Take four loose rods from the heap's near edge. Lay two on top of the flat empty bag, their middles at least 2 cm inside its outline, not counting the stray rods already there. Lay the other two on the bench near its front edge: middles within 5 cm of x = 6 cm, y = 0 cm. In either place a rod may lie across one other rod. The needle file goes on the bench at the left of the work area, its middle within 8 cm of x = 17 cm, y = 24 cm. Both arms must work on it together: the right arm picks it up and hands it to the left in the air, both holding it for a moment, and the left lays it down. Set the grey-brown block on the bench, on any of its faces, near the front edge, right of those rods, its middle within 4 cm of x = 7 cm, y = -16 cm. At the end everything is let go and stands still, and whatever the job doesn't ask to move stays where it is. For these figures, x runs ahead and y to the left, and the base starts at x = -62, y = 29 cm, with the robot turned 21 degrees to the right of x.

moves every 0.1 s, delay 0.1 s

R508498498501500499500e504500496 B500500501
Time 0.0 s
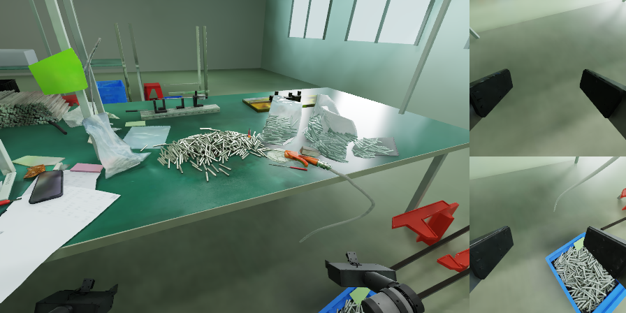C529 R597676374500567574600500500086e605635251 L397687356497566575600503501086e395638230 E500528

R527490493506501497500e515501483 L498501499
R552478486511502493500e530500467 L498501499
R567462477515501489500e542495454
R567444471517498486500e550486445 L498500499
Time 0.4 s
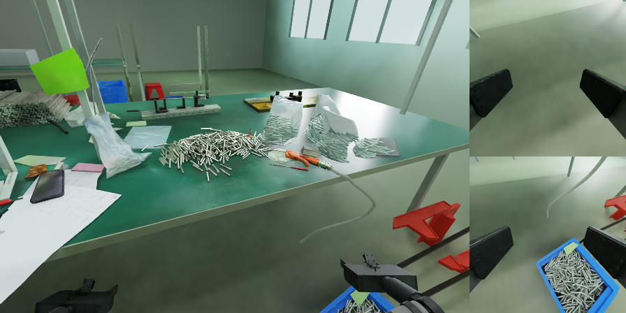C529 R613667370505558582600493499086e616633240 L397686352497566575600502502086e397636227 E500528

R553427467519493484500e554476441
R529416466519487482500e554465442
R500415466517482482500e551456449
R475421469514479484500e544452459
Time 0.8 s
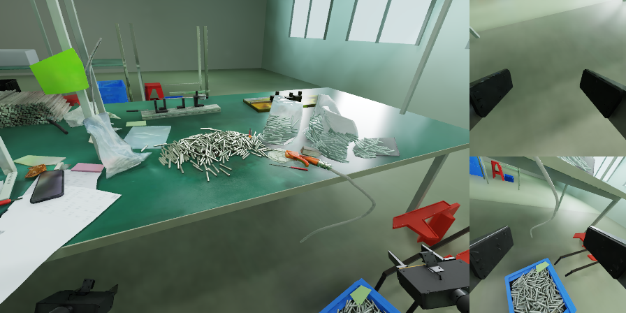C529 R632634358503530595595470506086e638622218 L397686352497566575600502502086e397636227 E500528

R460435472510479487500e536455471
R458454476507482491500e526463481
R470475484504488495500e515476489
R487492493501495498500e506490496
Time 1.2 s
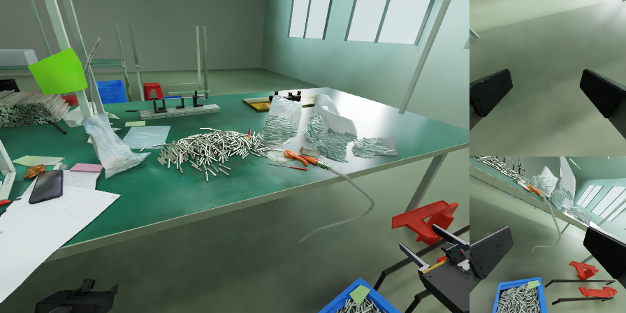C529 R619610348482516597585453524086e650607208 L397687356497566575600502501086e395638230 E500528

R496499498
R497501499
R497501499
R497501499
R498500499
hold
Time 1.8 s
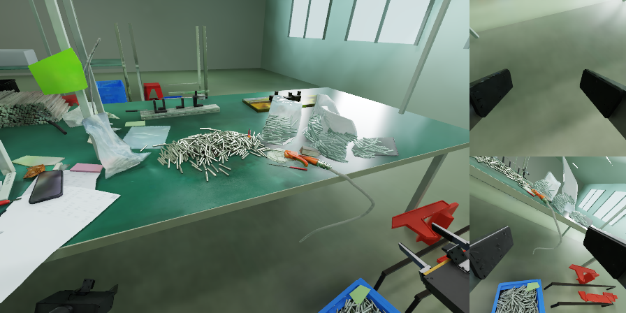C529 R617609347480515597584452525086e652605207 L397687356497566575600502501086e395638230 E500528

hold
Re501499500
R500501500499499500500e504495501
R501501501499498499500e508490502
R502501501499497498500e512486503
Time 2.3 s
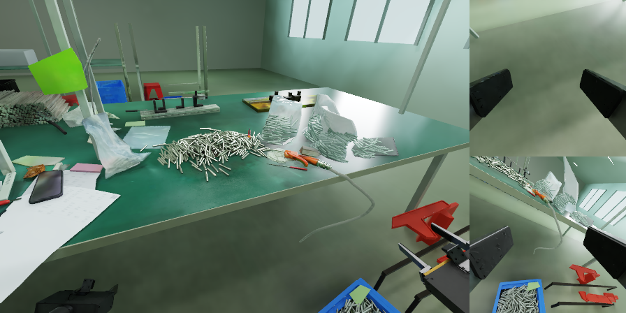C529 R617609347479516596584452526086e653603208 L397687356497566575600502501086e395638230 E500528

R502501501498495497500e515480504
R503501502497494497500e518475506
R504500502496494497500e519471508
R504500502495494496500e520466510
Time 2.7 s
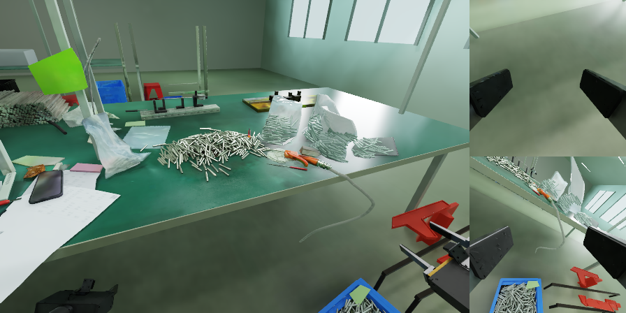C529 R618609348473520594580450534086e659595210 L397687356497566575600502501086e395638230 E500528

R504500502495493496500e520461512
R504498502494492496500e519457514
R503497502493492494500e517452516
R503495503493491494500e514449519
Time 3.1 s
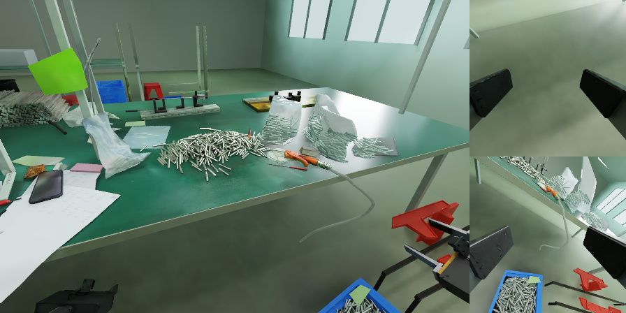C529 R619609349465529589573449546086e667578216 L397687356497566575600502501086e395638230 E500528

R502493503492491495500e510446521
R501491503491492495500e505443524
R499489504490492494500e500442526
R496487505489492494500e495441529
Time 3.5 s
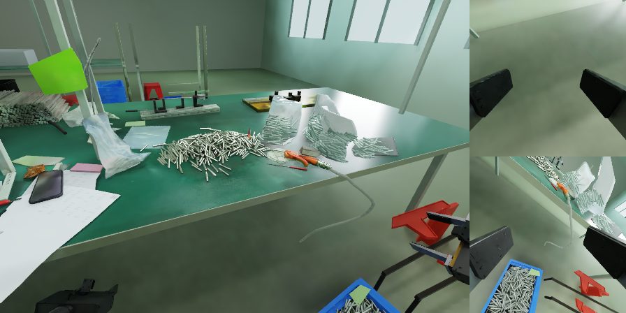C529 R620605350457543580562450560086e670555225 L397687356497566575600502501086e395638230 E500528

R492485505489492493500e488441531
R487485504488492493500e482441533
R484482505488493493500e475443533
R479482505488493492500e469447533
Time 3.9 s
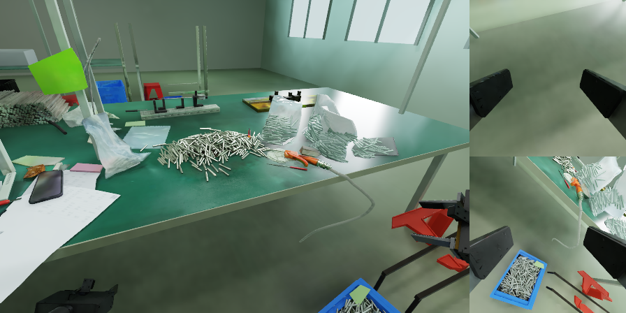C529 R616599352454559566550456574086e664531238 L397687356497566575600502501086e395638230 E500528

R475482503488493492500e464450533
R469483502488494492500e458454532
R465485501488494491500e453459532
R461488499487494491500e450465531
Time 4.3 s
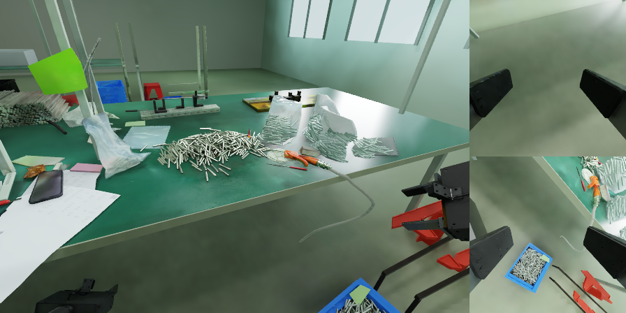C529 R605591353456574550538465585086e648511251 L397687356497566575600502501086e395638230 E500528

R457490497487495491500e447470529
R454493494488495491500e445475525
R453496491489495491500e444480521
R453499488489495491500e445485519
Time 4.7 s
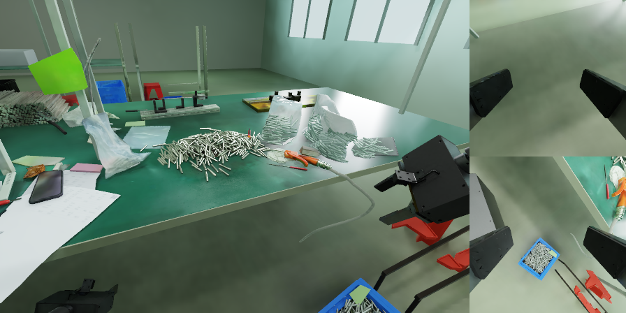C529 R587587351464587533528476593086e626499261 L397687356497566575600502501086e395638230 E500528

R454501485489496491500e446490516
R455504483490497491500e448494513
R457506482491497491500e450497510
R460507481492496491500e453500508
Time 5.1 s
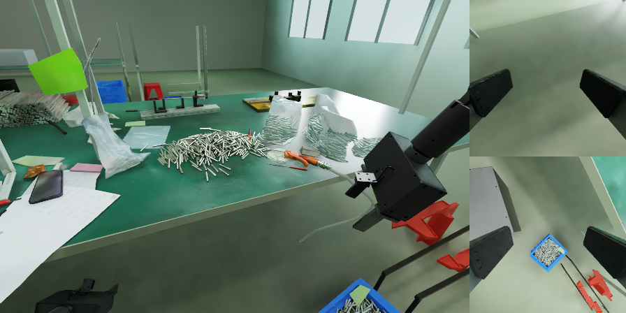C529 R568588344474595518521487597086e604495267 L397687356497566575600502501086e395638230 E500528

R464509480492497492500e458502506
R468509480493498492500e463504504
R473508482494498493500e468505502
R477508484495498494500e473505501
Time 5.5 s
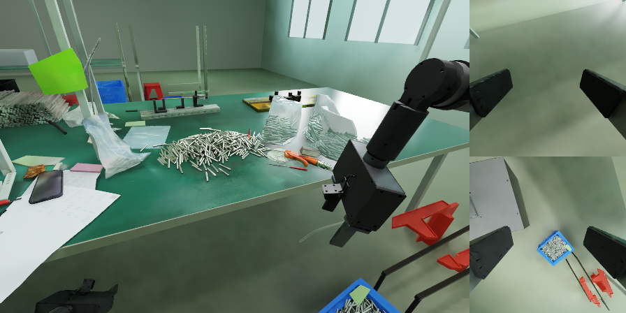C529 R553590335485599507516495599086e587495268 L397687356497566575600502501086e395638230 E500528

R482507486496499495500e478504500
R488505490497499497500e484503499
R493503494e491502499
R497502497e497501499
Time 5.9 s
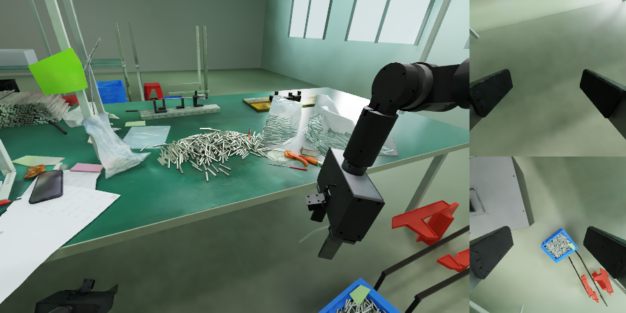C529 R547593330490599502514499599086e579497268 L397687356497566575600502501086e395638230 E500528

hold
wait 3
L497502497500501501500e499500496
L486504490502502506500e495499487
L474506479503504511500e490498473
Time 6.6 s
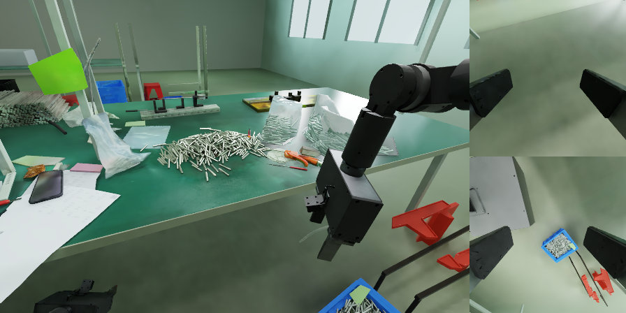C529 R547593330490600502514500599086e579497268 L396687355497566575600503501086e395638229 E500528

L464507468504508516500e485494461
L460505460504512521500e481489452
L461501452504515525500e479483446
L468496447504520527500e477476443
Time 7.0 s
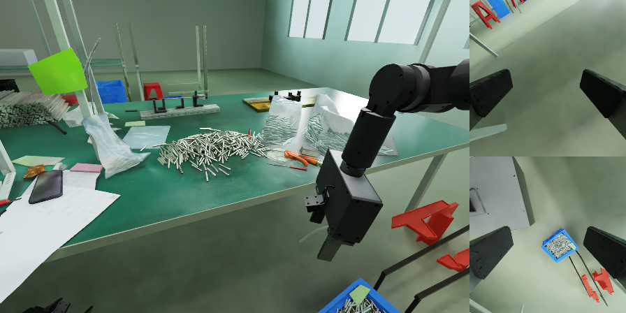C529 R547593330490600502514500599086e579497268 L380689340490559580594532488086e389634211 E500528

L479492444504524529500e475468443
L491488443503527528500e475462446
L505486443501531527500e476458452
L516486444501532524500e478455459
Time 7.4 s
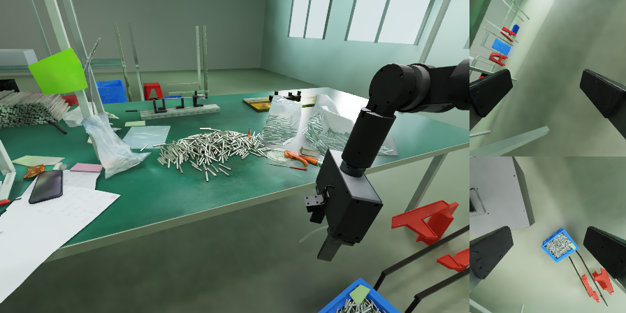C529 R547593330490600502514500599086e579497268 L373685320496553585568564464086e380622190 E500528

L524489445500532520500e481456467
L528491448499530516500e481458475
L527492455499526512500e485464482
L522495465500520508500e490474488
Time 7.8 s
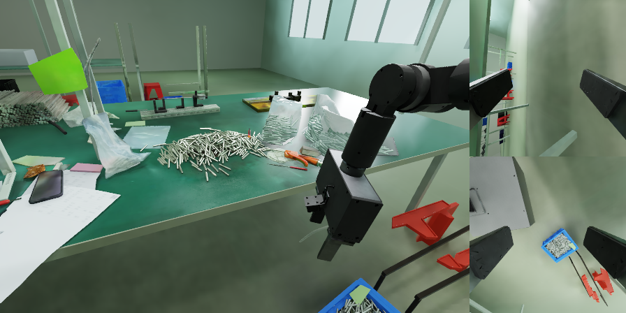C529 R547593330490600502514500599086e579497268 L383679298519554582522579442086e372604175 E500528

L513498479500511504500e494485494
L504499492499503501500e497494498
hold
hold
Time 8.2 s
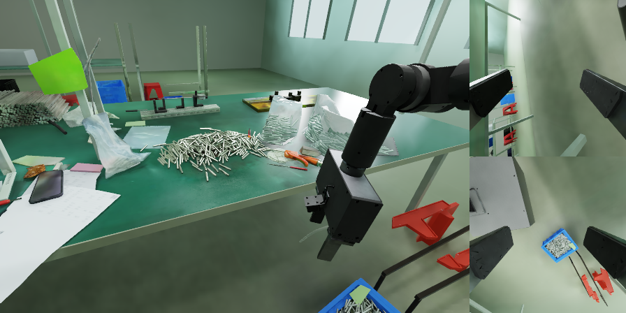C529 R547593330490600502514500599086e579497268 L389678288529557577505579439086e369597172 E500528

hold
hold
L500499500501502500500e498499501
L498494499501506502500e492495503
L497488498502511505500e484488505
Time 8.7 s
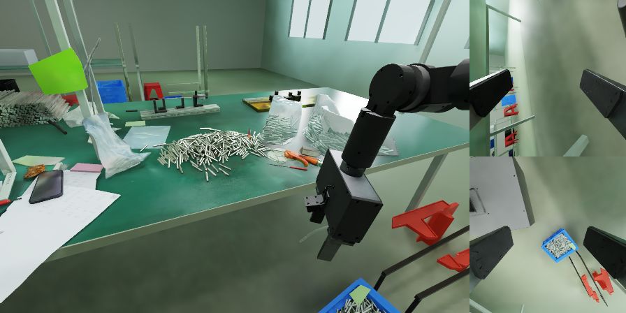C529 R547593330490600502514500599086e579497268 L389677288531556577503580440086e368596172 E500528

L498482497503518508500e476482509
L501476496504524509500e469477515
L506472493504529510500e465473520
L513469490503533509500e464471526
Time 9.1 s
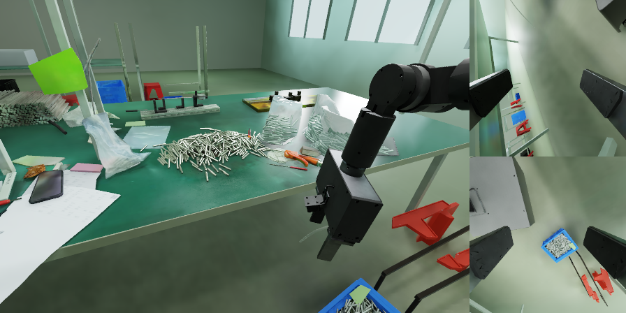C529 R547593330490600502514500599086e578497268 L389668287545558568476581446086e357588177 E500528

L520468485503539509500e464470534
L525468478502543509500e465470540
L529469471501545508500e468472546
L530470464500546507500e473476551
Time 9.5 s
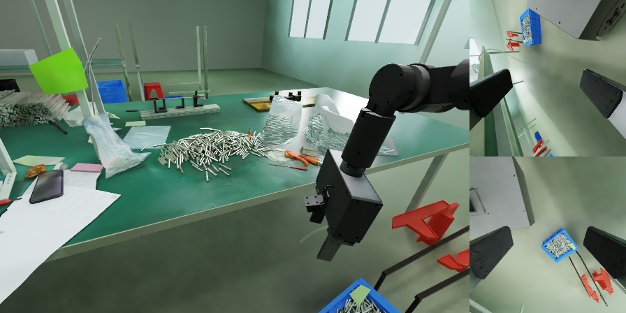C529 R547593330490600502514500599086e578497268 L396656281566563542445578469086e344577188 E500528

L527471458499547506500e478481554
L521472454498548505500e483486557
L514473454498547504500e488492558
L508474456498544503500e494497556
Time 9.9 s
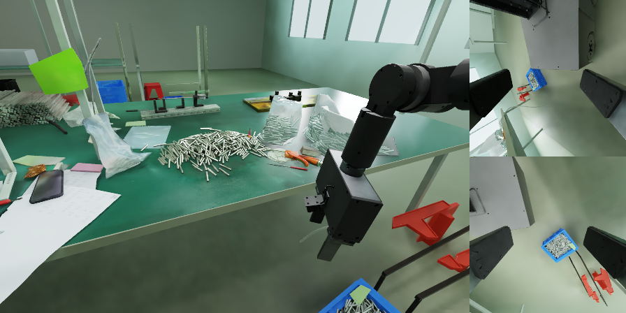C529 R547593330490600502514500599086e578497268 L409642262569570485432571518086e333568213 E500528

L501476460498541502500e498502552
L496478466498538501500e502506549
L493480474499533501500e505508543
L491483479499528500500e506510535
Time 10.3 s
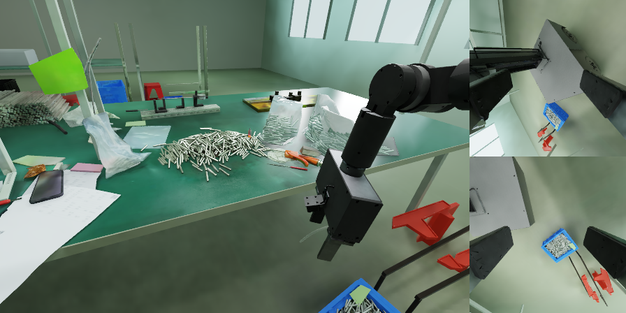C529 R547593330490600502514500599086e578497268 L409633248550572451447570549086e331568232 E500528

L492487485499523500500e506509528
L494491490500516500500e505507521
L496494495500509499500e503505510
L498497497499504499500e501502504
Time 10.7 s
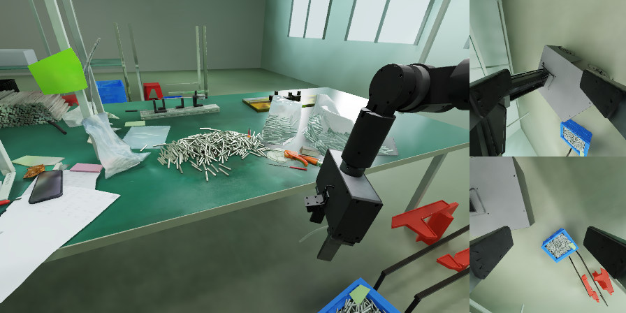C529 R547593330490600502514500599086e578497268 L406627241530572437466569564086e333571244 E500528

hold
hold
hold
hold
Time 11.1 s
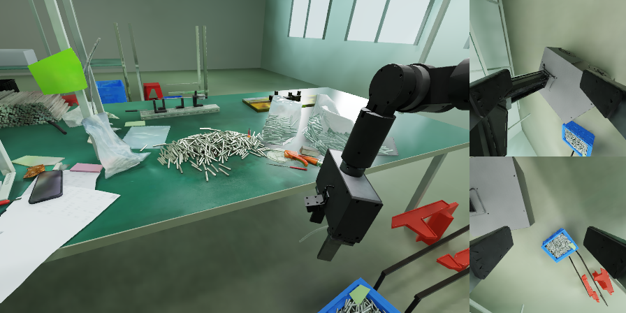C529 R547593330490600502514500599086e578497268 L406627241528572436467570564086e334571245 E500528

L502500502501502499500e501500503
L507500510504504496500e503500511
L514499521507508492500e507499521
L521498530509512490500e511496533
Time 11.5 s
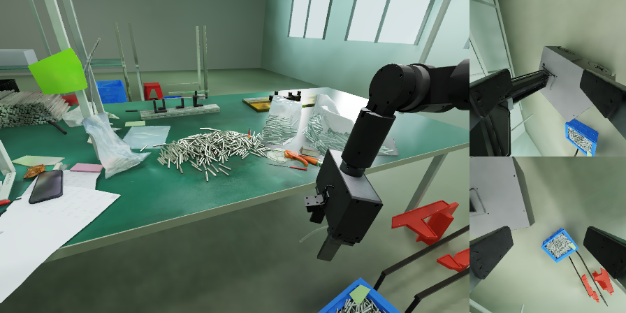C529 R547593330490600502514500599086e578497268 L408627243528573438474568568086e335571249 E500528

L528496537512516488500e517491542
L533493542515519487500e522484547
L538490546517522488500e529475550
L542488548519525489500e537465550
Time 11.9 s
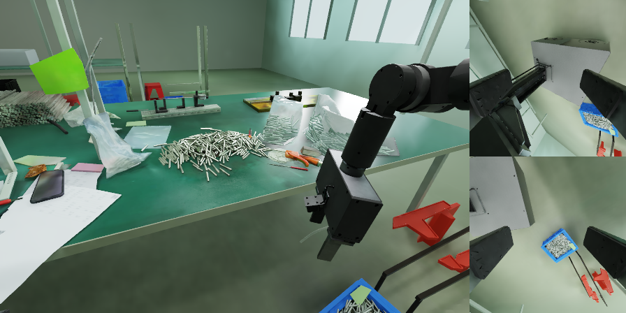C529 R548592328490600502513500599086e580496267 L421623257528580446504555584086e344564262 E500528

L544485549520527490500e543456545
L545483549522527493500e549447538
L546482548524528496500e555440528
L545481547525529499500e561436517
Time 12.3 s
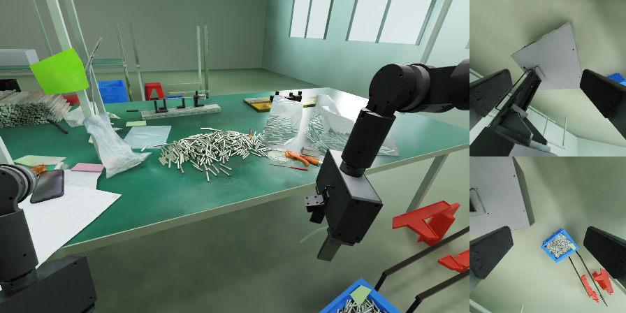C529 R548592328490600502513500599086e580496267 L440617279519591464545524586086e362545280 E500528

L542481547525528502500e563436504
L539480546525527504500e564439492
L535479546525525507500e564445482
L531479545525523509500e562453474
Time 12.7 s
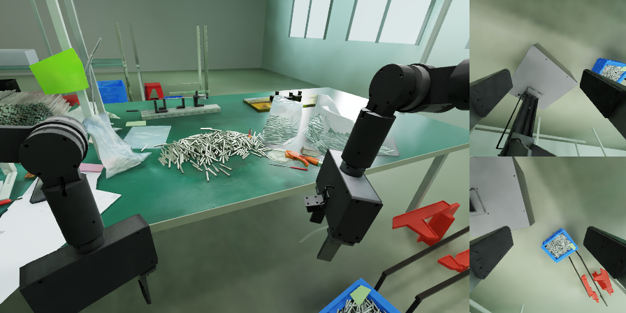C529 R548592328490600502513500599086e580496267 L456609300506600495577499564086e388519283 E500528

L527478543523521509500e557461469
L522478539521518510500e550470468
L518479534519515510500e544479470
L514481528515512509500e535486474
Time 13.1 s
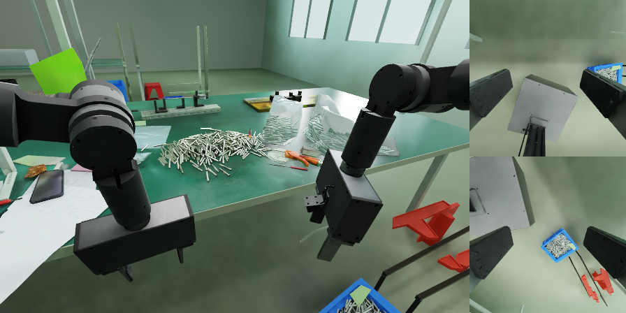C529 R548592328490600502513500599086e580496267 L467600318494596527593495537086e411504272 E500528

L510485520511508507500e525492480
L506491511507504504500e514496488
L502497504502502501500e505498495
hold
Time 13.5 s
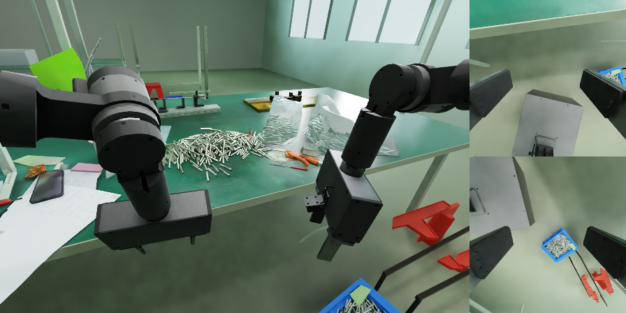C529 R548592328490600502513500599086e580496267 L470594325490591541597499526086e421500265 E500528

hold
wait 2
B505500500
B510500499
B515499499
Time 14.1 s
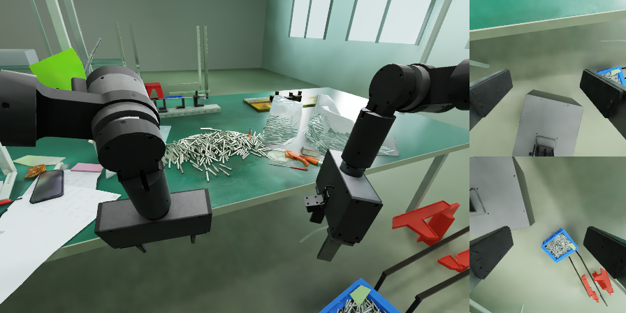C529 R547593330490600502514500599086e579497269 L469596328490591541597499525086e420502268 E500528

B518499499
B519499498
B519498498
B519498498
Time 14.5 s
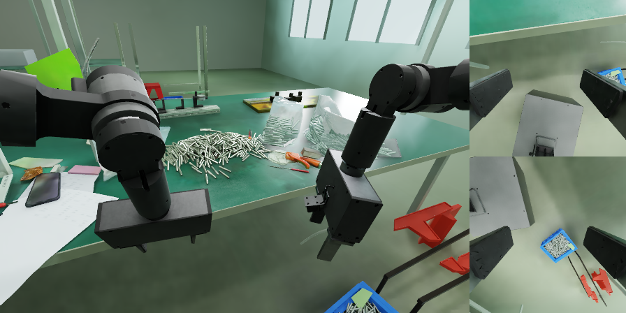C530 R547593330490600502516500599086e578497268 L470596329491591541597499523086e420502270 E500528

B519498498
B519498498
B519498498
B519498498
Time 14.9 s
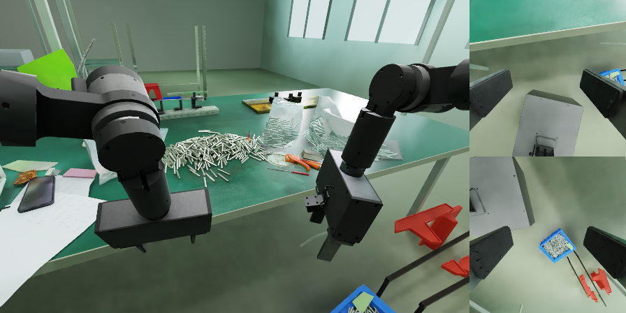C529 R547594331490600502514500599086e579498270 L469596329490591541597499525086e421502269 E500528

B519498498
B519498498
B519498498
B519498498
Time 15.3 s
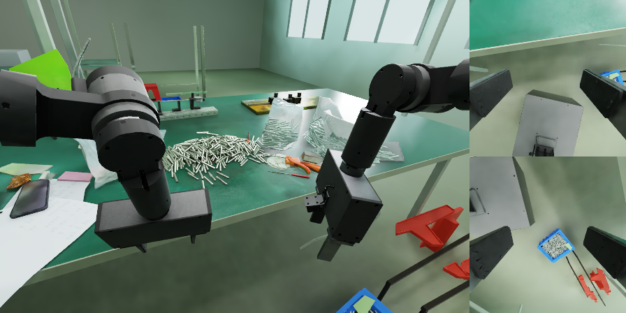C530 R547598327490600502514500599086e579502266 L469601325490591541597499525086e420507265 E500528

B519498498
B519498498
B519498498
B519498498
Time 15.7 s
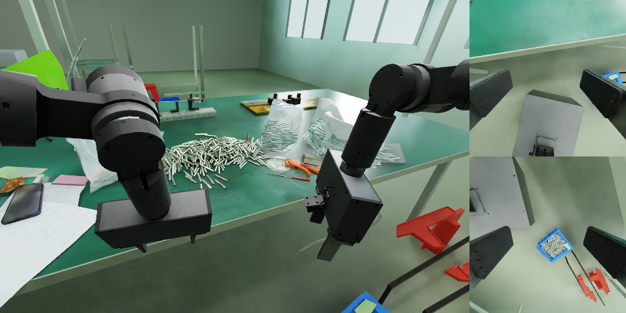C529 R548592330490600502514500599086e580496269 L471595328490591541597499525086e422501268 E500528

B519498498
B519498498
B519498498
B519498498
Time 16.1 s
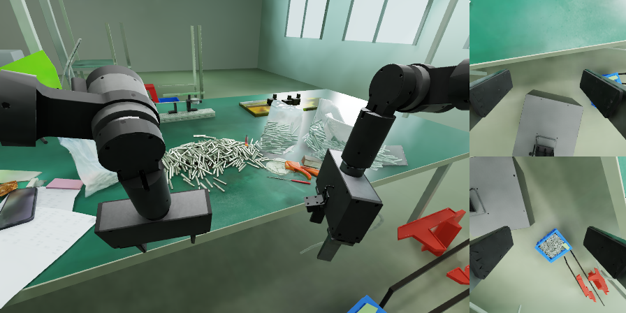C530 R545596332490600502515500599086e575499270 L467598331491591541597499524086e417504272 E500528

B519498498
B519498498
B519498498
B519498498
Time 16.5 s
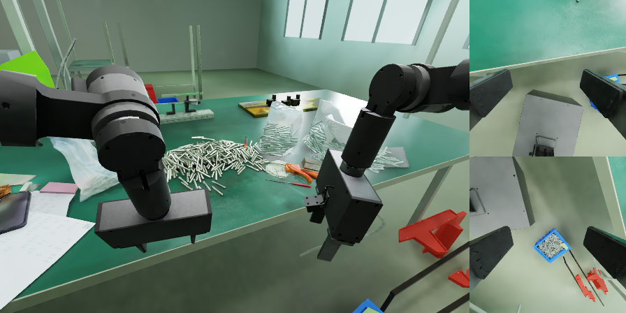C529 R548587331490600502514500599086e580490269 L471589329490591541597499525086e422495269 E500528

B519498498
B519498498
B519498498
B519498498
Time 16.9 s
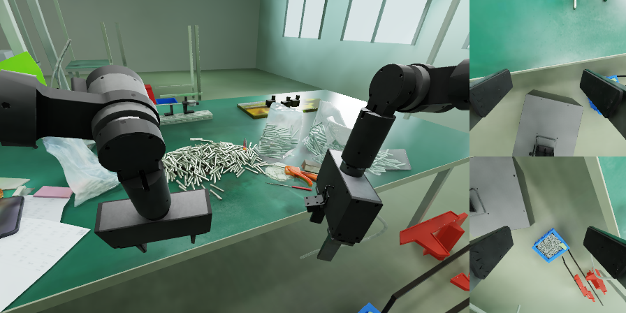C529 R545595334490600502514500599086e577499272 L468597332490591541597499525086e419503272 E500528

B519498498
B519498498
B519498498
B519498498
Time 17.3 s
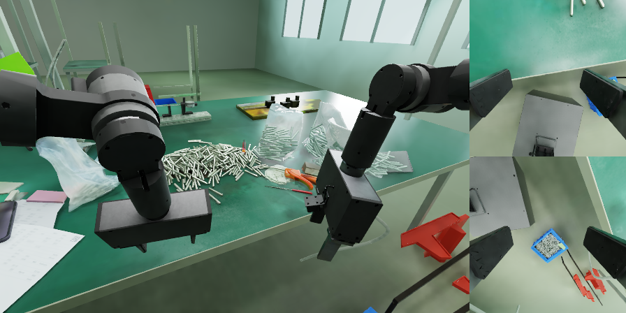C529 R545590330490600502513500599086e577494269 L467593327490591541597499525086e418499267 E500528

B519498498
B519498498
B519498498
B519498498
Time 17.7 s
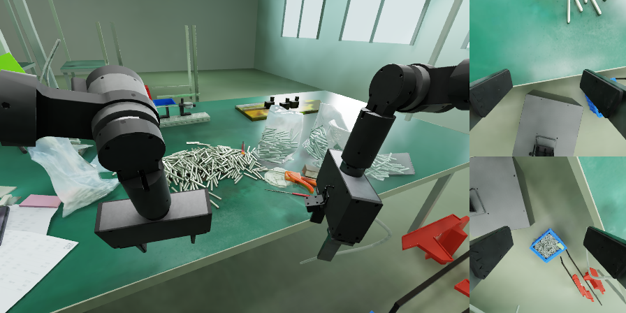C530 R547593330490600502515500599086e578496268 L469595329491591541597499524086e419501269 E500528

B519498499
B519498498
B520498498
B520498498
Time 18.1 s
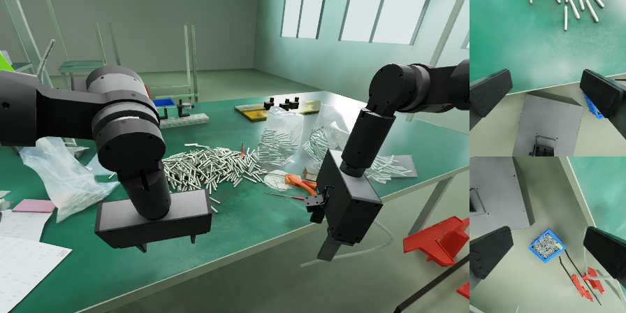C529 R548593331490600502515500599086e579496270 L470595330490591541597499524086e421501270 E500528

B520498498
B519498498
B519498498
B519498498
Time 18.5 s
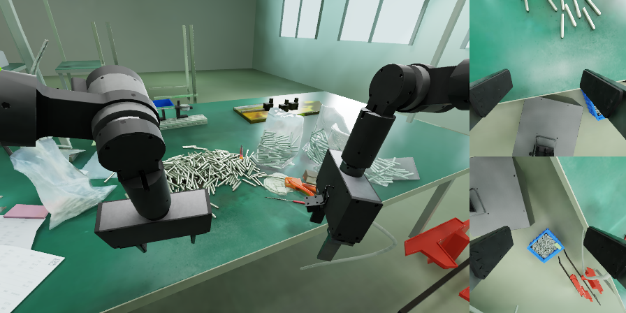C529 R546592332490600502514500599086e577495271 L468594330490591541597499525086e419500271 E500528

B519498498
B519498498
B519498498
B519498498
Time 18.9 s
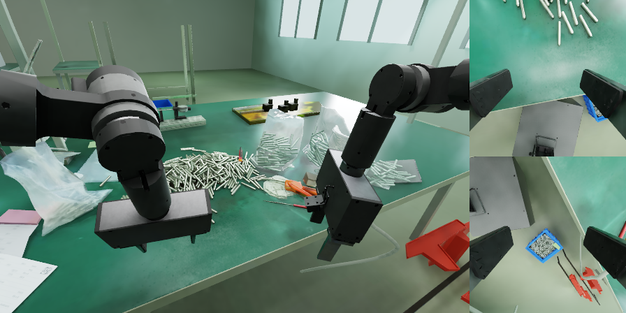C530 R548594331490600502513500599086e580498269 L471596328490591541597499525086e422502268 E500528

B519498498
B519498498
B519498498
B519498498
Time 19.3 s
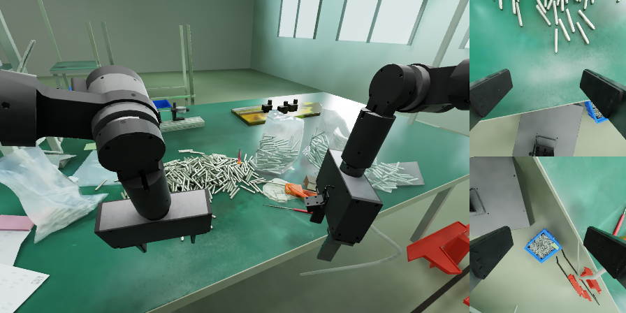C530 R544596326490600502514500599086e576500265 L467599324490591541597499525086e418505264 E500528

B519498498
B519498498
B519498499
B519498498
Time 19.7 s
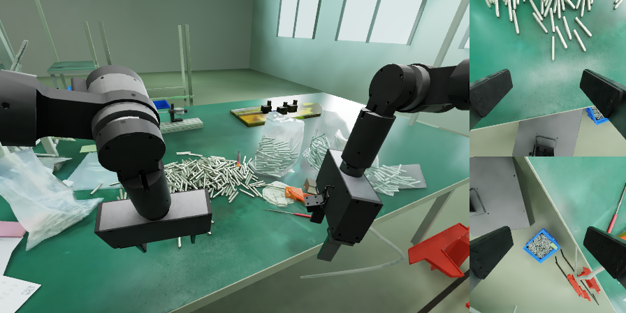C530 R548594331490600502514500599086e580498269 L470597328490591541597499525086e421503268 E500528

B519498498
B519498498
B519498498
B519498498
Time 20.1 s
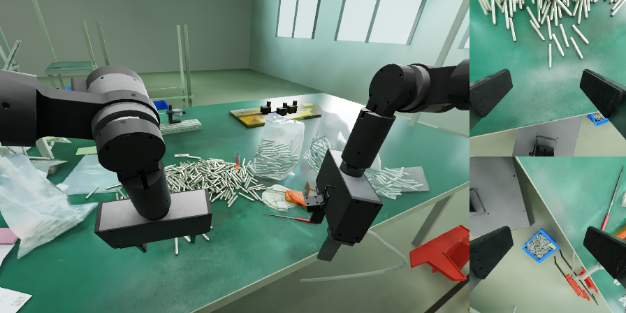C529 R549592332490600502514500599086e581496271 L472595329490591541597499525086e423500269 E500528

B519498498
B519498498
B519498498
B519498498
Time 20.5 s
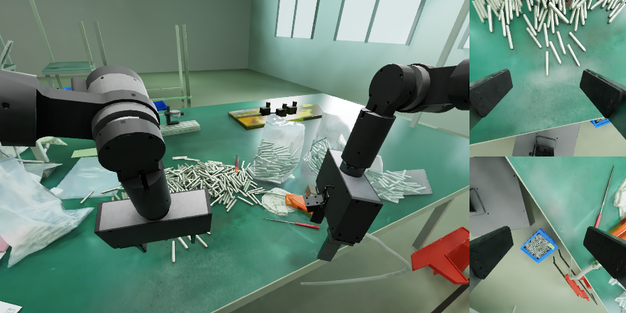C529 R545592333490600502514500599086e577496271 L467594331490591541597499525086e418500271 E500528

B519498498
B520498498
B520498498
B520498498
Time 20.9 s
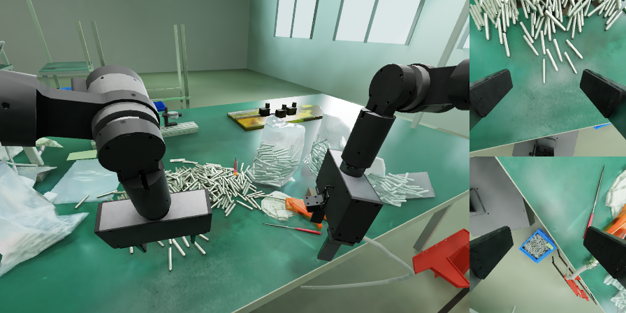C529 R545595331490600502514500599086e576499269 L467598329490591541597499525086e418504269 E500528

B519498498
B519498498
B519498498
B519498498
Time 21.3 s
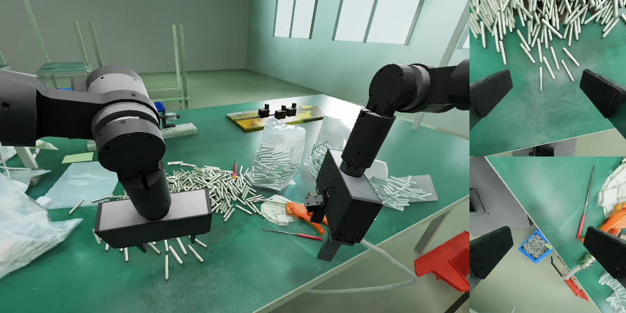C530 R549594331490600502515500599086e581498269 L472597330491591541597499524086e422503270 E500528

B514499499
B509499499
hold
hold
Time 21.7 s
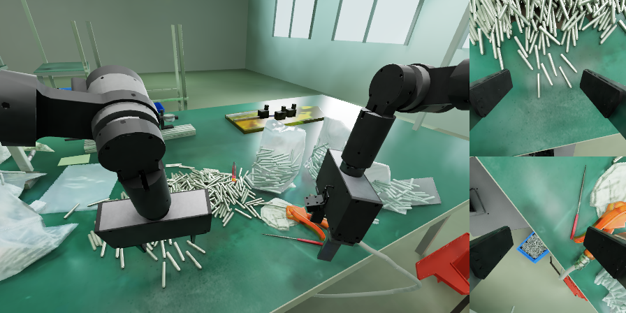C530 R547594331490600502514500599086e578498270 L469596329490591541597499525086e420502269 E500528

hold
hold
E500589
E500589
E500546
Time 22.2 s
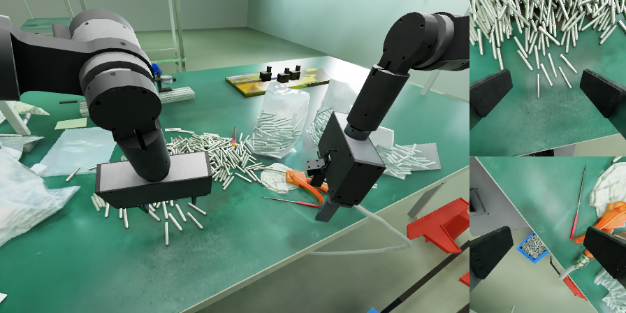C539 R552592327490600502513500599086e584496266 L474595324490591541597499526086e426501264 E500537

E500509
hold
hold
L500502505500497500500e504503503
L499506516500490500500e511512512
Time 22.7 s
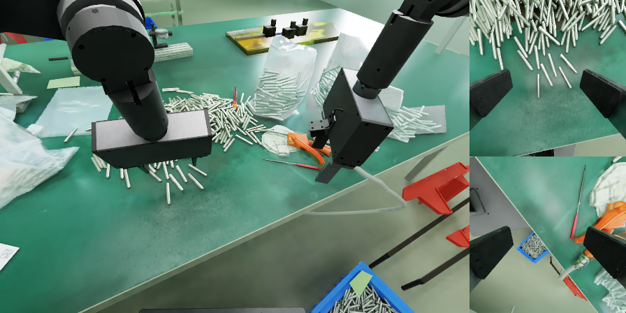C547 R548586329490600502516500599086e578490267 L470588328491591541597499524086e421495269 E500546

L498512526500483500500e518522522
L496517528500480500500e521528525
L496518523500482501500e519528522
L498513514500488501500e514520514
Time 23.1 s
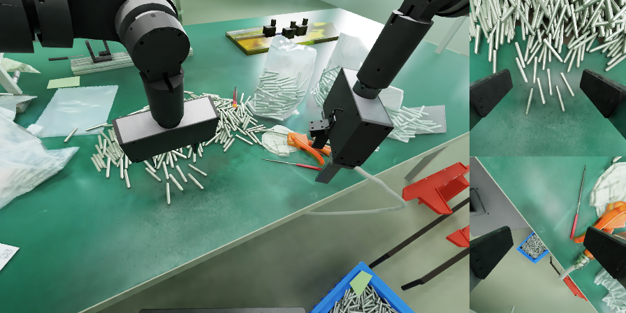C547 R548586329490600502516500599086e578490267 L469592337483591538590498544086e426502276 E500546

L499506505500495500500e506509505
hold
hold
hold
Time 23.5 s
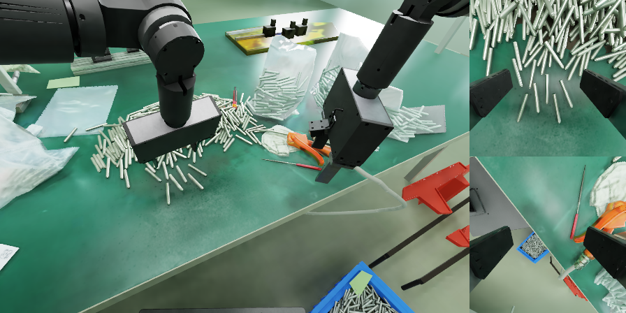C547 R548586329490600502516500599086e578490267 L468596341478591536584499554086e429507280 E500546

hold
L500505500500500500460
L500510500500500500460
L500512501499500500460
L500512501499500501465
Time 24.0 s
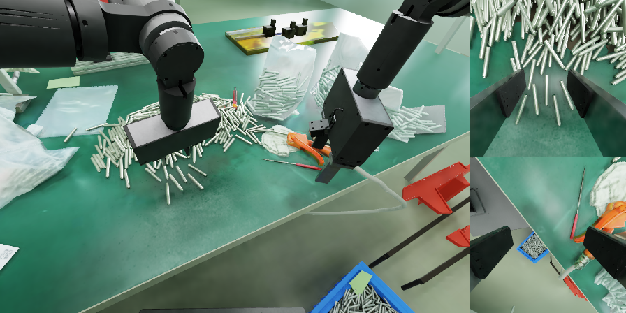C547 R548586329490600502516500599086e578490267 L468598341478591536584499554042e430508280 E500546

L500512500500501501482
L500512500500501500494e496508509
L500512500e495510510
L500513500
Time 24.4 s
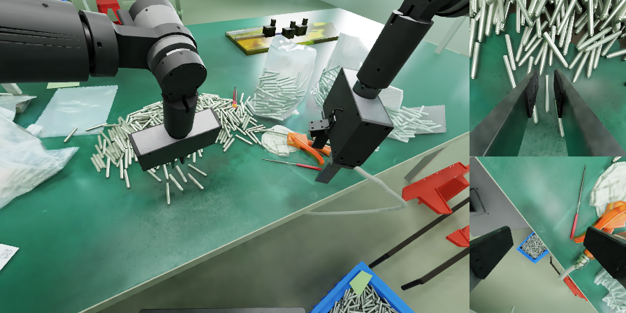C547 R548586329490600502516500599086e578490267 L468603341477591536585500553018e430510282 E500546

L500510500
L500508500
L500507500
L500506500
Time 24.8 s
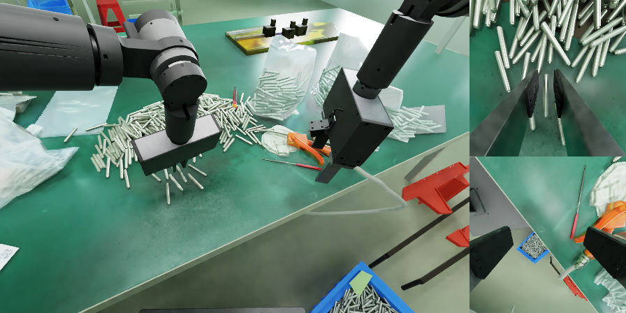C547 R548586329490600502516500599086e578490267 L468606341478591536585499553017e429512284 E500546

L500504500e496507507
L500503500e495507507
L500502500500500500484
L500501500500500500484
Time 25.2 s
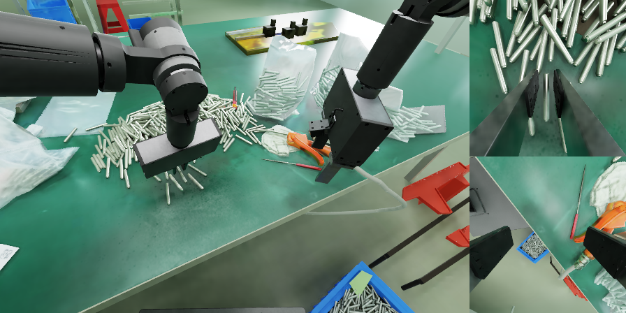C547 R548586329490600502516500599086e578490267 L468608341478591536585500553017e429514286 E500546

L500501500500500500495
L500500500500500500495
L500500500500500500495
L500495500
L500490500
L500487500
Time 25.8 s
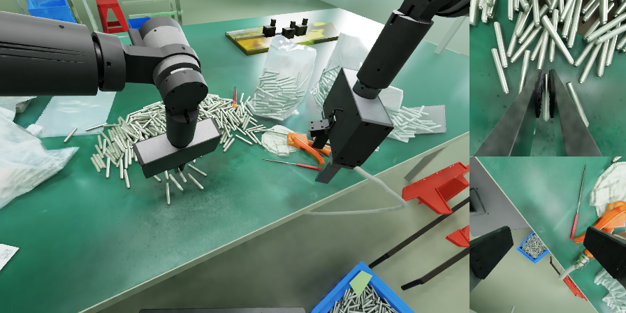C547 R548586329490600502516500599086e578490267 L468607341477591536585500553006e429514286 E500546

L500487500
L500487500
L500487500e495500502
L500486500e495501502
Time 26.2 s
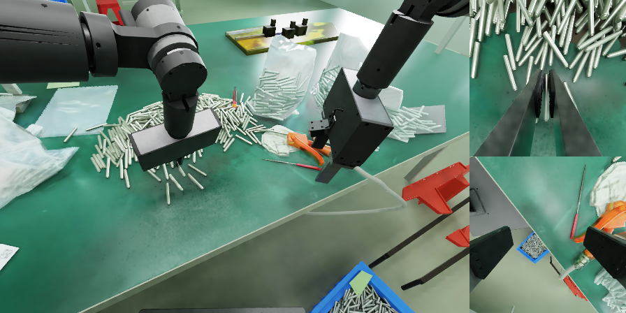C547 R548586329490600502516500599086e578490267 L468601341478591536585500553006e428512285 E500546

L499487500
L500493501
hold
hold
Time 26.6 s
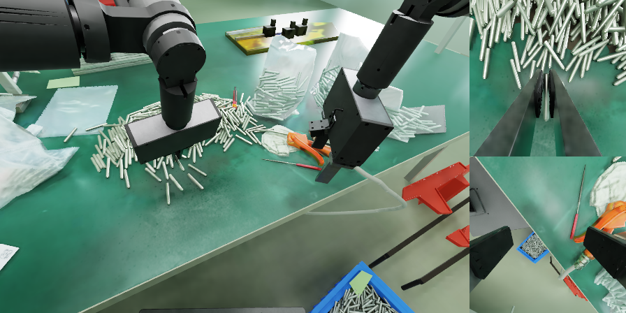C547 R548586329490600502516500599086e578490267 L468597341478591536584500553006e426512285 E500546

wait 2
L499498505e497501502
L495494521501501498495e490505507
L486489542502502495495e481509513
L472486560503501495495e473514518
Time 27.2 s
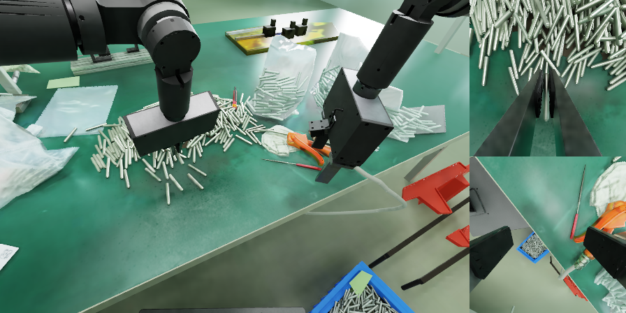C547 R548586329490600502516500599086e578490267 L468596345479591536585499552006e425513286 E500546

L453488571504500496495e469520521
L433493574504498498495e464524521
L413499571504496501495e463528519
L398507560503495503495e463529516
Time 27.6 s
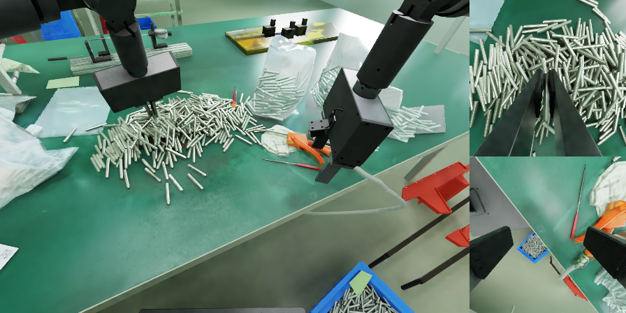C547 R548586329490600502516500599086e578490267 L448590373485590542586491551006e412520294 E500546

L393513545501494505495e465528512
L400515530499493506495e473526509
L420515516499494506495e480521505
L451510507499496504495e486513502
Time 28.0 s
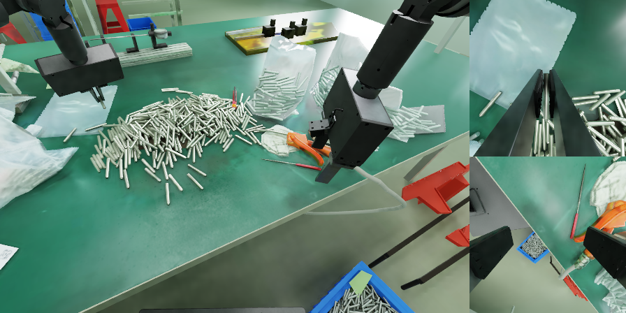C547 R547586329490600502516500599086e578490267 L400594394473587542581497558006e397532299 E500546

L481504502e495505501
L497502500
hold
hold
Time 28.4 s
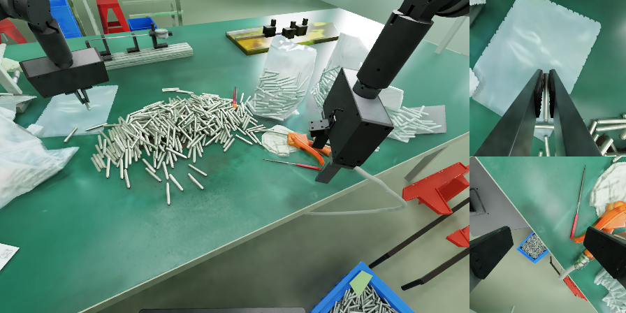C547 R547586329490600502516500599086e578490267 L392596395471587540580500560006e395535300 E500546

hold
L500504500
L500509500
L500512500
L500512500
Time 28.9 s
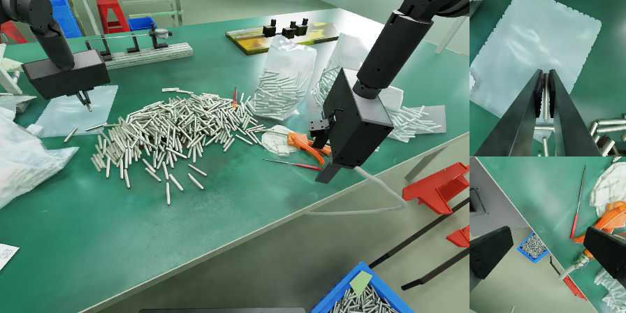C547 R547586329490600502516500599086e578490267 L392597395471587541580499560006e394535300 E500546

L500511500
L500511500
L500510500
L500509500
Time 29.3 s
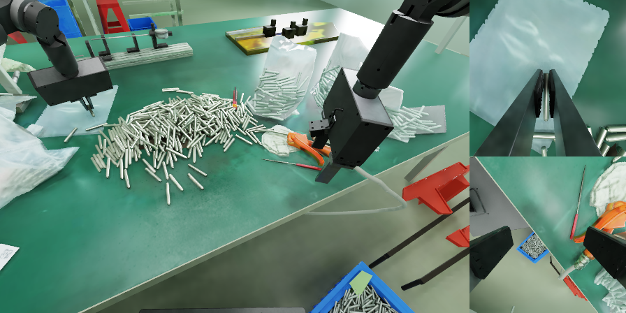C547 R547586329490600502516500599086e578490267 L392602395471587541580499560006e393537300 E500546

L500507500
L500505500
L500504500
L500503500
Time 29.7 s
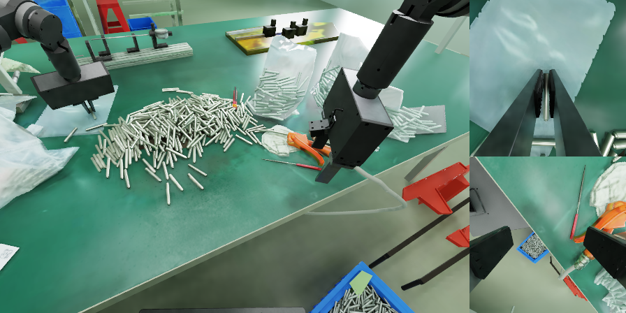C547 R547586329490600502516500599086e578490267 L393605395471587540580499560006e393538300 E500546

L500502500500501500514
L500501500500501500512
hold
hold
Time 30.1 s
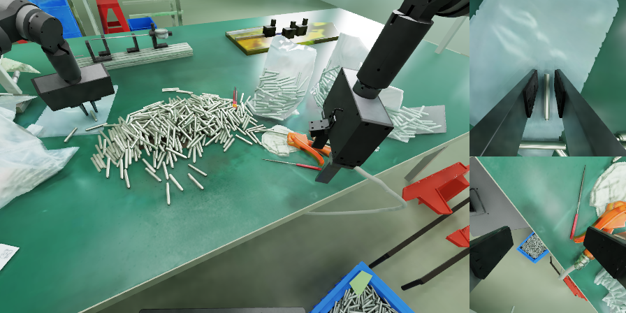C547 R547586329490600502516500599086e578490267 L392606395471587540580499559019e392538300 E500546

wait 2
L500495500
L500489501
L500487501
L500487500
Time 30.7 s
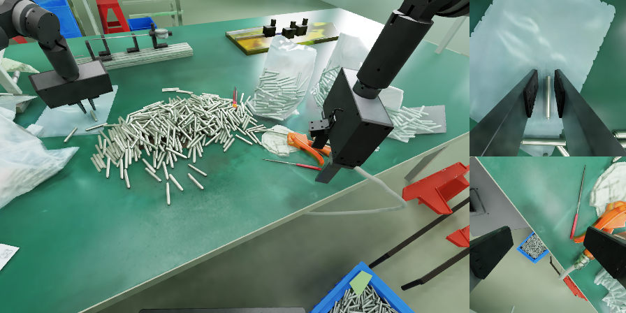C547 R547586329490600502516500599086e578490267 L392604395470587540580500559019e393538300 E500546

L500487500
L500487500
L501487500
L501487500
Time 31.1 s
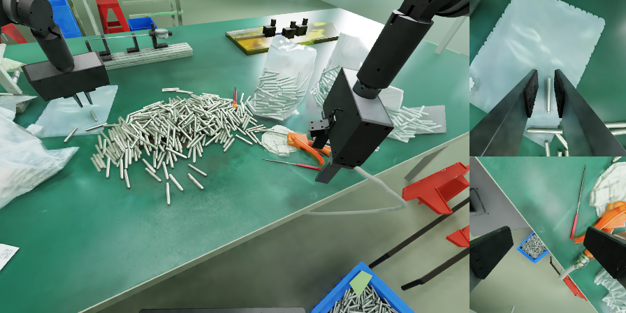C547 R547586329490600502516500599086e578490267 L391598395470587540580500559019e394536300 E500546

L501487500
L500487500
L500487500
L500487500
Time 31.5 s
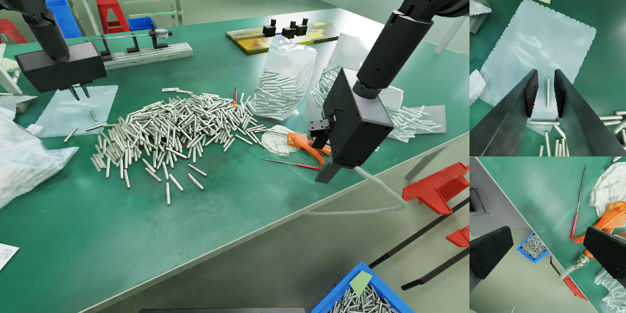C547 R547586329490600502516500599086e578490267 L392592395471587540581500559019e396534300 E500546

L501487500
L501487500
L501487500
L500487500
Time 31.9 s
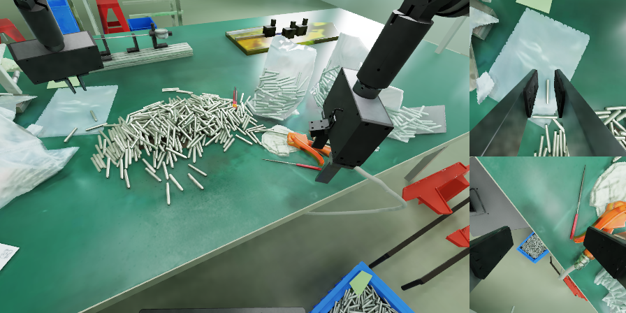C547 R547586329490600502516500599086e578490267 L392586395471587541581499559019e399533300 E500546

L500493500
hold
hold
hold
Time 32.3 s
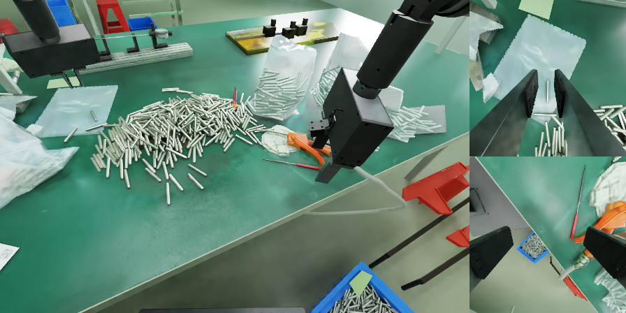C547 R547586329490600502516500599086e578490267 L392583395471586541580499559019e401533300 E500546

L504501499e497498499
L515503496499501498500e498496498
L529506491498502497500e499495498
L543508486498503496500e500493497
L554509480497505496500e501491496
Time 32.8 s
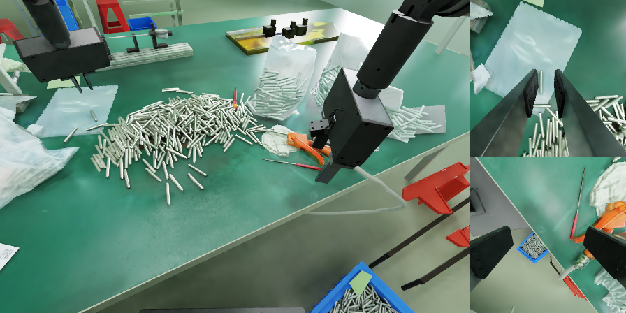C547 R547586329490600502516500599086e578490267 L401586393474588539581498558019e401531299 E500546

L560508472496506496500e504489496
L565507464496506497500e505488495
L566506457496507498500e505488494
L564505450497508498500e504487494
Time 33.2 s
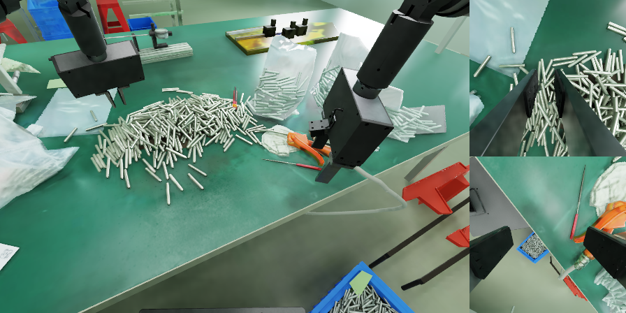C547 R548586329490600502516500599086e578490267 L424589382482591536585496553019e402527298 E500546

L559503444498509499500e503486493
L552502441498509501500e505487493
L544502440499509501500e506488493
L536501441501508502500e504488493
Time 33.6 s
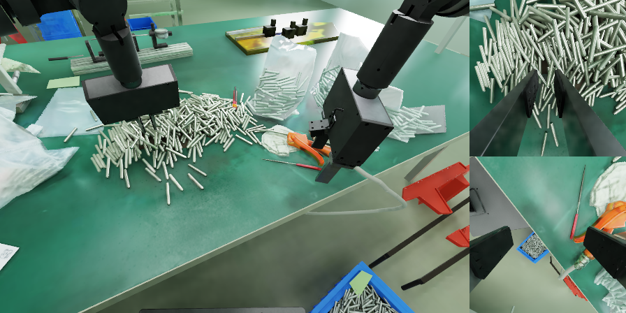C547 R548586329490600502516500599086e578490267 L450591359487593534591497542019e404522295 E500546

L526500444502508502500e504489493
L519501450502508502500e502491494
L512501458503507502500e503492495
L508501465503505502500e503494496
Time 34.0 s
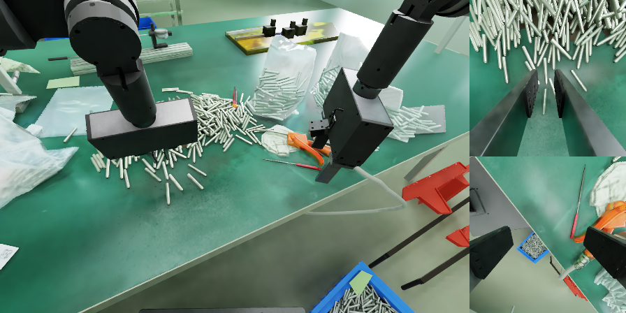C547 R548586329490600502516500599086e578490267 L463592333489592538595499531019e406517292 E500546

L504501475502504501500e502495497
L502501487e500497498
L500500496e500499499
hold
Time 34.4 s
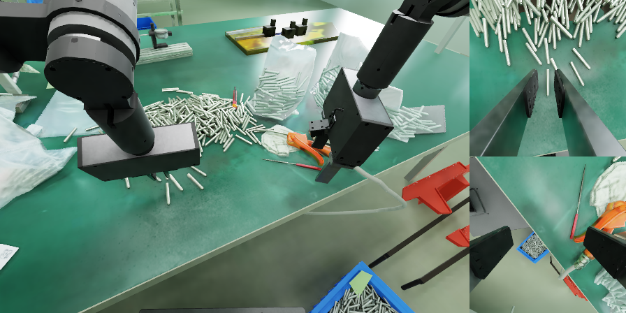C547 R548586329490600502516500599086e578490267 L465592324489591540597500526019e406515291 E500546

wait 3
L500505500
L501511500
L501513500
L500513500
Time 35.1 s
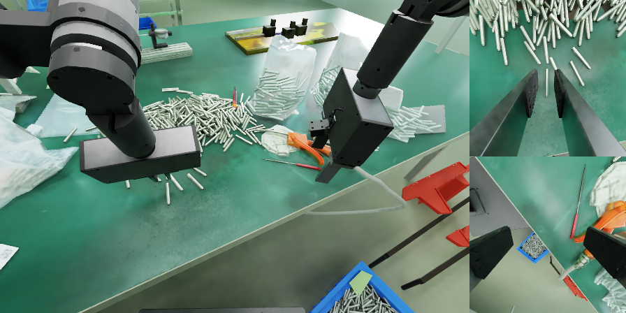C547 R548586329490600502516500599086e578490267 L465593324490591541597499526019e406515291 E500546

L500513500
L501513500
L501513500
L500513500
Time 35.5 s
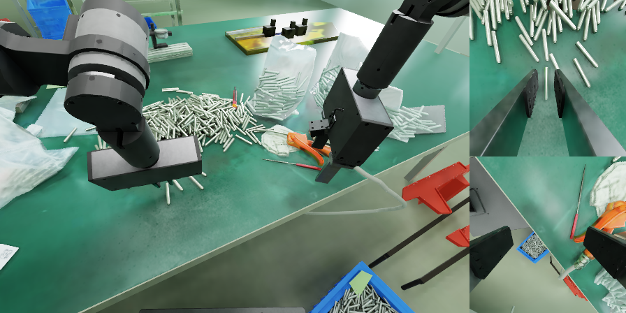C547 R548586329490600502516500599086e578490267 L466599324490591541597499526019e407518293 E500546

L500513500500499501500
L500513500
L501510500
L500508500
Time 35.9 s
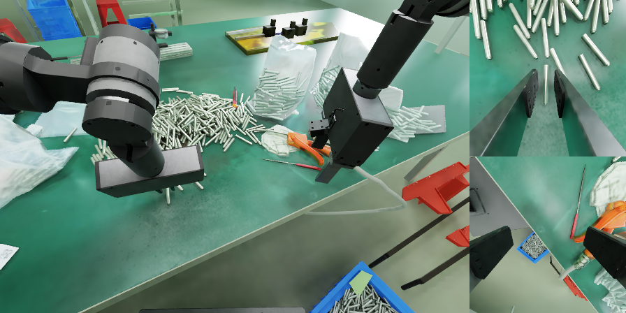C547 R548586329490600502516500599086e578490267 L466604324489591541596500527019e409520294 E500546

L500507500
L500506500
L500504500
L500503500
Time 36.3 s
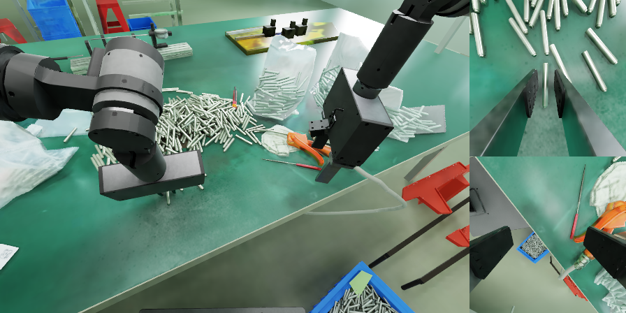C547 R548586329490600502516500599086e578490267 L466607324489591541596500527019e409521294 E500546

L500502500500500500482
L500501500500500500482
L500500500500500500495
L500500500500500500495
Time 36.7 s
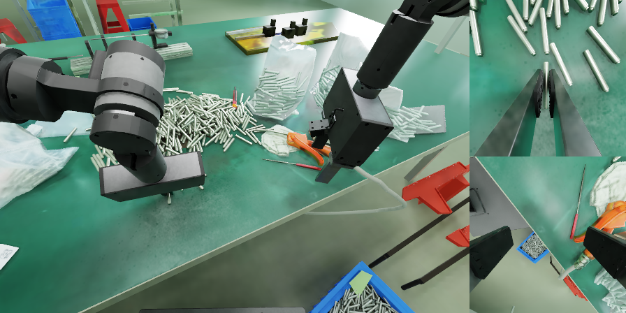C547 R548586329490600502516500599086e578490267 L466607324489591541596500527006e409521294 E500546

L500500500500500500495
L500494500
L500488500
L500492500
L500492500
L500488500
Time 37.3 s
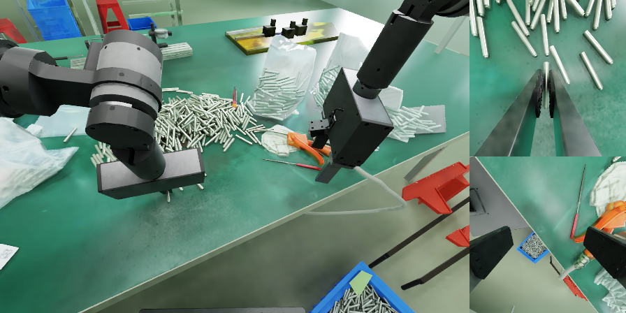C547 R548586329490600502516500599086e578490267 L466605324489591541596500527006e409520294 E500546

L500491500
L500491500
L500488500
L500492500
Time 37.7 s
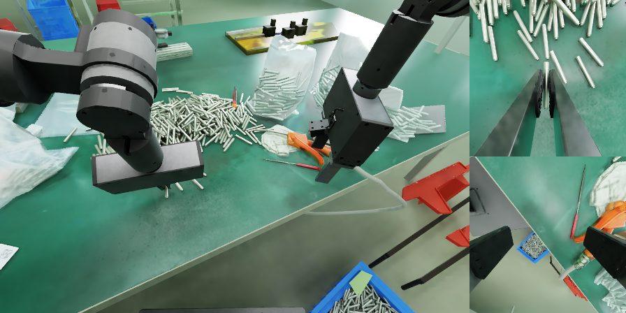C547 R548586329490600502516500599086e578490267 L466600324489591541596500527006e408518293 E500546

L500491500
L500488500
L500492500
L500491500
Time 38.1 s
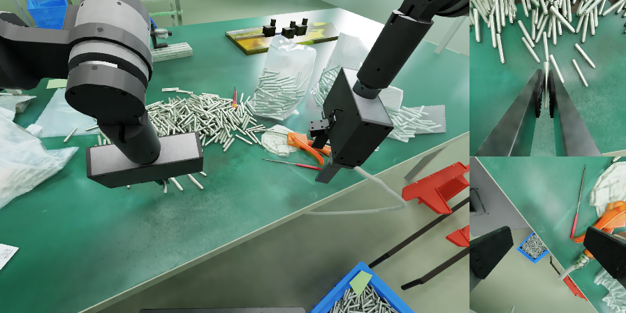C547 R548586329490600502516500599086e578490267 L466596324489591541596500527006e408516292 E500546

L500487500
L500491500
L500492500
L500488500
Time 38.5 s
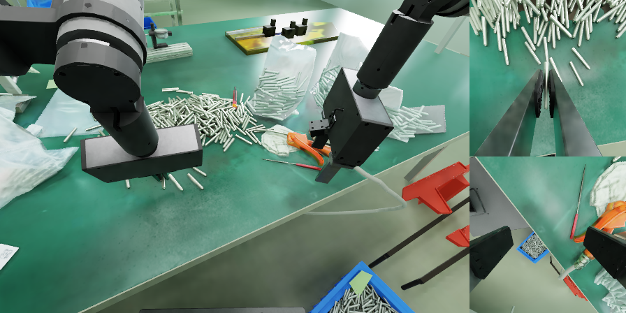C547 R548586329490600502516500599086e578490267 L466592324489591541596500527006e408515291 E500546

L500491500
L500498500
hold
hold
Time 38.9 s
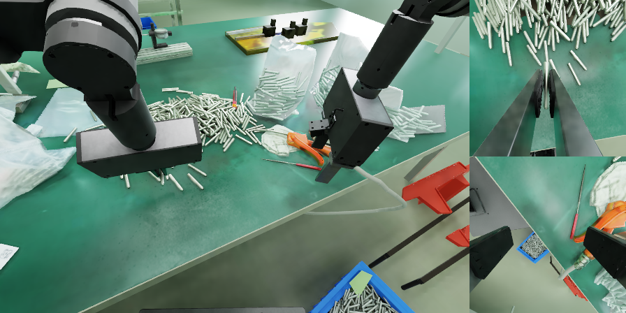C547 R548586329490600502516500599086e578490267 L466589324489591541596500527007e408514290 E500546

hold
L498500505e498501500
L493502520499496499495e496503502
L484504539497491498495e493506504
L472506556497488498495e489509507
L457508569498486497495e487512508
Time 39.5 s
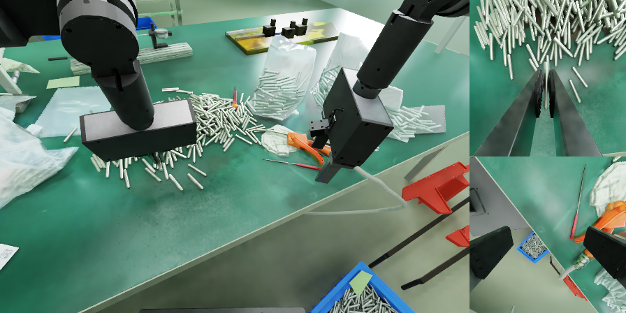C547 R548586329490600502516500599086e578490267 L462590333488592538595499532006e406515291 E500546

L440509578499484498495e484514509
L423509580501483499495e485516509
L409508575503484501495e483516508
L400505565504485503495e483517508
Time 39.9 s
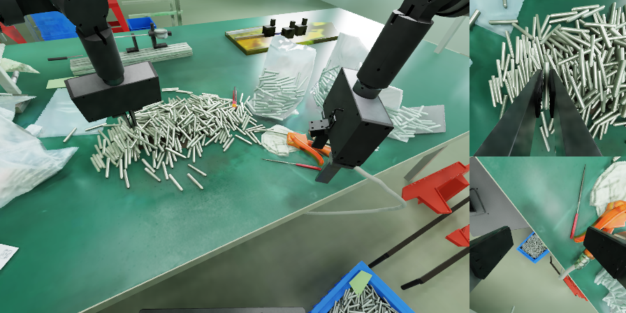C547 R548586329490600502516500599086e578490267 L437593364482592534585497552006e400520294 E500546

L399501552505486504495e484516506
L408499538505489505495e486513505
L428497524504492505495e490511503
L457498512502495504495e494507502
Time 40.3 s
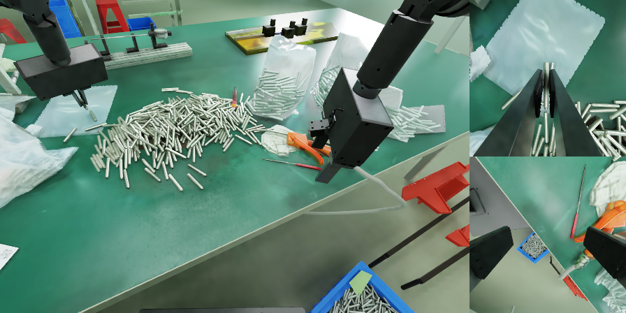C547 R547586329490600502516500599086e578490267 L392593388468588536573498568006e393527297 E500546

L484500504e499503501
hold
hold
hold
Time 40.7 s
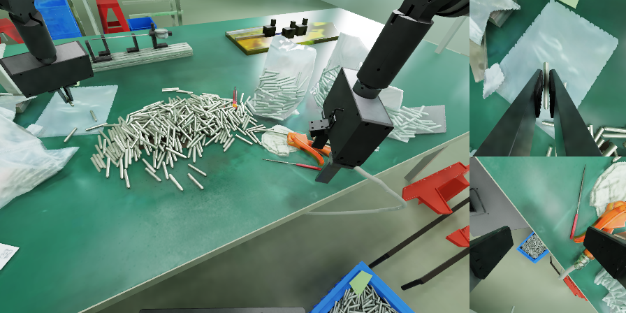C547 R547586329490600502516500599086e578490267 L384593390465587536571499571007e392529298 E500546

hold
L500505500
L501510500
L500512500
L500512500
L500513500
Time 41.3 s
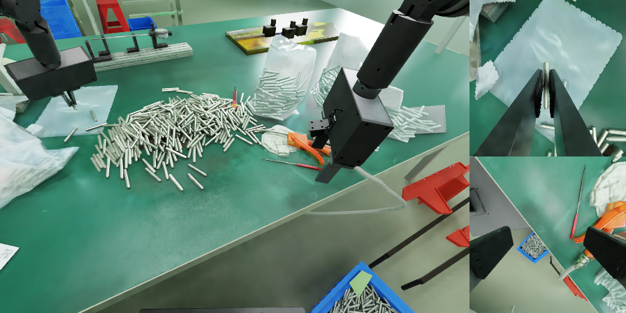C547 R547586329490600502516500599086e578490267 L385596390465587536571499570007e392530298 E500546

L500512500
L500512500
L500512500500501499495
L499511500
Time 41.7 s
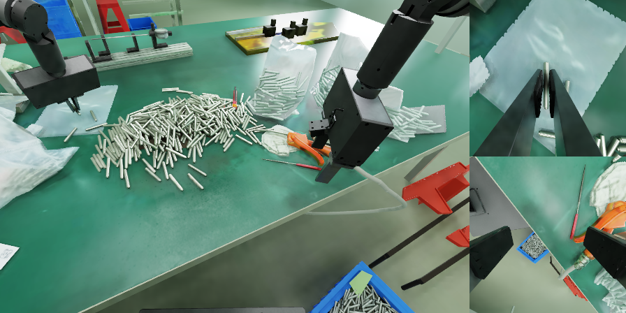C547 R548586329490600502516500599086e578490267 L385601390466587536571499570007e391531298 E500546

L499508500
L500506500
L500506500
L500504500
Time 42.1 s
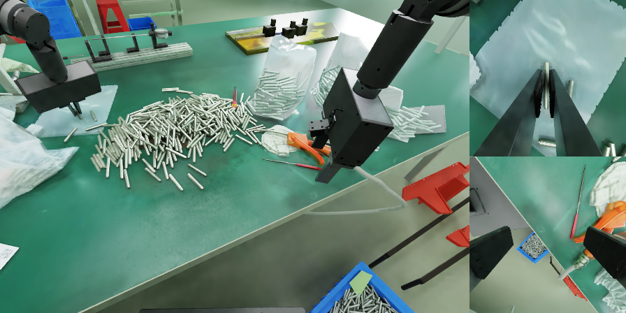C547 R547586329490600502516500599086e578490267 L385604390466587536572499570007e390532298 E500546

L500503500
L500502500500500500514
L500501500500500500512
hold
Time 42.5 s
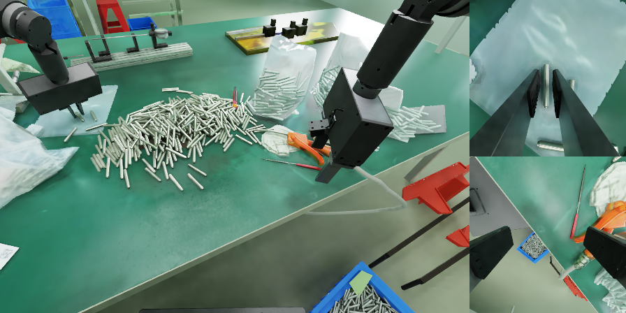C547 R547586329490600502516500599086e578490267 L385605390466587536572499570014e390532299 E500546

hold
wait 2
L499495500
L499490500
L500487500
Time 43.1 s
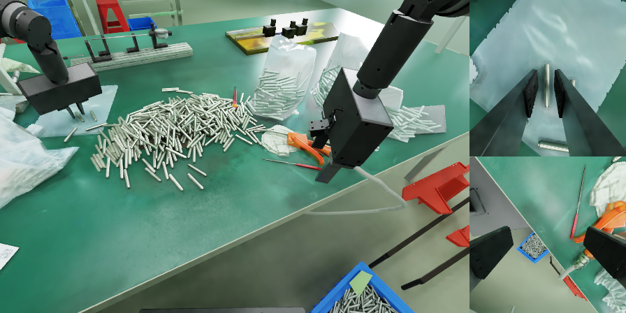C547 R547586329490600502516500599086e578490267 L384605390466587536572499570019e390532299 E500546

L501486500
L501486500
L500486500
L500492500
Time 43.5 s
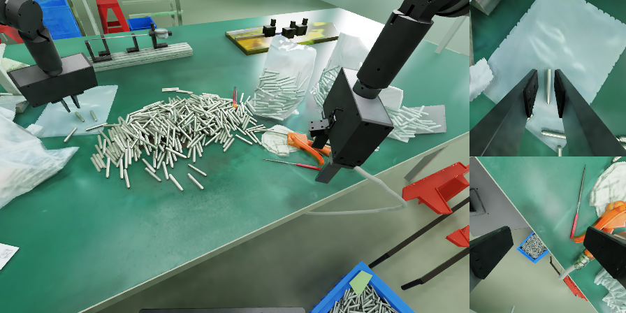C547 R547586329490600502516500599086e578490267 L384599390466587536571499570019e390530298 E500546

L501498500
hold
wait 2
L511498500e504498500
L541493497502502497500e513491498
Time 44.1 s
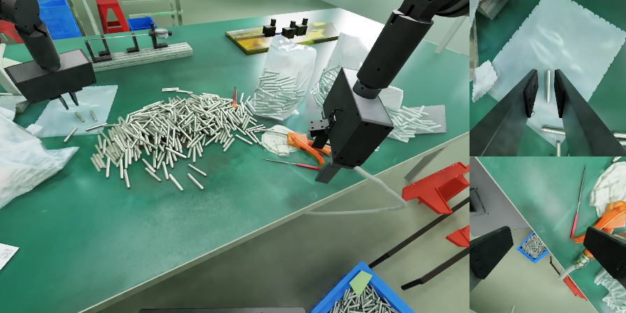C547 R547586329490600502516500599086e578490267 L384597390466587536571499570019e391530298 E500546

L578488488502504494500e522481494
L605484475501506492500e533474491
L618486457500507493500e540470486
L615492439499506495500e544470480
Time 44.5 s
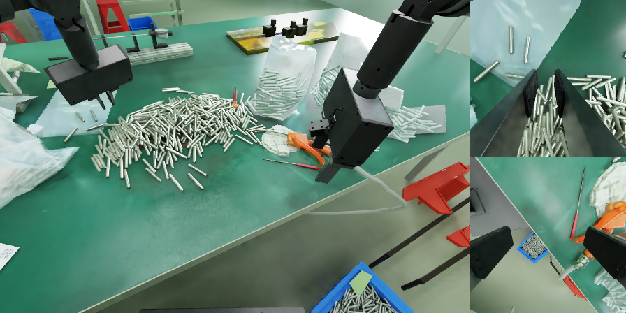C547 R548586329490600502516500599086e578490267 L420592383476589539575491566019e403521295 E500546

L601501425497505498500e546472476
L580511417496503502500e546476473
L556517418496500504500e543481472
L533519428496499506500e536487474
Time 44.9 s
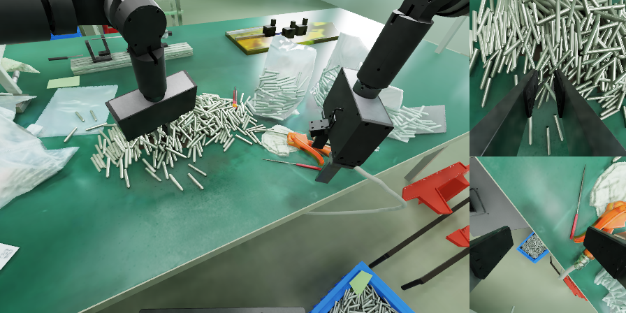C547 R548586329490600502516500599086e578490267 L461594351480591536577492563019e421510286 E500546

L516517446497498506500e527492480
L506511468499499504500e516496487
L502504488e506499495
L501501498
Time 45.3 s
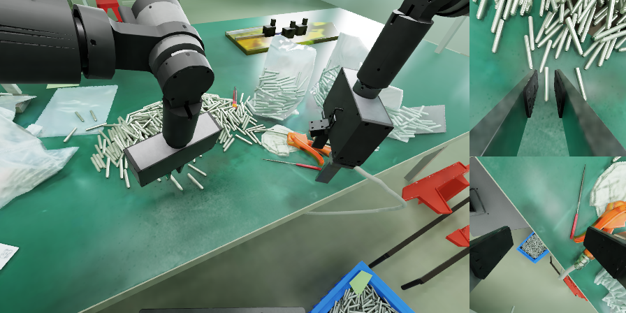C547 R548586329490600502516500599086e578490267 L468600331474591532576499565019e431507278 E500546

hold
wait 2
L500505500
L500510500
L501512500
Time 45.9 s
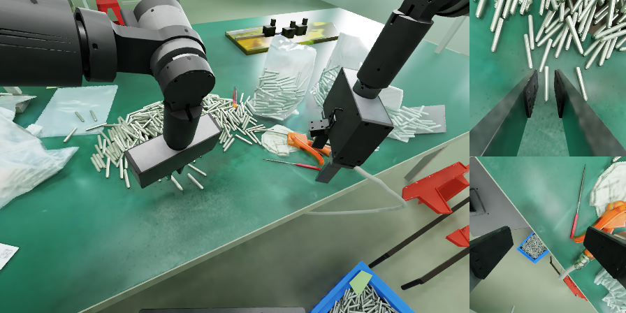C547 R548586329490600502516500599086e578490267 L468601331474591533576499565019e432507278 E500546

L501511500
L500507500e498509509
L500506501e496509510
L500507501
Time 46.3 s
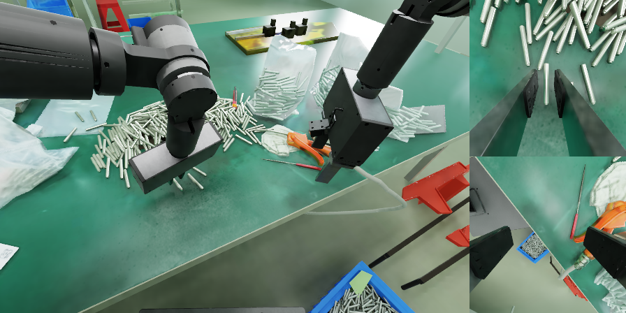C547 R548586329490600502516500599086e578490267 L468605331473591533576499564019e432509280 E500546

L500506500
L500505500
L500505500
L500503500e497507507
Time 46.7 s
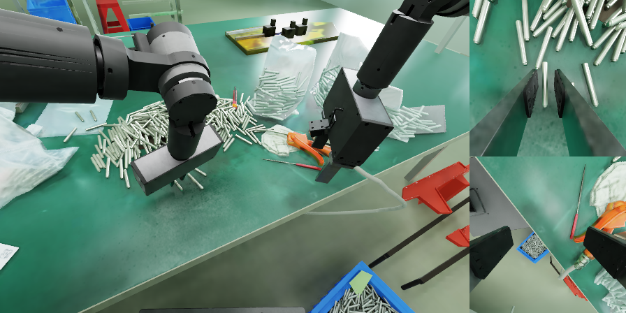C547 R548586329490600502516500599086e578490267 L468607332474591533576499565019e431511282 E500546

L500502500500499500482e496507507
L500501500499499500482
L500501500500500500495
L500501500500500500495
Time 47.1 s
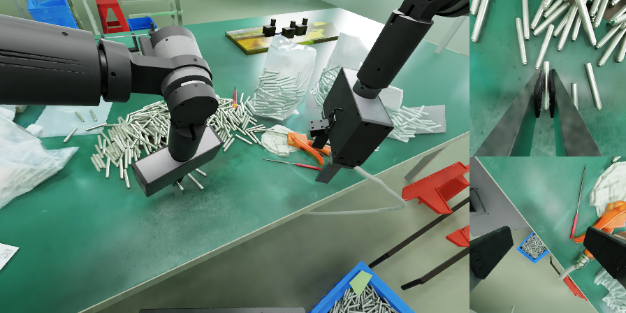C547 R548586329490600502516500599086e578490267 L468608332473591532576500565006e431513284 E500546

L500500500500500500495
L500494500
L500488500
L500492500
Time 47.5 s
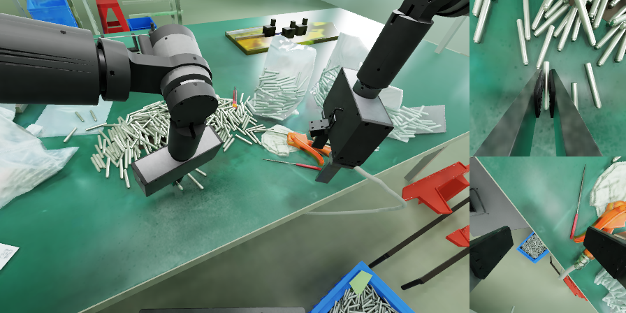C547 R548586329490600502516500599086e578490267 L468607331473591532576500565006e431512283 E500546

L500492500
L500488500
L500491500e495502503
L500497500e496504505
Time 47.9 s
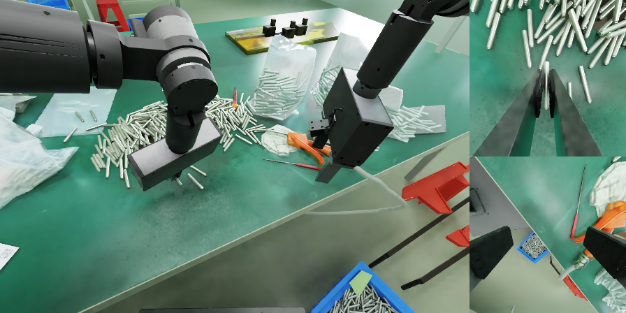C547 R548586329490600502516500599086e578490267 L468602331473591532576500565007e430511283 E500546

hold
hold
hold
L513500488498509499495e500497497
L540498458495530497495e498488490
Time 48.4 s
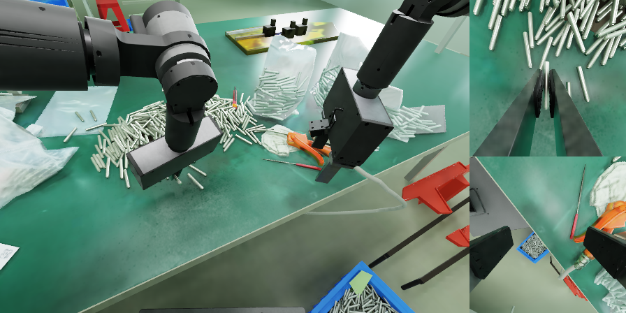C547 R548586329490600502516500599086e578490267 L468602331473591532576500565007e429511284 E500546

L555496433493544497495e497482484
L542496442495536498495e498486487
L517498473499515499495e499494494
L503500495
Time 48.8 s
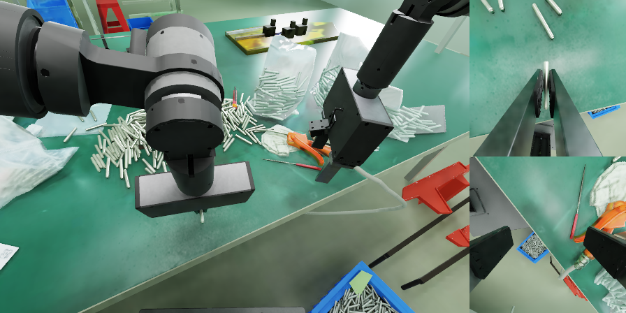C547 R548586329490600502516500599086e578490267 L487601309494594533598500519007e428506279 E500546

hold
hold
hold
L499504500
L499508501
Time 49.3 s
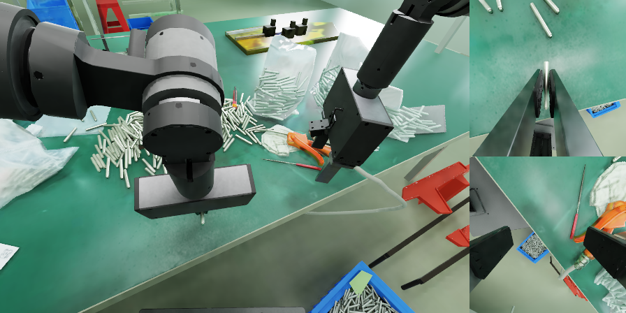C547 R548586329490600502516500599086e578490267 L487601309494594534598499518007e428506279 E500546

L500510501
L500510500
L500509500
L500508500e499507506
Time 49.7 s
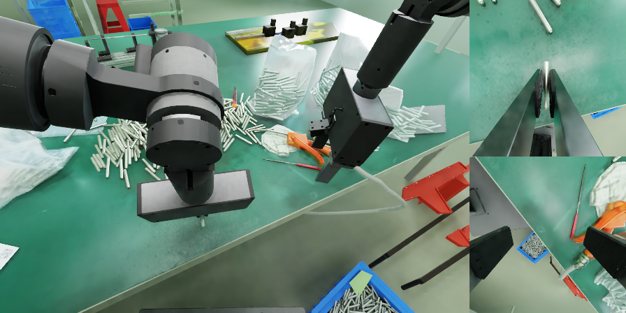C547 R548586329490600502516500599086e578490267 L487604309494594534598499518007e428507279 E500546

L500506500e499507507
L500506500
L500504500
L500503500
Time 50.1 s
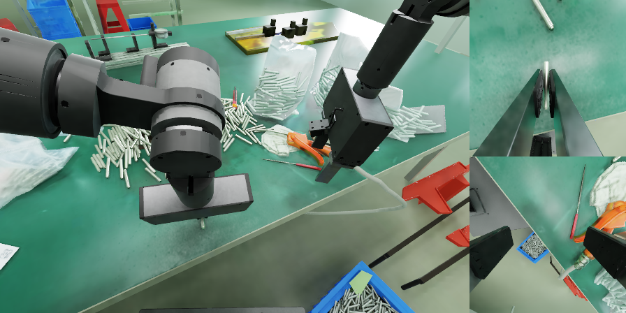C547 R548586329490600502516500599086e578490267 L487607309494594534598500519007e429509281 E500546

L500502500499500500514
L500501500499500500512
hold
hold
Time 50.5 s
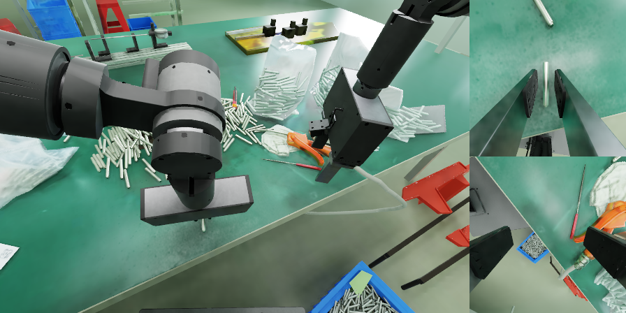C547 R548586329490600502516500599086e578490267 L487607309494594533598500518019e429509282 E500546

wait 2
L500495500
L500489499
L500490499
L500491500
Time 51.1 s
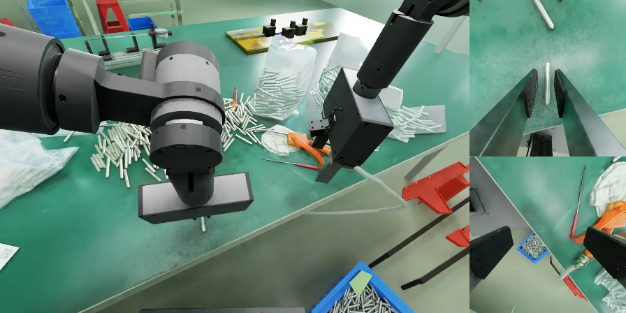C547 R548586329490600502516500599086e578490267 L486605309494594533598500519019e428509281 E500546

L500492500
L500492500
L500495500
hold
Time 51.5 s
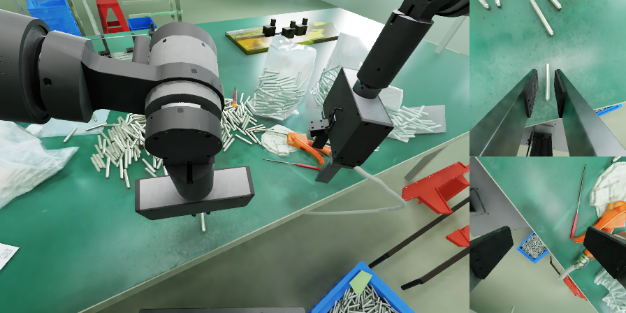C547 R548586329490600502516500599086e578490267 L486602309494594533598500519019e427508281 E500546

hold
hold
L499501503499497499500e499501501
L495503510495490499500e500505505
L491505518490482499500e501510508
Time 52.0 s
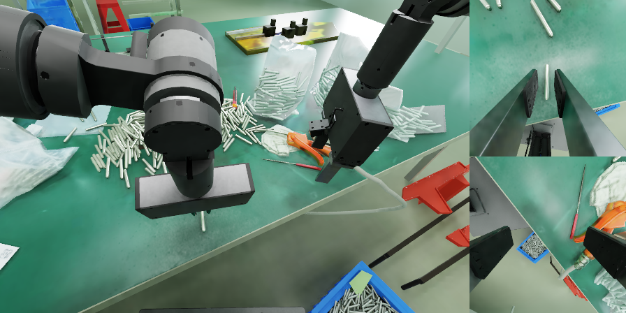C547 R548586329490600502516500599086e578490267 L486601309494594532598499520019e427507281 E500546

L490505524486477497500e501513511
L491504528486476494500e500515513
L494502530487476493500e500516513
L497499529489480492500e502516512
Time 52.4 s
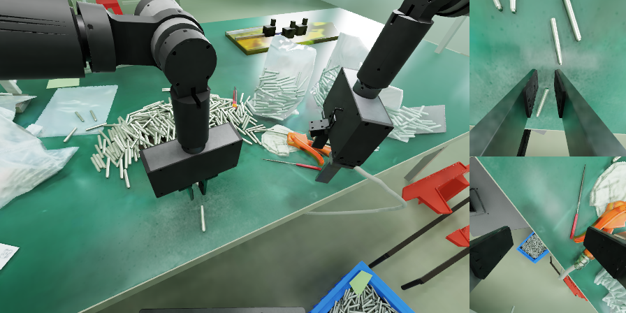C547 R548586329490600502516500599086e578490267 L482602321493599511585500553019e427513285 E500546

L499498524492485493500e500513509
L499498515496491496500e500508506
L500500505499497498500e499503502
hold
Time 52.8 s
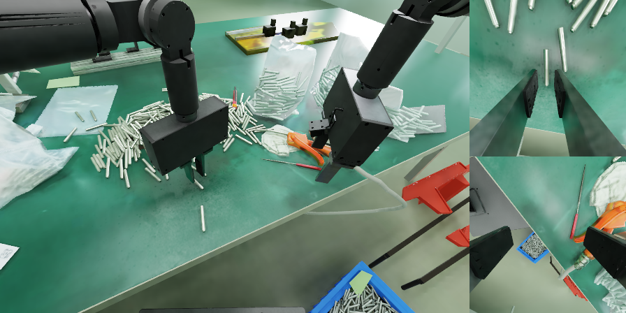C547 R548586329490600502516500599086e578490267 L481602330500600501574499568019e428518289 E500546

hold
hold
hold
L500505500
L501510500
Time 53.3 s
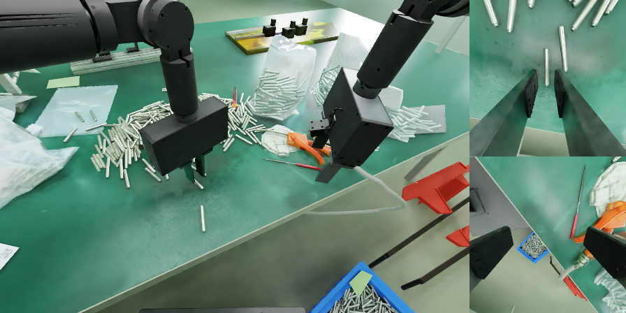C547 R548586329490600502516500599086e578490267 L481602330500600501574499568019e428518289 E500546

L501511499500499501500
L501511499
L500507499
L500506500
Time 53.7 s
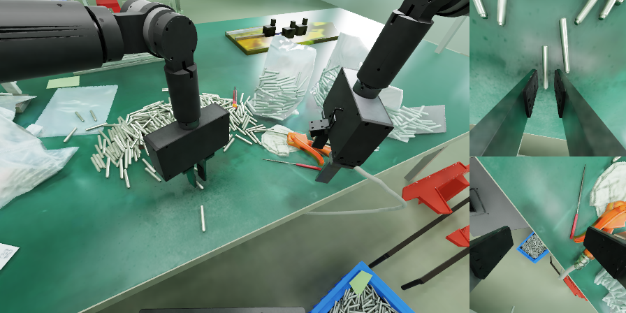C547 R548586329490600502516500599086e578490267 L482605330500600500573499568019e428519289 E500546

L500507500
L500507500e496507505
L500505500e496507505
L500504500
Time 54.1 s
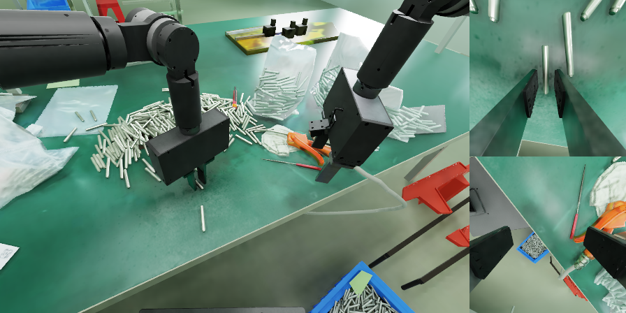C547 R548586329490600502516500599086e578490267 L482608329500600501573500568019e428520290 E500546

L500503500
L500502500499500500482
L500501500500500500482
L500501500500500500495
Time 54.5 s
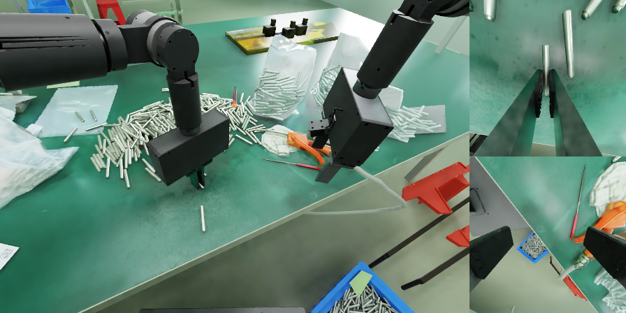C547 R548586329490600502516500599086e578490267 L482609330500600500573500568006e427522291 E500546

L500500500500500500495
L500501500500500500495
L500494500
L500488500
L500492500
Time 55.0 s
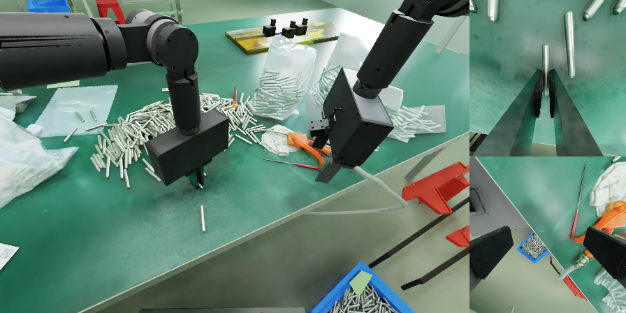C547 R548586329490600502516500599086e578490267 L482608329500600500573500569007e427521291 E500546

L500492500
L500488500
L500491501
L500497500
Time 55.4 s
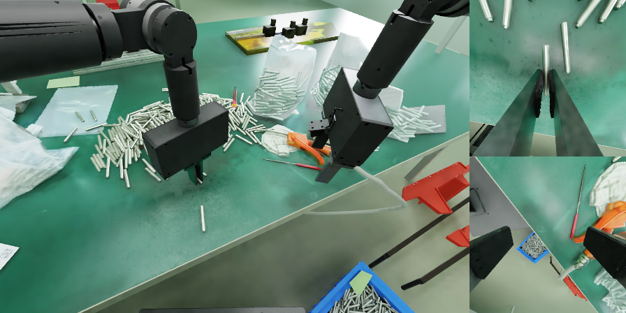C547 R548586329490600502516500599086e578490267 L482604330500600500573500569007e427520290 E500546

hold
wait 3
L509500486500510500495e501498498
L527498455499532499495e506493492
L537496432500547499495e509489488
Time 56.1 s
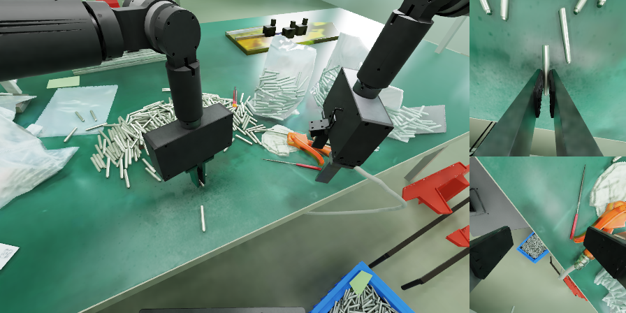C547 R548586329490600502516500599086e578490267 L485603324500600499582500557007e428519289 E500546

L528496443501539500495e508492490
L511498476501517500495e505497495
L501500496
hold
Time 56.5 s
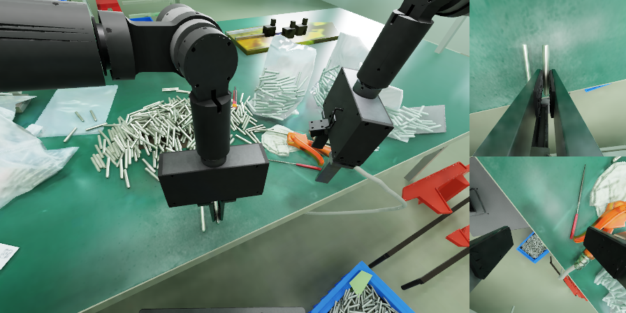C547 R548586329490600502516500599086e578490267 L495602306501600500598499518007e430516286 E500546

hold
hold
L501504501
L501508501
L500510501
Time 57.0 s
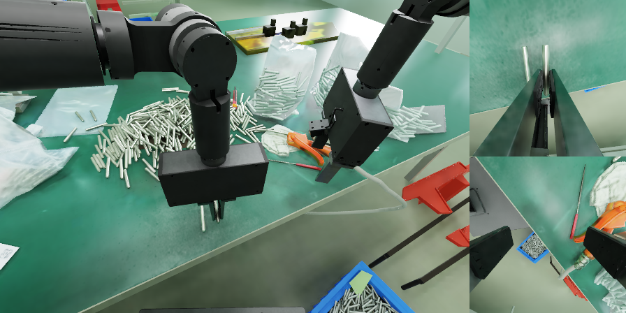C547 R548586329490600502516500599086e578490267 L495602306501600500598499518007e430516286 E500546

L500510501
L500509500
L500508500
L500507500
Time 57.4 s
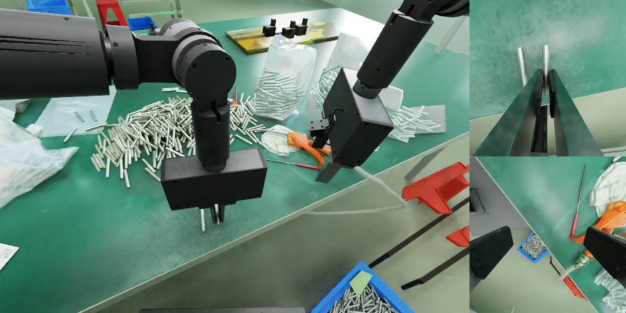C547 R548586329490600502516500599086e578490267 L495606307501600500598499518007e431517287 E500546

L500506500
L500504500
L500503500
L500502500500500501514e500506503
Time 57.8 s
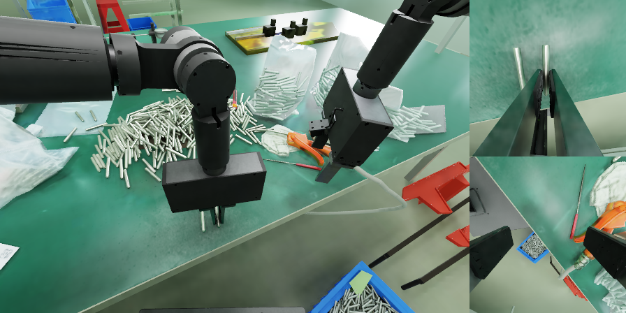C547 R548586329490600502516500599086e578490267 L495608307501600500598499518007e431518288 E500546

L500501500500500501512e500505503
hold
hold
hold
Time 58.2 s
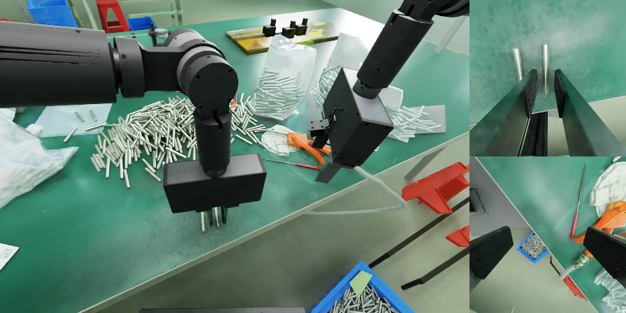C547 R548586329490600502516500599086e578490267 L495609307500600500598500519019e431520288 E500546

hold
L500495500
L500489500
L500489500500500500512
L500491500500500500512
L500492500
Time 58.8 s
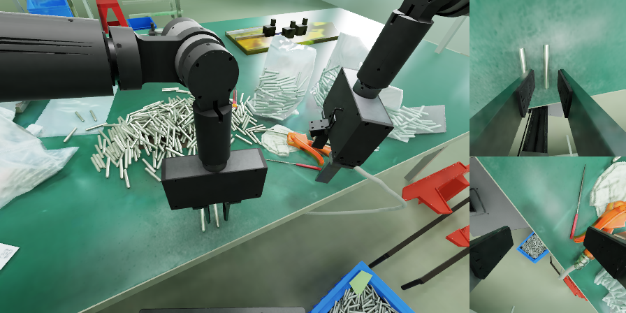C547 R548586329490600502516500599086e578490267 L494605307500600500598500519029e431518288 E500546

L500492500
L500496500
hold
hold
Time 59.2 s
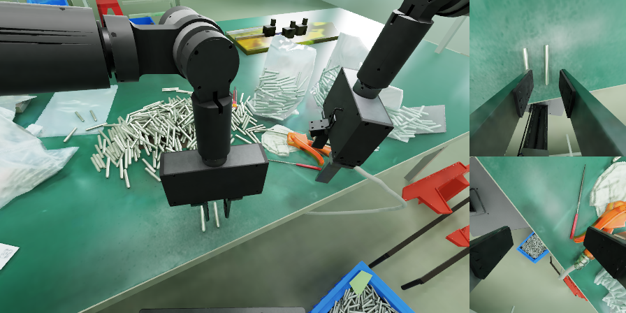C547 R548586329490600502516500599086e578490267 L494603307500600500598500519031e431518287 E500546

hold
L501499499499501498500e495501503
L503496497498506493500e483503509
L505491494497511487500e468506516
L506484493497515482500e454511520
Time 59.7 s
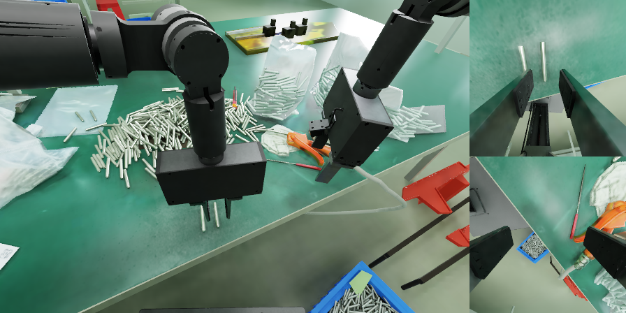C547 R548586329490600502516500599086e578490267 L496601306507600498599493512031e425519289 E500546

L507475494499517477500e444517520
L505467498502517473500e436523518
L501459504507516471500e433529513
L496454509511513471500e434532506
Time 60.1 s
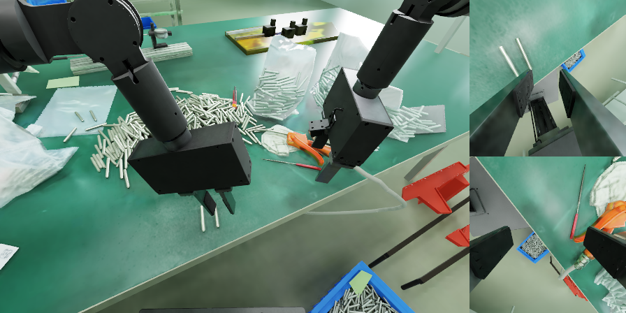C547 R548586329490600502516500599086e578490267 L498592304535593494593464489031e405524296 E500546

L490454512514509473500e439532499
L487458513515506477500e448529494
L487467512513503483500e462523493
L490480508508501491500e478514495
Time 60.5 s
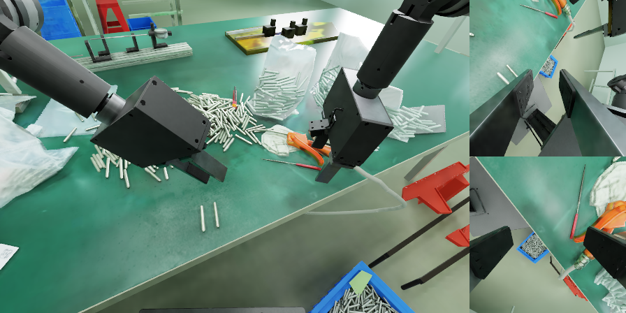C547 R547586329490600502516500599086e578490267 L494571308570571504567436464031e378538296 E500546

L496493503503500497500e492505498
hold
hold
hold
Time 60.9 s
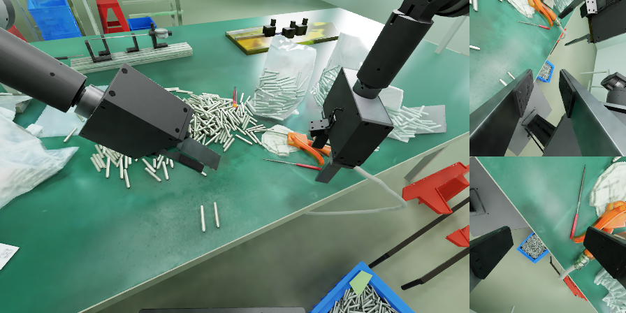C547 R548586329490600502516500599086e578490268 L492567309574567507564434460031e374541295 E500546

hold
R499503503499499498500e499504506
R498509511498499495500e499512520
R497516520498500492500e499522535
R498521528498502492500e500531543
R501523532498505493500e500536543
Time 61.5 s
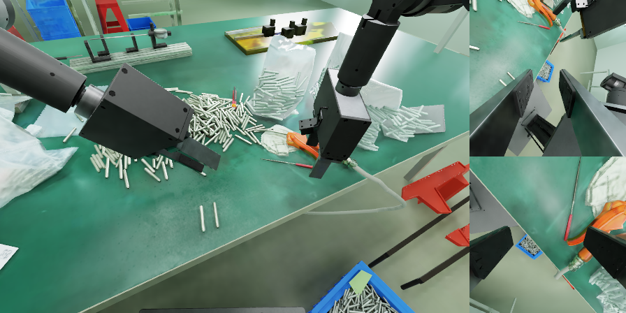C547 R546590335498600500516500599086e578496276 L492567309574567507564434460031e374541295 E500546

R504522528499507494500e499534536
R504516517500506496500e500523522
R502507507e500510509
R500502501
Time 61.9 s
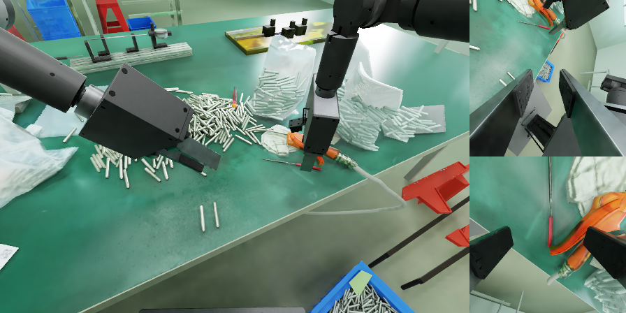C547 R547598345506600499524500597086e578507289 L492567309574567507564434460031e374541295 E500546

hold
hold
hold
R500500500500500500460
R500500500500500500460
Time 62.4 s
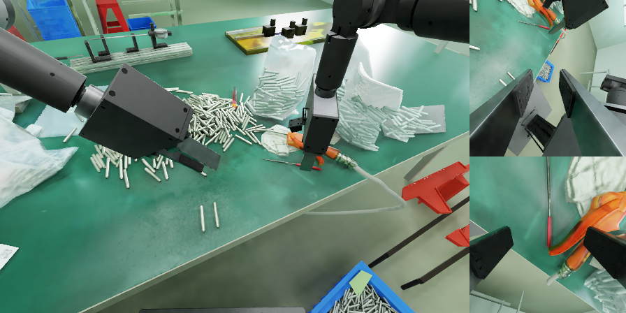C547 R547598345506600499525500597086e578508289 L492567309574567507564434460031e374541295 E500546

R500500500500500500460
R500500500500500500465
R500500500500500500482
R500501500500500500494
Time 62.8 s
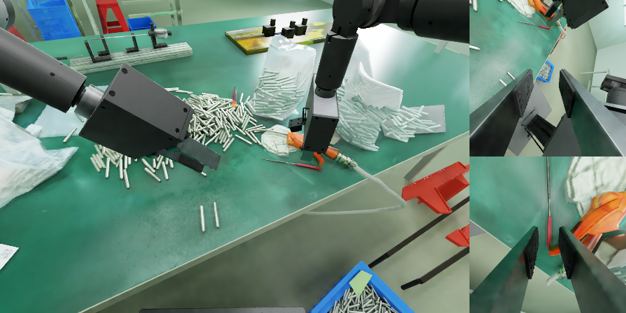C547 R547598345506600499525500597021e578508289 L492567309574567507564434460031e374541295 E500546

hold
hold
hold
R500506501
R500511501
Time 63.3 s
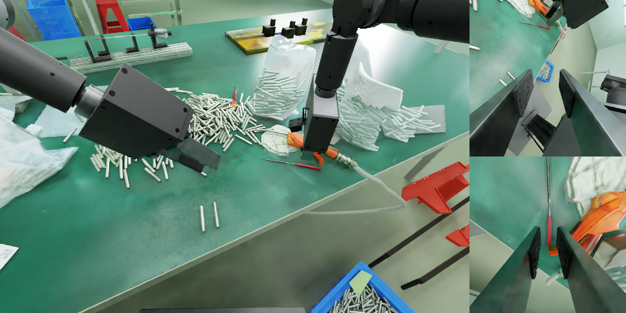C547 R547598345506600499525500597018e578508290 L492567309574567507564434460031e374541295 E500546

R500514501
R501514501
R501514501499501500500
R500514501
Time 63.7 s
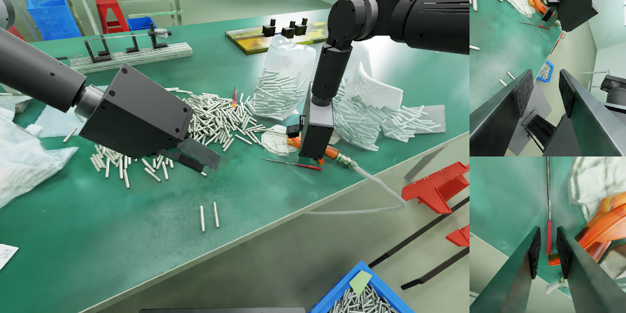C547 R547603345506600499525500597018e578509291 L492567309574567507564434460031e374541295 E500546

R500512500
R500509500
R500506500
R500505500
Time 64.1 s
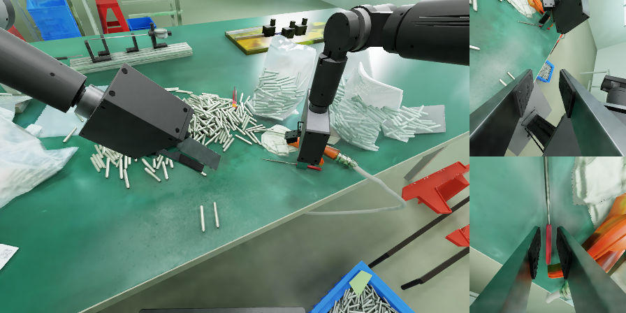C547 R547607346506600498525500597018e578511292 L492567309574567507564434460031e374541295 E500546

R500504500
R500504500
R500502500500500500483
R500501500500500500483
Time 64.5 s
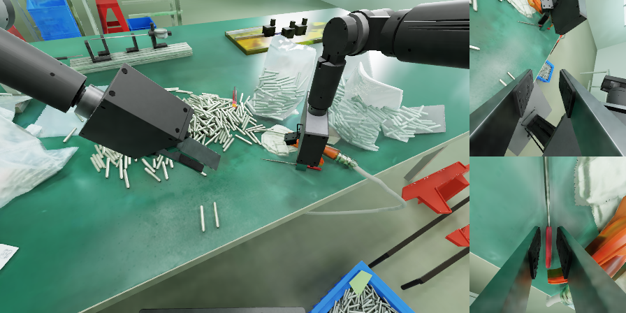C547 R547609346505600498525500597012e578511292 L492567309574567507564434460031e374541295 E500546

R500501500500500500494
R500500500500500500495
R500500500500500500495
R502500495
R503499491
R502498494
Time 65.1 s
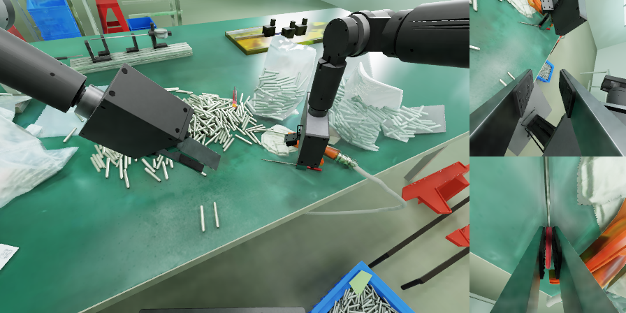C547 R547609345506600499525500597007e578510292 L492567309574567507564434460031e374541295 E500546

R501498494
R502499492
R502498493
R502496493
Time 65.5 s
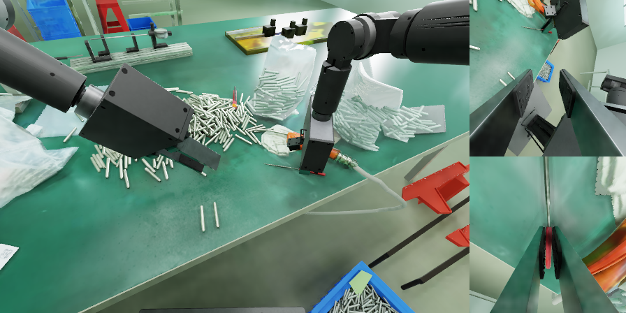C547 R549608341506600498525501597007e579508290 L492567309574567507564434460031e374541295 E500546

R503494491
R502491495
R500488499e505497499
R500488500e505498499
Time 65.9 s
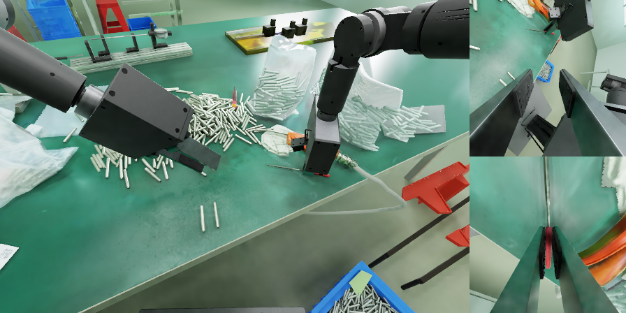C547 R549606339506600498525501597007e581505288 L492567309574567507564434460031e374541295 E500546

R500488500
R500493500
hold
hold
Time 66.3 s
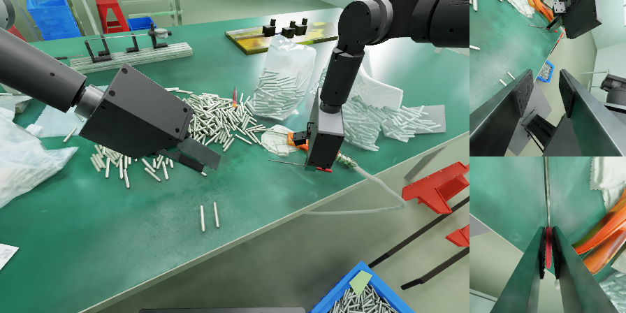C547 R549602339506600498526500597007e582504287 L492567309574567507564434460031e374541295 E500546

hold
R499500500501498500495e500499499
R494499501504492501495e504495496
R487496502508484503495e510489492
R477492501512476504495e515484488
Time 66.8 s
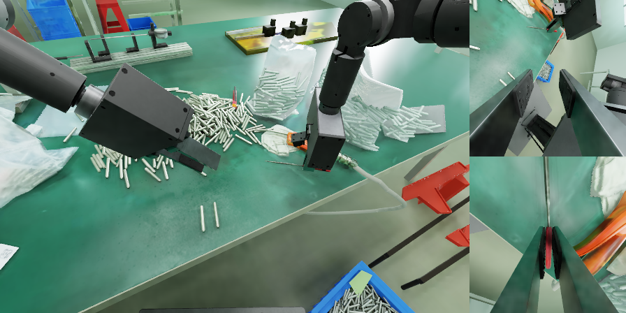C547 R548601339505600502517497599007e583502286 L492567309574567507564434460031e374541295 E500546

R465485498516469506495e518482484
R453476494519463508495e521480480
R443467486522460509495e522481479
R436460477524460510495e523483478
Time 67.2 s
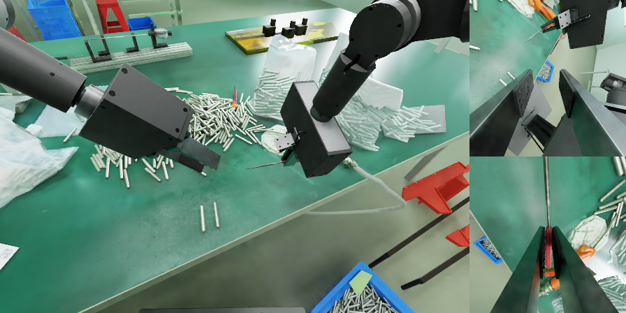C547 R531594336488596525471472591007e591495279 L492567309574567507564434460031e374541295 E500546

R436455468523462510495e521485479
R443457463521466509495e518488481
R456464466517473508495e514492485
R474478477510484505495e509495491
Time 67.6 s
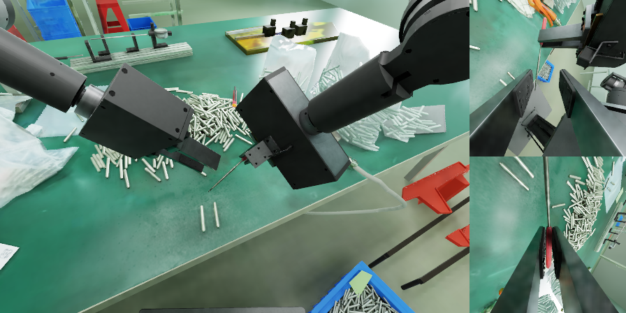C547 R506576322457581540438442552006e599489271 L493567309574567507564434460031e374541295 E500546

R491491491504494502495e503498496
R498498497
hold
hold
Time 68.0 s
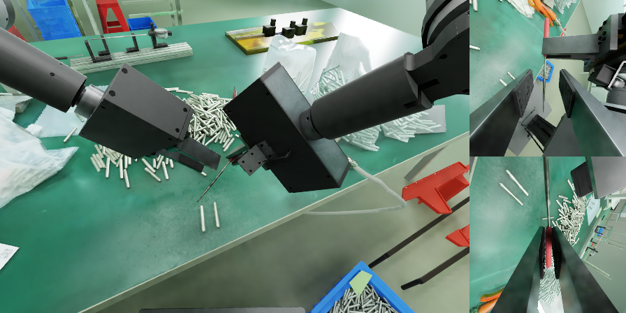C547 R502572318451577540435437542006e601488269 L493567309574567507564434460031e374541295 E500546

hold
L502502501
L503505501
L503505501
L503504501
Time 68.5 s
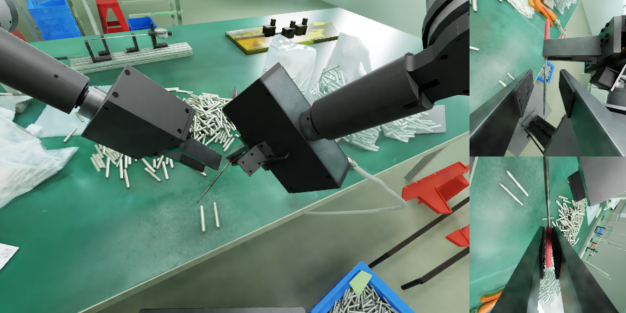C547 R502572318451577540435437542006e601488269 L493568310574567507564434460031e374541295 E500546

L503504501
L503504501
L503503500
L503503500500501500500
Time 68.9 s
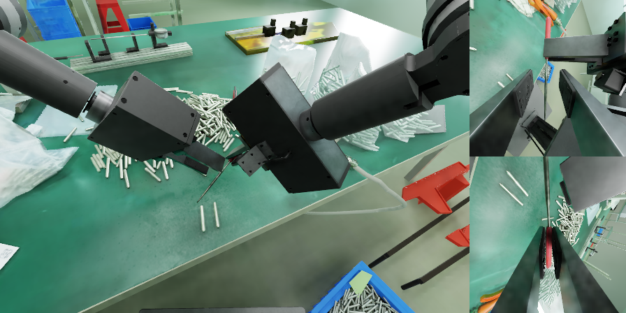C547 R502572318451577540435437542006e601488269 L494569310574567507564434460031e375542296 E500546

L502503501
L502503501
L502502500
L502502500
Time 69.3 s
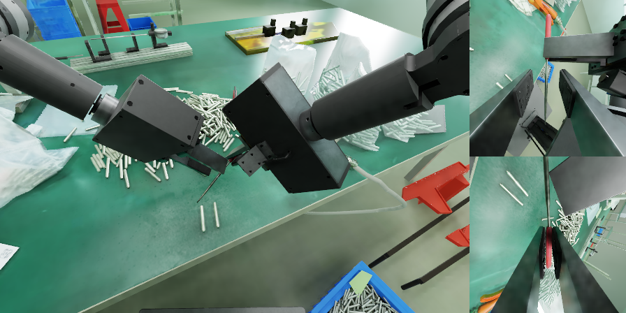C547 R502572318451577540435437542006e601488269 L495570310574567506563434459031e376542296 E500546

L502502500
L502503500
L502503500
L502502500
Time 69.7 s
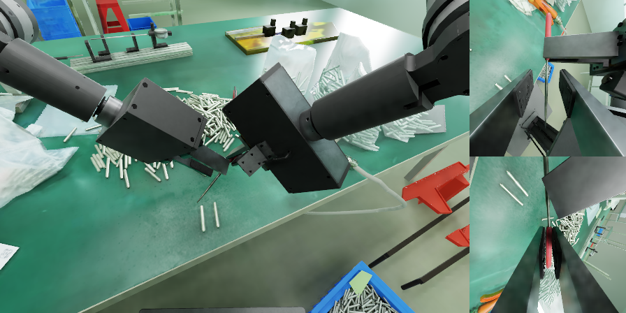C547 R502572318451577540435437542006e601488269 L496571310574567507563434459031e376542296 E500546

hold
L501501500
L502502500
L502502500
L501502500
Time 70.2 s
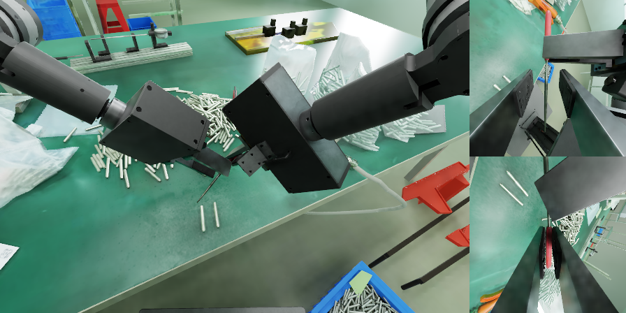C547 R502572318451577540435437542006e601488269 L497572310574567506563434459031e377542297 E500546

L501501500500500500470
L500501500500500500470
L500500500500500500492
hold
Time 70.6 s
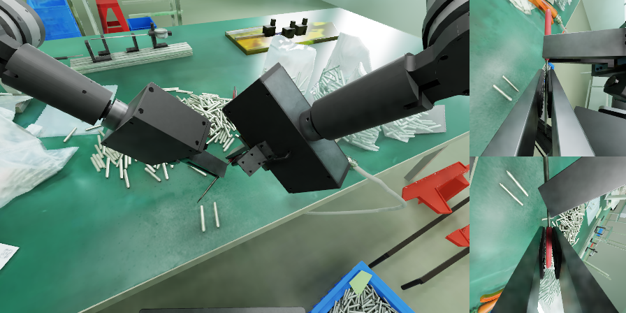C547 R502572318451577540435437542006e601488269 L497572310574567506563434459003e377543297 E500546

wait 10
R500500500500500500520
R500501500500500500520
R500501500500500500507
hold
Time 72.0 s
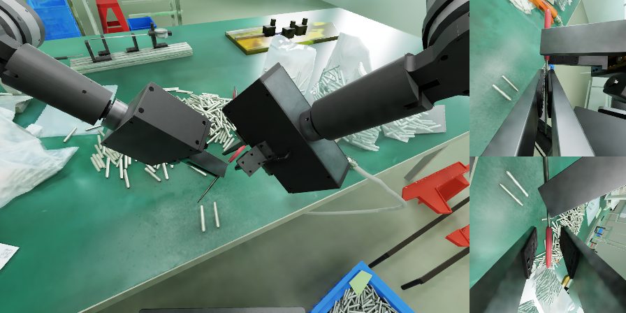C547 R502572318450577540435436542026e601488269 L497572310574567506563434460003e377543297 E500546

hold
hold
R503496498500500500540
R505492496500500500540
R506491496500500500538
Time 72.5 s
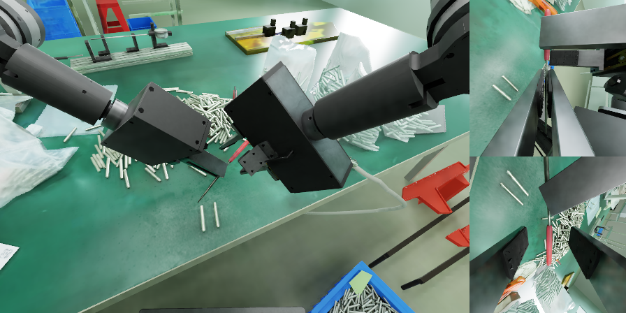C547 R503571318451577540435436542057e602488269 L497572310574567506563434460003e377543297 E500546

R506491496500500500521
R506491496500500500506
R506491495
R503495497
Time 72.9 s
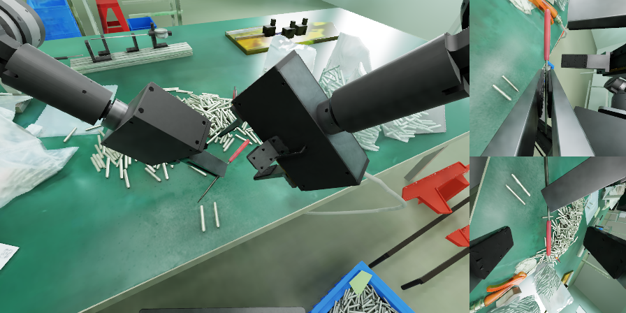C547 R505568316451577540435437542086e605487267 L497572310574567506563434460003e377543297 E500546

hold
hold
hold
L500502499e500499500
L498508496499499504498e502493499
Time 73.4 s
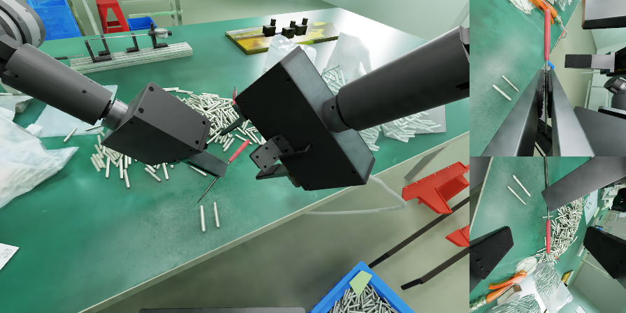C547 R506566316451577540435436542086e606487266 L497572310574567506563434460003e377542297 E500546

L495516492497496509498e506483499
L491522488496494512498e509475497
L485527488497492515498e510469494
L477531491497488518498e513463491
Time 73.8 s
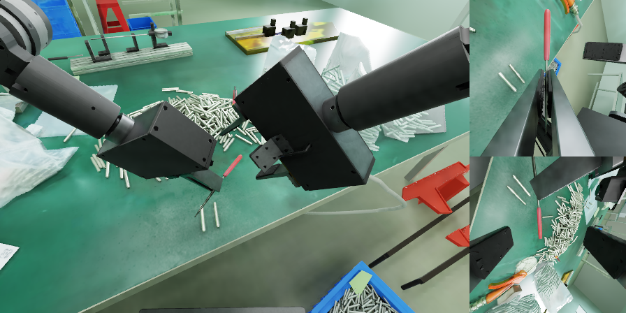C547 R506566316451577540435436542086e606487266 L494580307563577508575442468003e380534295 E500546

L468533495497485520498e515460488
L460532500499481522498e516458484
L451529505501477522498e518457480
L444523509502475521498e516459476
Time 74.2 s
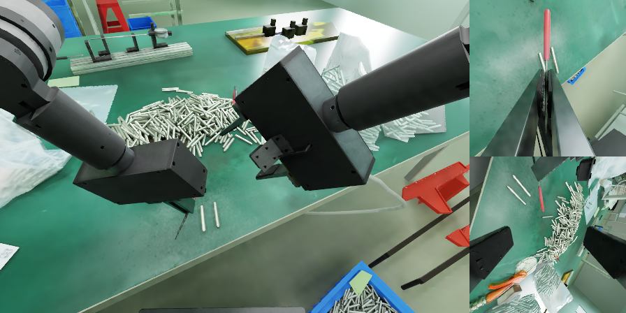C547 R506566316451577540435436542086e606487266 L480594305534593517594467493003e386518290 E500546

L439516513504472519498e516461474
L437508514506471517498e515465472
L437501513508472515498e515469471
L441496511508473513498e514473472
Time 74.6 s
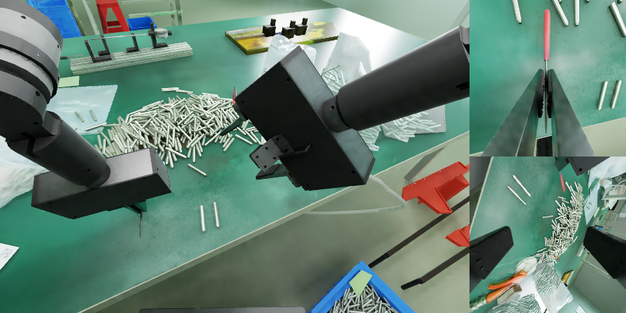C547 R506566316451577540435436542086e606487266 L457600309502596527595490528003e392503280 E500546

L448492509508475510498e512478475
L457491506508479508498e509484479
L468492503506485506498e507489484
L481495501503492503498e504493490
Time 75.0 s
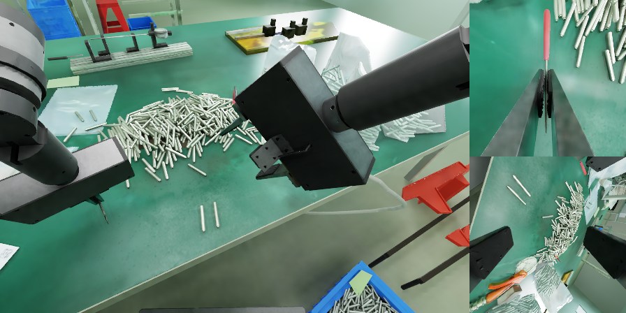C547 R506566316451577540435436542086e606487266 L435598312476591534580499561003e397494270 E500546

L493498501501497501498e501498496
hold
hold
hold
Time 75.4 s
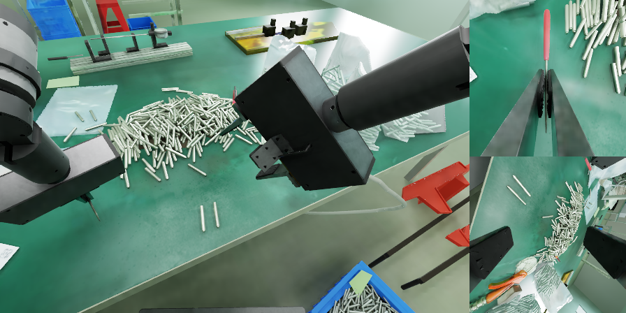C547 R506566316451577540435436542086e606487266 L430597312471589534575500566003e398492268 E500546

hold
L500505500
L500510500
L500513500
L500513500
L500512500501500500498
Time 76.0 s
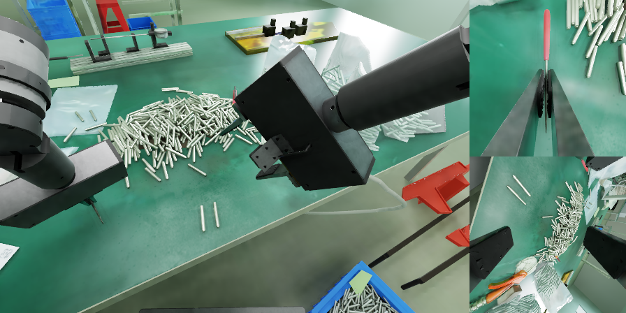C547 R506566316451577540435436542086e606487266 L430600313471589534575499566003e400493269 E500546

L500512500e500508511
L500510500e498509512
L500508500
L500506500
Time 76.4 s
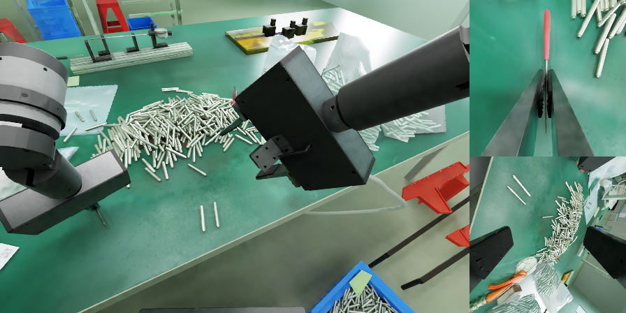C547 R506566316451577540435436542086e606487266 L430605313470589535575499567003e401495273 E500546

L500506500
L500504500
L500503500
L500502500500500500518e496505506
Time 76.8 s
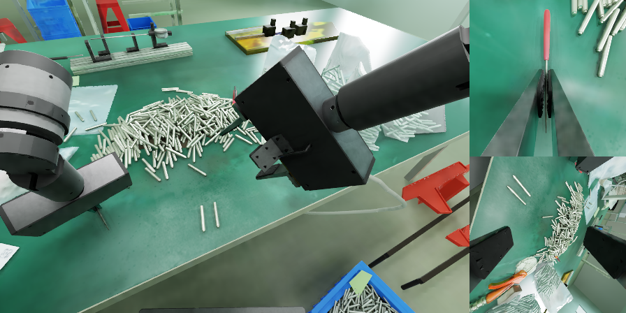C547 R506566316451577540435436542086e606487266 L430607313470589535575499566003e401496274 E500546

L500501500500500500518e495505506
L500501500500500500507
hold
hold
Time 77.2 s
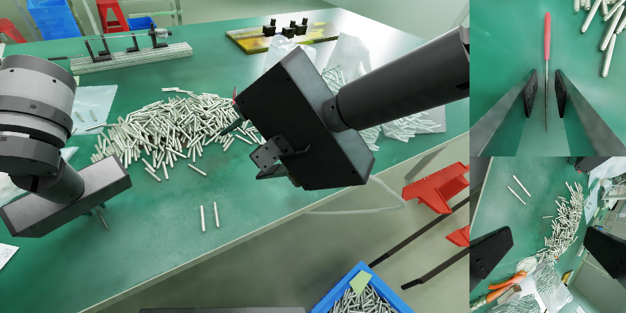C547 R506566316451577540435436542086e606487266 L429607312470589535575499567020e400497275 E500546

hold
L500495500
L500490500
L500488500
L500489500
L500488500500500500540
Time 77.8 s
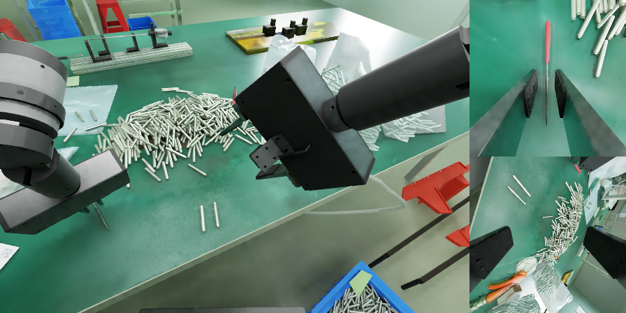C547 R506566316451577540435436542086e606487266 L429604312470589534575499567020e399496274 E500546

L500487500500500500540e490502500
L500486500500500500540e489503501
L500487500500500500526
L500487500500500499509
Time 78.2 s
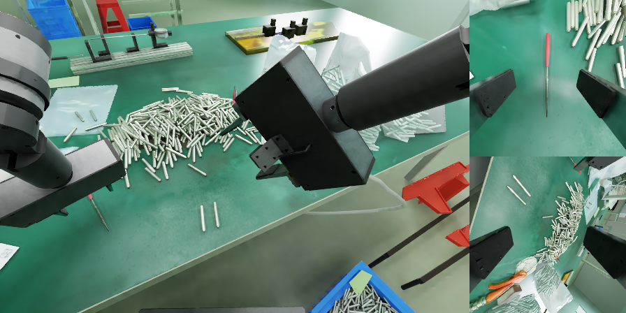C547 R506566316451577540435436542086e606487266 L429598312470589535575500566081e395496273 E500546

L500486500
L500492500
hold
hold
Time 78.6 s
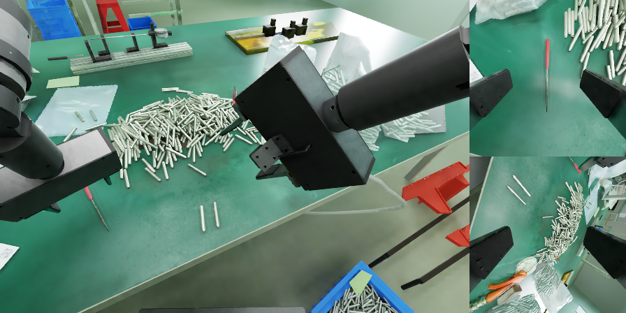C547 R506566316451577540435436542086e606487266 L429594312471589535575499566086e393495271 E500546

hold
R510508513501502497500e498502503
R540528546503508488500e493505511
R578549579506514477500e487510520
R609557591508517470500e484514525
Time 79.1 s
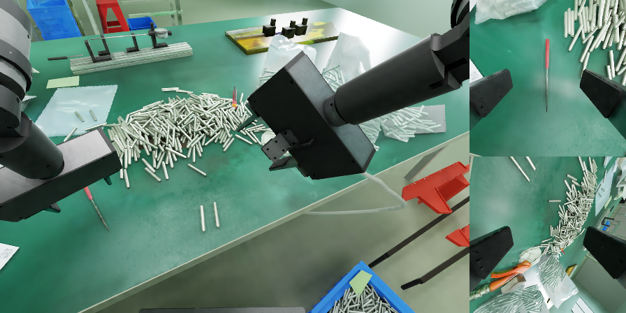C547 R513571324459579544433440544086e605488268 L429594312471589535575499566086e393495271 E500546

R622550584508516467500e485516526
R612534564507513470500e487516522
R574517537504508480500e492510514
R529505513501503492500e497504505
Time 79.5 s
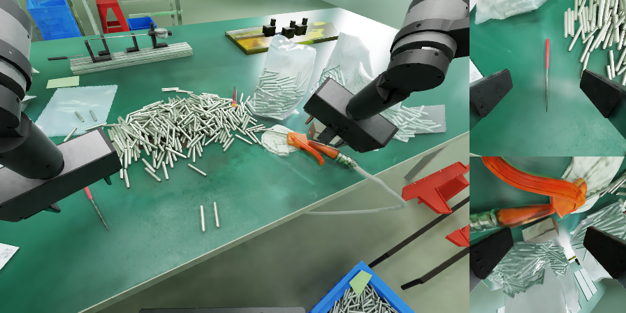C547 R563592361511580559423470556086e598494278 L429594312471589535575499566086e393495271 E500546

R505501502
hold
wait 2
R500504503
R500509505500499500500
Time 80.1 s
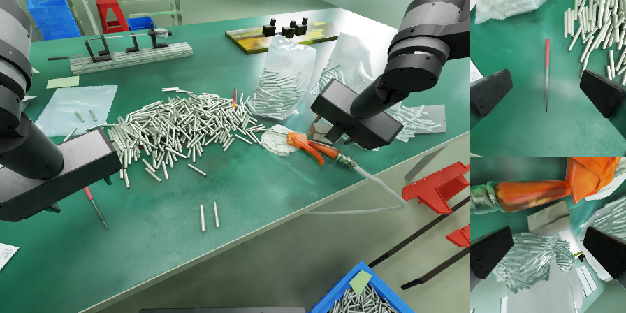C547 R568593363515579559423472557086e598495279 L429594312471589535575499566086e393495271 E500546

R500511505
R500511505
R501511506
R501510506500499500500
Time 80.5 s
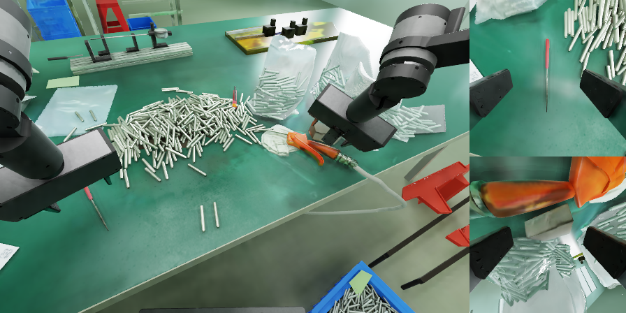C547 R567596365514579559422472556086e597497282 L429594312471589535575499566086e393495271 E500546

R501508505
R501507504
R501506504
R500505503
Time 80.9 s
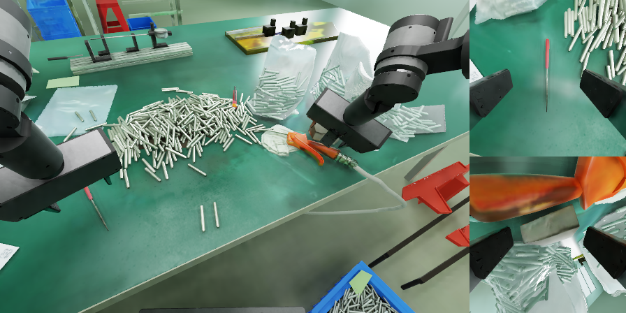C547 R568600368514579559422472556086e596499284 L429594312471589535575499566086e393495271 E500546

R500503502
R501502502
R501502501500500500460
R500501500500500500460
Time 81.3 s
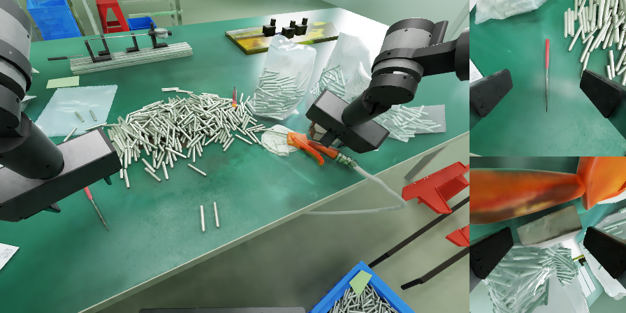C547 R568601368514579559422472556086e596500285 L429594312471589535575499566086e393495271 E500546

R500500500500500500460
R500500500500500500460
R500501500500500500460
R497497500
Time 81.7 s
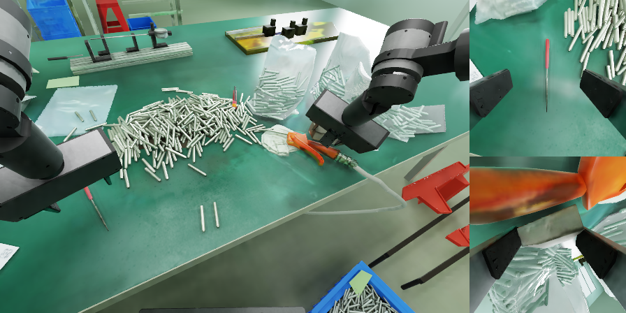C547 R568601369514579559422472556066e596500285 L429594312471589535575499566086e393495271 E500546

R495492500
R494491500
R494491500
R493491500
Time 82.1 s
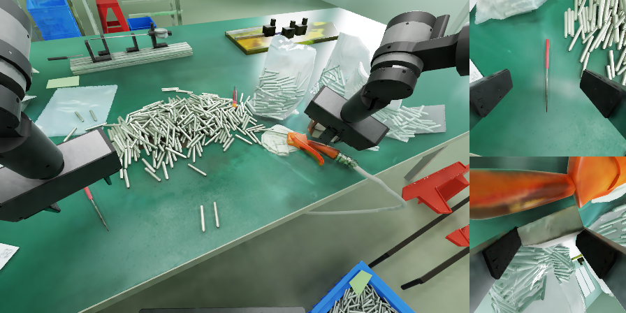C547 R567599369514579559421473555066e596499285 L429594312471589535575499566086e393495271 E500546

R493491500
R495489498
R497488495
R498493496
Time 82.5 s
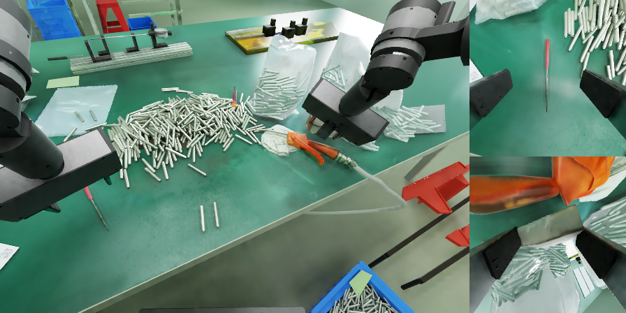C547 R564595368514579559421473555066e595498283 L429594312471589535575499566086e393495271 E500546

R498493496
R498489495
R499492497
R499493497
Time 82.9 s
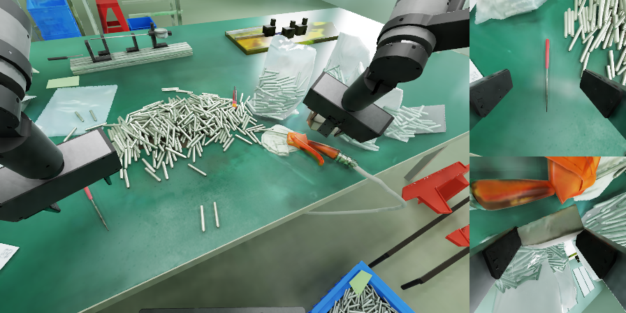C547 R563591367514579559421473555066e596496281 L429594312471589535575499566086e393495271 E500546

R498490495
R498493497
R499498499
hold
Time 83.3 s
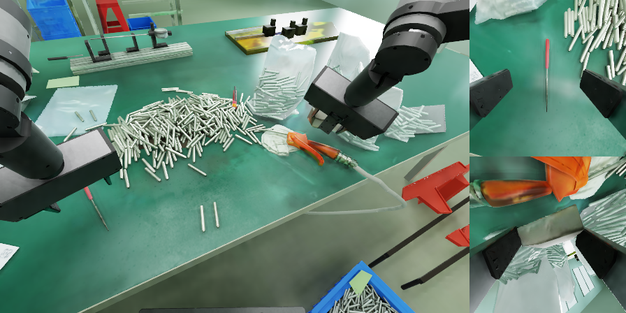C547 R563587365514579560421472555066e596494279 L429594312471589535575499566086e393495271 E500546

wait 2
R490499494501496501490e500497495
R464498477501485501490e496489485
R437497454502473501490e491482474
R426500433501467500490e489479466
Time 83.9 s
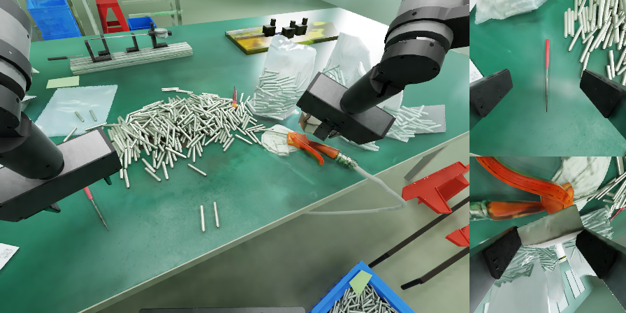C547 R552587357504579561414471542066e595492275 L429594312471589535575499566086e393495271 E500546

R433505421500467499490e488481464
R450509425499472499490e490485467
R473507450499482499490e494491478
R491503481500493500490e498497491
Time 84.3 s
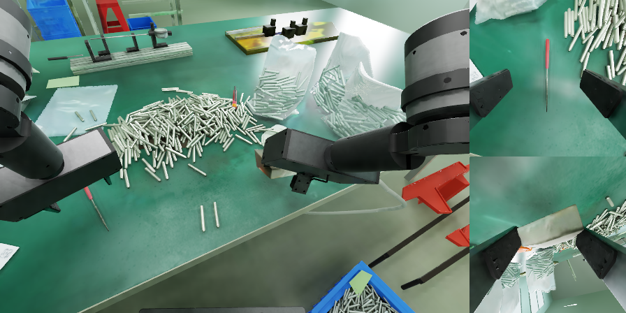C547 R529589329480579558404472504066e591485263 L429594312471589535575499566086e393495271 E500546

R498501497
hold
hold
hold
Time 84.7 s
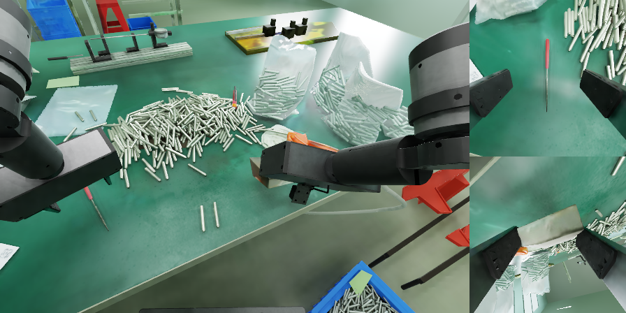C547 R526590324476579556404472498066e591484260 L429594312471589535575499566086e393495271 E500546

R500505500
R500510500
R500512500
R500513500
R500513500
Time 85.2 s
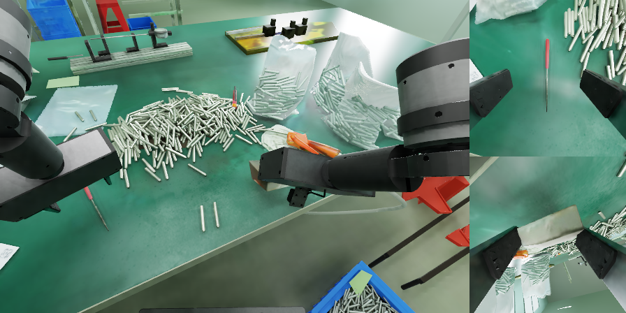C547 R526594324476579556404472499066e587484260 L429594312471589535575499566086e393495271 E500546

R500512500
R500510500
R500508500
R500506500
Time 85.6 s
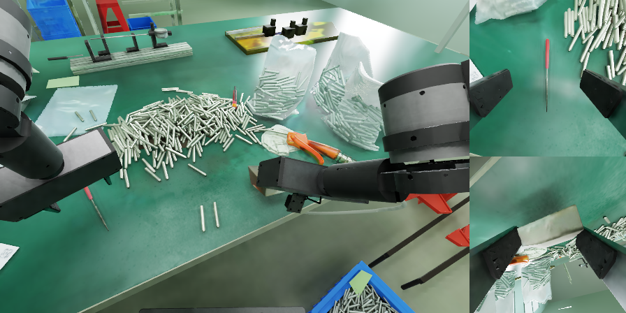C547 R526599324476579556404472498066e582485259 L429594312471589535575499566086e393495271 E500546

R500505500
R500504500
R500503500
R500502500500501500521
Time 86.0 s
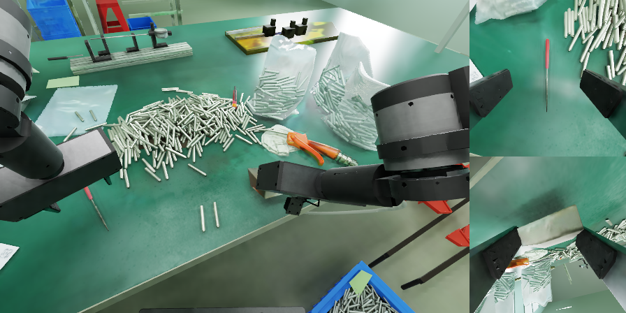C547 R526600324476579556404472498066e579485258 L429594312471589535575499566086e393495271 E500546

R500501500500501500521
R500500500500500500513
hold
hold
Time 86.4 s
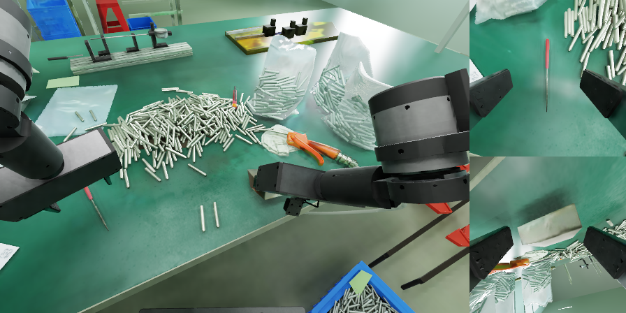C547 R526601324476579556404472499087e579485258 L429594312471589535575499566086e393495271 E500546

hold
R501495498
R502490496
R502488495
R501488495
R501487496
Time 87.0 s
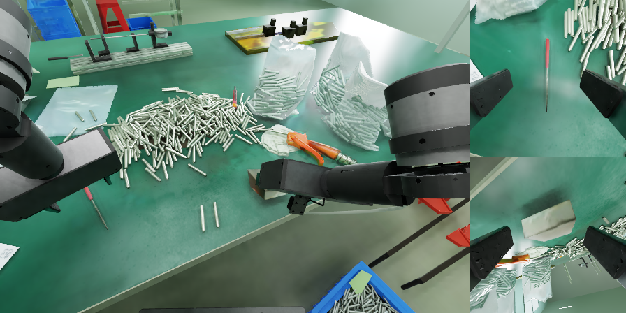C547 R527597323476579556404472498087e583484258 L429594312471589535575499566086e393495271 E500546

R502487496
R502488495
R502488495
R502487495
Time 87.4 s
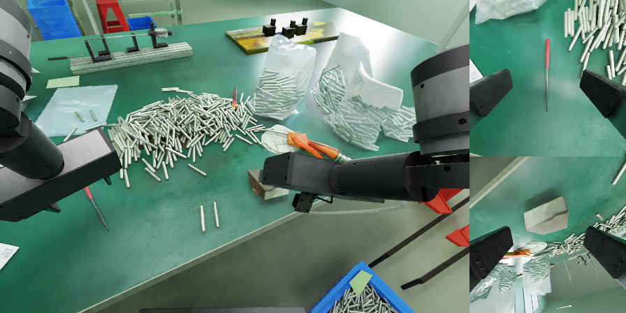C547 R528591321476579557404472499087e590483257 L429594312471589535575499566086e393495271 E500546

R502487496
R501493498
hold
hold
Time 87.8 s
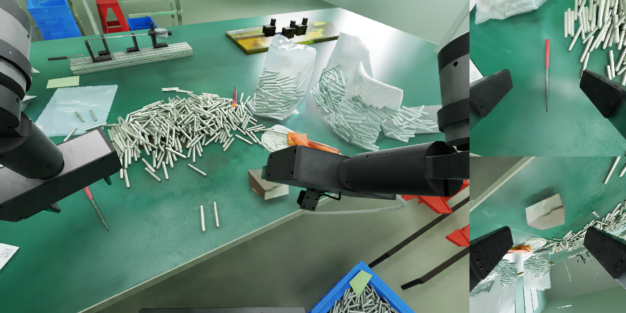C547 R529588320476579557404472499087e594482256 L429594312471589535575499566086e393495271 E500546

hold
hold
hold
hold
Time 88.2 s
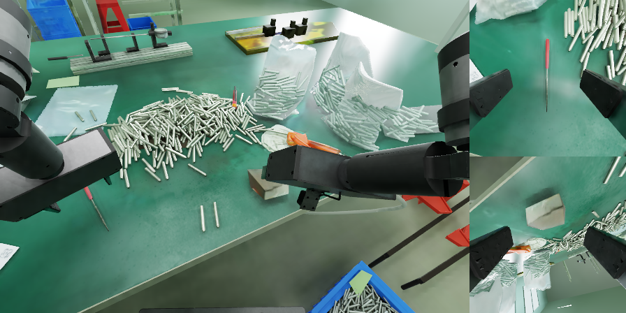C547 R529588320476579557404472499087e594482256 L429594312471589535575499566086e393495271 E500546

hold
hold
hold
hold
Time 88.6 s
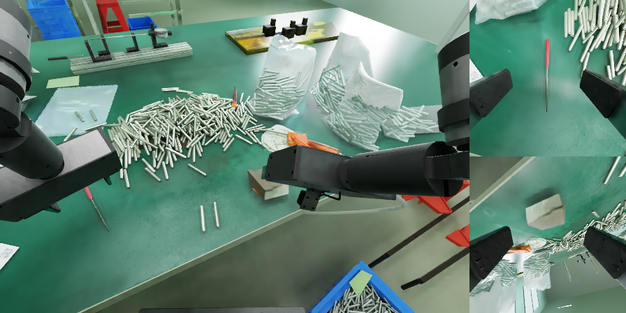C547 R529588320476579557404472499087e594482256 L429594312471589535575499566086e393495271 E500546

hold
hold
hold
hold
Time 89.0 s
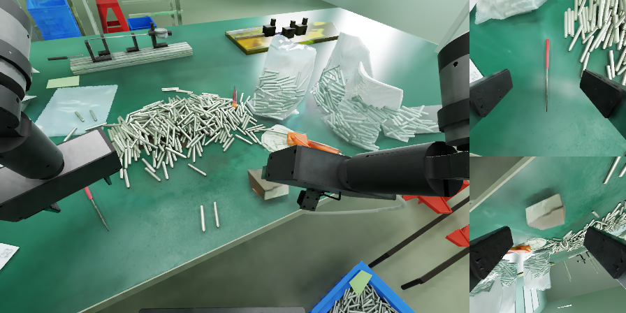C547 R529588320476579557404472499087e594482256 L429594312471589535575499566086e393495271 E500546

done
